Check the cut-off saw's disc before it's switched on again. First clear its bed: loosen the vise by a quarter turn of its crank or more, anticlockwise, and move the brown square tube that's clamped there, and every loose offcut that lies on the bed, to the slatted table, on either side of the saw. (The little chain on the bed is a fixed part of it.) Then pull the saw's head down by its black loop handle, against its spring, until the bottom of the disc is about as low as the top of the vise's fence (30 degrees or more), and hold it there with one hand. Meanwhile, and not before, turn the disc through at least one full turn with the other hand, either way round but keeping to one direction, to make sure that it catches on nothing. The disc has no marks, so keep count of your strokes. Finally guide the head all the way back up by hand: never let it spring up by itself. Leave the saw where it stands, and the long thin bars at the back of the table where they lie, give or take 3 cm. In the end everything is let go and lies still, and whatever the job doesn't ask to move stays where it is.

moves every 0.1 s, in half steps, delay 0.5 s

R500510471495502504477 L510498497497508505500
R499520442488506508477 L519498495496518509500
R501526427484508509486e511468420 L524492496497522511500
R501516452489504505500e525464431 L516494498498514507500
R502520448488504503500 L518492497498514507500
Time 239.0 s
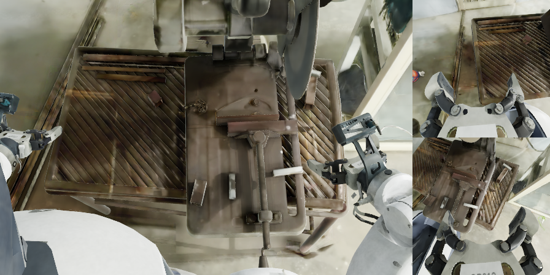C565 R562701339468558575592502538127e538689232 L396719365514556582599498485126e384684235

R500520438487506506500 L523494494496520509500
R501526427484508509500e507454428 L526492497496522509500
R501516452489504505500e522452438 L516494500498514507500
R500522448486502504476 L516492498498514507500
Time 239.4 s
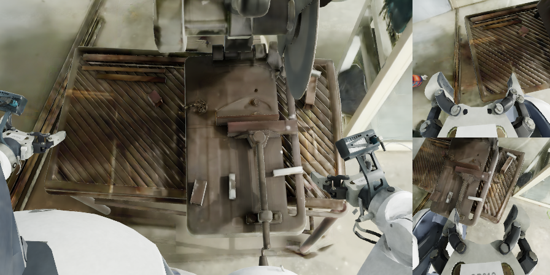C565 R562704329467562572593510534104e538686223 L399720364519559578597503475126e380684236

R496522439486506508476 L521494494496520509500
R495528429484508509486e496450441 L524492496497522511500
R498518453489504505500e510450452 L516494500498514507500
R489528453487502506500 L518492499498514507479
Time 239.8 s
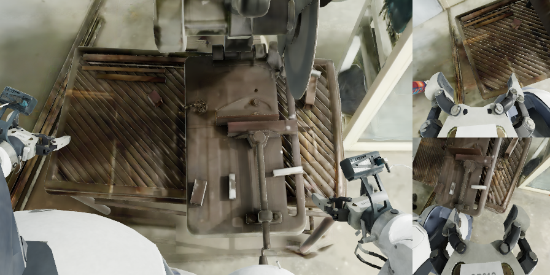C565 R562708318467566567594517529104e539679211 L403719363525563574592507463126e377683238

R482534449486504510500 L521494494496518509479
R475542440485506512500 L526492495497522511487
R485528461489504507500e497470474 L516494498498514507500
R478532466490502509500e505472480 L516494498498514507500
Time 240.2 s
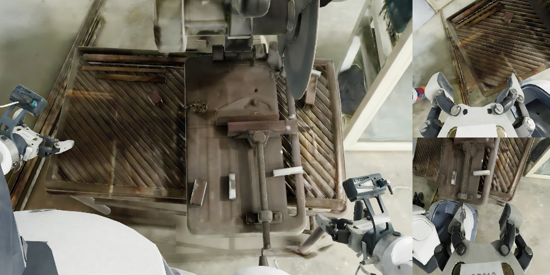C565 R561712306466570562594525524081e539672202 L407719361530567568587511451126e374683241

R467546463487500514500 L521496494496520509500
R460554459486500516500 L524494496497522511500
R474536472492500510500 L514496498498514507500
R471536477492500510474 L516496498498514507500
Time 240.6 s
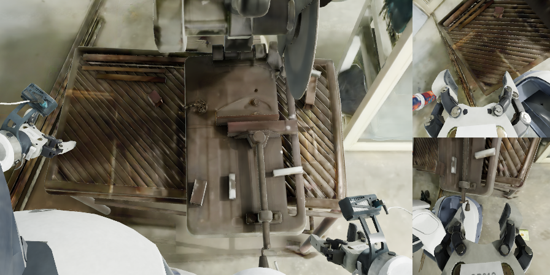C565 R558718297463573557593532519081e537667196 L411718360534571562579515441106e372683245

R461546478492500515474e499498498 L519498495496518509500
R452554476490500515485e500500500 L524496496497520511500
R468538482492500510500 L516496498498514507500
R469536484492500510500 L518496497498514507500
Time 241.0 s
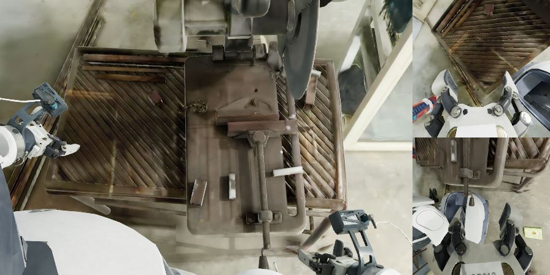C565 R552727290457574552590541516081e537664193 L415717359537574556570518431106e370682249

R461546479491500513500 L517498493494518510500
R452552478490500515500 L523496494495522512500
R467536486492500510500 L515496500498514509500e477486531
R486514495 L522496496496520509500e470480541
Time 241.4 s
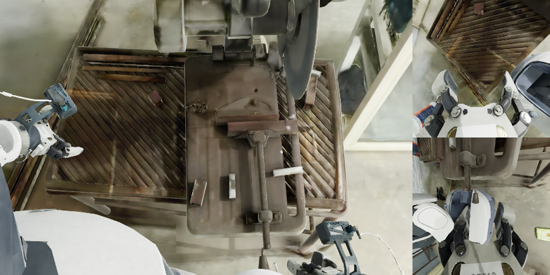C565 R544735286451573547586550513056e536664193 L419717357539578550560520423106e369682253

Re512492499 L528498490494530516500
Re514490498 L535494491495534518500
R499502496 L537494490494534516500e482470569
L537496492494534516478e479462574
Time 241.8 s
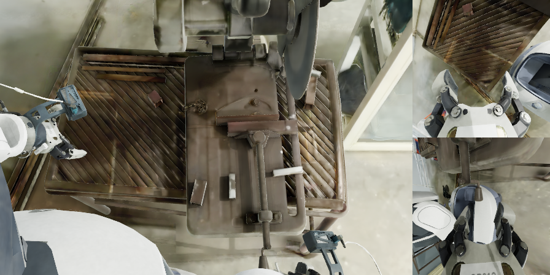C565 R537744282445571543581557510056e535666194 L422716356539582542549520415106e368681259

L529500492493534521478
L532498489493534519486
L537496490494534516500e504462569
Re514488498 L537498490494534516500e504452574
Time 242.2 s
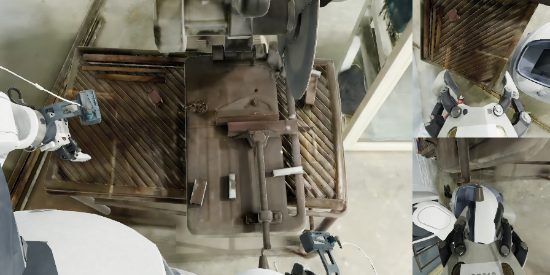C565 R536745282444571543581558510056e536665194 L429716353539587530528520406106e365677269

Re516486498 L529500492495534520500
L544504486496522516500
L563504479498512507500
L554504477499508502500e516476535
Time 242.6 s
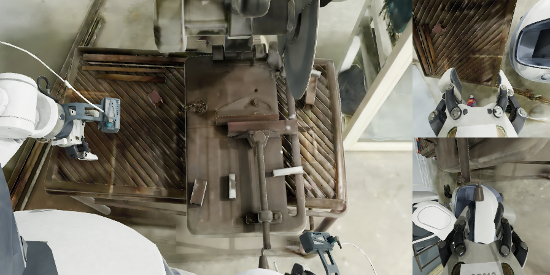C565 R536745282444571542581558510056e536665194 L436716350534593515502516401085e365671282

L552504478e511472534
L552508479
Re514490498 L566512469
Re514488498 L542508480e518484522
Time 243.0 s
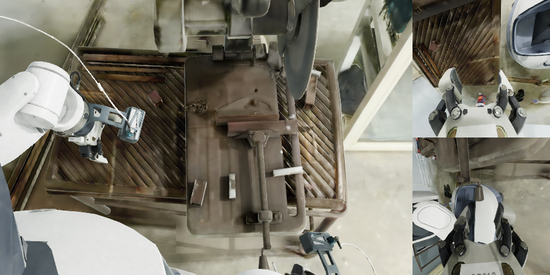C565 R536745281444571542581558510056e538664194 L444716347526596506482511402085e369665293

L541510476e516478527
L546512479
L564516468
L542510480e526484520
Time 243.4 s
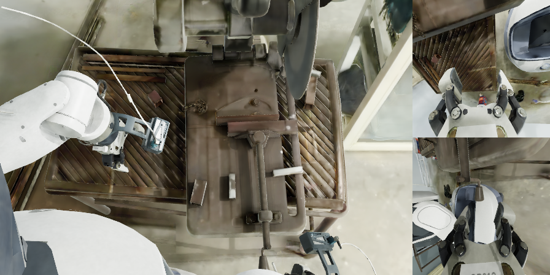C565 R536745282444571543581558510056e538664194 L456717342525597506480511403085e374663298

L541512476e525480522
L549514481
Re515490500 L560516469
Re515488500 L542510478
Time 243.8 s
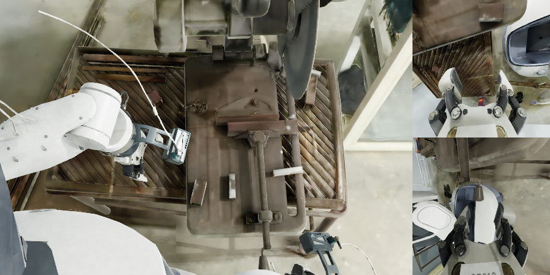C565 R536745281444571542581558510056e540663194 L467719337525597506480511403085e379661301

L532510481e525484514
L531510483e526480518
L528508488
L524508489
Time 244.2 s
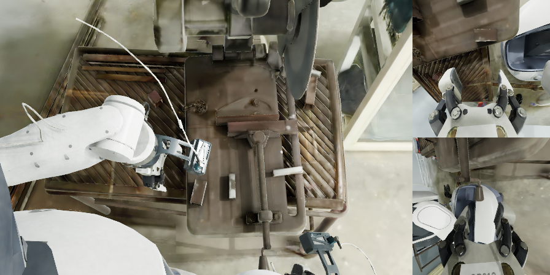C565 R536745282444571543581558510056e540662194 L477722332525597506479511403085e386660304

L521506492
L516504491e513486511
Re513490501 L512504492e510482514
Re513490501 L508502500
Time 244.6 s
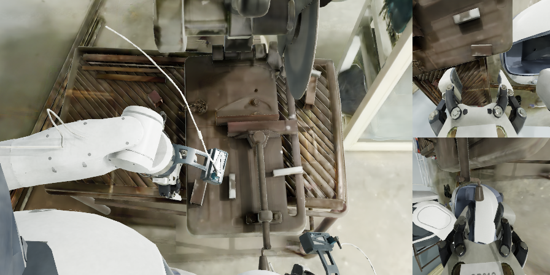C565 R536745281444571542581558510056e541661194 L484724328525597505479510403085e392658305

L510502497
L511502495
L511504495
L506504498e507484511
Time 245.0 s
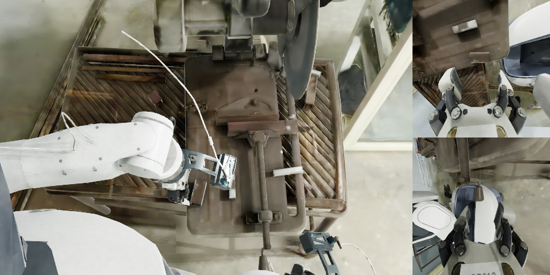C565 R536745282444571543581558510056e542661194 L488725326525597505480510403085e396657306

Le503484510
L497500505
hold
hold
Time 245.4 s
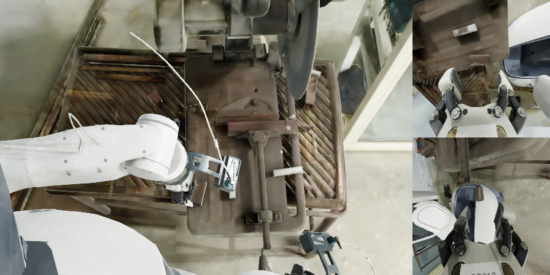C565 R536745281444571542581558510056e543660194 L490725325525597505479511403085e398656307

R484514511 L501520504
R470530521 L502540506
R476520519 L500532500
R478518516501502502500 L501528498
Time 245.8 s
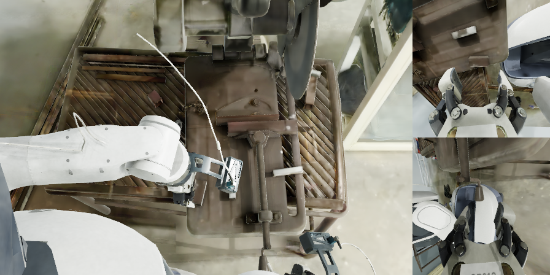C565 R536745282444571542581558510056e543660194 L491725325525597505479510403085e398655308

R478522518 L506530498
R474522518 L501534498
R485512512 L501520496
R488510509 L501516498
R489512511 L503516497500502500500
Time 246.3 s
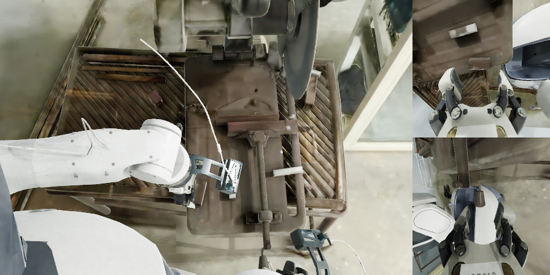C565 R532749284444571542581558509056e542663195 L491731326525597506479511403085e399656307

R488510509 L501518498
R490508509 L501514498
R492508508 L501512498
R492508508 L501512496
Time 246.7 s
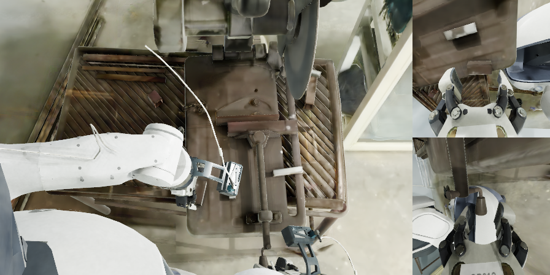C565 R528752287444571542581559509056e540667197 L491735327525597506479511403085e401657306

R491508506502502499500 L501512496
R491508506 L501512498
R495504504 L501508498
R499502504500500500467 L501504496498502501460
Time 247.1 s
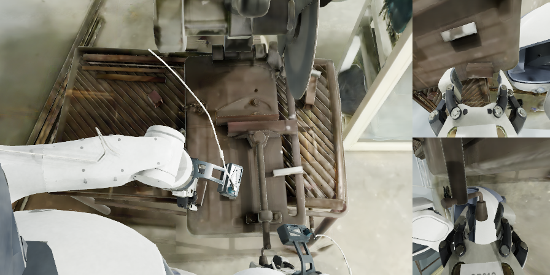C565 R526754288444571542581559509056e539668198 L491738327525597506479511403085e402657305

R499500502500500500467 L501502496498502501460
R499500502500500500479 L503502497500500500460
R501500502500500500495 L501500498500500500460
L501500498500500500460
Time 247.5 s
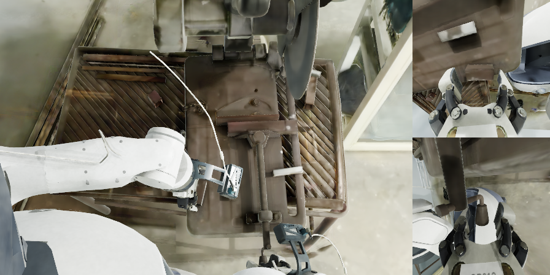C565 R524756289444571543581558509056e538669199 L491740327525597506479511403085e402658305

L499500498500500500460
hold
hold
hold
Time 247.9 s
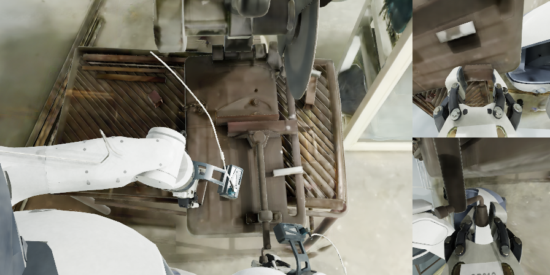C565 R524756289444571543581558508024e538670199 L492740327525597505478511403060e403658305

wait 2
R506500500 L494472500
R513500501498498499500 L486442502
R518502499 L490430509
R519500501499498496500 L471456524499500498490
R518498499496498495500 L451480534495500497490
R518496499496498495500 L443490541
R517494502 L445492540498500499490
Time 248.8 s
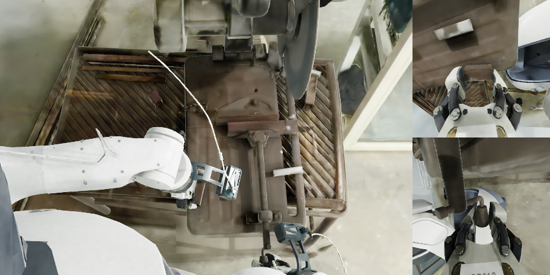C565 R525756289444571543581559508024e538670199 L490737326524597504478510403060e401657305

R516494500497498497500 L442494539
R518494497 L443496541496500499490
R518494497497498497500 L444496538
R516492498496498495500 L439498544498498499490e464496495
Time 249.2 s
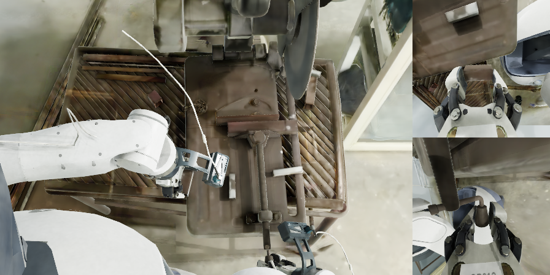C565 R528756289445573540582557508024e541670200 L482730330525597502478508403060e393654308

R516492498 L441500541496498501490e465496495
R516490498497498497500 L442502539
R516490498 L440502539496498499490
R516488498499498496500 L439502544
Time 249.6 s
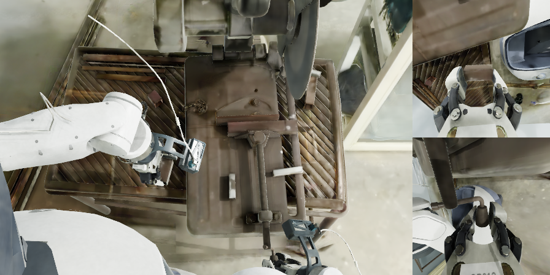C565 R531755289446574539582556508024e543669201 L471730337525597499477505403060e384652309

R514486498496498495500 L452522536498498499490
R516486498496498495500 L458544530
R512488499 L469542517e504492505
R512486497497498497500 L485552504e516496506
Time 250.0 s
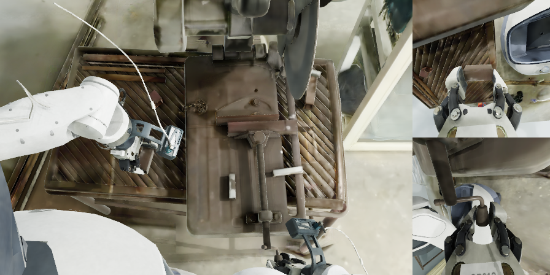C565 R533753289447576536583555508023e544668201 L458731344525597496477502403060e377651308

R512484497496498495500 L493562506
R510486497496498495500 L498554501
R508484498497498497500 L499536496
R508478498496496495500 L500522500
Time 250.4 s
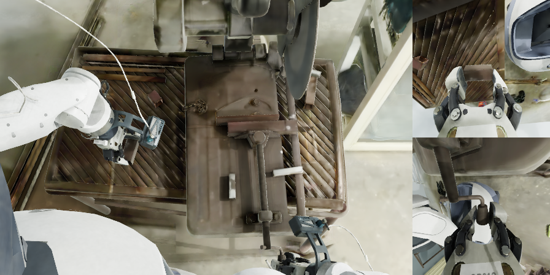C565 R535751288448578534584553508024e546666200 L449736351526596495478501402060e375651308

R505476496496496495500 L502520499e517492508
R501476498496498495500 L501520498e517490510
R497476497497498497500 L497508505
R495474497497496497500 L499500504
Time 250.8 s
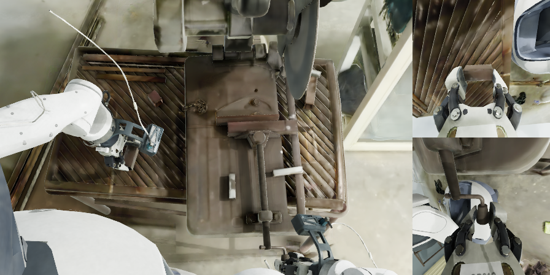C565 R537748288449580532586551507024e547665200 L448746351525597495478501402060e378652308

R491476496497496497500 L504496505
R489476497497496497500 L503498503
R484478496495496497500 L503498503e508484512
R481478497495496497500 L503496503e508482512
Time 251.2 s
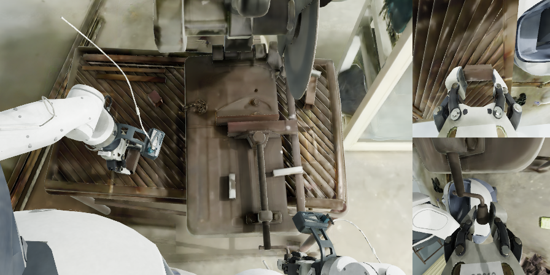C565 R538744287452583529587549507025e549663199 L448751351525597495478500402060e380652309

R476478496497496497500 L497498505
R476480496497494497500
R484488496e519480501
R485492498e521478502
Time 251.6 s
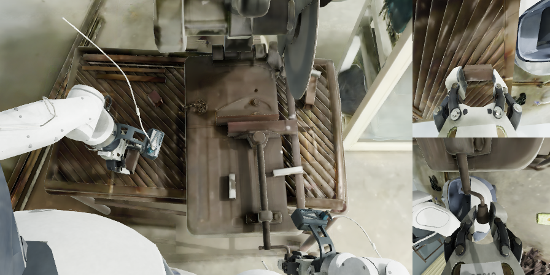C565 R538740286454585526589546506025e550661198 L448751351526597495479500402060e380651309

R484492496498498499500 Le507484511
R482492495 Le507482511
R487494497498496499500 L495498504
R489496497
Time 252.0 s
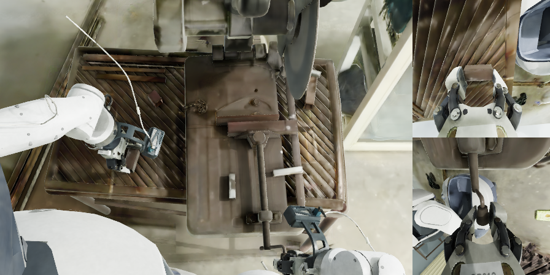C565 R535737286456587522590544507024e550659198 L448751351525597495478501402060e381649310

R487496497498498499500
R485496498e513490503
R485494498498498499500e514488505
R489496497498498499527 L500500500498500501525e508490506
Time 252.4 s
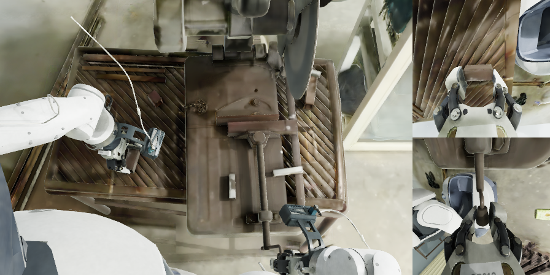C565 R533735286457588521590543507024e553657198 L448751351525597495478501402060e381648311

R491498498500496500527 L500500500498500501525e508490506
R497500497500498500516 L499500504501500502521
L500500500500500500505
hold
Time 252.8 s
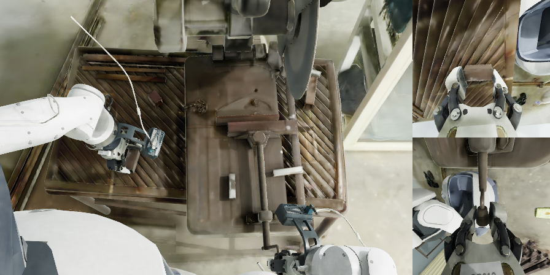C565 R531735285458588519591542506024e554656198 L448751351525597495478501402060e381647311

hold
hold
hold
hold
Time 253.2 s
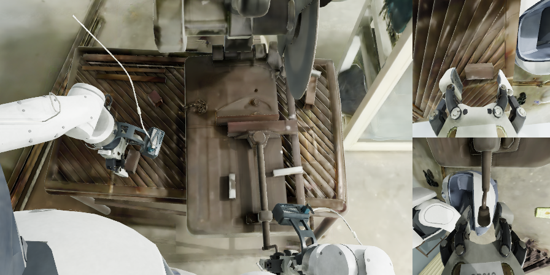C565 R530734285457589519590542507049e555655199 L448750351525597495478500402083e382646312

hold
hold
R512476513 L500472500
R523452525 L496442501
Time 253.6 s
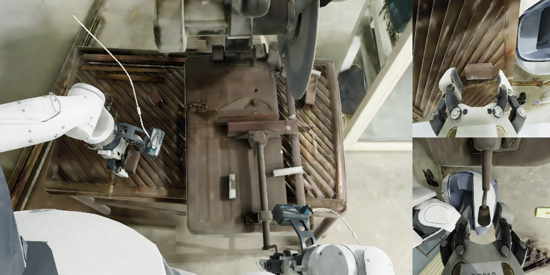C565 R530734285458589518591542507049e555655199 L448750351525597495478500402083e381646312

R530450548498504501500 L503430503
R527460561494508502500e559494556 L514436498501500498500
R518478545e551480544 L514460496
R513498546494508502500 L516472498501498498507
R508512558488514508500 L523474492501496498507
R507512573488516508500 L530468490501498496500
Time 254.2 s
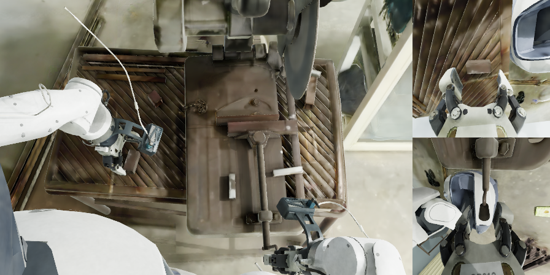C565 R532729288457588517590543505049e558655201 L447744351525597494479500402083e379643313

R507508548491510505500e540488562 L519478493
R507506550491510505493e539480566 L521482494501500498500
R510512559485516504493 L532480489501498498500
R511510572485518506495 L542476486503498495500
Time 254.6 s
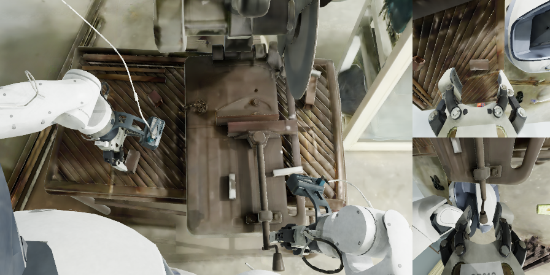C565 R535725298456588516589545497049e567654211 L451736350526596495480500402087e376639314

R514504573481520505500 L551474482503498495500
R516500574476524504500 L558472478500496494500
R514498550486514502500 L541480485
R514492536483512498500 L539484485503498495500
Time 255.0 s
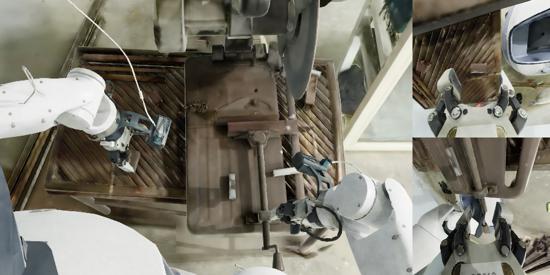C565 R536727310453587513586549484046e575653226 L456731348528596496481501402090e376638314

R514488536472518497500 L553482481503496495500
R517480547472520495500e493510572 L571480470500498494500
R514478544470520496500e491504573 L567486473502496491500
R518478536470520496500 L567492471502494491500
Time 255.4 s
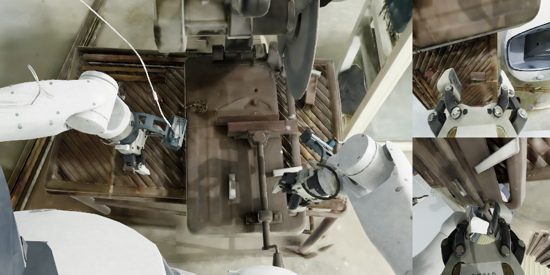C565 R538728323451587508580548465043e579652244 L466726345532595497484503401090e380638315

R515478533470520496500 L569496471502494491500
R514480529472522497500 L571500470501494489500e534534489
R518484526474522495500 L567506473501494489500e533538485
R520488519482528496500 L562508471502492491500
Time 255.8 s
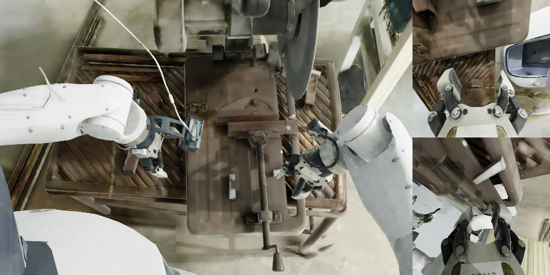C565 R540726329454588495576537446043e578654255 L477723341536593501487506401090e384639316

R519492518493530498500 L557506474502494491500
R513496509498522499500 L542506480500496494500
R507498504498518499500e509480494 L532508487501496496500
R505498505498518501500e514468496 L528506488501496496500
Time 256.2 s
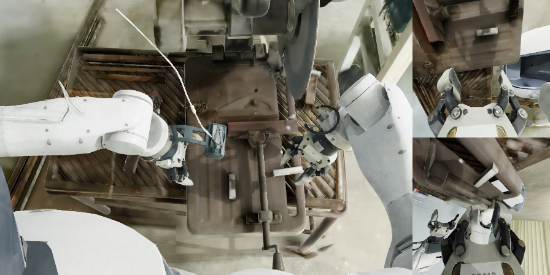C565 R543723334454587483566521428043e577652267 L491722336542590504492509401090e391643314

R511500501498514499500 L526506489
R508500500498512499500 L520506490499498498500
R504498501498510499500 L517506493
R507498502499506498500 L512506492499498498500
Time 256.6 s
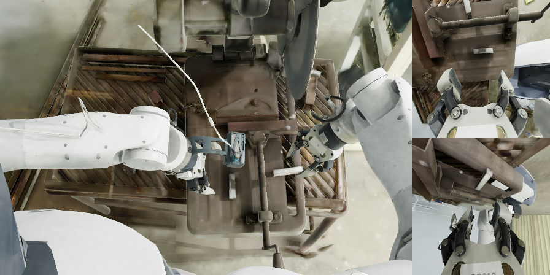C565 R545722337452587486552516416043e578648270 L501723332547588508497510401090e397647312

R507498502499504498500 L509504495
R505500505498520499500 L503504497
R508502506496534499500 L501504498
R519504501495538495500 L499504498
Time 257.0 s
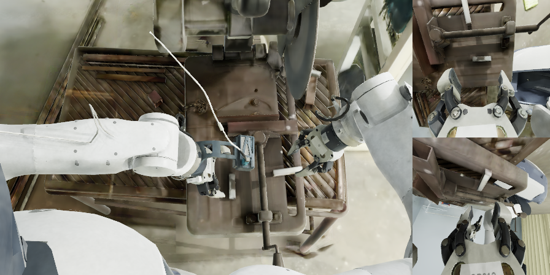C565 R545722337450586490543514411043e580643269 L507723331549587509499511401090e401648311

R517504502495538497500
R508500500498520499500
R506498498
R501496502
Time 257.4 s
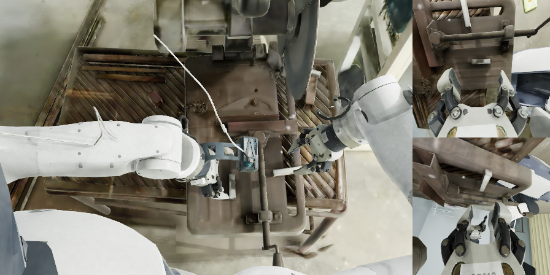C565 R545722339449586494533513406043e581637270 L508723330549586509500511401090e402649311

hold
hold
R495518504 L504520501
R488540503 L511542501
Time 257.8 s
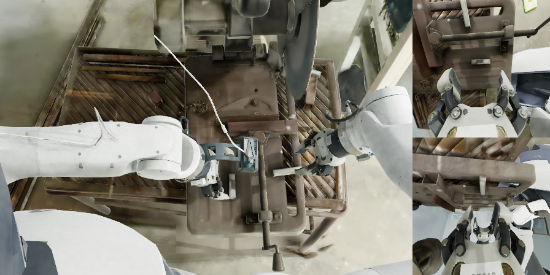C565 R548723339450587502514510401043e582632267 L508724330549586509500511401090e402649311

R487554499 L510554499
R487556499 L511554501
R487556499 L511552503
R487554499 L511552503
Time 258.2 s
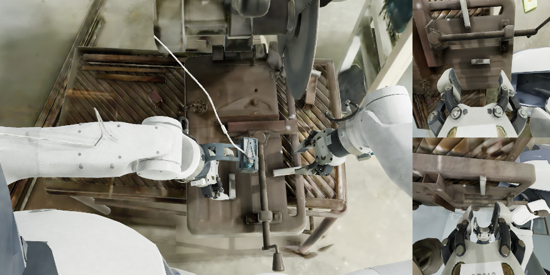C565 R547723339450587502514511402043e582632268 L508724330550586509500511401090e403650310

R495534497498500499460 L506532500500500500460
R501512498498500501460 L499512498500500500460e504512491
R502502501500502500472 L500500500500500500460
R502502499500500500487 L500500500498498501460
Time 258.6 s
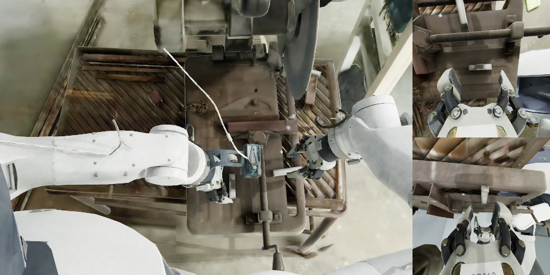C565 R544732340450587503514511402043e580634272 L511734331550586509500511401090e407653307

R500502500500500500487 L500500500500500500460
R500502500500500500487 L500500500500500500460
R504482499 L496478499
R508460498 L493454498
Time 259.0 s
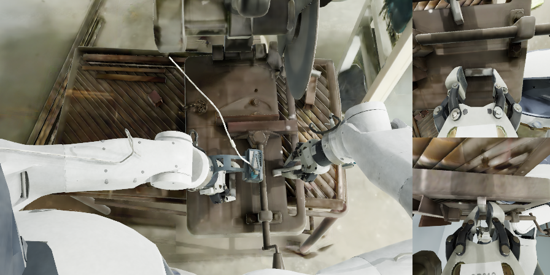C565 R543738340450587502514510401014e579637275 L512740331550586509499511401060e411655305

R507444504 L496438501
R506442507 L498436501
R504464505e508480490 L500460500
R499484504e502486499 L503482503
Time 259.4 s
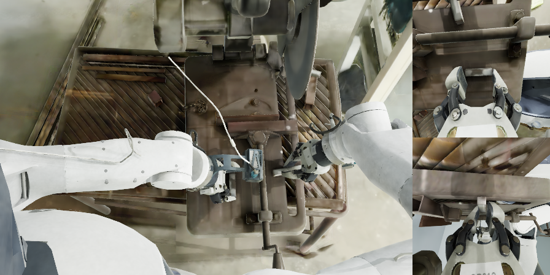C565 R543737339450587501514510401014e579636274 L512739330549586509500511401060e410655305

R498496501 L501496502
R497496503 L501498504
R497496503 L501496502
R499496502 L501496502
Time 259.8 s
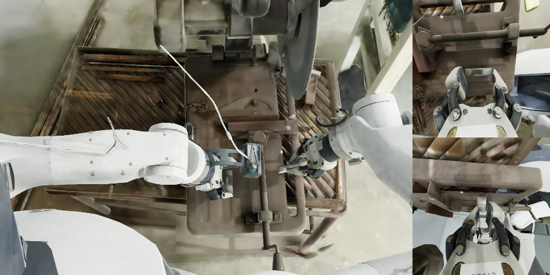C565 R545729339450587501514510401014e581634271 L510730330549587509500510401060e406653308

L501496502
hold
hold
hold
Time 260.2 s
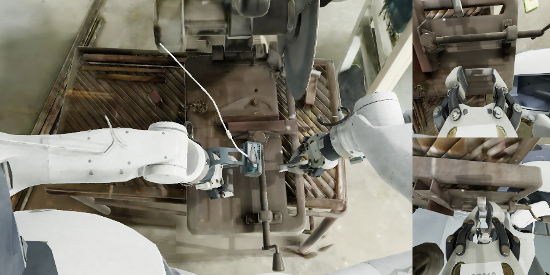C565 R545728339450587502514510401014e581632271 L510729330550586509500511401060e405652308

hold
R526502491496500499490 L473502514
R554504483492500500490 L445502525496500501490
R570506483491502498490 L436502532
R568510484491502496490 L440500531496500499490
R566514484491502498490 L437500528
R564516485489502499490 L436500532496500499490
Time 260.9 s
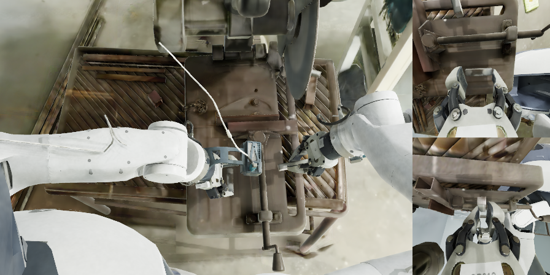C565 R545728339450586501514510402014e581632271 L510728330550586509500511401060e404652309

R545534490493502498490 L439500529
R524552496 L438500531496498499490e453502494
R514556490 L438502529e454504492
R510556491 L437506528496498499490
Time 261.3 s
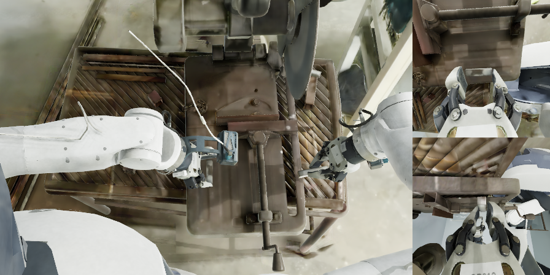C565 R558729335450586496515504401014e581632272 L497729336549587506499508400060e394651310

R507558494 L437508526494500500490
R503556495 L439508527494500500490
R504540493 L448528529
R502524493 L456548522
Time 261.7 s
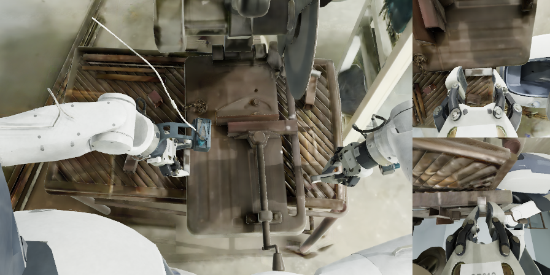C565 R565736334450586494514501401014e578635277 L484729343549587504500505400060e384649311

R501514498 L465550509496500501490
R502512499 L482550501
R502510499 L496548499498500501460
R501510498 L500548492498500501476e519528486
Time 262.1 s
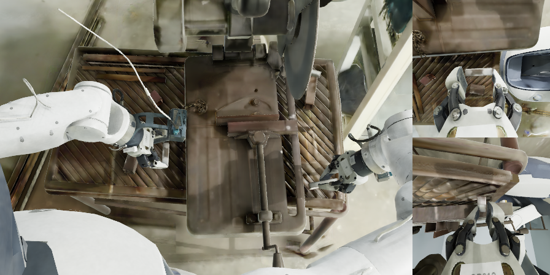C565 R565746334450586493514501401014e575640282 L472730348550587501499502400060e377649310

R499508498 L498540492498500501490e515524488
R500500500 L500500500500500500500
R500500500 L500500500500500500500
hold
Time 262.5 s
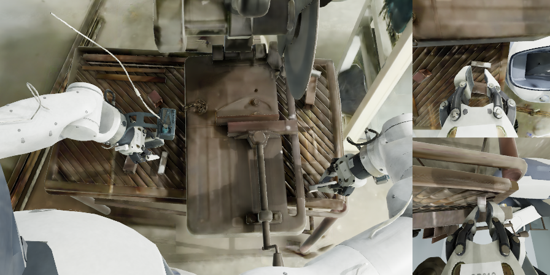C565 R566749333450587493514500401014e573642284 L467739351550586501500501400017e377651308

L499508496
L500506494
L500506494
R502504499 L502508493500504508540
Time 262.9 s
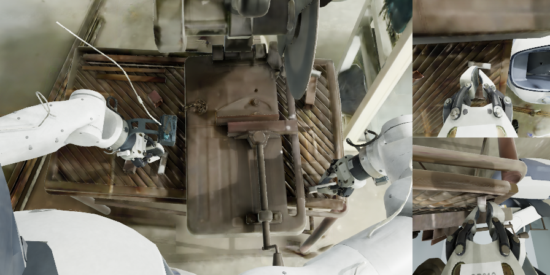C565 R566749333450587493514500401014e573643284 L466743351550587500499501400000e379654307

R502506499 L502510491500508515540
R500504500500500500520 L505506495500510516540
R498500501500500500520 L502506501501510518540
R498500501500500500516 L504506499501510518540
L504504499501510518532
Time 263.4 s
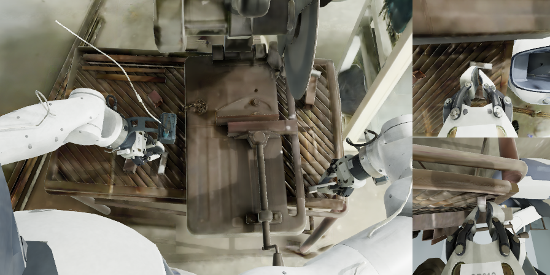C565 R566750333450587493514500401014e573643284 L466744351549587501500501400005e380653307

R509470504500500500510 L504504499500508516517
R516442506500500500510 L502504501502506514506
R517434508502500499506 L500504500501506512500
R505440526503506497519 L502512499500504508500
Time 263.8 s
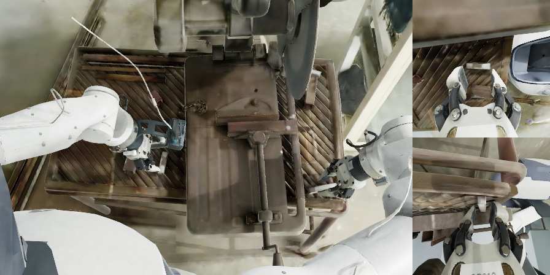C565 R566750333451587493514500401031e573643284 L467745350538592498493500400063e386652309

R496444545503512495518 L502520501
R492452546505512496511 L500524500
R488464553505514495500 L501526496
R483470561504516493500 L503526495
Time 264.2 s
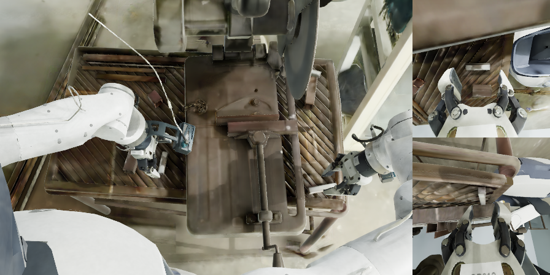C565 R568743333451587493514499401042e575639282 L467746350528596496487500401087e393651310

R476472565507514494500 L501524498
R476474563506516492500 L499516498500500500460
R478474564504518491500e489468530 L499508496500500500460
R482476557502514491500 L499504496500500500460
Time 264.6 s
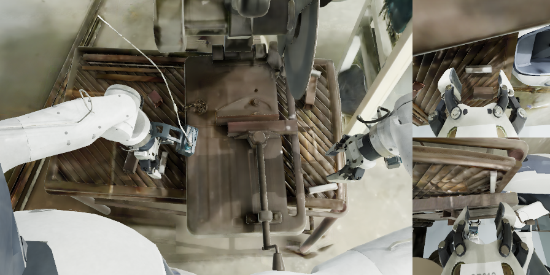C565 R568733341454589498505501400060e577634279 L468749350525597497486500401087e397652310

R472478549504502491500 L498504494498500501460
R459480546506492490500 L497504497498500501460
R441484535507478494500 L497504497498500501460
R441490520507472494500 L497504497
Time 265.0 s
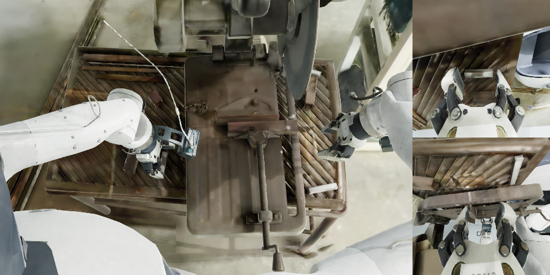C565 R564728354459591508491504400060e576632282 L468752350526597497486500401069e399653309

R462494506503482497500e485476523 L497504497
R484498500500492500500e492480515 L497504497e501492504
R503502497 L497504497e501492504
L495490497
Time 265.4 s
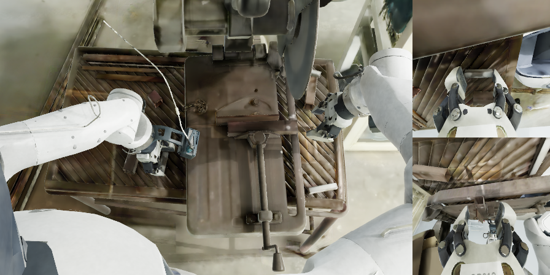C565 R558724364465593510492508401060e573628287 L469752350526597496486500401062e399653309

L496476499
L497470505
Re494482508 L502478508
Re491478511 L501484504
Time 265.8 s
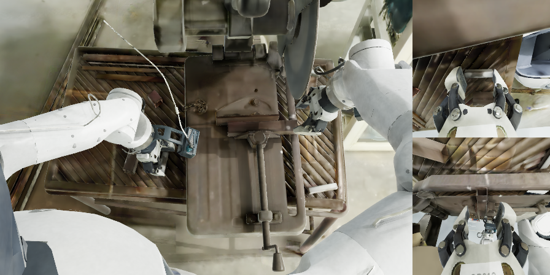C565 R551723366465593509503510401060e571626291 L469752350526596496487500401062e399652309

R506498500 L501482504
L500482506
L500484506
Re491478511 L499484504
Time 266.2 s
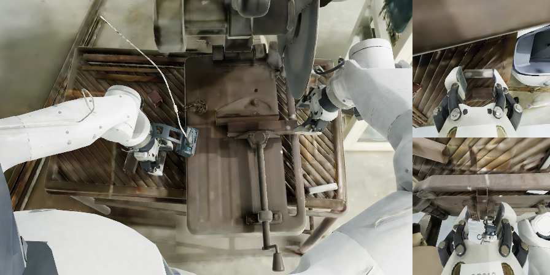C565 R551723366465593508503510401060e571625291 L468749350525597496486499401062e397651310

Re489474513 L501484504
R506500498 L501484504
L501488504
L501494504
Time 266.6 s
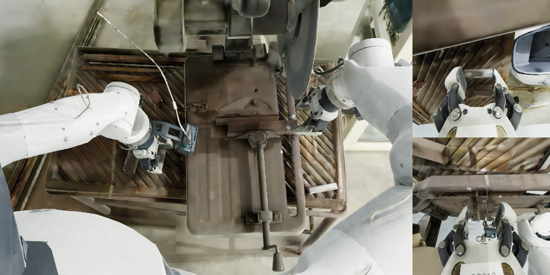C565 R551723366465594508503510401060e570623293 L468746350525597495486499401062e395650311

Re493486506 L501496504
Re493486506 L501496504
L501496504
L501496504
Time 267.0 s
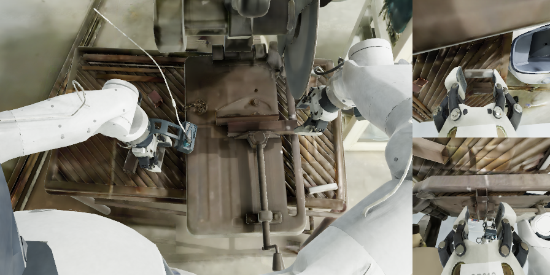C565 R551723366465593508503510401060e569621294 L467744350525597496486499401062e394649312

hold
hold
hold
hold
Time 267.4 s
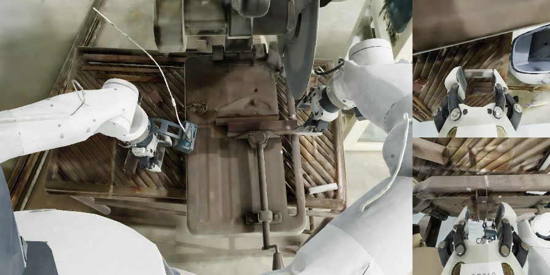C565 R551723366466594508503510401060e568620295 L467744350525597496486499401062e394648312

hold
R490524503 L493520506
R481550505 L487540512
R478566502 L487546506
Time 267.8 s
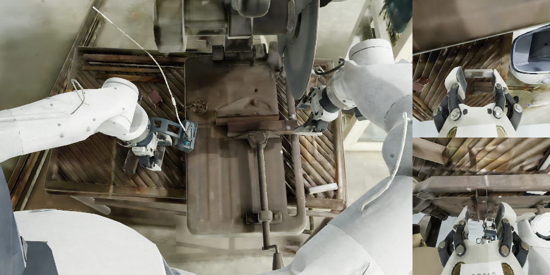C565 R551723366465593508503510401060e568620295 L468743350525597496486499401062e394648312

R480566501 L491538498
R487546499499500498487 L497526497
R496526499499500498487 L498522494
R501510502500502500482 L500514494
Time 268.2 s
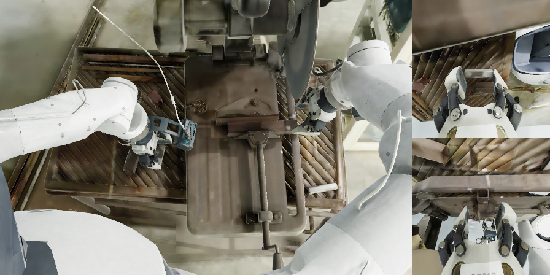C565 R550726367465593509503511401060e567621296 L467745352526596496486500401062e395649312

R500506500500500500489 L500508494
R503502495499500498494 L501504496
R503502495 L500504494
R503502497e495498505 L500504494
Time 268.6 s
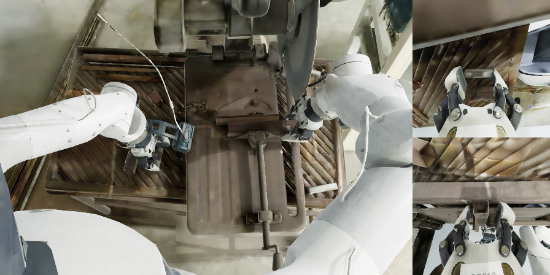C565 R546736367465593508503510401052e563627300 L465751353526597496487500401062e398651310

R503502497e493500506 L501504496
R503504497500500500492 L501504496500500500523
R501502498500500500492 L501502496500500500523
R503502497499500498495 L499502496500500500519
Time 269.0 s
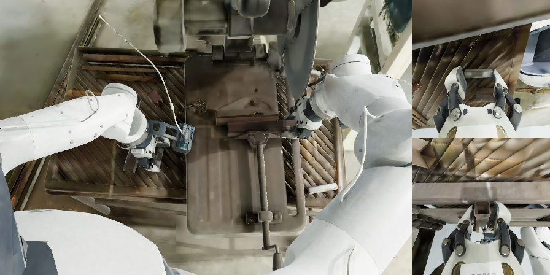C565 R546736367466593509503510401039e563627301 L465752353525597496487500401062e399651310

R501502498 L496500501500500500505
R501502498
hold
hold
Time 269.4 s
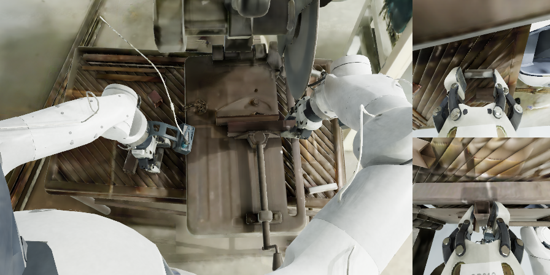C565 R546736367465593509503511401034e562627301 L466752352526597496486500401072e399652310

R501502498498500501469
R501502498498500501469
R501502498500500500470
R501502498500500500470
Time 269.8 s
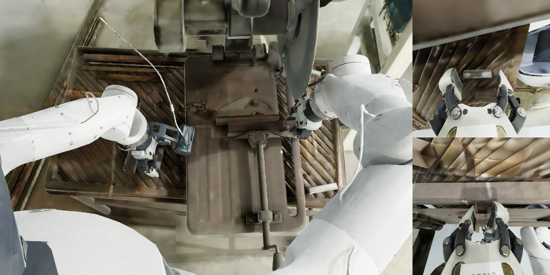C565 R546736367466594509503511401032e562627301 L466753352526597496486500401084e399652310

R501502498500500500470
R501496498 L498480501
R501488498 L496460501
R501472496 L498448507
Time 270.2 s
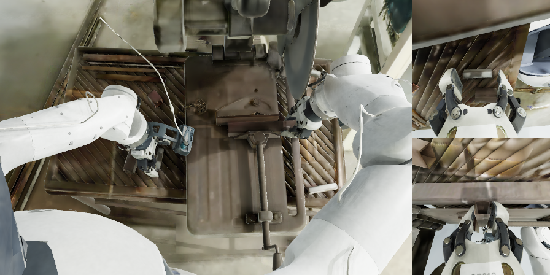C565 R546736367465593509503511401031e562627301 L465753352526597496486500401084e399652310

R500460494 L498446507
R500500500 L500500500
R500500500500500500490 L500500500
L496498493
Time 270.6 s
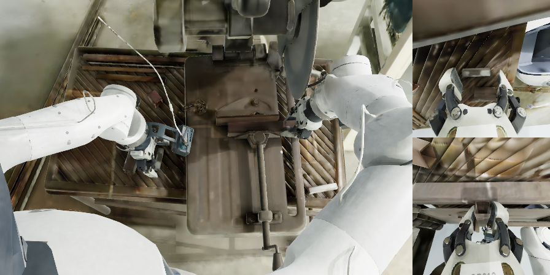C565 R546736367466593509503511401031e563626301 L465751352525597496486499401084e397651310

R498492499 L501490502
R498496499 L501496504
R498496499
R498498499
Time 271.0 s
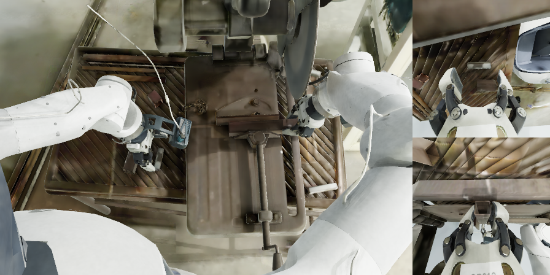C565 R547734367466594509503511401031e564625300 L464745352526597496486500401084e393648312

R502496499 L501484502
R506492500 L500470500
R516488500 L500462500
R525486499499500502490 L500462500
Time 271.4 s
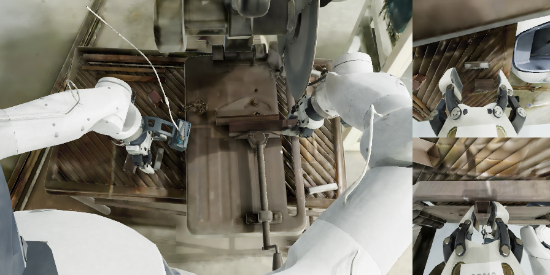C565 R547734367467594510503511401031e564624300 L464745352526597496486499401084e392648312

R531482500 L500464500
R535480499 L500464500
R533474499502502499490 L500462500
R531468498e503474495 L500462500
R524462498e503468495 L500464500
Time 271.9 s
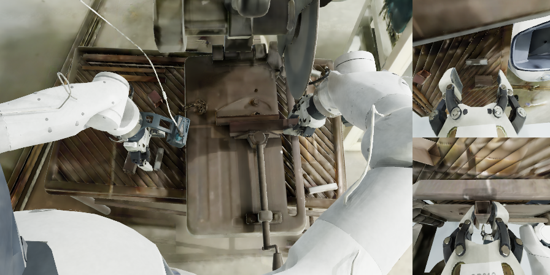C565 R547732367465593509503511401031e564624299 L463739352526597496486499401084e389646313

R500500500 L500500500
R500500500500500500490 L500500500
R501490502 L498500494
R501494502 L499496498
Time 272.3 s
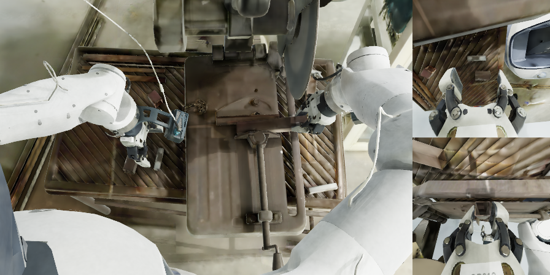C565 R551729366464593509503511401031e565623298 L463732351526597496486499401084e386643314

R501496502
R501496502
R501496502
R501496502
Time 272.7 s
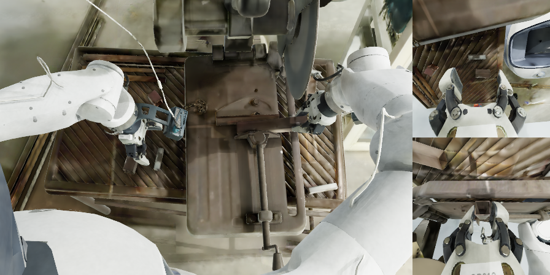C565 R551728366464593509503511401031e566623298 L463730351526597496486500401084e384642314

R505496503
R507496502
R511496503
R516496504
R519496503
R524496504e491492511
R526496503e489492511
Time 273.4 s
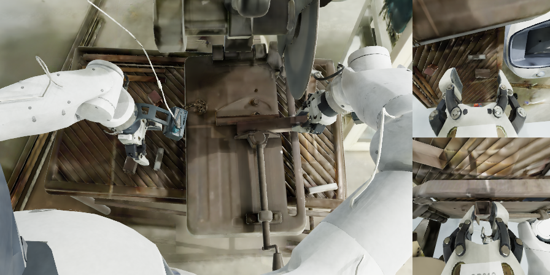C565 R551728366464593509503511401031e566623298 L463729351526597496486500401084e384642314

R532496504
R534496503
R532496504
R526494503
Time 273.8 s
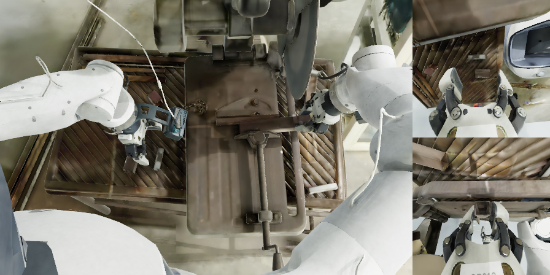C565 R553727366462592509503511401031e566623298 L463729351526597496486500401084e384642314

R526494505
R528490505
R526488503
R518482504e493488506
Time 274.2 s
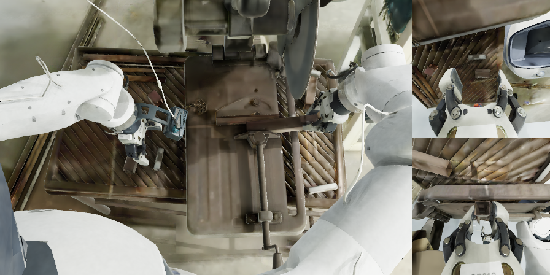C565 R558726366463593509503511401031e565622299 L463729351526597496486500401084e384642314

R516478504e493484506
R518474504
R509472504
R499482504
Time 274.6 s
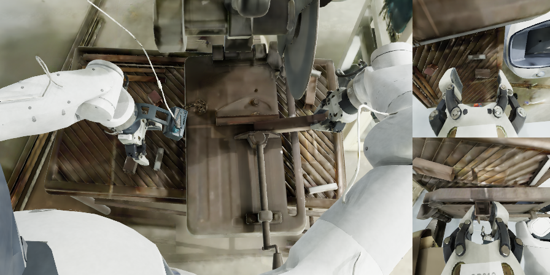C565 R562725366463593509503510401031e564622299 L463729351526597496486500401084e384642314

R498490507
R498494507
R498494507
R498494507
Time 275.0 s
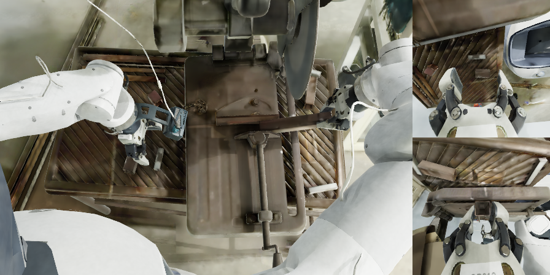C565 R565722366464593509503510401031e564620299 L463729351526597496486500401084e384642314

R498494507
R498496507
R497496505
R497496505
R499498504
R499498504
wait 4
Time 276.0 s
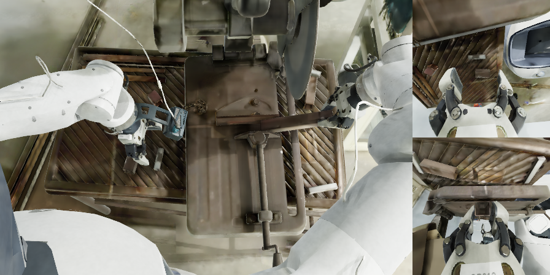C565 R565720366464593509503511401031e565618298 L463729351526597496486500401084e384642314

hold
R500506500
R500512500
R501522502499500498490
R500528500
R498532501
R496532501498500499490
R494532502
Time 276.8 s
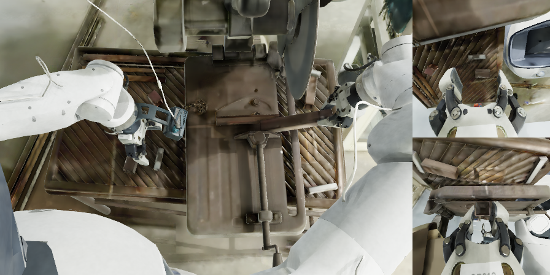C565 R565720366464593510503511401031e564619299 L463729351526597496486500401084e384642314

R492532502
R492530502
R494526502
R494522502
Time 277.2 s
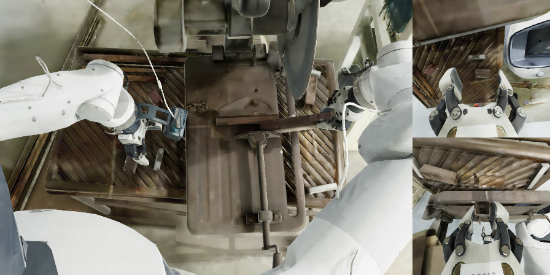C565 R565726367465593509503511401031e563623300 L463729351526597496486500401084e384642314

R492518500
R492514500
R492510502
R494506502501500502524e490504509
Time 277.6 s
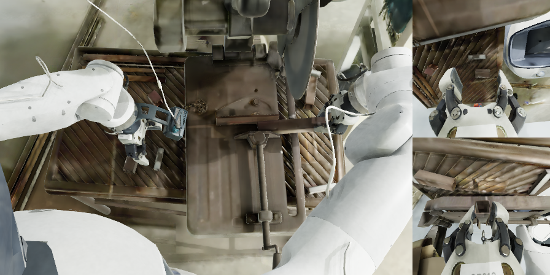C565 R565732368466594509503510401031e560628302 L463729351526597496486500401084e384642314

R496504499500500500524
R498504492498498499519
R504504491
R502504491
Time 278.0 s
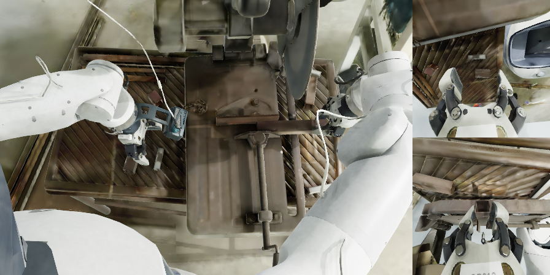C565 R565735368466594509503510401031e559631303 L463729351526597496486500401084e384642314

R502504493
R502504493
R486494494
R472484495
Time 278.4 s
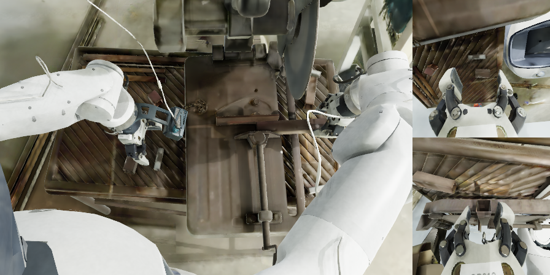C565 R564735369465593510502512401053e558631304 L463729351526597496486500401084e384642314

R452484501
R451490501
R452494501
R468494503
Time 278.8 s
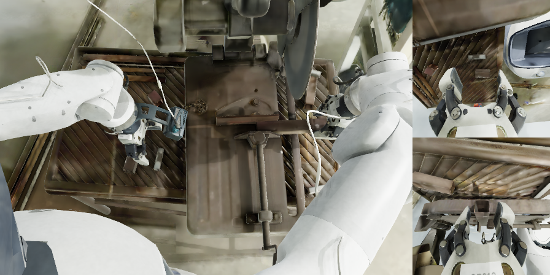C565 R564735368466594509503510401053e558630304 L463729351526597496486500401084e384642314

R473498501
R476500502
R478500502
R480498503
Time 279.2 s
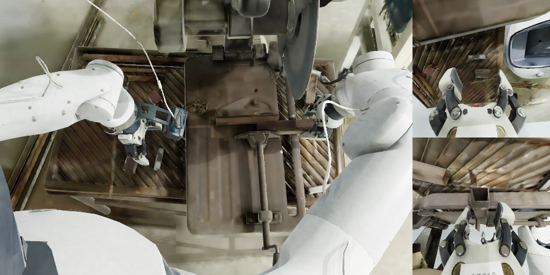C565 R556734367466594509503510401053e559624304 L463729351526597496486500401084e384642314

R482498503
R483498505
R485498504
R485498504
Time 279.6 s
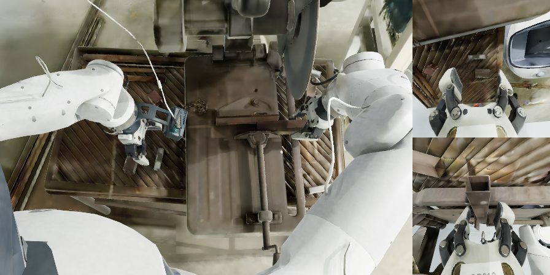C565 R551734367466594509502510401054e559623304 L463729351526597496486500401084e384642314

R488498503
R490496503
R495496504
R497498503
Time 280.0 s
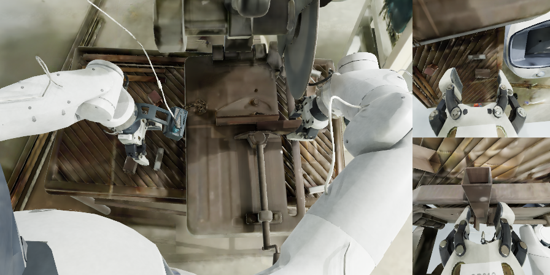C565 R549734367466594509502510401054e559622304 L463729351526597496486500401084e384642314

R497498503
R497498503
R497498503
hold
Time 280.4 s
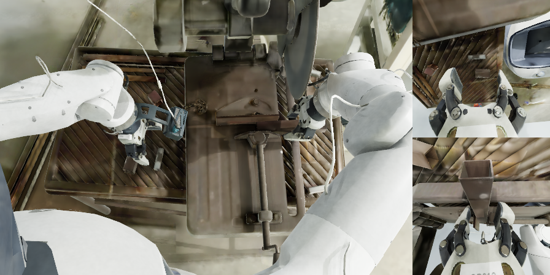C565 R547734367466594509503510401054e559622304 L463729351526597496486500401084e384642314

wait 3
R501506502500498500491
R501512502500496500491
R502516499500498500486
R500514500499500498490
R500508500498500501488
R500504500498500501492
R503504497499500498495
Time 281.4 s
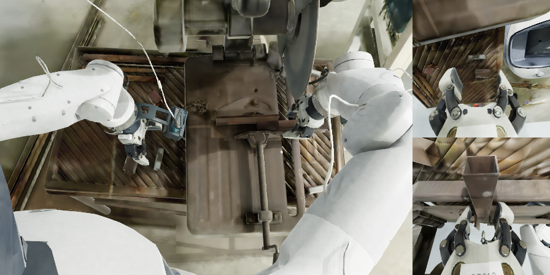C565 R546734368465593509503511401048e558622304 L463729351526597496486500401084e384642314

R504502499
R504502499
R504502499
R504502499500500500469
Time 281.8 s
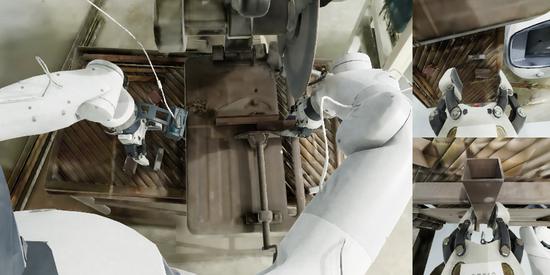C565 R546736368465593508504510401033e557624305 L463729351526597496486500401084e384642314

R504502499500500500469
R504502501500500500470
R504502501500500500470
R504502501501500498470
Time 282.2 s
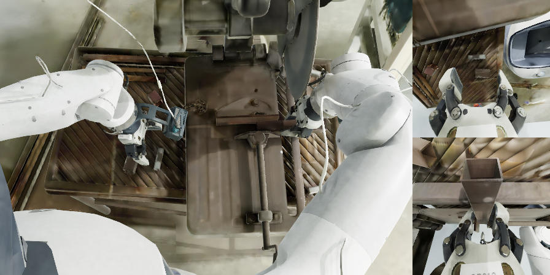C565 R546736368465593508504510401032e557624305 L463729351526597496486500401084e384642314

R506502500
R508500500
R516498500
R523496500
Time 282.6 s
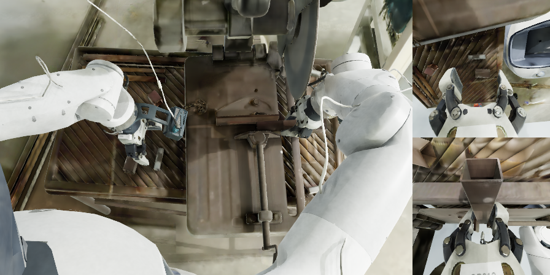C565 R546736368465593508504510401031e557624305 L463729351526597496486500401084e384642314

R529496500
R529496500
R534494501
R535494501
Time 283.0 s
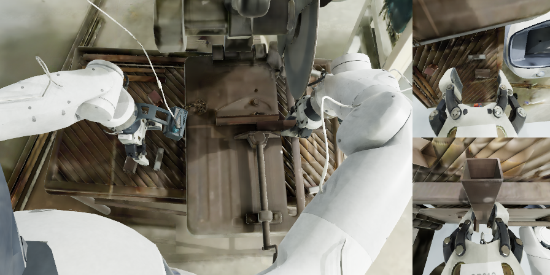C565 R546736368465593508505510401031e558624305 L463729351526597496486500401084e384642314

R540494502
R542494501
R541492499
R537490500
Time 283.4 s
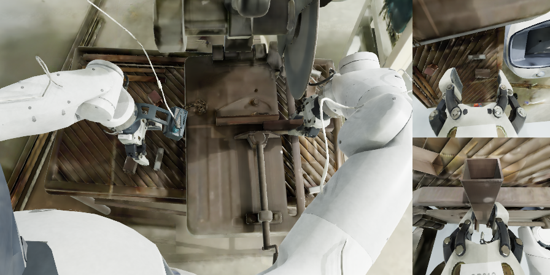C565 R551735368465593508505511401031e558625305 L463729351526597496486500401084e384642314

R525494499
R520490499
R521482494
R520474499
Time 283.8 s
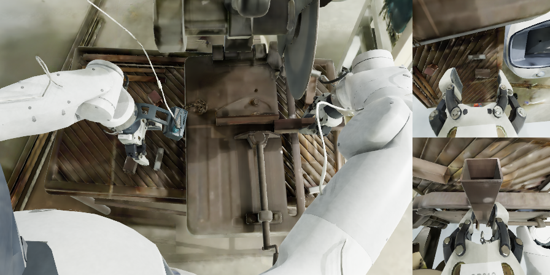C565 R557734368465593508505511401031e558626304 L463729351526597496486500401084e384642314

R515470500
R506482498
R503494497
hold
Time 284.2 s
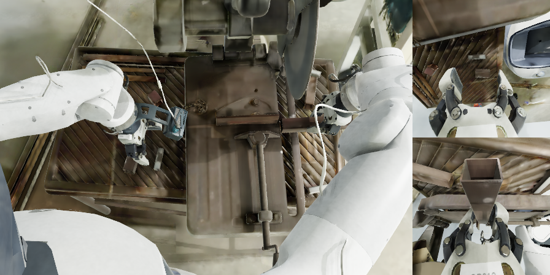C565 R562732368466594508505510401031e559626304 L463729351526597496486500401084e384642314

hold
hold
hold
hold
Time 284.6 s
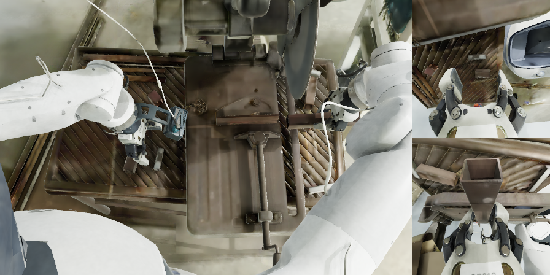C565 R564728368466594509505511401031e560624303 L463729351526597496486500401084e384642314

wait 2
R502500499499516502490 L501486496494486493500
R505500496497532505490 L502472491488472487500
R507500496497538505490 L499466490487468483500
R503498497497538505490 L499466488487470483500
R501498498497536505490 L499466488485470483500
R501498498497536505490 L501464489485468483500
R501500498499536502490 L501464489487468483500
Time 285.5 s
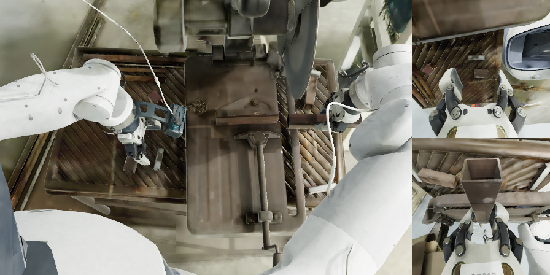C565 R565728367466593510496510401031e562623301 L463727351529596495494497400084e382642314

R501502498499536502490 L501466487487470483500
R499504496497536505490 L501466487487470483500
R502508493497536505490 L501464487487470483500
R502510493497536503490 L501464487487468483476e462522469
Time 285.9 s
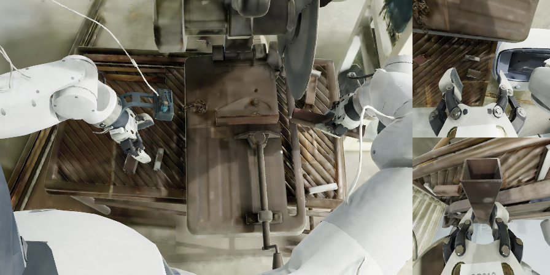C565 R567728366468593518468507406031e567621296 L463720349542591494516486402084e373643311

R502510493497536503490e529514461 L501464487487468483476e464524466
R498510494499536502490e532524456 L503464487486470481485
R493510498500538506490 L504464491486470481500
R489514497497536505490 L502464491487468483500
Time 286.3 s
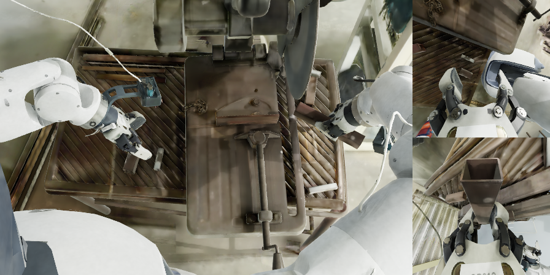C565 R568729366471593525443504418031e570619292 L463713347553584497536474410084e364644307

R495516497499538504490 L502464491487468483500
R491522498502538506490 L504464491487470483500
R491530498499538504490 L504464491487470483500
R491536496499538502490 L506462492487468483500
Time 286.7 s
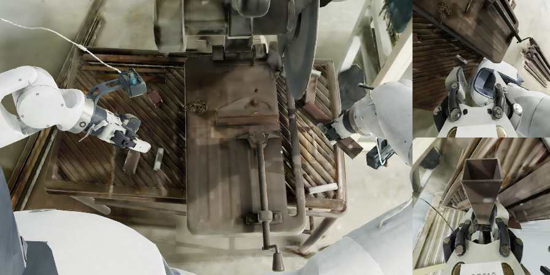C565 R569731364478593530423503437031e575622285 L463705345564577503552460424061e357647301

R493536498501538504490 L505462495487468483500
R492546494499524504490 L507460494486470481500
R494554493499512502490 L507460494486470481500e497532466
R497542497498506501490 L509454495481484482500e504528478
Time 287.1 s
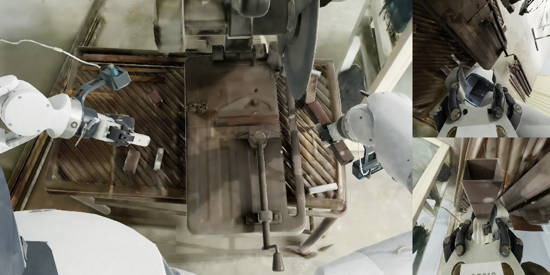C565 R570735364487593535408501461031e579631277 L464698344571570512562447442061e352650296

R499524498 L513450494478496481500
R501514502 L509454504485498483500
R498508501e497522490 L505480503492498492500
R498506501e498524486 L505484503492498494500
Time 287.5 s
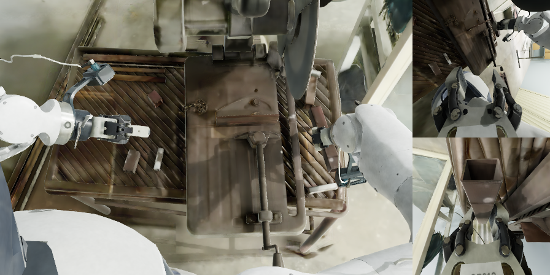C565 R569743364493593537402500481031e578640274 L465690344575562523566434464061e349653290

R498508501 L506480500489500491500
R499508498 L505480503492500492500
R498506499 L505486503492498494500
R498504501 L504488501494500493500
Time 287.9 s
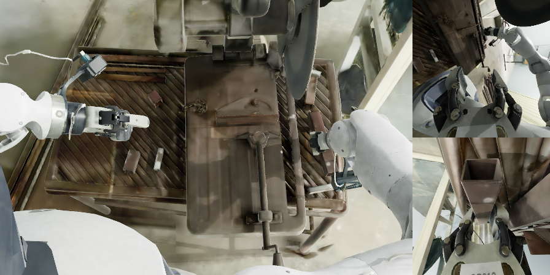C565 R569748364494593537402500482031e577643276 L466681343581556519559423475061e350657288

R500504500e497518490 L504488501495500495500
R500504500e497522488 L502490501495500495500
R498506499 L504488501495500495500
R498506499 L505488503495498495500
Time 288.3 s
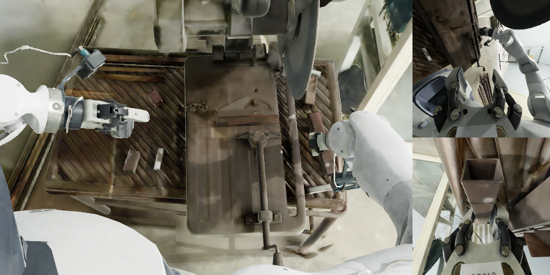C565 R569749364493593537401500483031e577646274 L467677343583553516555419480061e351657288

R500504500 L502494501
hold
Re498510494
Re498510494
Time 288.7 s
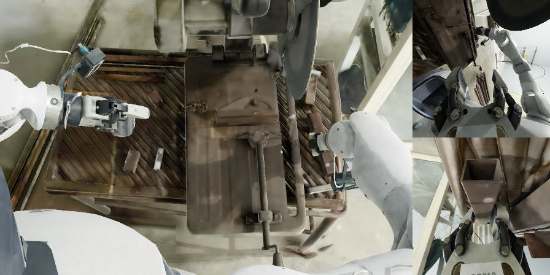C565 R569749364494593537402500483031e576648273 L468675343585550514552416484061e352658288

hold
hold
hold
hold
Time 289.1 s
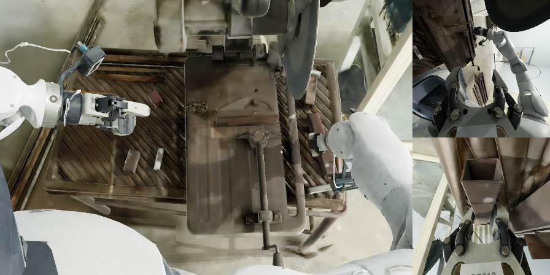C565 R569750364494593537402500483031e576649273 L469673343586549514551415485061e352658288

hold
R499502498500500500515 L511470503489500491500
R499500498500500500515 L520440505476500480500
R500500500500500500513 L512456507486500485500
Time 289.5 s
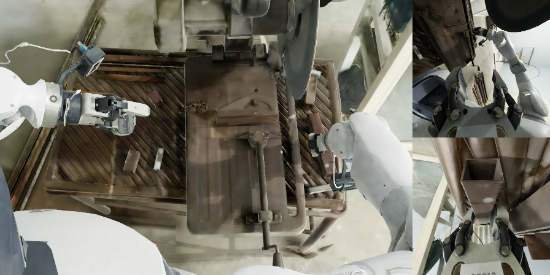C565 R569750364493593537401500483031e576650272 L468674343586549514551415486061e352658288

L513456511486498485500
L521440509476500480500
Re497516488 L515456508486500485500
Re497518488 L513454511486498485500
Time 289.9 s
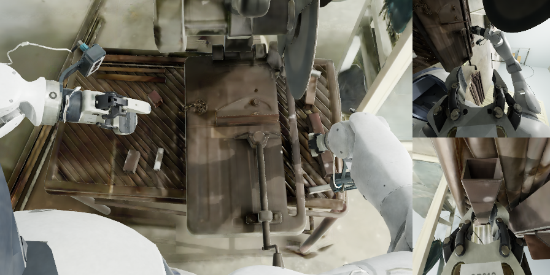C565 R569750364493593537401500483037e576650272 L470670343588545510546412491061e353659289

L521440509476498480500
L515458510484500486500
R503474497 L518460512483500484500
R506450492 L526442512475498478500
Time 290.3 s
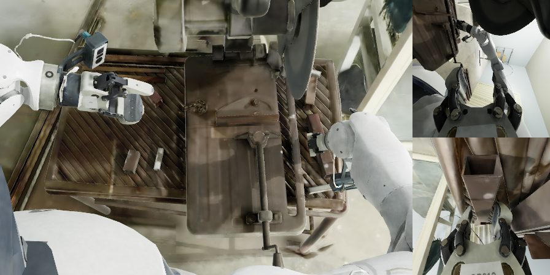C565 R569750364494593537402500483045e576650272 L473660345594535505535406504061e358661291

R505430486503494497500 L531436514471498479500
R500420484507488494500e525468454 L529444517470498481500
R495422481508482492500e522466452 L525456516474498488500
R492428477508478490500 L520468511476498494500
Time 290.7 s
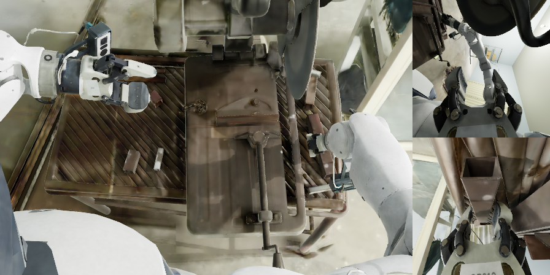C565 R568749363493593536401499483045e576651271 L477650346597524502524404517061e364663293

R493430475507478488500 L517472508476498496500
R496452485504486493500 L510480506487500497500e496484516
R496452486506484492500 L510482506487500497500e491478519
R495438481508480490500 L513486509480498503500
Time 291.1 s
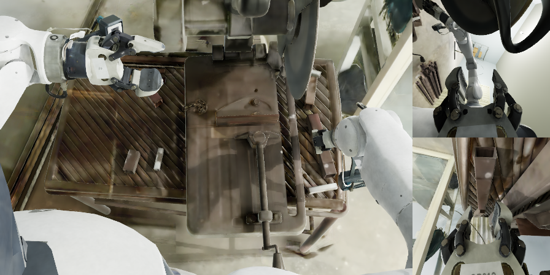C565 R569736360494592539403502478045e580645264 L483639349599511499510408538061e373665295

R496428478509478487500 L521478507477500500500
R495452489506484492500 L512480505487500497500e504486514
R495450491506484492475 L512482507487500497500e496482516
R496434485508480490475 L515488508482498501500
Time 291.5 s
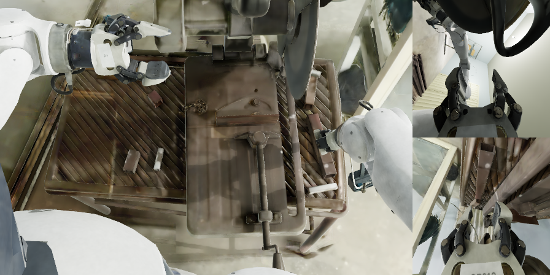C565 R568725356494591541406509466045e584636257 L486634350600507499506414551061e377665297

R497422482509478487485 L521480507477500500500
R498448492508484490500 L512484505485500498500e504486514
R496448493508484490500 L512484507487498499495
R494434487507478488500 L517486508480498501495
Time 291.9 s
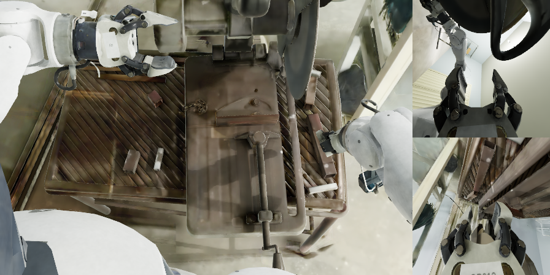C565 R566714351493589544412515455040e585627251 L488630352600505499505423563061e380663299

R496420486508476485500 L523478508477500498500e511480518
R499448496508486490500e491456484 L512484507487500497500e487472520
R499448496509484489500e489454482 L515490508486500502500
R497444488508478485500 L519486507480500501500
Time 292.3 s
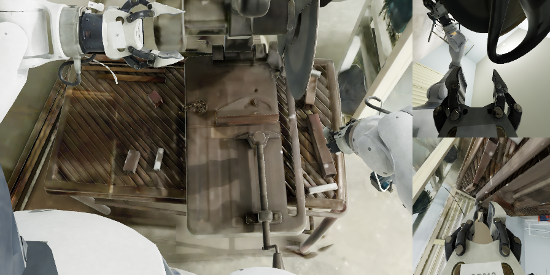C565 R565703348492588547419522446021e585619245 L491627353600504499504432573060e383661302

R498438492508478485500 L521480507481500499500e499472521
R498458499506486490500 L510484508489498499500e481468520
R501464502513484486500 L517490510482498503500
R498460501521476480500 L526478512469500500500
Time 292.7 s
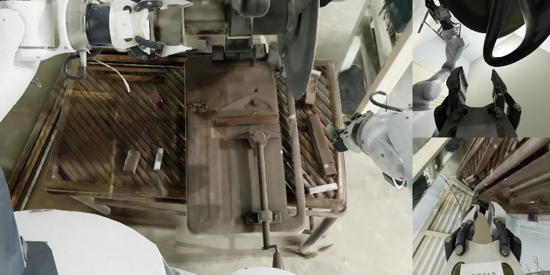C565 R565692345491586551427529438021e584611239 L495624355600503499503444583057e384658304

R498476499512484484500 L525476510475500499500
R498492501502494493500 L517484508485498498500e496472516
R499496504501496496500 L511490503489500499500e487474514
R499496504 L509496502492500502500
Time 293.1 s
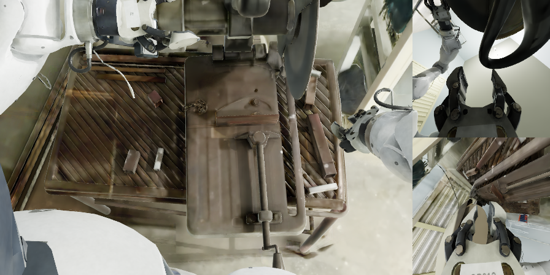C565 R564683343490583554437537432021e581604234 L498621357600501499501456590057e384654308

R501494504 L507494504492500502500
R501494504 L509492502492500500500
L509490504492500500500
L506494500e496484507
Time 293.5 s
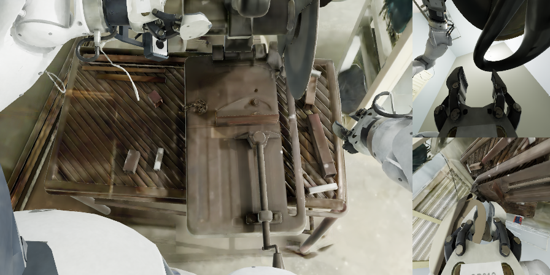C565 R564680342491580559445545430021e580602230 L502617359600499500500473596057e386651310

L504496501e493486506
hold
hold
hold
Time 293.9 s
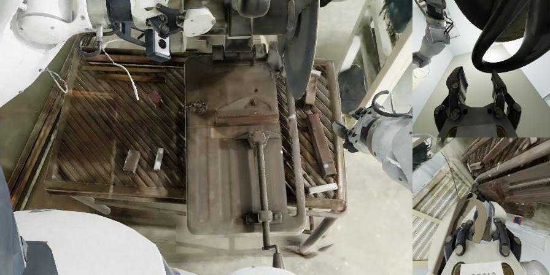C565 R564679343491580560446546430021e580601231 L503616359600500500500479598057e386648311

hold
hold
hold
hold
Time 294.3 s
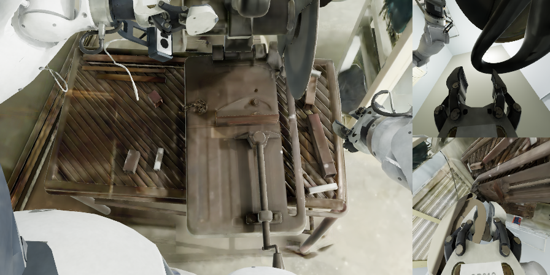C565 R564679343491580560447547430021e579601230 L504615360600500500500481598057e387647312

R499484498508490492500 L525500499
R499470496518478483500 L552500500
R498464494522476482500 L567498494
R498464494521478484500 L567500496
R498464494521476484500 L568500498
R499462496522476482500 L568500498
R499464496522478482500 L539498498500500500460
R499464496521476484500 L512500499500500500460
R501464496521476484500 L501500502500500500460
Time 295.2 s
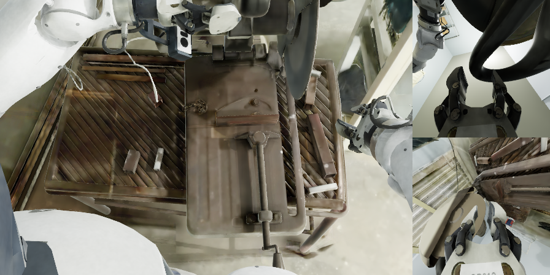C565 R564673342491573568464561429021e577598226 L514615360600500500500480598057e393645314

R505462496522478482500 L501500502500498500473
R503462497522478482500 L502500501500500500473
R504462499521476484500 L502500501500500500473
R506462498521476484500 L501506489504500501490
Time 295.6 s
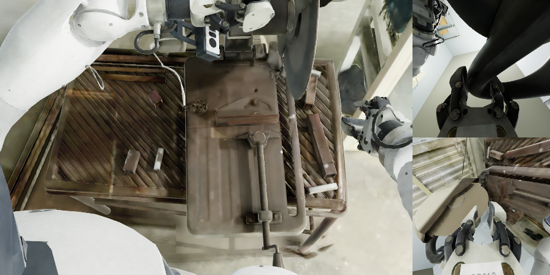C565 R563665342487563577487575436021e573595220 L524615359600500499501480598036e402642314

R508460500522478482500 L502514479506498500490e485508498
R506460498522478482480 L502518468506500500490
R506462498522478482479 L501520465507502502490
R506462498522478482491 L501522465509504502490
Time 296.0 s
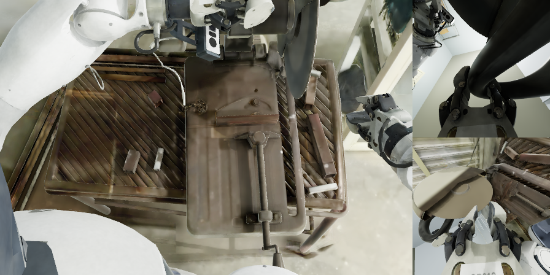C565 R562658341479553582509585448021e571594216 L524615359600499499500480598028e401642314

R506462498522476484500 L501522465508504500490
R506460498522476484500 L501522466506502500490
R506462500522476482500 L501522466507502502490
R502462501522476482500 L501524466507502502490
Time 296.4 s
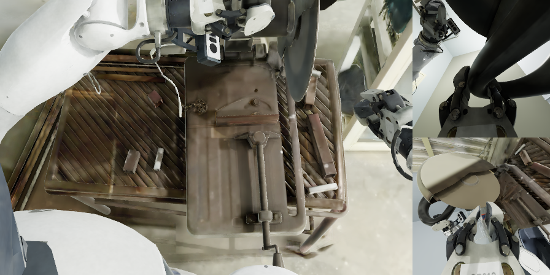C565 R562650341470543585529589465005e570595214 L524617357600499501498477597029e399644314

R502460501522476484500 L501524466507504502490
R500460500522476482500 L501526465507504502490
R501462502524476481500 L501526465509502502490e494526485
R497462503524476483500 L503528464509502502490e496526485
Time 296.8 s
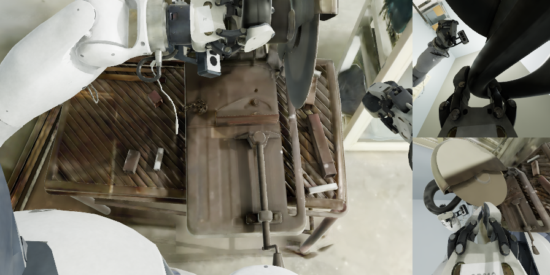C565 R563642340460534585546588487000e570597213 L524620351600499501499471596029e397647312

R497466505522476482500 L501526466506504500490
R495466505522476482500 L501528466506504500490
R493466506524476483500 L501530465507504502490
R491468506524476481500 L501532465505504503490
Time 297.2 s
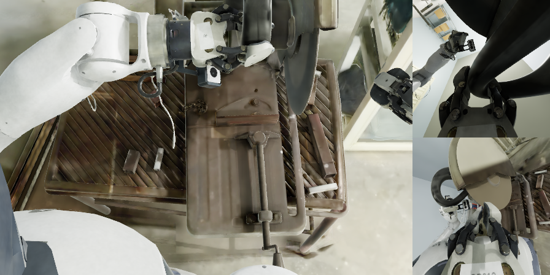C565 R562635340448527581558581510000e573600215 L524623347600499501499467594029e395650311

R489468507522476482500 L503532464505504503490
R476456513519478478500 L502534462507504502490
R464446520516480475500 L500534463507504502490
R473460514510486485500 L500528471503504503490
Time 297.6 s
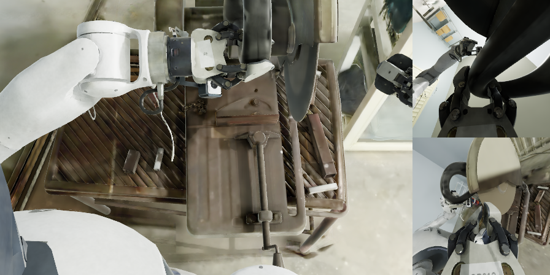C565 R560628340437522574564569534000e576604219 L524626342600498501498461592029e394654309

R467470517507490488500e514524527 L501526473501504504490
R455472525507488481500e517530539 L500528471503504503490
R443458526511486480500 L502530468503504503490
R441464526509486481500 L502530468503504503490
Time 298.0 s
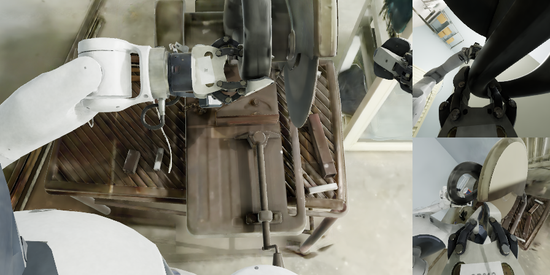C565 R556621342429524566567552553000e580608225 L524630338600498502498457590029e392656307

R435472528507486481500 L502530468503504503490
R433472529507486481500 L502532468503506503490
R455478516508490490500 L501528473503506503490
R455474516508488492500 L501528473504504505490
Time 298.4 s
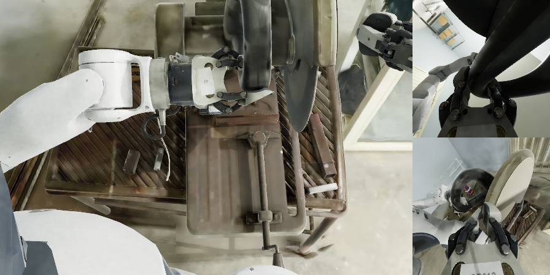C565 R548615346427530561568541561000e583613232 L524632335600498502497454589029e391657306

R447478527505488482500 L500532471504504505490
R433462529510484485500 L502534468504506505490e498518486
R455462516511490493500 L501530473501506504490e498516486
R457476518510490491500 L501524479499506504490
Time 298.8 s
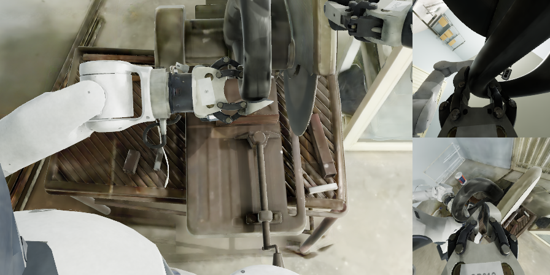C565 R537611352427538557567528568000e585622247 L524634333600498502497452587029e390659305

R454490523508490485500e483486552 L501522481499506504490
R448492521506488486500e485478545 L501522481499504504490
R471492514504494491500 L501522481497504505490
R478504510505494495500 L501520481497506505490
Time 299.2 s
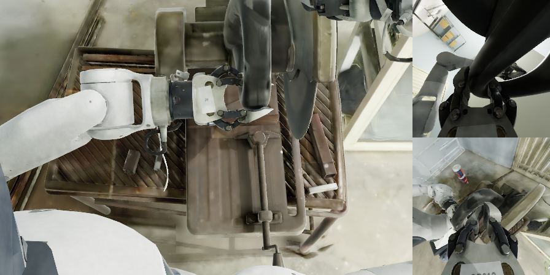C565 R527607357427544553565518574000e582633268 L524636331600498502497449586030e390660304

R480512512505496496500 L501520481499506504490
R478516510503496497500e504488493 L501520481499506504490
R481514505503496497500e508484490 L501520481499506504490
R488510503 L501520481499506504490
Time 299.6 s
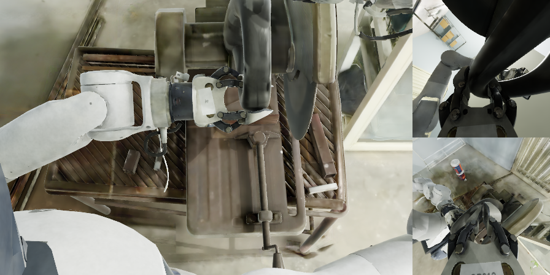C565 R518605361428548550561508579000e579632277 L524637331600498502497448586030e390661303

R488508503501498498500 L501520481499506504490
R489506505503496497500 L501520481499506504490
R489506505 L501520481499506504490
R488508503e504486493 L501520481499506504490
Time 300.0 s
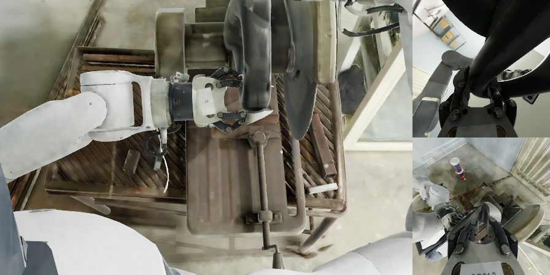C565 R514607363428548550559504581000e578631278 L524637331600498502497449586030e390661303

R488508503501498498500e506484490 L501520481499506504490
R496504501 L501520481499506504490
L501520481499506504490
L501520481499506504490
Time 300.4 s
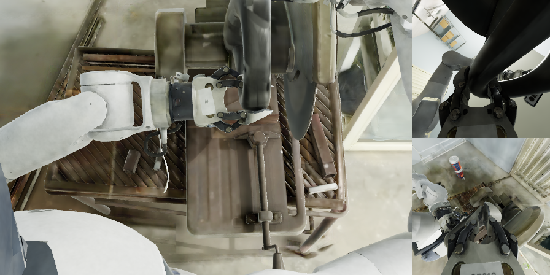C565 R513608364428548550558501581000e579630278 L524637330600498502497449586030e390661303

L501520481499506504490
L501520481499506504490
L502520483499506504490
L502520483499506504490
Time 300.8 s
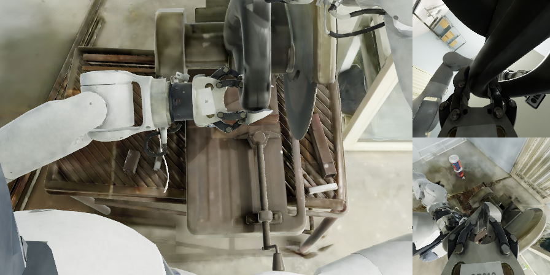C565 R511609364428548550557500582000e579628277 L524637330600498502497449586030e390661303

L502520483499504504490
L502520483499504504490
L502520483499504504490
L501520481499504504490
L501520481499504504490
L502520483499506504490
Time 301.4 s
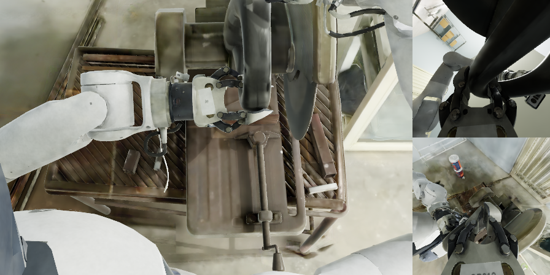C565 R511609364428548550557500582000e579628277 L524637330600498502497449586030e390661303

L502520483499506504490
L501520481499506504490
R500506494 L501524479500504506490
R501512487498500499500 L501530475502504506490
R500516485497500497500 L502534470502506506490
R498516486496500495500 L502536468501506504490
R498518486496500495500 L502536468501506504490
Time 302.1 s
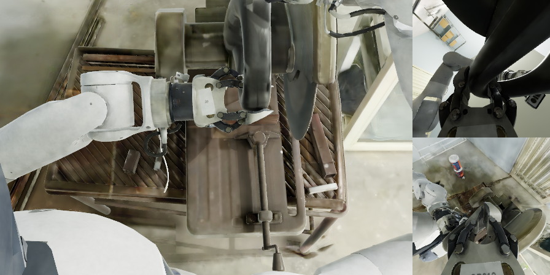C565 R511609364428548550557500582000e579628277 L524637330600498502497449586030e390661303

R500516484497500497500 L502536468502506506490
R500516484495500497500 L502536468502506506490
R498516486495500497500 L501538466502506506490
R498516486496498495500e507488481 L501540466502506506490
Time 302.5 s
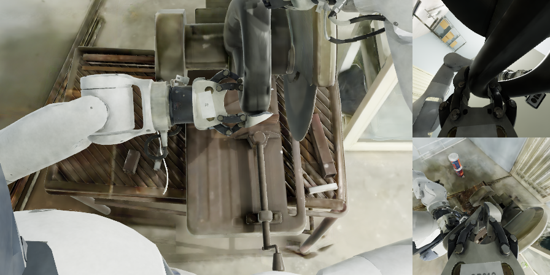C565 R511611362429550550557500582000e580628275 L524638330600498503497447585030e389661303

R500516485496498495500e507488481 L502540468500506506490
R500516485496500495500 L502538468500506506490
R500518484496500495500 L502538468500506506490
R500518484495500495500 L502540468502506506490
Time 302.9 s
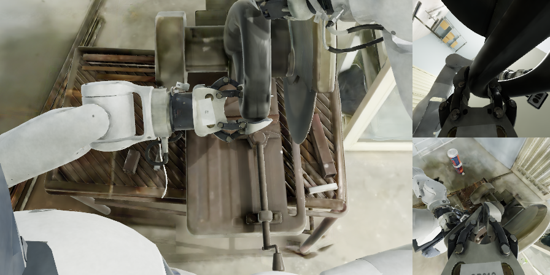C565 R511613360431553549558500582000e581628273 L524640328600497503496445584030e389662302

R500520484495500495500 L500540469502506506490
R500520484495498495500 L500540469500504506490
R500520484495498495500 L500540471500504506490
R500520484494500493500 L500540471500506506490
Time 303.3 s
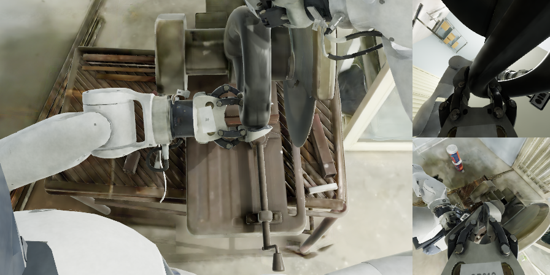C565 R511615357432555548557500582000e582627270 L524642326600497502497444582030e388663301

R499522482494500493500 L500540471500506506490
R499522482494498493500 L500542471502506506490
R499522482495498495500 L500542471502504506490
R500524484495500495500e504494484 L498540471500504506490e495516483
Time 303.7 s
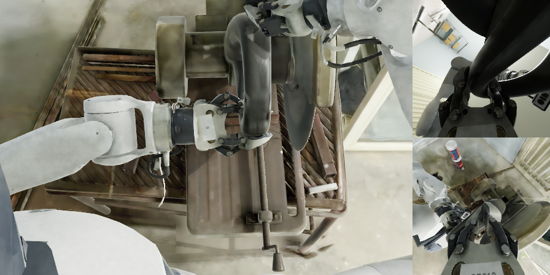C565 R512617355433558547557500582000e582627269 L524644324600497502496442581030e387664300

R500524484494500493500 L499540473500504506490
R500524484494500493500 L499540473500506506490
R500524484494498493500 L499540473500506506490
R499526482494498493500 L499542473500504506490
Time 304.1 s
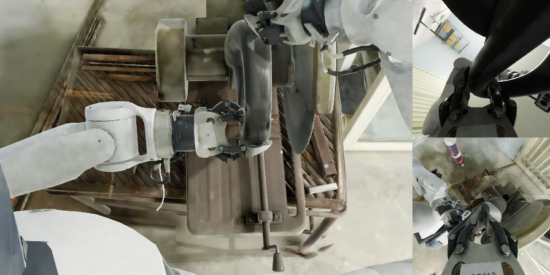C565 R512619352435560546557500582000e583626267 L524647322600497502497440580030e387665299

R499528482492498494500 L499542473500504506490
R499528482492500494500 L499542473500504506490
R499530482492500494500 L499544473500504506490
R499530482492498492500 L499544473500504506490
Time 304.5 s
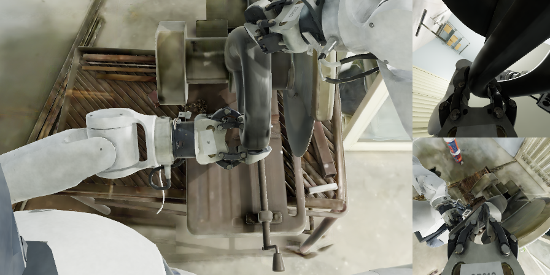C565 R512621350436562545558500582000e583626265 L524649320600497502497438578030e387666298

R499530482492498492500 L499544473500506506490
R499532482492498492500 L499544473500506506490
R499532482492498492500 L499544473500504506490
R499532482492498492500 L499544473500504506490
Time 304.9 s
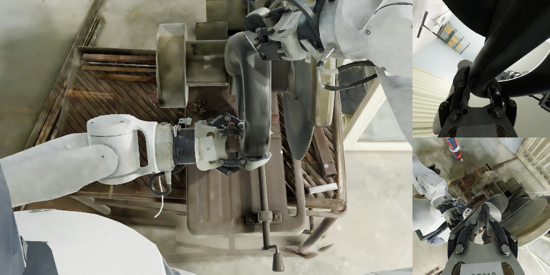C565 R512623348438564545558500581000e584626264 L524651318600497502497436577029e386667297

R501534479492500494500 L499546473500504506490
R501534479492500494500e502496485 L499546473500504508490
R499534482492498492500 L499546475500504508490
R499534482492498492500 L499544475500504506490
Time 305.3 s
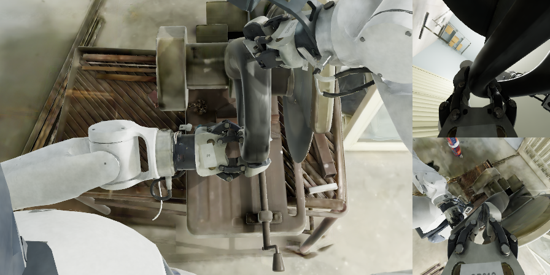C565 R512625346440567543558499582000e584626263 L524654317600497502497435576029e386668296

R501536479490498492500 L499546475500504506490
R501538479490498492500 L499546475500504508490
R501538479489498491500 L499546475500504508490
R501540479489498491500 L499548475500504508490
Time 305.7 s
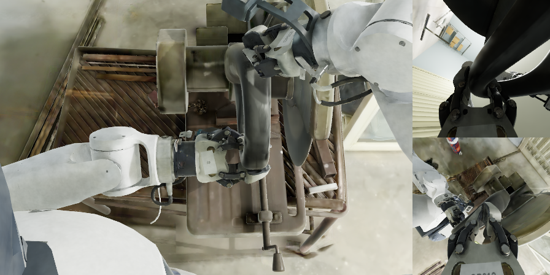C565 R512627343441569543558499582000e584626261 L524656315600497502497433574029e385668295

R501540479490498492500 L499548475500504506490
R501538479490500494500 L499548475500504506490e497514482
R501538479492500494500 L500548477500504508490
R500534484493498496500 L499542482498504509490
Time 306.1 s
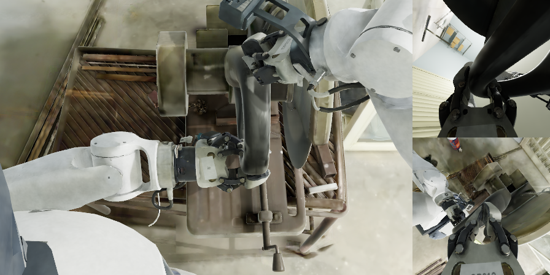C565 R512629341443571541558499582000e584625260 L525658313600497502497432573029e385669294

R500532484493498496500 L499542482498504509490
R499536482491498496500 L499544480498502509490
R499536482491498496500 L499544480498502509490
R499536482491498496500 L499544480498504509490
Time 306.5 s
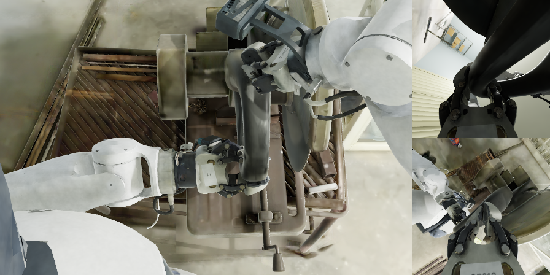C565 R512631339445573541558498582000e585626258 L525661312600496501496430571029e385670293

R501536481490498494500 L499546480498504509490
R501536481490498494500 L499546480498504509490
R500534484491498496500 L499542482498502507490
R500532485491498496500 L500540484498502507490
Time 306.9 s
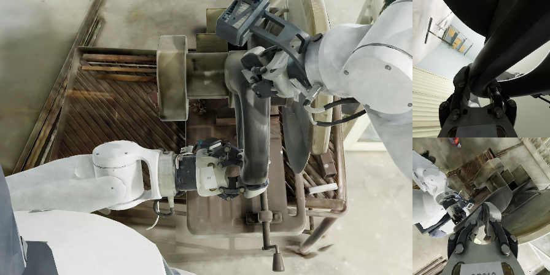C565 R512632338445572541558498581000e585626256 L525662311600496501497429570029e384670292

R501530487491498496500 L500538484498504509490
R499528490493498496500 L500536484496504509490
R499528490493498496500 L498536484496504509490
R499528490491498496500 L498536484496504509490
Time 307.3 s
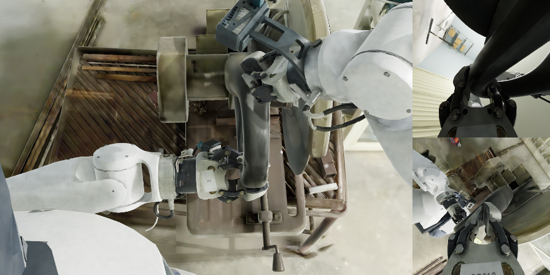C565 R512633337445573541558498581000e585626255 L525664310600497501497428570029e384671292

R499528490491498496500 L500536484498504509490
R499528490491498496500 L500536484498504509490
R499528490491498496500 L498536484498504509490
R499528490491498496500 L498536484498504509490
R499528490491498496500 L500536484498504509490
R499528490491498496500 L500536484498504509490
R499528490491498496500 L498536484498504509490
R501516489491498496500 L498536484498504509490
R503502489493498496500 L500536484498504509490
R506490490493498496500 L500536484498504509490
R505480495 L498536484498504509490
R518472505505506503500 L500538484496504509490
R532472512512512507500 L499544480497504511490
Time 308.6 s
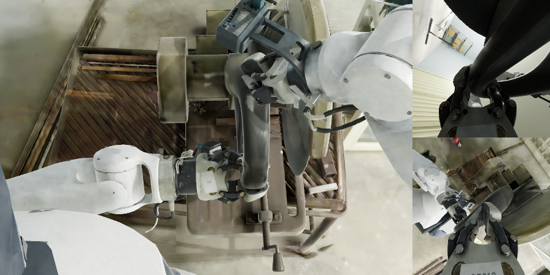C565 R512634337444573541558499582000e585626255 L525664310600496501496428570029e384671292

R553482519517518510520 L499544480497504511490
R566494523520522513520 L499546480497504511490
R552504515513516509515 L498546478497504511490
R549508514511516509500 L498546478497506511490
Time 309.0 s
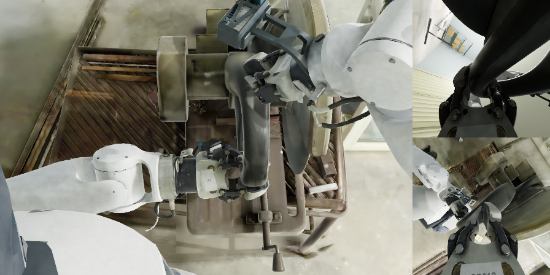C565 R513632335446575538557500582000e585626256 L525663311600495502495428569029e384671292

R558504522516520512500 L498548478497506511490
R552508515511516509500 L498548478497506511490
R549506514513516511500e489492445 L498548478497506511490
R562502521518522514500e485490438 L498548478497506511490
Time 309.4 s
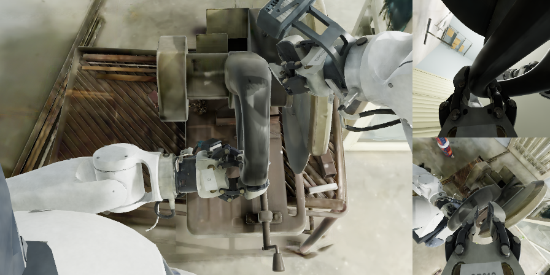C565 R524628340446565553567495574019e585626244 L525663311600495502495428570029e384671292

R551510513511516509500 L498548478497506511490
R547510514511516509500 L498548478497504511490
R562504522518520512500 L498548478497504511490
R552504517513516509500 L498548478497506511490
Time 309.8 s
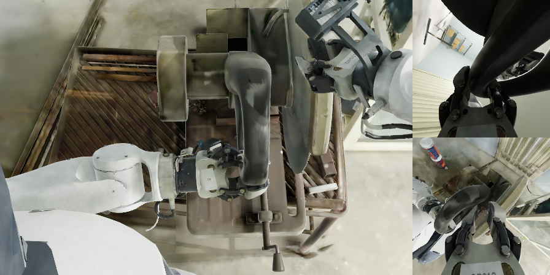C565 R534628344448554566576493565020e584626233 L525663311600495502495428569029e385671292

R552506515513518511500 L498548478497506511490
R563504520521522515500 L498548478497506511490
R549508512511516511500 L498548478497506511490
R544526501510520508500 L498548478497504511490
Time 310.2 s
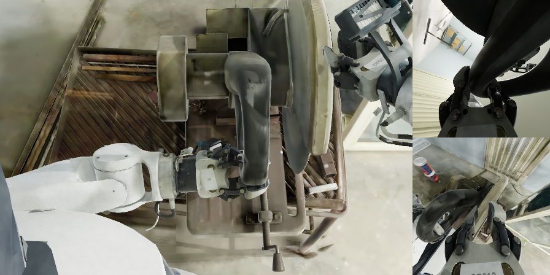C565 R545628348454541579584492553020e581626224 L525663311600495502495428569029e385671292

R551536496519526507500 L498548478497504511490
R531536492510516506500e483492469 L498548478497506511490
R514544484505514503516e483486469 L498548478497506511490
R514558475508518500515 L498548478497506511490
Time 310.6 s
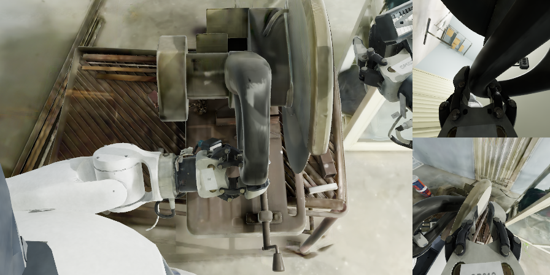C565 R557628352462528588591494541020e579626218 L525663311600495502495428569029e385671292

R514574469506520500509 L498550478497506511490
R507552479502512501500 L498550478497504511490
R505550480503512503500 L498548478497504513490
R514556474508518500500 L498550478497504513490
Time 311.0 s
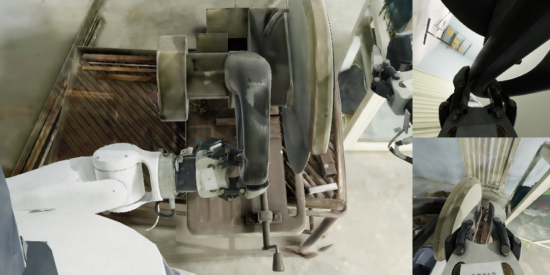C565 R565633351475517595596494527023e576626212 L525662311600495502495428569029e385671292

R514572467506520500500 L498550476497506511490
R506552478503514503500 L498550476497506511490
R506552478503514503500 L498550476495506512490
R514556474508518500500e503494503 L498550476495506512490
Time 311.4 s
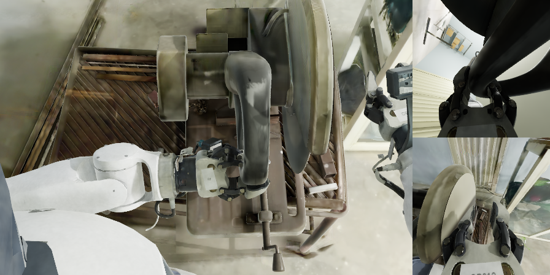C565 R569644347487511598599492514035e572625206 L525662311600494502494428569029e385671292

R514570469509520502500e506498509 L498550476497506511490
R505554480502512501500 L498550476497506513490
R495552474505508503500 L498550476497506513490
R488550464511510501500 L498550476497506513490
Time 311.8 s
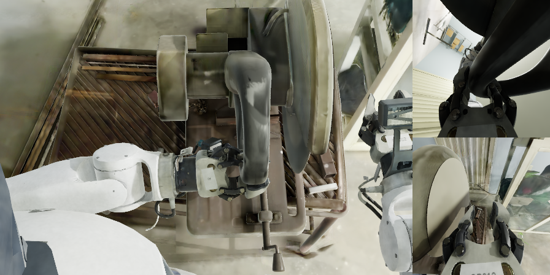C565 R572654342499506600600491501035e570626204 L525662311600494502494428569029e385671292

R485564459509510504500 L498550476497506511490
R465548462510500506500 L498552476497506511490
R450536460510490506500 L498550476497506513490
R445528459510488506500 L498552476495506514490
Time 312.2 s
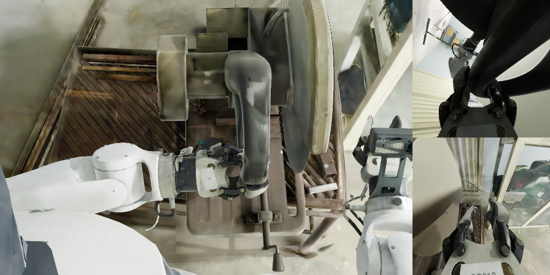C565 R574665337511500599599491489035e571626205 L525662311600494502494428569029e385671292

R465522472505494503500 L498552476495506514490
R464518473507492502500 L498552476497506513490
R451518466511488503500e510506514 L498552476497506513490
R448524462510490506500e511510516 L498552476497506511490
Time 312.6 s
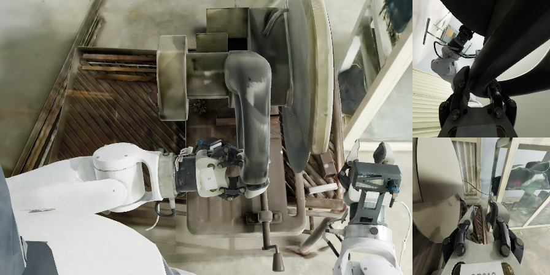C565 R569674329513491599599494486035e571630205 L525662311600494502494428569029e385671292

R462520473505492505500 L498552476497506511490
R465512485503494503500 L498552476497506513490
R464504491 L498552476495506514490
R465500495502498501500 L498552476495506514490
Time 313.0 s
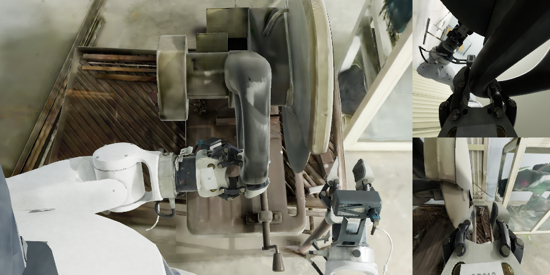C565 R559677322506484598600497493035e571631206 L525662311600494502494428569029e385671292

R470498496 L498552476497506513490
R476498496502498501500 L498552476497506513490
R481498497502498501500 L498552476497506513490
R485498498502498501500 L498552476497506513490
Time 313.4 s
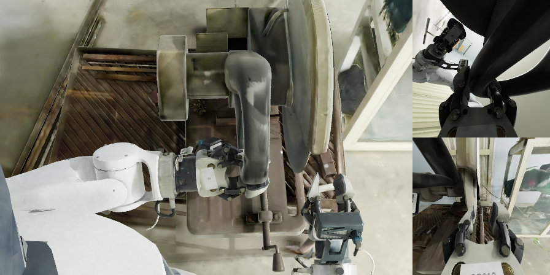C565 R551680317501480598600499498035e572633208 L525662311600494502494428569029e385671292

R487498499 L498552476497506513490
R487498499 L498552476497506513490
R487496497502498501500 L498552476497506513490
R487496497 L498552476497506513490
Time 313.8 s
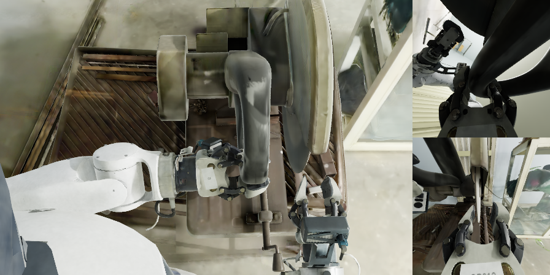C565 R546681316500479598600500500035e573635209 L525662311600494502494428569029e385671292

R492498500 L498552476497506513490
R496498501 L498552476497506513490
L498552476497506513490
L498552476497506513490
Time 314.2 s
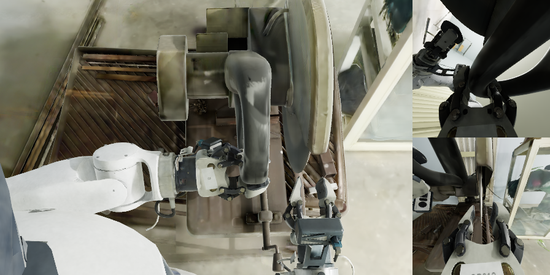C565 R544681316500478598600500501035e573636209 L525662311600494502494428569029e385671292

L498552476497506513490
L498552476497506513490
L498552476497506513490
L498552476497506513490
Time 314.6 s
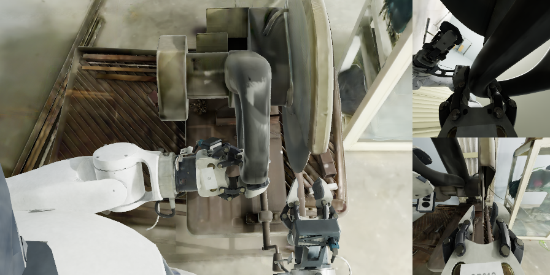C565 R542681316499477597600500501035e573636210 L525662311600494502494428569029e385671292

L498552476497506513490
L498552476497506513490
L498552476497506513490
L498552476497506513490
L498552476497506513490
R500486523502500499490 L498552476497506513490
R502474545502500499490 L498552476497506513490
R503464555504500499493 L498552476497506513490
R503464555 L498552476497506513490
R502486531500500500475 L498552476497506513490
R502506508500500500476 L498552476497506513490
R503534495494500500488 L498552476497506513490
R502550493489500499500 L498552476497506513490
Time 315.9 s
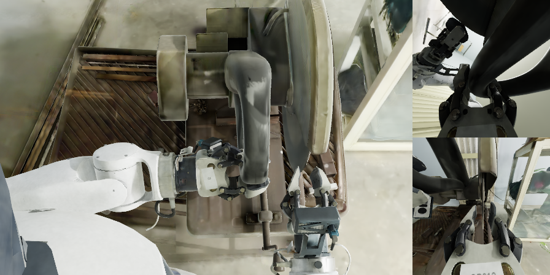C565 R542678321499477597600500501026e574637211 L525662311600494502494428569029e385671292

R503570495485500500500 L498552476497506513490
R503578497485500500500 L498552476497506513490
R503582503485500498498 L498552476497506513490
R502584508483500498498 L498552476497506513490
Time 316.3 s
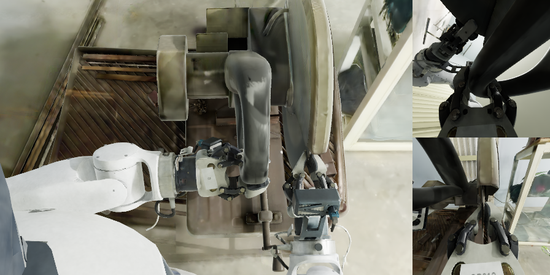C565 R542675327499476597600500501003e575639214 L525662311600494502494428569029e385671292

R502584516483500498498 L498552476497506513490
R504582524483500498498 L498552476497506513490
R505548517489502499498 L498552476497506513490
R504540524492502500498 L498552476497506513490
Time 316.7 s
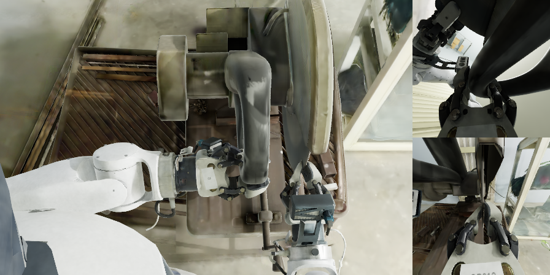C565 R542687326498482598600500502003e576642217 L525662311600494502494428569029e385671292

R504554536490502501498 L498552476497506513490
R504534528 L498552476497506513490
R504524530496500499498 L498552476497506513490
R505532540493500498498 L499552475497506513490
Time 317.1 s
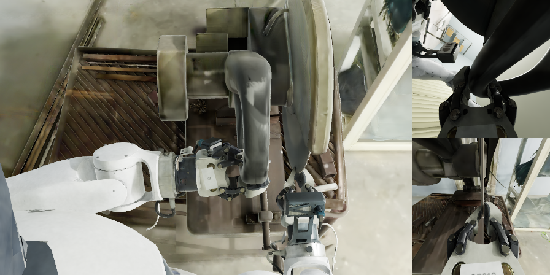C565 R542701329498493600600500502003e575649221 L525662311600494502494428569029e385671292

R505520534496500499518 L499552475495506514490
R504502522500502500518 L498552476495506514490
R504464484508502500513e501486481 L498552476497506513490
R503436449515500500500 L499552475497506513490
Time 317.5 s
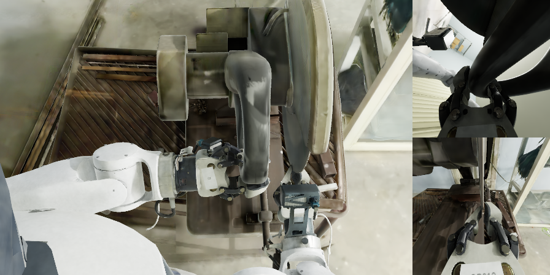C565 R542710334498499600600501502003e573654223 L525662311600494502494428569029e385671292

R500420440515500500500 L499552475497506513490
R502418446515500500500 L498552476497506513490
R499408459516500500500e502448460 L498552476497506513490
R502408470515500500500e495452458 L499552475497506513490
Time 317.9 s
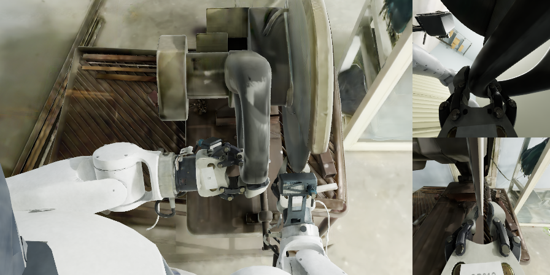C565 R542712339498500600600500502019e573657225 L525662311600494502494428569029e385671292

R503398489517502502500 L499552475497506513490
R503396503518502499500 L498552476497506513490
R501442504510500499481 L498552476497506513490
R502492499500500500481 L499552475497506513490
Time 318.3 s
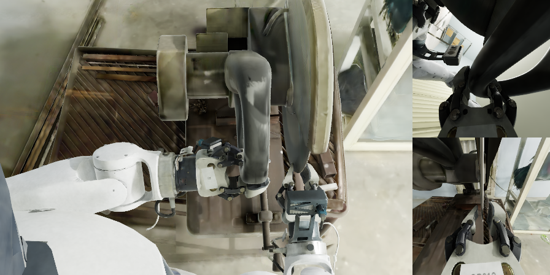C565 R542694329498488599600500502020e575647219 L525662311600494502494428569029e385671292

R503514497496500501492 L499552475497506513490
R503514497 L498552476497506513490
R503514497 L498552476497506513490
R503512497 L499552475497506513490
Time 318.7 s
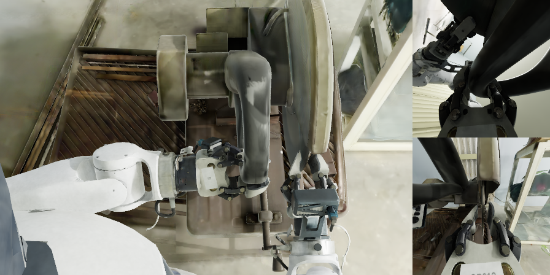C565 R542675327499476597600500501014e574640213 L525662311600494502494428569029e385671292

R503510497 L499552475497506513490
R503510497 L498552476497506513490
R503510497 L498552476497506513490
R502510499 L499552475497506513490
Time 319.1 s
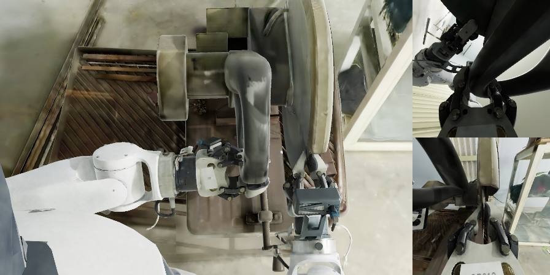C565 R542674327498475597600500502003e574639213 L525662311600494502494428569029e385671292

R502510499 L499552475497506513490
R503508497 L498552476497506513490
R502506499 L498552476497506513490
R502504499 L499552475497506513490
R502504499 L499552475497506513490
R502504499 L498552476497506513490
R502504499 L498552476497506513490
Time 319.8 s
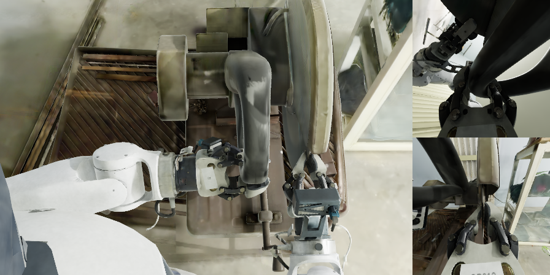C565 R542675327498476597600500502003e574639213 L525662311600494502494428569029e385671292

L499552475497506513490
L499552475497506513490
L498552476497506513490
L498552476497506513490
R501520498496502499498 L499552475497506513490
R500542494492502500498 L499552475497506513490
R500560494489500499498 L498552476497506513490
R501566498489500499498 L498552476497506513490
R501572504487500499498 L499552475497506513490
R501576512487500499498 L499552475497506513490
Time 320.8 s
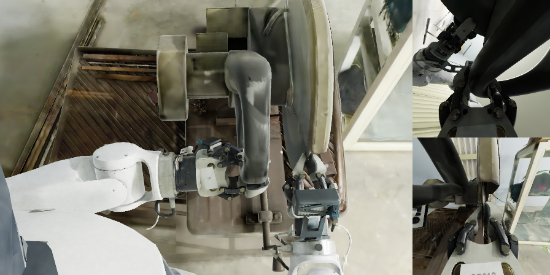C565 R542676327498477597600500502003e574639213 L525662311600494502494428569029e385671292

R501574520487500499498 L498552476497506513490
R502570529487500499498 L498552476497506513490
R502560537489500499498 L499552475497506513490
R502554545489500499498 L499552475497506513490
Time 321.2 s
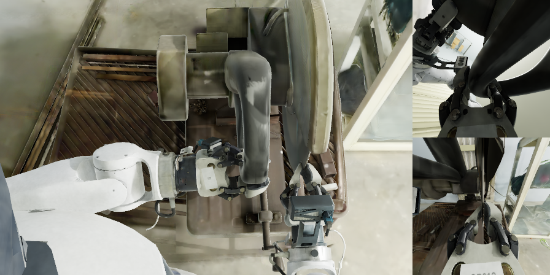C565 R542688326499484599600500501003e574643215 L525662311600494502494428569029e385671292

R503526532 L498552476497506513490
R501516535498500499498e488528508 L498552476497506513490
R502524545496502499498e485536512 L499552475497506513490
R502510537498502501518 L499552475497506513490
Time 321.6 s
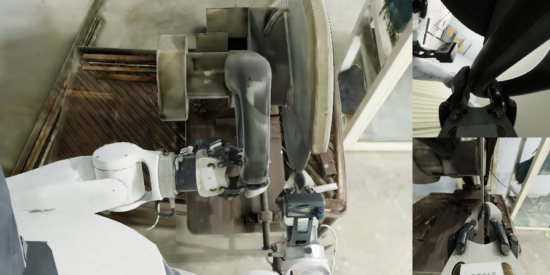C565 R542704329498494600600500502003e574650219 L525662311600494502494428569029e385671292

R502492524502500499518 L498552476497506513490
R501456489510500499513 L498552476497506513490
R501424458519500501500 L499552475497506513490
R496408447519498501500 L499552475497506513490
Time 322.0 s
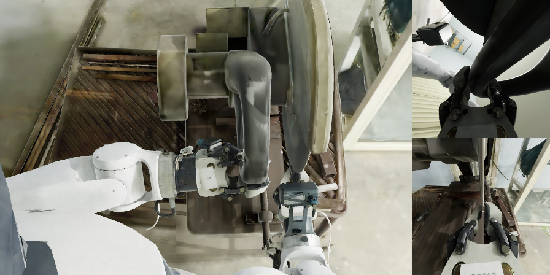C565 R542713335498502600600500502003e572656222 L525662311600494502494428569029e385671292

R498406449519500501500 L498552476497506513490
R496398464519500501500e499450457 L498552476497506513490
R499396473519500501500e492454456 L499552475497506513490
R500386494521500501500 L499552475497506513490
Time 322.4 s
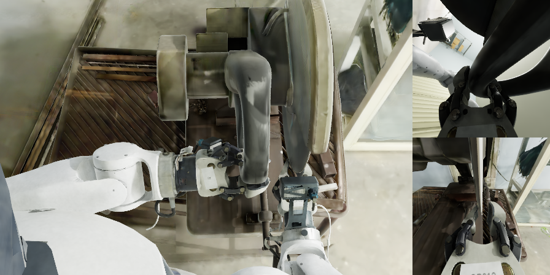C565 R543710336499499600600500501019e572656222 L525662311600494502494428569029e385671292

R498384509521500501500 L498552476497506513490
R498434507513500501481 L498552476497506513490
R498488501502500499481 L499552475497506513490
R499524496496500499492 L499552475497506513490
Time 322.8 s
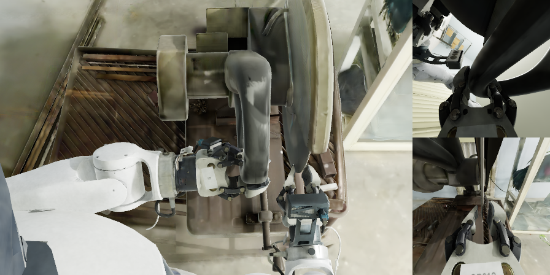C565 R542691327499486599600500501020e573645215 L525662311600494502494428569029e385671292

R500542494494500500500 L498552476497506513490
R500558494490500501500 L498552476497506513490
R501566498489500499500 L499552475497506513490
R501572504487500499498 L499552475497506513490
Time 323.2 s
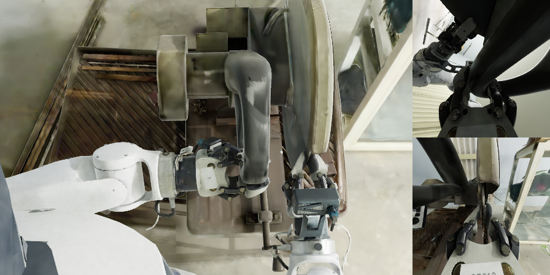C565 R542676327499477597600500501006e573640211 L525662311600494502494428569029e385671292

R501576510485500500498 L498552476497506513490
R501574520485500500498 L498552476497506513490
R502570529487500499498 L499552475497506513490
R502562537489500499498 L499552475497506513490
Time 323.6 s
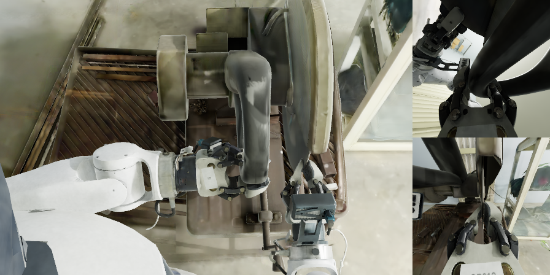C565 R542684326499482598600500501003e573643213 L525662311600494502494428569029e385671292

R502556545491500498498 L498552476497506513490
R502526531 L498552476497506513490
R501518533498500499498 L499552475497506513490
R502526545494500500498 L499552475497506513490
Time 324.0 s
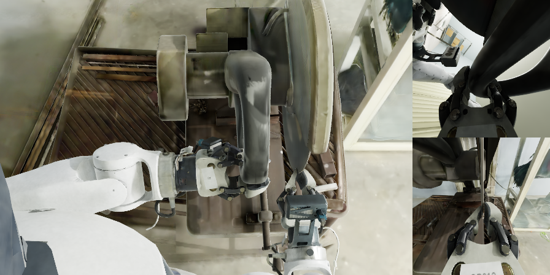C565 R542700328499492600600501501003e573649216 L525662311600494502494428569029e385671292

R502512539498500499518e488528509 L498552476497506513490
R502492524502500499518e490516503 L498552476495506514490
R503454487511502501513 L499552475495506514490
R501422458519502501500 L499552475497506513490
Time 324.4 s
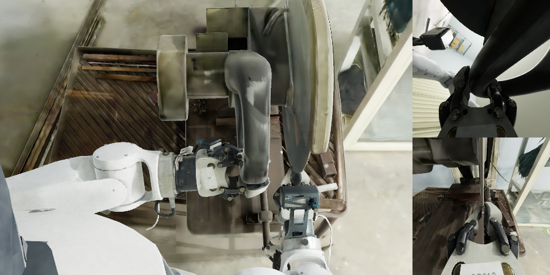C565 R542711334498500600600500502003e571656220 L525662311600494502494428569029e385671292

R498410447519500501500 L498552476497506513490
R499406451519498501500 L498552476497506513490
R496396464519498501500 L499552475497506513490
R497392474518500499500e496450462 L499552475497506513490
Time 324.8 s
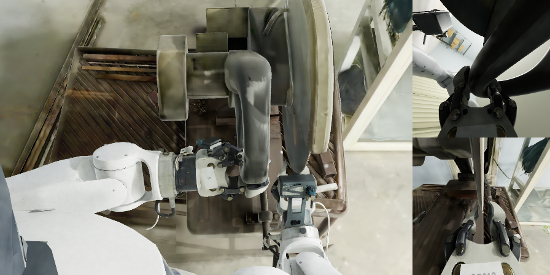C565 R543713338499502600600500501019e570658221 L525662311600494502494428569029e385671292

R498386494521500501500e493462467 L498552476497506513490
R500384508521500501500 L498552476497506513490
R498430509515500500481 L499552475497506513490
R498480501504500501481 L499552475497506513490
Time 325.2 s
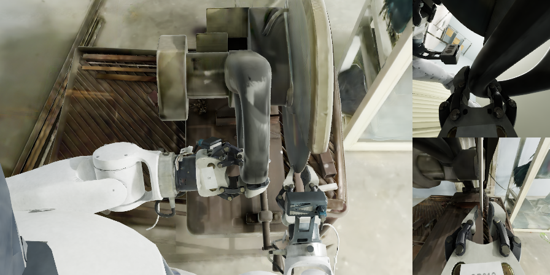C565 R543696328499489599600500501019e572649215 L525662311600494502494428569029e385671292

R499504498500500500492 L498552476497506513490
R500504500 L498552476497506513490
R500504500 L499552475497506513490
L499552475497506513490
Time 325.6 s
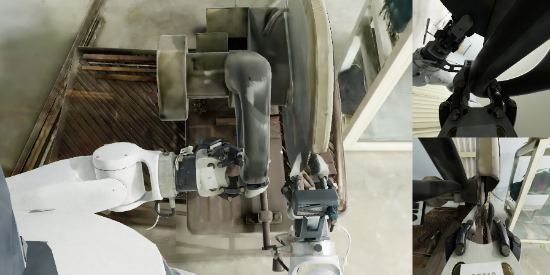C565 R542676327499477597600500501014e572641210 L525662311600494502494428569029e385671292

L498552476497506513490
L498552476497506513490
L499552475497506513490
L499552475497506513490
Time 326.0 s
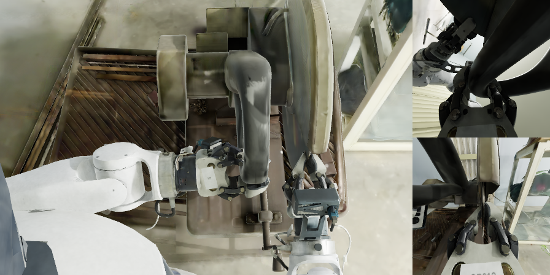C565 R542676327499477597600500501003e572641210 L525662311600494502494428569029e385671292

L498552476497506513490
L498552476497506513490
L499552475497506513490
L499552475497506513490
L498552476497506513490
L498552476497506513490
L499552475497506513490
R501520496496500501498 L499552475497506513490
R500540494492500500498 L498552476497506513490
R500562494487500499498 L498552476497506513490
R501572496486500502498 L499552475497506513490
R501576504486500502498 L499552475497506513490
R500578508485500500498 L498552476497506513490
R501578518485500500498 L498552476497506513490
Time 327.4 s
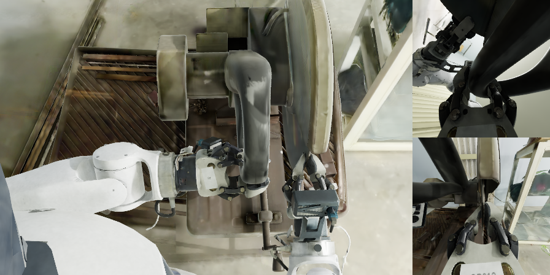C565 R542678326499477597600500501003e572642210 L525662311600494502494428569029e385671292

R501576525486500502498 L499552475497506513490
R501570533486500502498 L499552475497506513490
R502564539486502502498 L498552476497506513490
R501532527494502502498 L498552476497506513490
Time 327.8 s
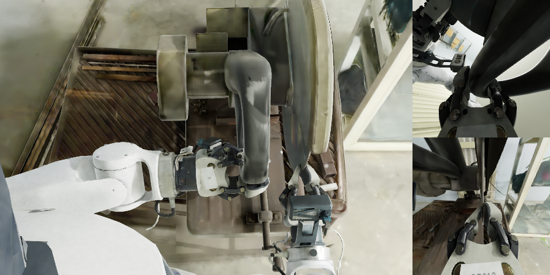C565 R542691327498485599600500502004e572646213 L525662311600494502494428569029e385671292

R502522529496502501498 L499552475497506513490
R502530539494500500498 L499552475497506513490
R501518533496500501518 L498552476497506513490
R501498520501502502518e492514502 L498552476497506513490
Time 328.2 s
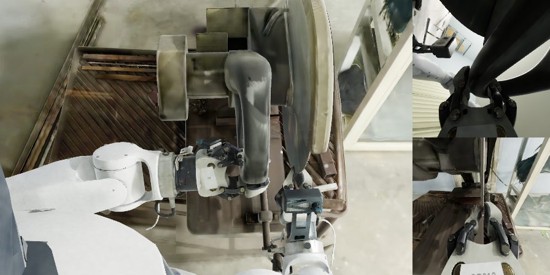C565 R542707332498496600600500502003e571654218 L525662311600494502494428569029e385671292

R500460484509502502513 L499552475497506513490
R498426453517500502500 L499552475497506513490
R495412443518498504500 L498552476497506513490
R495410445518500504500 L498552476497506513490
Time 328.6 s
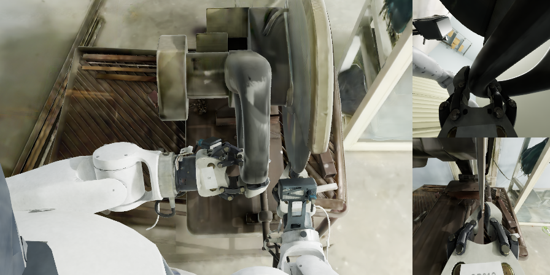C565 R542714338498502600600499502005e570658221 L525662311600494502494428569029e385671292

R497402459518500504500e496450454 L499552475497506513490
R498398469518498504500e492452455 L499552475497506513490
R499388490519500501500 L498552476497506513490
R497388505519500501500 L498552476497506513490
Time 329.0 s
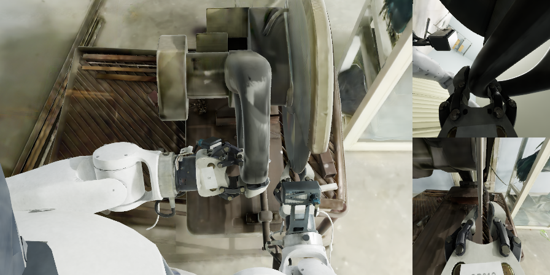C565 R543705333499495600600499501020e570655218 L525662311600494502494428569029e385671292

R497438503511500503481 L499552475497506513490
R499492496503500503481 L499552475497506513490
R500526492497500503492 L498552476497506513490
R500544492492500500500 L498552476497506513490
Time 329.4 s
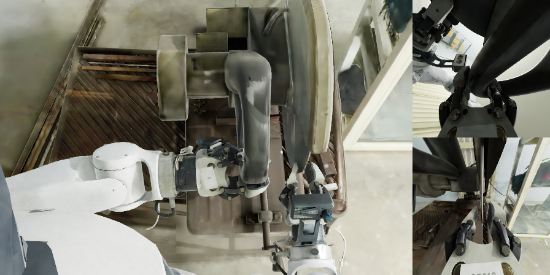C565 R543685326498483598600499501020e571645210 L525662311600494502494428569029e385671292

R500562494487500499500 L499552475497506513490
R501572496486500502500 L499552475497506513490
R501578502486500502498 L498552476497506513490
R500580508485502500498 L498552476497506513490
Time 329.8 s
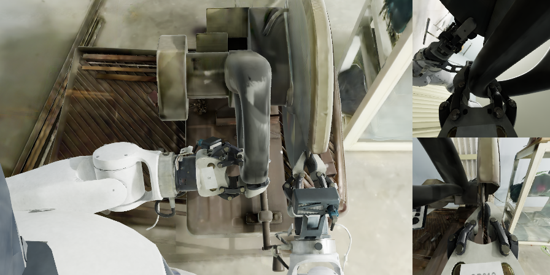C565 R542676327498477597600500502003e571642209 L525662311600494502494428569029e385671292

R501578518485502500498 L499552475497506513490
R501574525486500502498 L499552475497506513490
R501568533486500502498 L498552476497506513490
R500564539486500502498 L498552476497506513490
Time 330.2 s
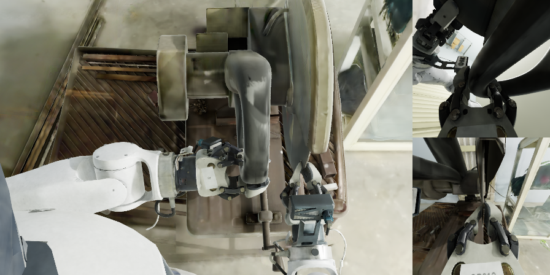C565 R542687326498483599600500502004e571645211 L525662311600494502494428569029e385671292

R501534525494500502498 L499552475497506513490
R502522529496500501498 L499552475497506513490
R502530539492502500498 L499552475497506513490
R503518532496502501518 L498552476497506513490
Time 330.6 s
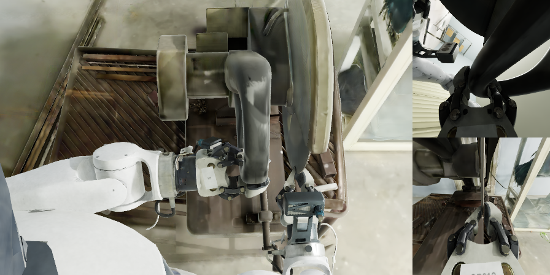C565 R542703330498493600600500502003e570653215 L525662311600494502494428569029e385671292

R501498520501502502518e490516503 L498552476497506513490
R500460485509500502513 L499552475497506513490
R498426453518500504500 L499552473497506513490
R494412441519500503500 L499552475497506513490
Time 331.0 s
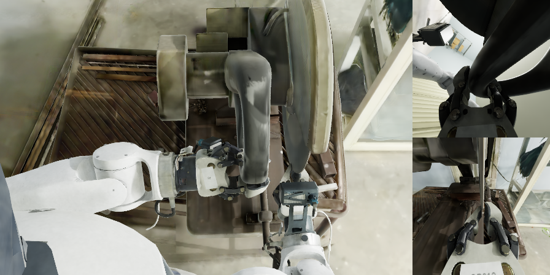C565 R542712336498501600600499502003e569658219 L525662311600494502494428569029e385671292

R495408445517500502500 L498552476497506513490
R497400459517498502500 L498552476497506513490
R496396470518498504500e493452458 L499552475497506513490
R495392491519500503500e491464465 L499552475497506513490
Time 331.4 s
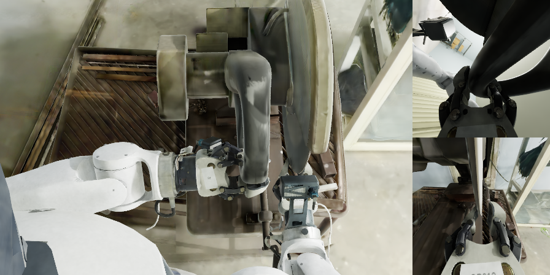C565 R543709336499498600600499501020e569658218 L525662311600494502494428569029e385671292

R499388504521500502500 L498552476497506513490
R499432504513500503480 L499552475497506513490
R499482498502500501480 L499552475497506513490
R499506496499500502492 L498552476497506513490
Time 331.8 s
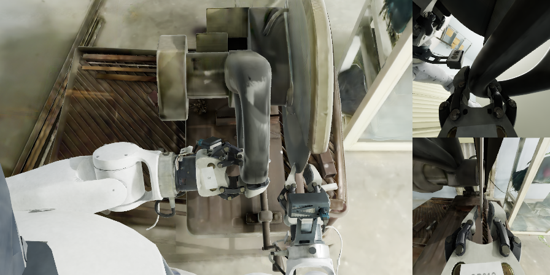C565 R543691327498486599600499501020e570647211 L525662311600494502494428569029e385671292

R501508496 L499552475497506513490
R501508496 L499552475497506513490
R501506498 L498552476497506513490
R501504498 L498552476497506513490
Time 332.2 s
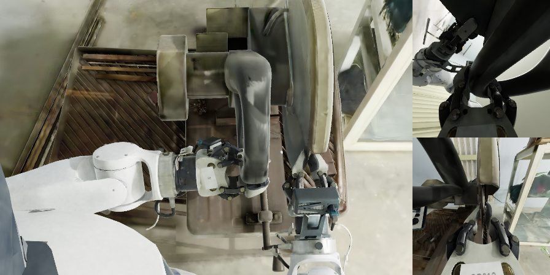C565 R542675327498476597600499502006e569643207 L525662311600494502494428569029e385671292

L499552475497506513490
L499552475497506513490
L498552476497506513490
L498552476495506514490
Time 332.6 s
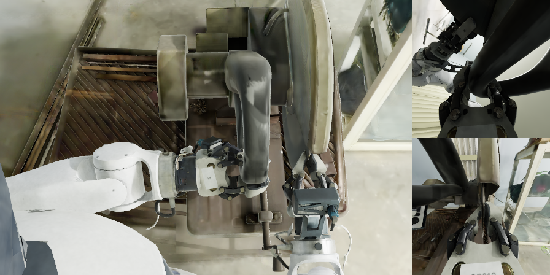C565 R542675327498476597600500502003e569643207 L525662311600494502494428569029e385671292

L499552475497506513490
L499552475497506513490
L498552476497506511490
L498552476497506511490
L499552475495506514490
L499552475495506514490
L498552476497506513490
R501522496496500499498 L498552476497506513490
R500542492492500500498 L499552475497506513490
R500558494489500499498 L499552475497506513490
R501566498487500499498 L498552476497506513490
R502572506487500499498 L498552476497506513490
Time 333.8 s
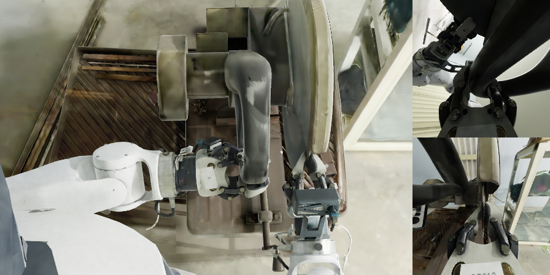C565 R542676327498476597600500502003e569643207 L525662311600494502494428569029e385671292

R501576512485502500498 L499552475497506513490
R502574522485502500498 L499552475497506513490
R502570529487500499498 L498552476497506513490
R502562537489500499498 L498552476497506513490
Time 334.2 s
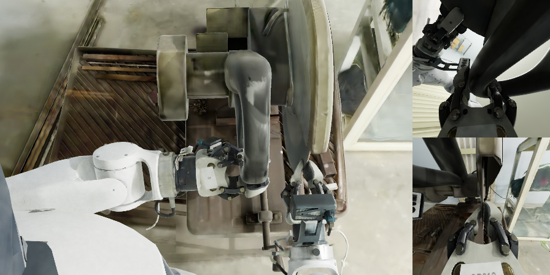C565 R542684326498481598600500502003e570645208 L525662311600494502494428569029e385671292

R502556545489500499498 L499552475497506513490
R502528531 L499552475495506514490
R501518533498500501498 L498552476495506514490
R502526545494500500498 L498552476497506513490
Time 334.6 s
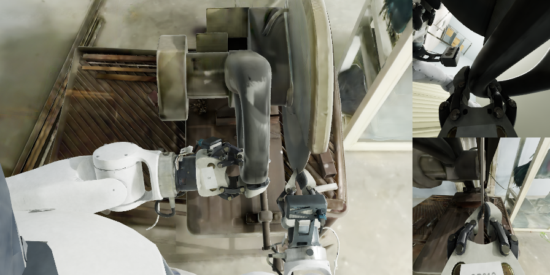C565 R542700328499492600600500501003e569651212 L525662311600494502494428569029e385671292

R502514539496500499518 L499554473497506513490
R502494524502500499518e493516506 L499554473497506513490
R501454487511500501513e499486480 L499554473497506513490
R499422457517500502500 L499554473497506513490
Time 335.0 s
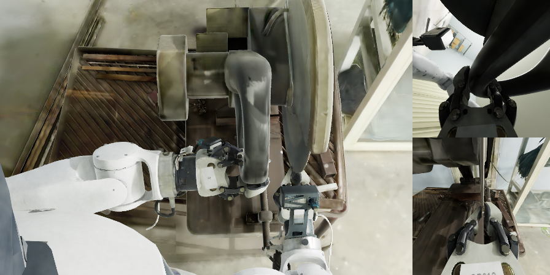C565 R542711334498500600600500502003e569657217 L525662311600494502494428569029e385671292

R496408447519500501500 L499554473497506513490
R497404451519500501500 L499554473497506513490
R496396464519498501500 L499554473497506513490
R495392474521498501500 L499554473497506513490
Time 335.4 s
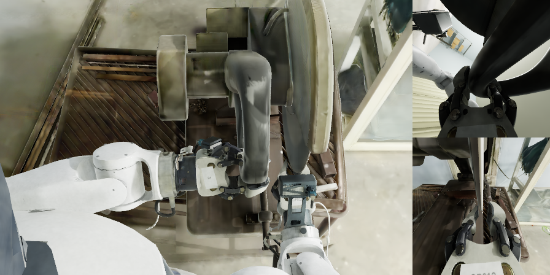C565 R543713338498502600600499502019e568660219 L525662311600494502494428569029e385671292

R496386493521500501500e492466469 L499554473497506513490
R496384507521500501500e491474475 L499554473497506513490
R496432507513498501481 L499554473497506513490
R496486501502498501481 L499554473495506514490
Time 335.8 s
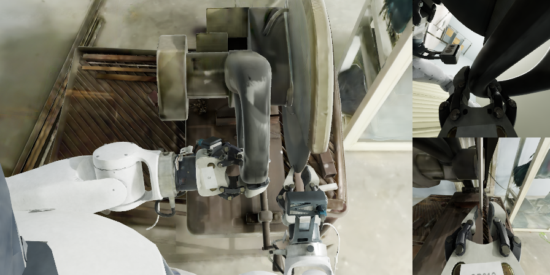C565 R543696328499490599600500501020e569650211 L525662311600494502494428569029e385671292

R499522496496500501492 L499554473495506514490
R500542494494500500500 L499554473497506513490
R501560496489500499500 L499554473497506513490
R502568499487500499500 L499554473495506514490
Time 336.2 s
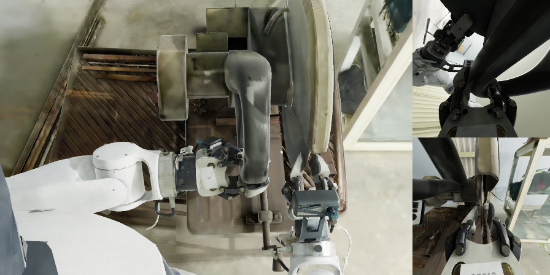C565 R543677327499478597600499501014e568644206 L525662311600494502494428569029e385671292

R502572506487500499498 L499554473495506514490
R501574512487500499498 L499554473497506513490
R501574520485502500498 L499554473497506513490
R502572529485502500498 L499554473495506514490
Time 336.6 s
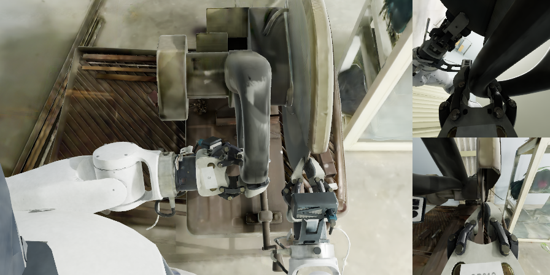C565 R542681326498480598600500502003e568645207 L525662311600494502494428569029e385671292

R502562537489500499498 L499554473495506514490
R502556545489500499498 L499554473497506513490
R501528533 L499554473497506511490
R501518533498500501498 L499554473495506512490
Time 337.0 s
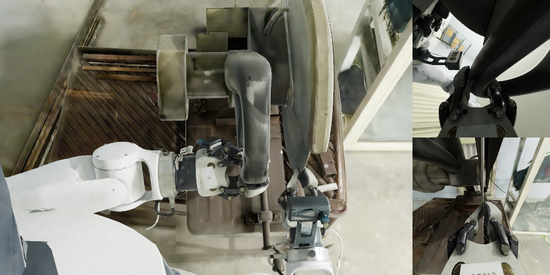C565 R542696327498489599600500502003e568650210 L525662311600494502494428569029e385671292

R501526543496500499498 L499554473495506514490
R502514539498500499518 L499554473495506514490
R502494524500500500518 L499554473495506514490
R500480494502500501523 L499554473495506514490
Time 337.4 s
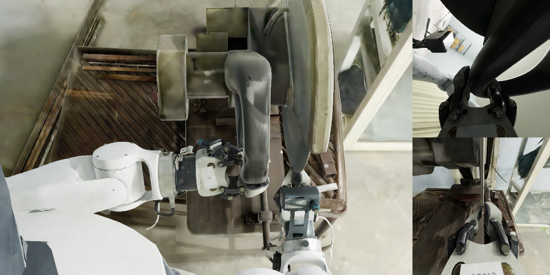C565 R542709333499499600600500501003e568657215 L525662311600494502494428569030e385671292

R496472472502500501513e501478475 L499554473495506514490
R496478476502500501507 L499554473495506514490
R497480480 L499554473495506514490
R498478478 L499554473495506514490
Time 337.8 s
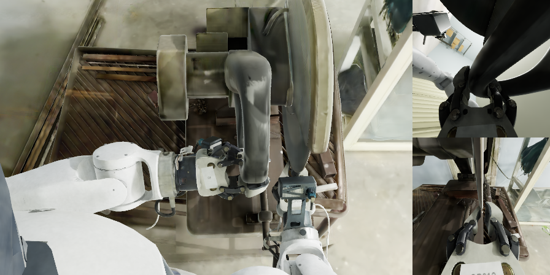C565 R543715338499503600600500501012e567661218 L525662312600494502494428569030e385671292

R496480478 L499554473495506514490
R496482485 L499554473495506514490
R497484488 L499554473495506514490
R497484490 L499554473495506514490
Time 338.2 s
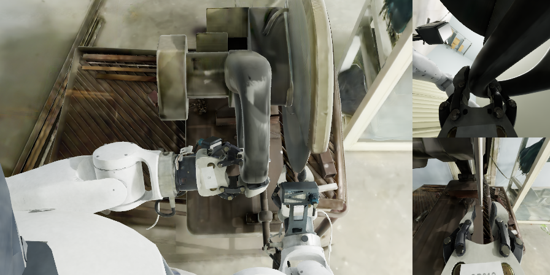C565 R543712334499503600600500501030e567658215 L525662312600494502494428569030e385671292

R496484493 L499554473495506514490
R496484495 L499554473495506514490
R496484495 L499554473495506514490
R496486495 L499554473495506514490
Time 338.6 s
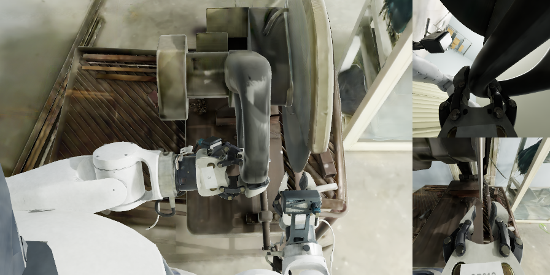C565 R543711329500503600600500500030e568655213 L525662312600494502494428569030e385671292

R496488499 L499554473495506514490
R497488503 L499554473495506514490
R495488504 L499554473495506514490
R495488504 L499554473495506514490
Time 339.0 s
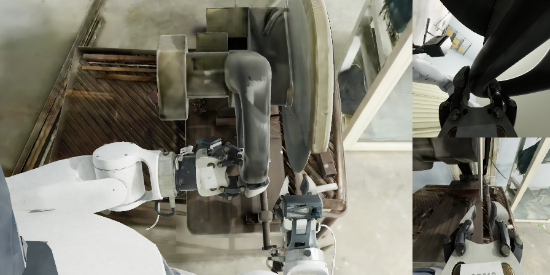C565 R543710327499503600600500501030e568653211 L525662312600494502494428569030e385671292

R495488505 L499554473495506514490
R497490505 L499554473495506514490
R499492502 L499554473495506514490
R499494502 L499554473495506514490
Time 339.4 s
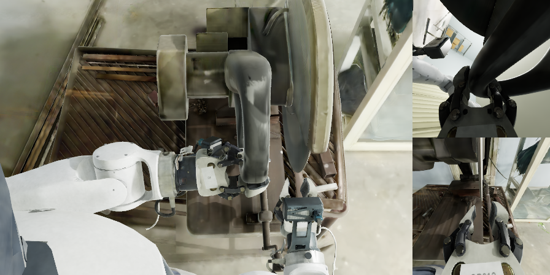C565 R543709326499503600600500501030e568652211 L525662312600494502494428569030e385671292

R499496502 L499554473495506514490
L499554473495506514490
L499554473495506514490
L499554473495506514490
L499554473495506514490
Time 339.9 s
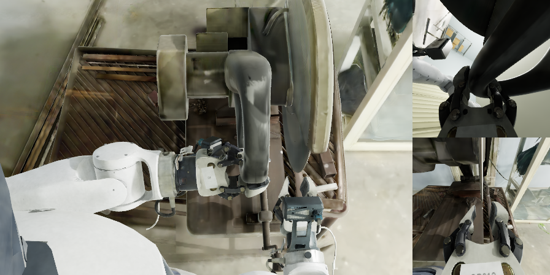C565 R543708326499502600600500501030e568652211 L525662312600494502494428569030e385671292

L498550476495506512490
L498544478493506512490
L499538482491506513490
L498530486493506512490
L499526488493506512490
L499522490493506512490
L497520490492506510490
L498518492492506510490
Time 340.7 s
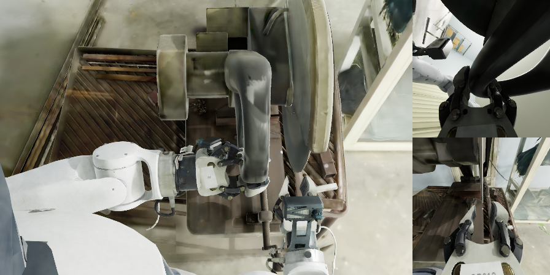C565 R542708326499502600600500501030e568652211 L525661312600494502494429570029e385671292

L498514494491506511490
L499512496490504509490
R514492496 L499508496492504508490
R525484493 L499506498492506508490
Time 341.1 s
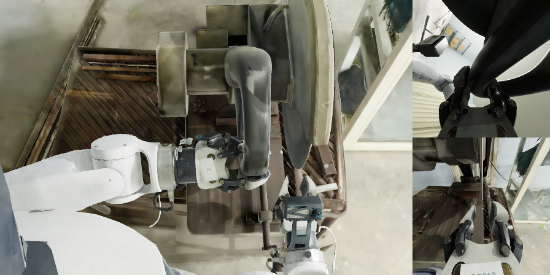C565 R542708326499502600600500501030e568652211 L525658314600495502495432573029e385670293

R532482489499500498510 L499500502492506508490
R532484487499500498510 L499498504490506509490e510504497
R532484487498500501506 L500494506489506507490e512504497
R532482489 L500490508489504505490
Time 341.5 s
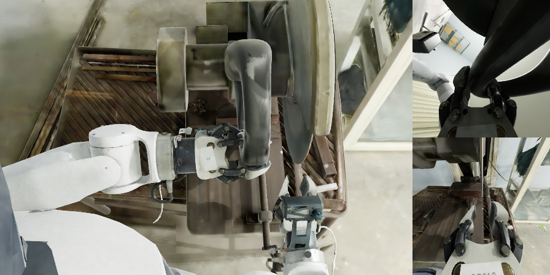C565 R543708326499502600600500501030e568651211 L524654316600496502496435576029e386669295

R534482489 L501488512489504505490
R534482489 L502484514489504505490
R534482489 L500482516489504505490
R534482487 L501480518489504505490
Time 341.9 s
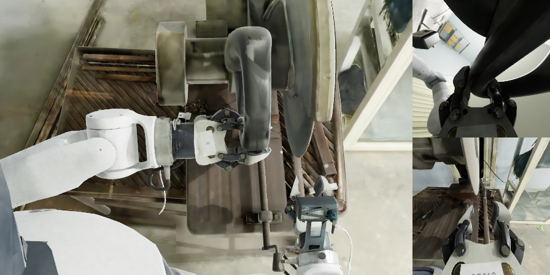C565 R549704325499502600600500501039e570646209 L524648320600498502497440580029e388668296

R536482486 L501478520489504505490
R536482488 L502476524491504505490
R536482488 L502476524490504503490
R536484488 L501474527490504503490e522490511
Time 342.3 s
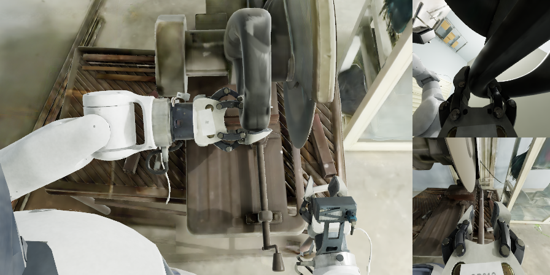C565 R555700323498502600600500502039e570640207 L524642326600498502497446584029e390666298

R525492491 L502474531488504503490
R513500494 L503472532488502503490
R505504495 L501474533490502503490
R503504495 L501474533490502501490
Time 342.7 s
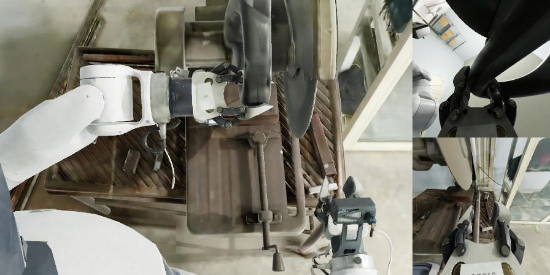C565 R561696321498502600600501502039e570636205 L524635332600498501498453588029e393663301

R503504495 L502474537488502501490
R503504497 L502472539488502501490
L503472541488500503490
L502474539490500503490
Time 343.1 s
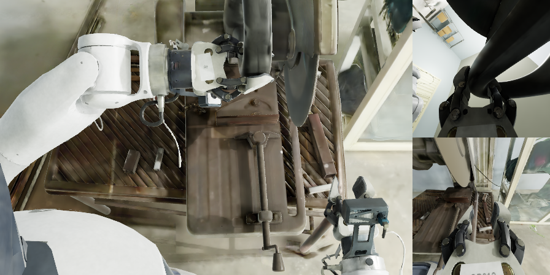C565 R564694321498502600600500502039e569634204 L524628340600499501499461592029e397660304

L502486522
L501488520496500501490
L502486522492500502490
L502486524492500500490
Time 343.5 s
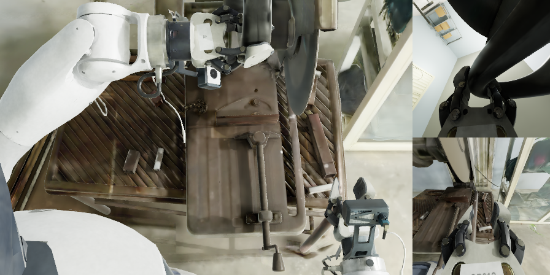C565 R565694320499502600600500501039e569634203 L524622348600499500500470595028e400655307

L501490518e496474516
L502492514496500501490e492474515
L501494512
L501494510
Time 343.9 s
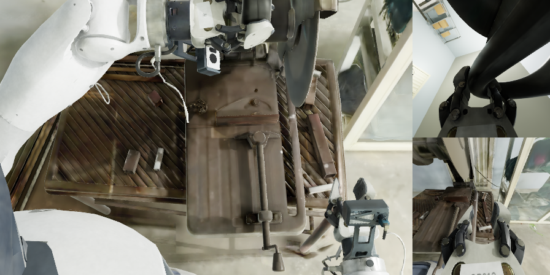C565 R565694320499502600600500501039e569634203 L524618354600500500500475597028e403650310

L501494510498500501490
L501494510
L501494510498500501490
L500496508e494482510
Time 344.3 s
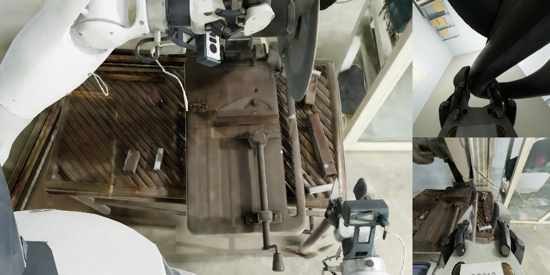C565 R565694320499502600600500501039e569634203 L524616358600499500500479598028e403646312

L501498504e492486508
hold
hold
hold
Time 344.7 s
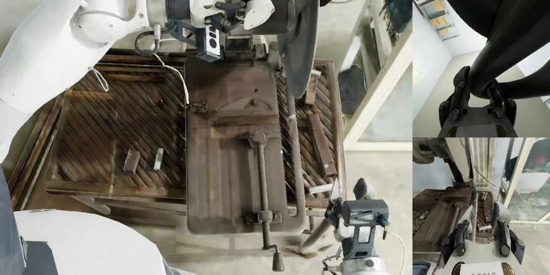C565 R565694320499502600600500501039e569634203 L524615359600500500500480598028e403644313

L502500501500500500514
L502500501500500500513
L502500499500500500510
hold
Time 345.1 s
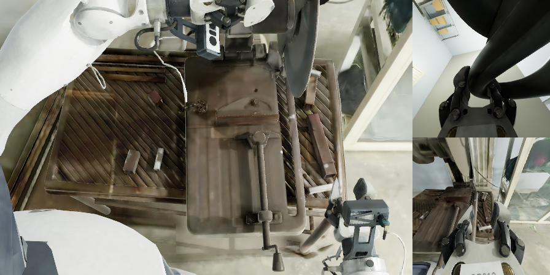C565 R565694320499502600600500501039e569634203 L524615360600500500500481598028e403642314

hold
hold
hold
L498504499500500500509
L493508498500500500509
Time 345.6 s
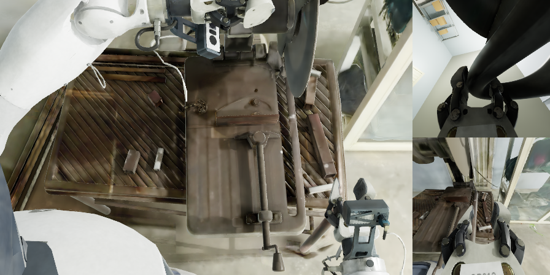C565 R565694320499502600600500501039e569634203 L524615361600500500500480598039e403642314

L471510500498500501506
L452508501
L436508501
L430508501
L432508502
L444506501
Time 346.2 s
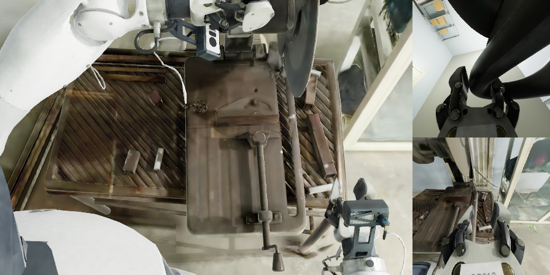C565 R565694320499502600600500501039e569634203 L523615360600500499501480598047e401643314

L456506499
L465506501
L469506502e466496497
L473504501e468494498
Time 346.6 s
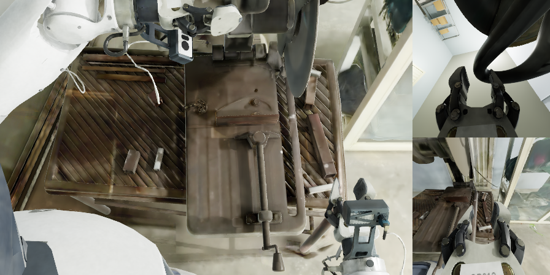C565 R565694320499502600600500501039e569634203 L511617359600500499501481598048e392647313

L482504501
L484500500
L484502500
L482504501
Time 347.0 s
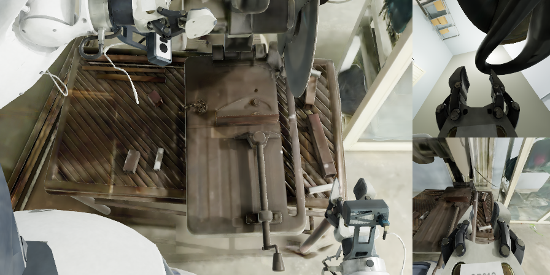C565 R565694320499502600600500501039e569634203 L503618359600499499500481598048e385649311

L484504500
L488502501e484492500
L494500502e486490502
hold
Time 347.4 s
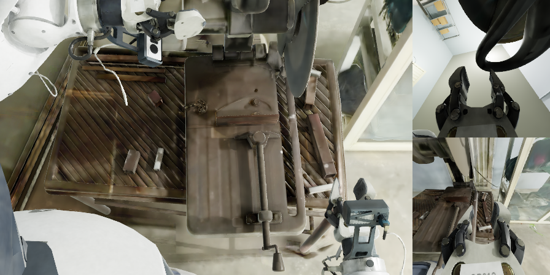C565 R565694320499502600600500501039e569634203 L499618359600500499500481598048e381648311

hold
hold
hold
hold
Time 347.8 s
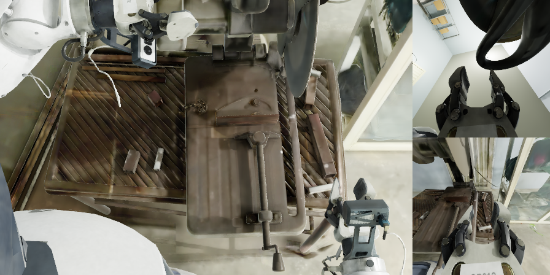C565 R565694320499502600600500501039e569634203 L497618359600500500500481598048e378648310

hold
hold
hold
hold
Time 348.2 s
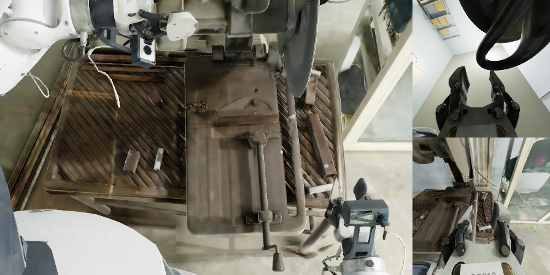C565 R565694320499502600600500501039e569634203 L497618359600500500500481598048e378647311

hold
hold
hold
hold
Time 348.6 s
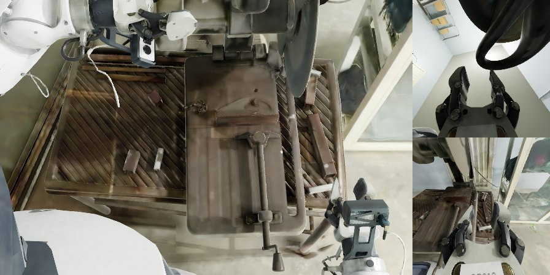C565 R565694320499502600600500501039e569634203 L497618359600500500500481598048e378647311

hold
hold
hold
hold
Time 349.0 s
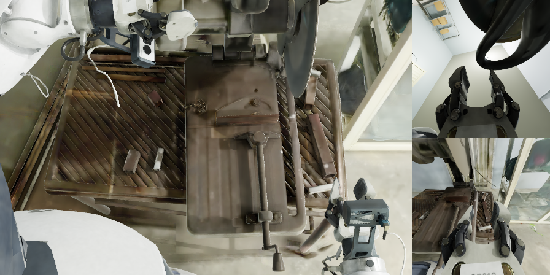C565 R565694320499502600600500501039e569634203 L497618359600500500500481598048e378647311

done
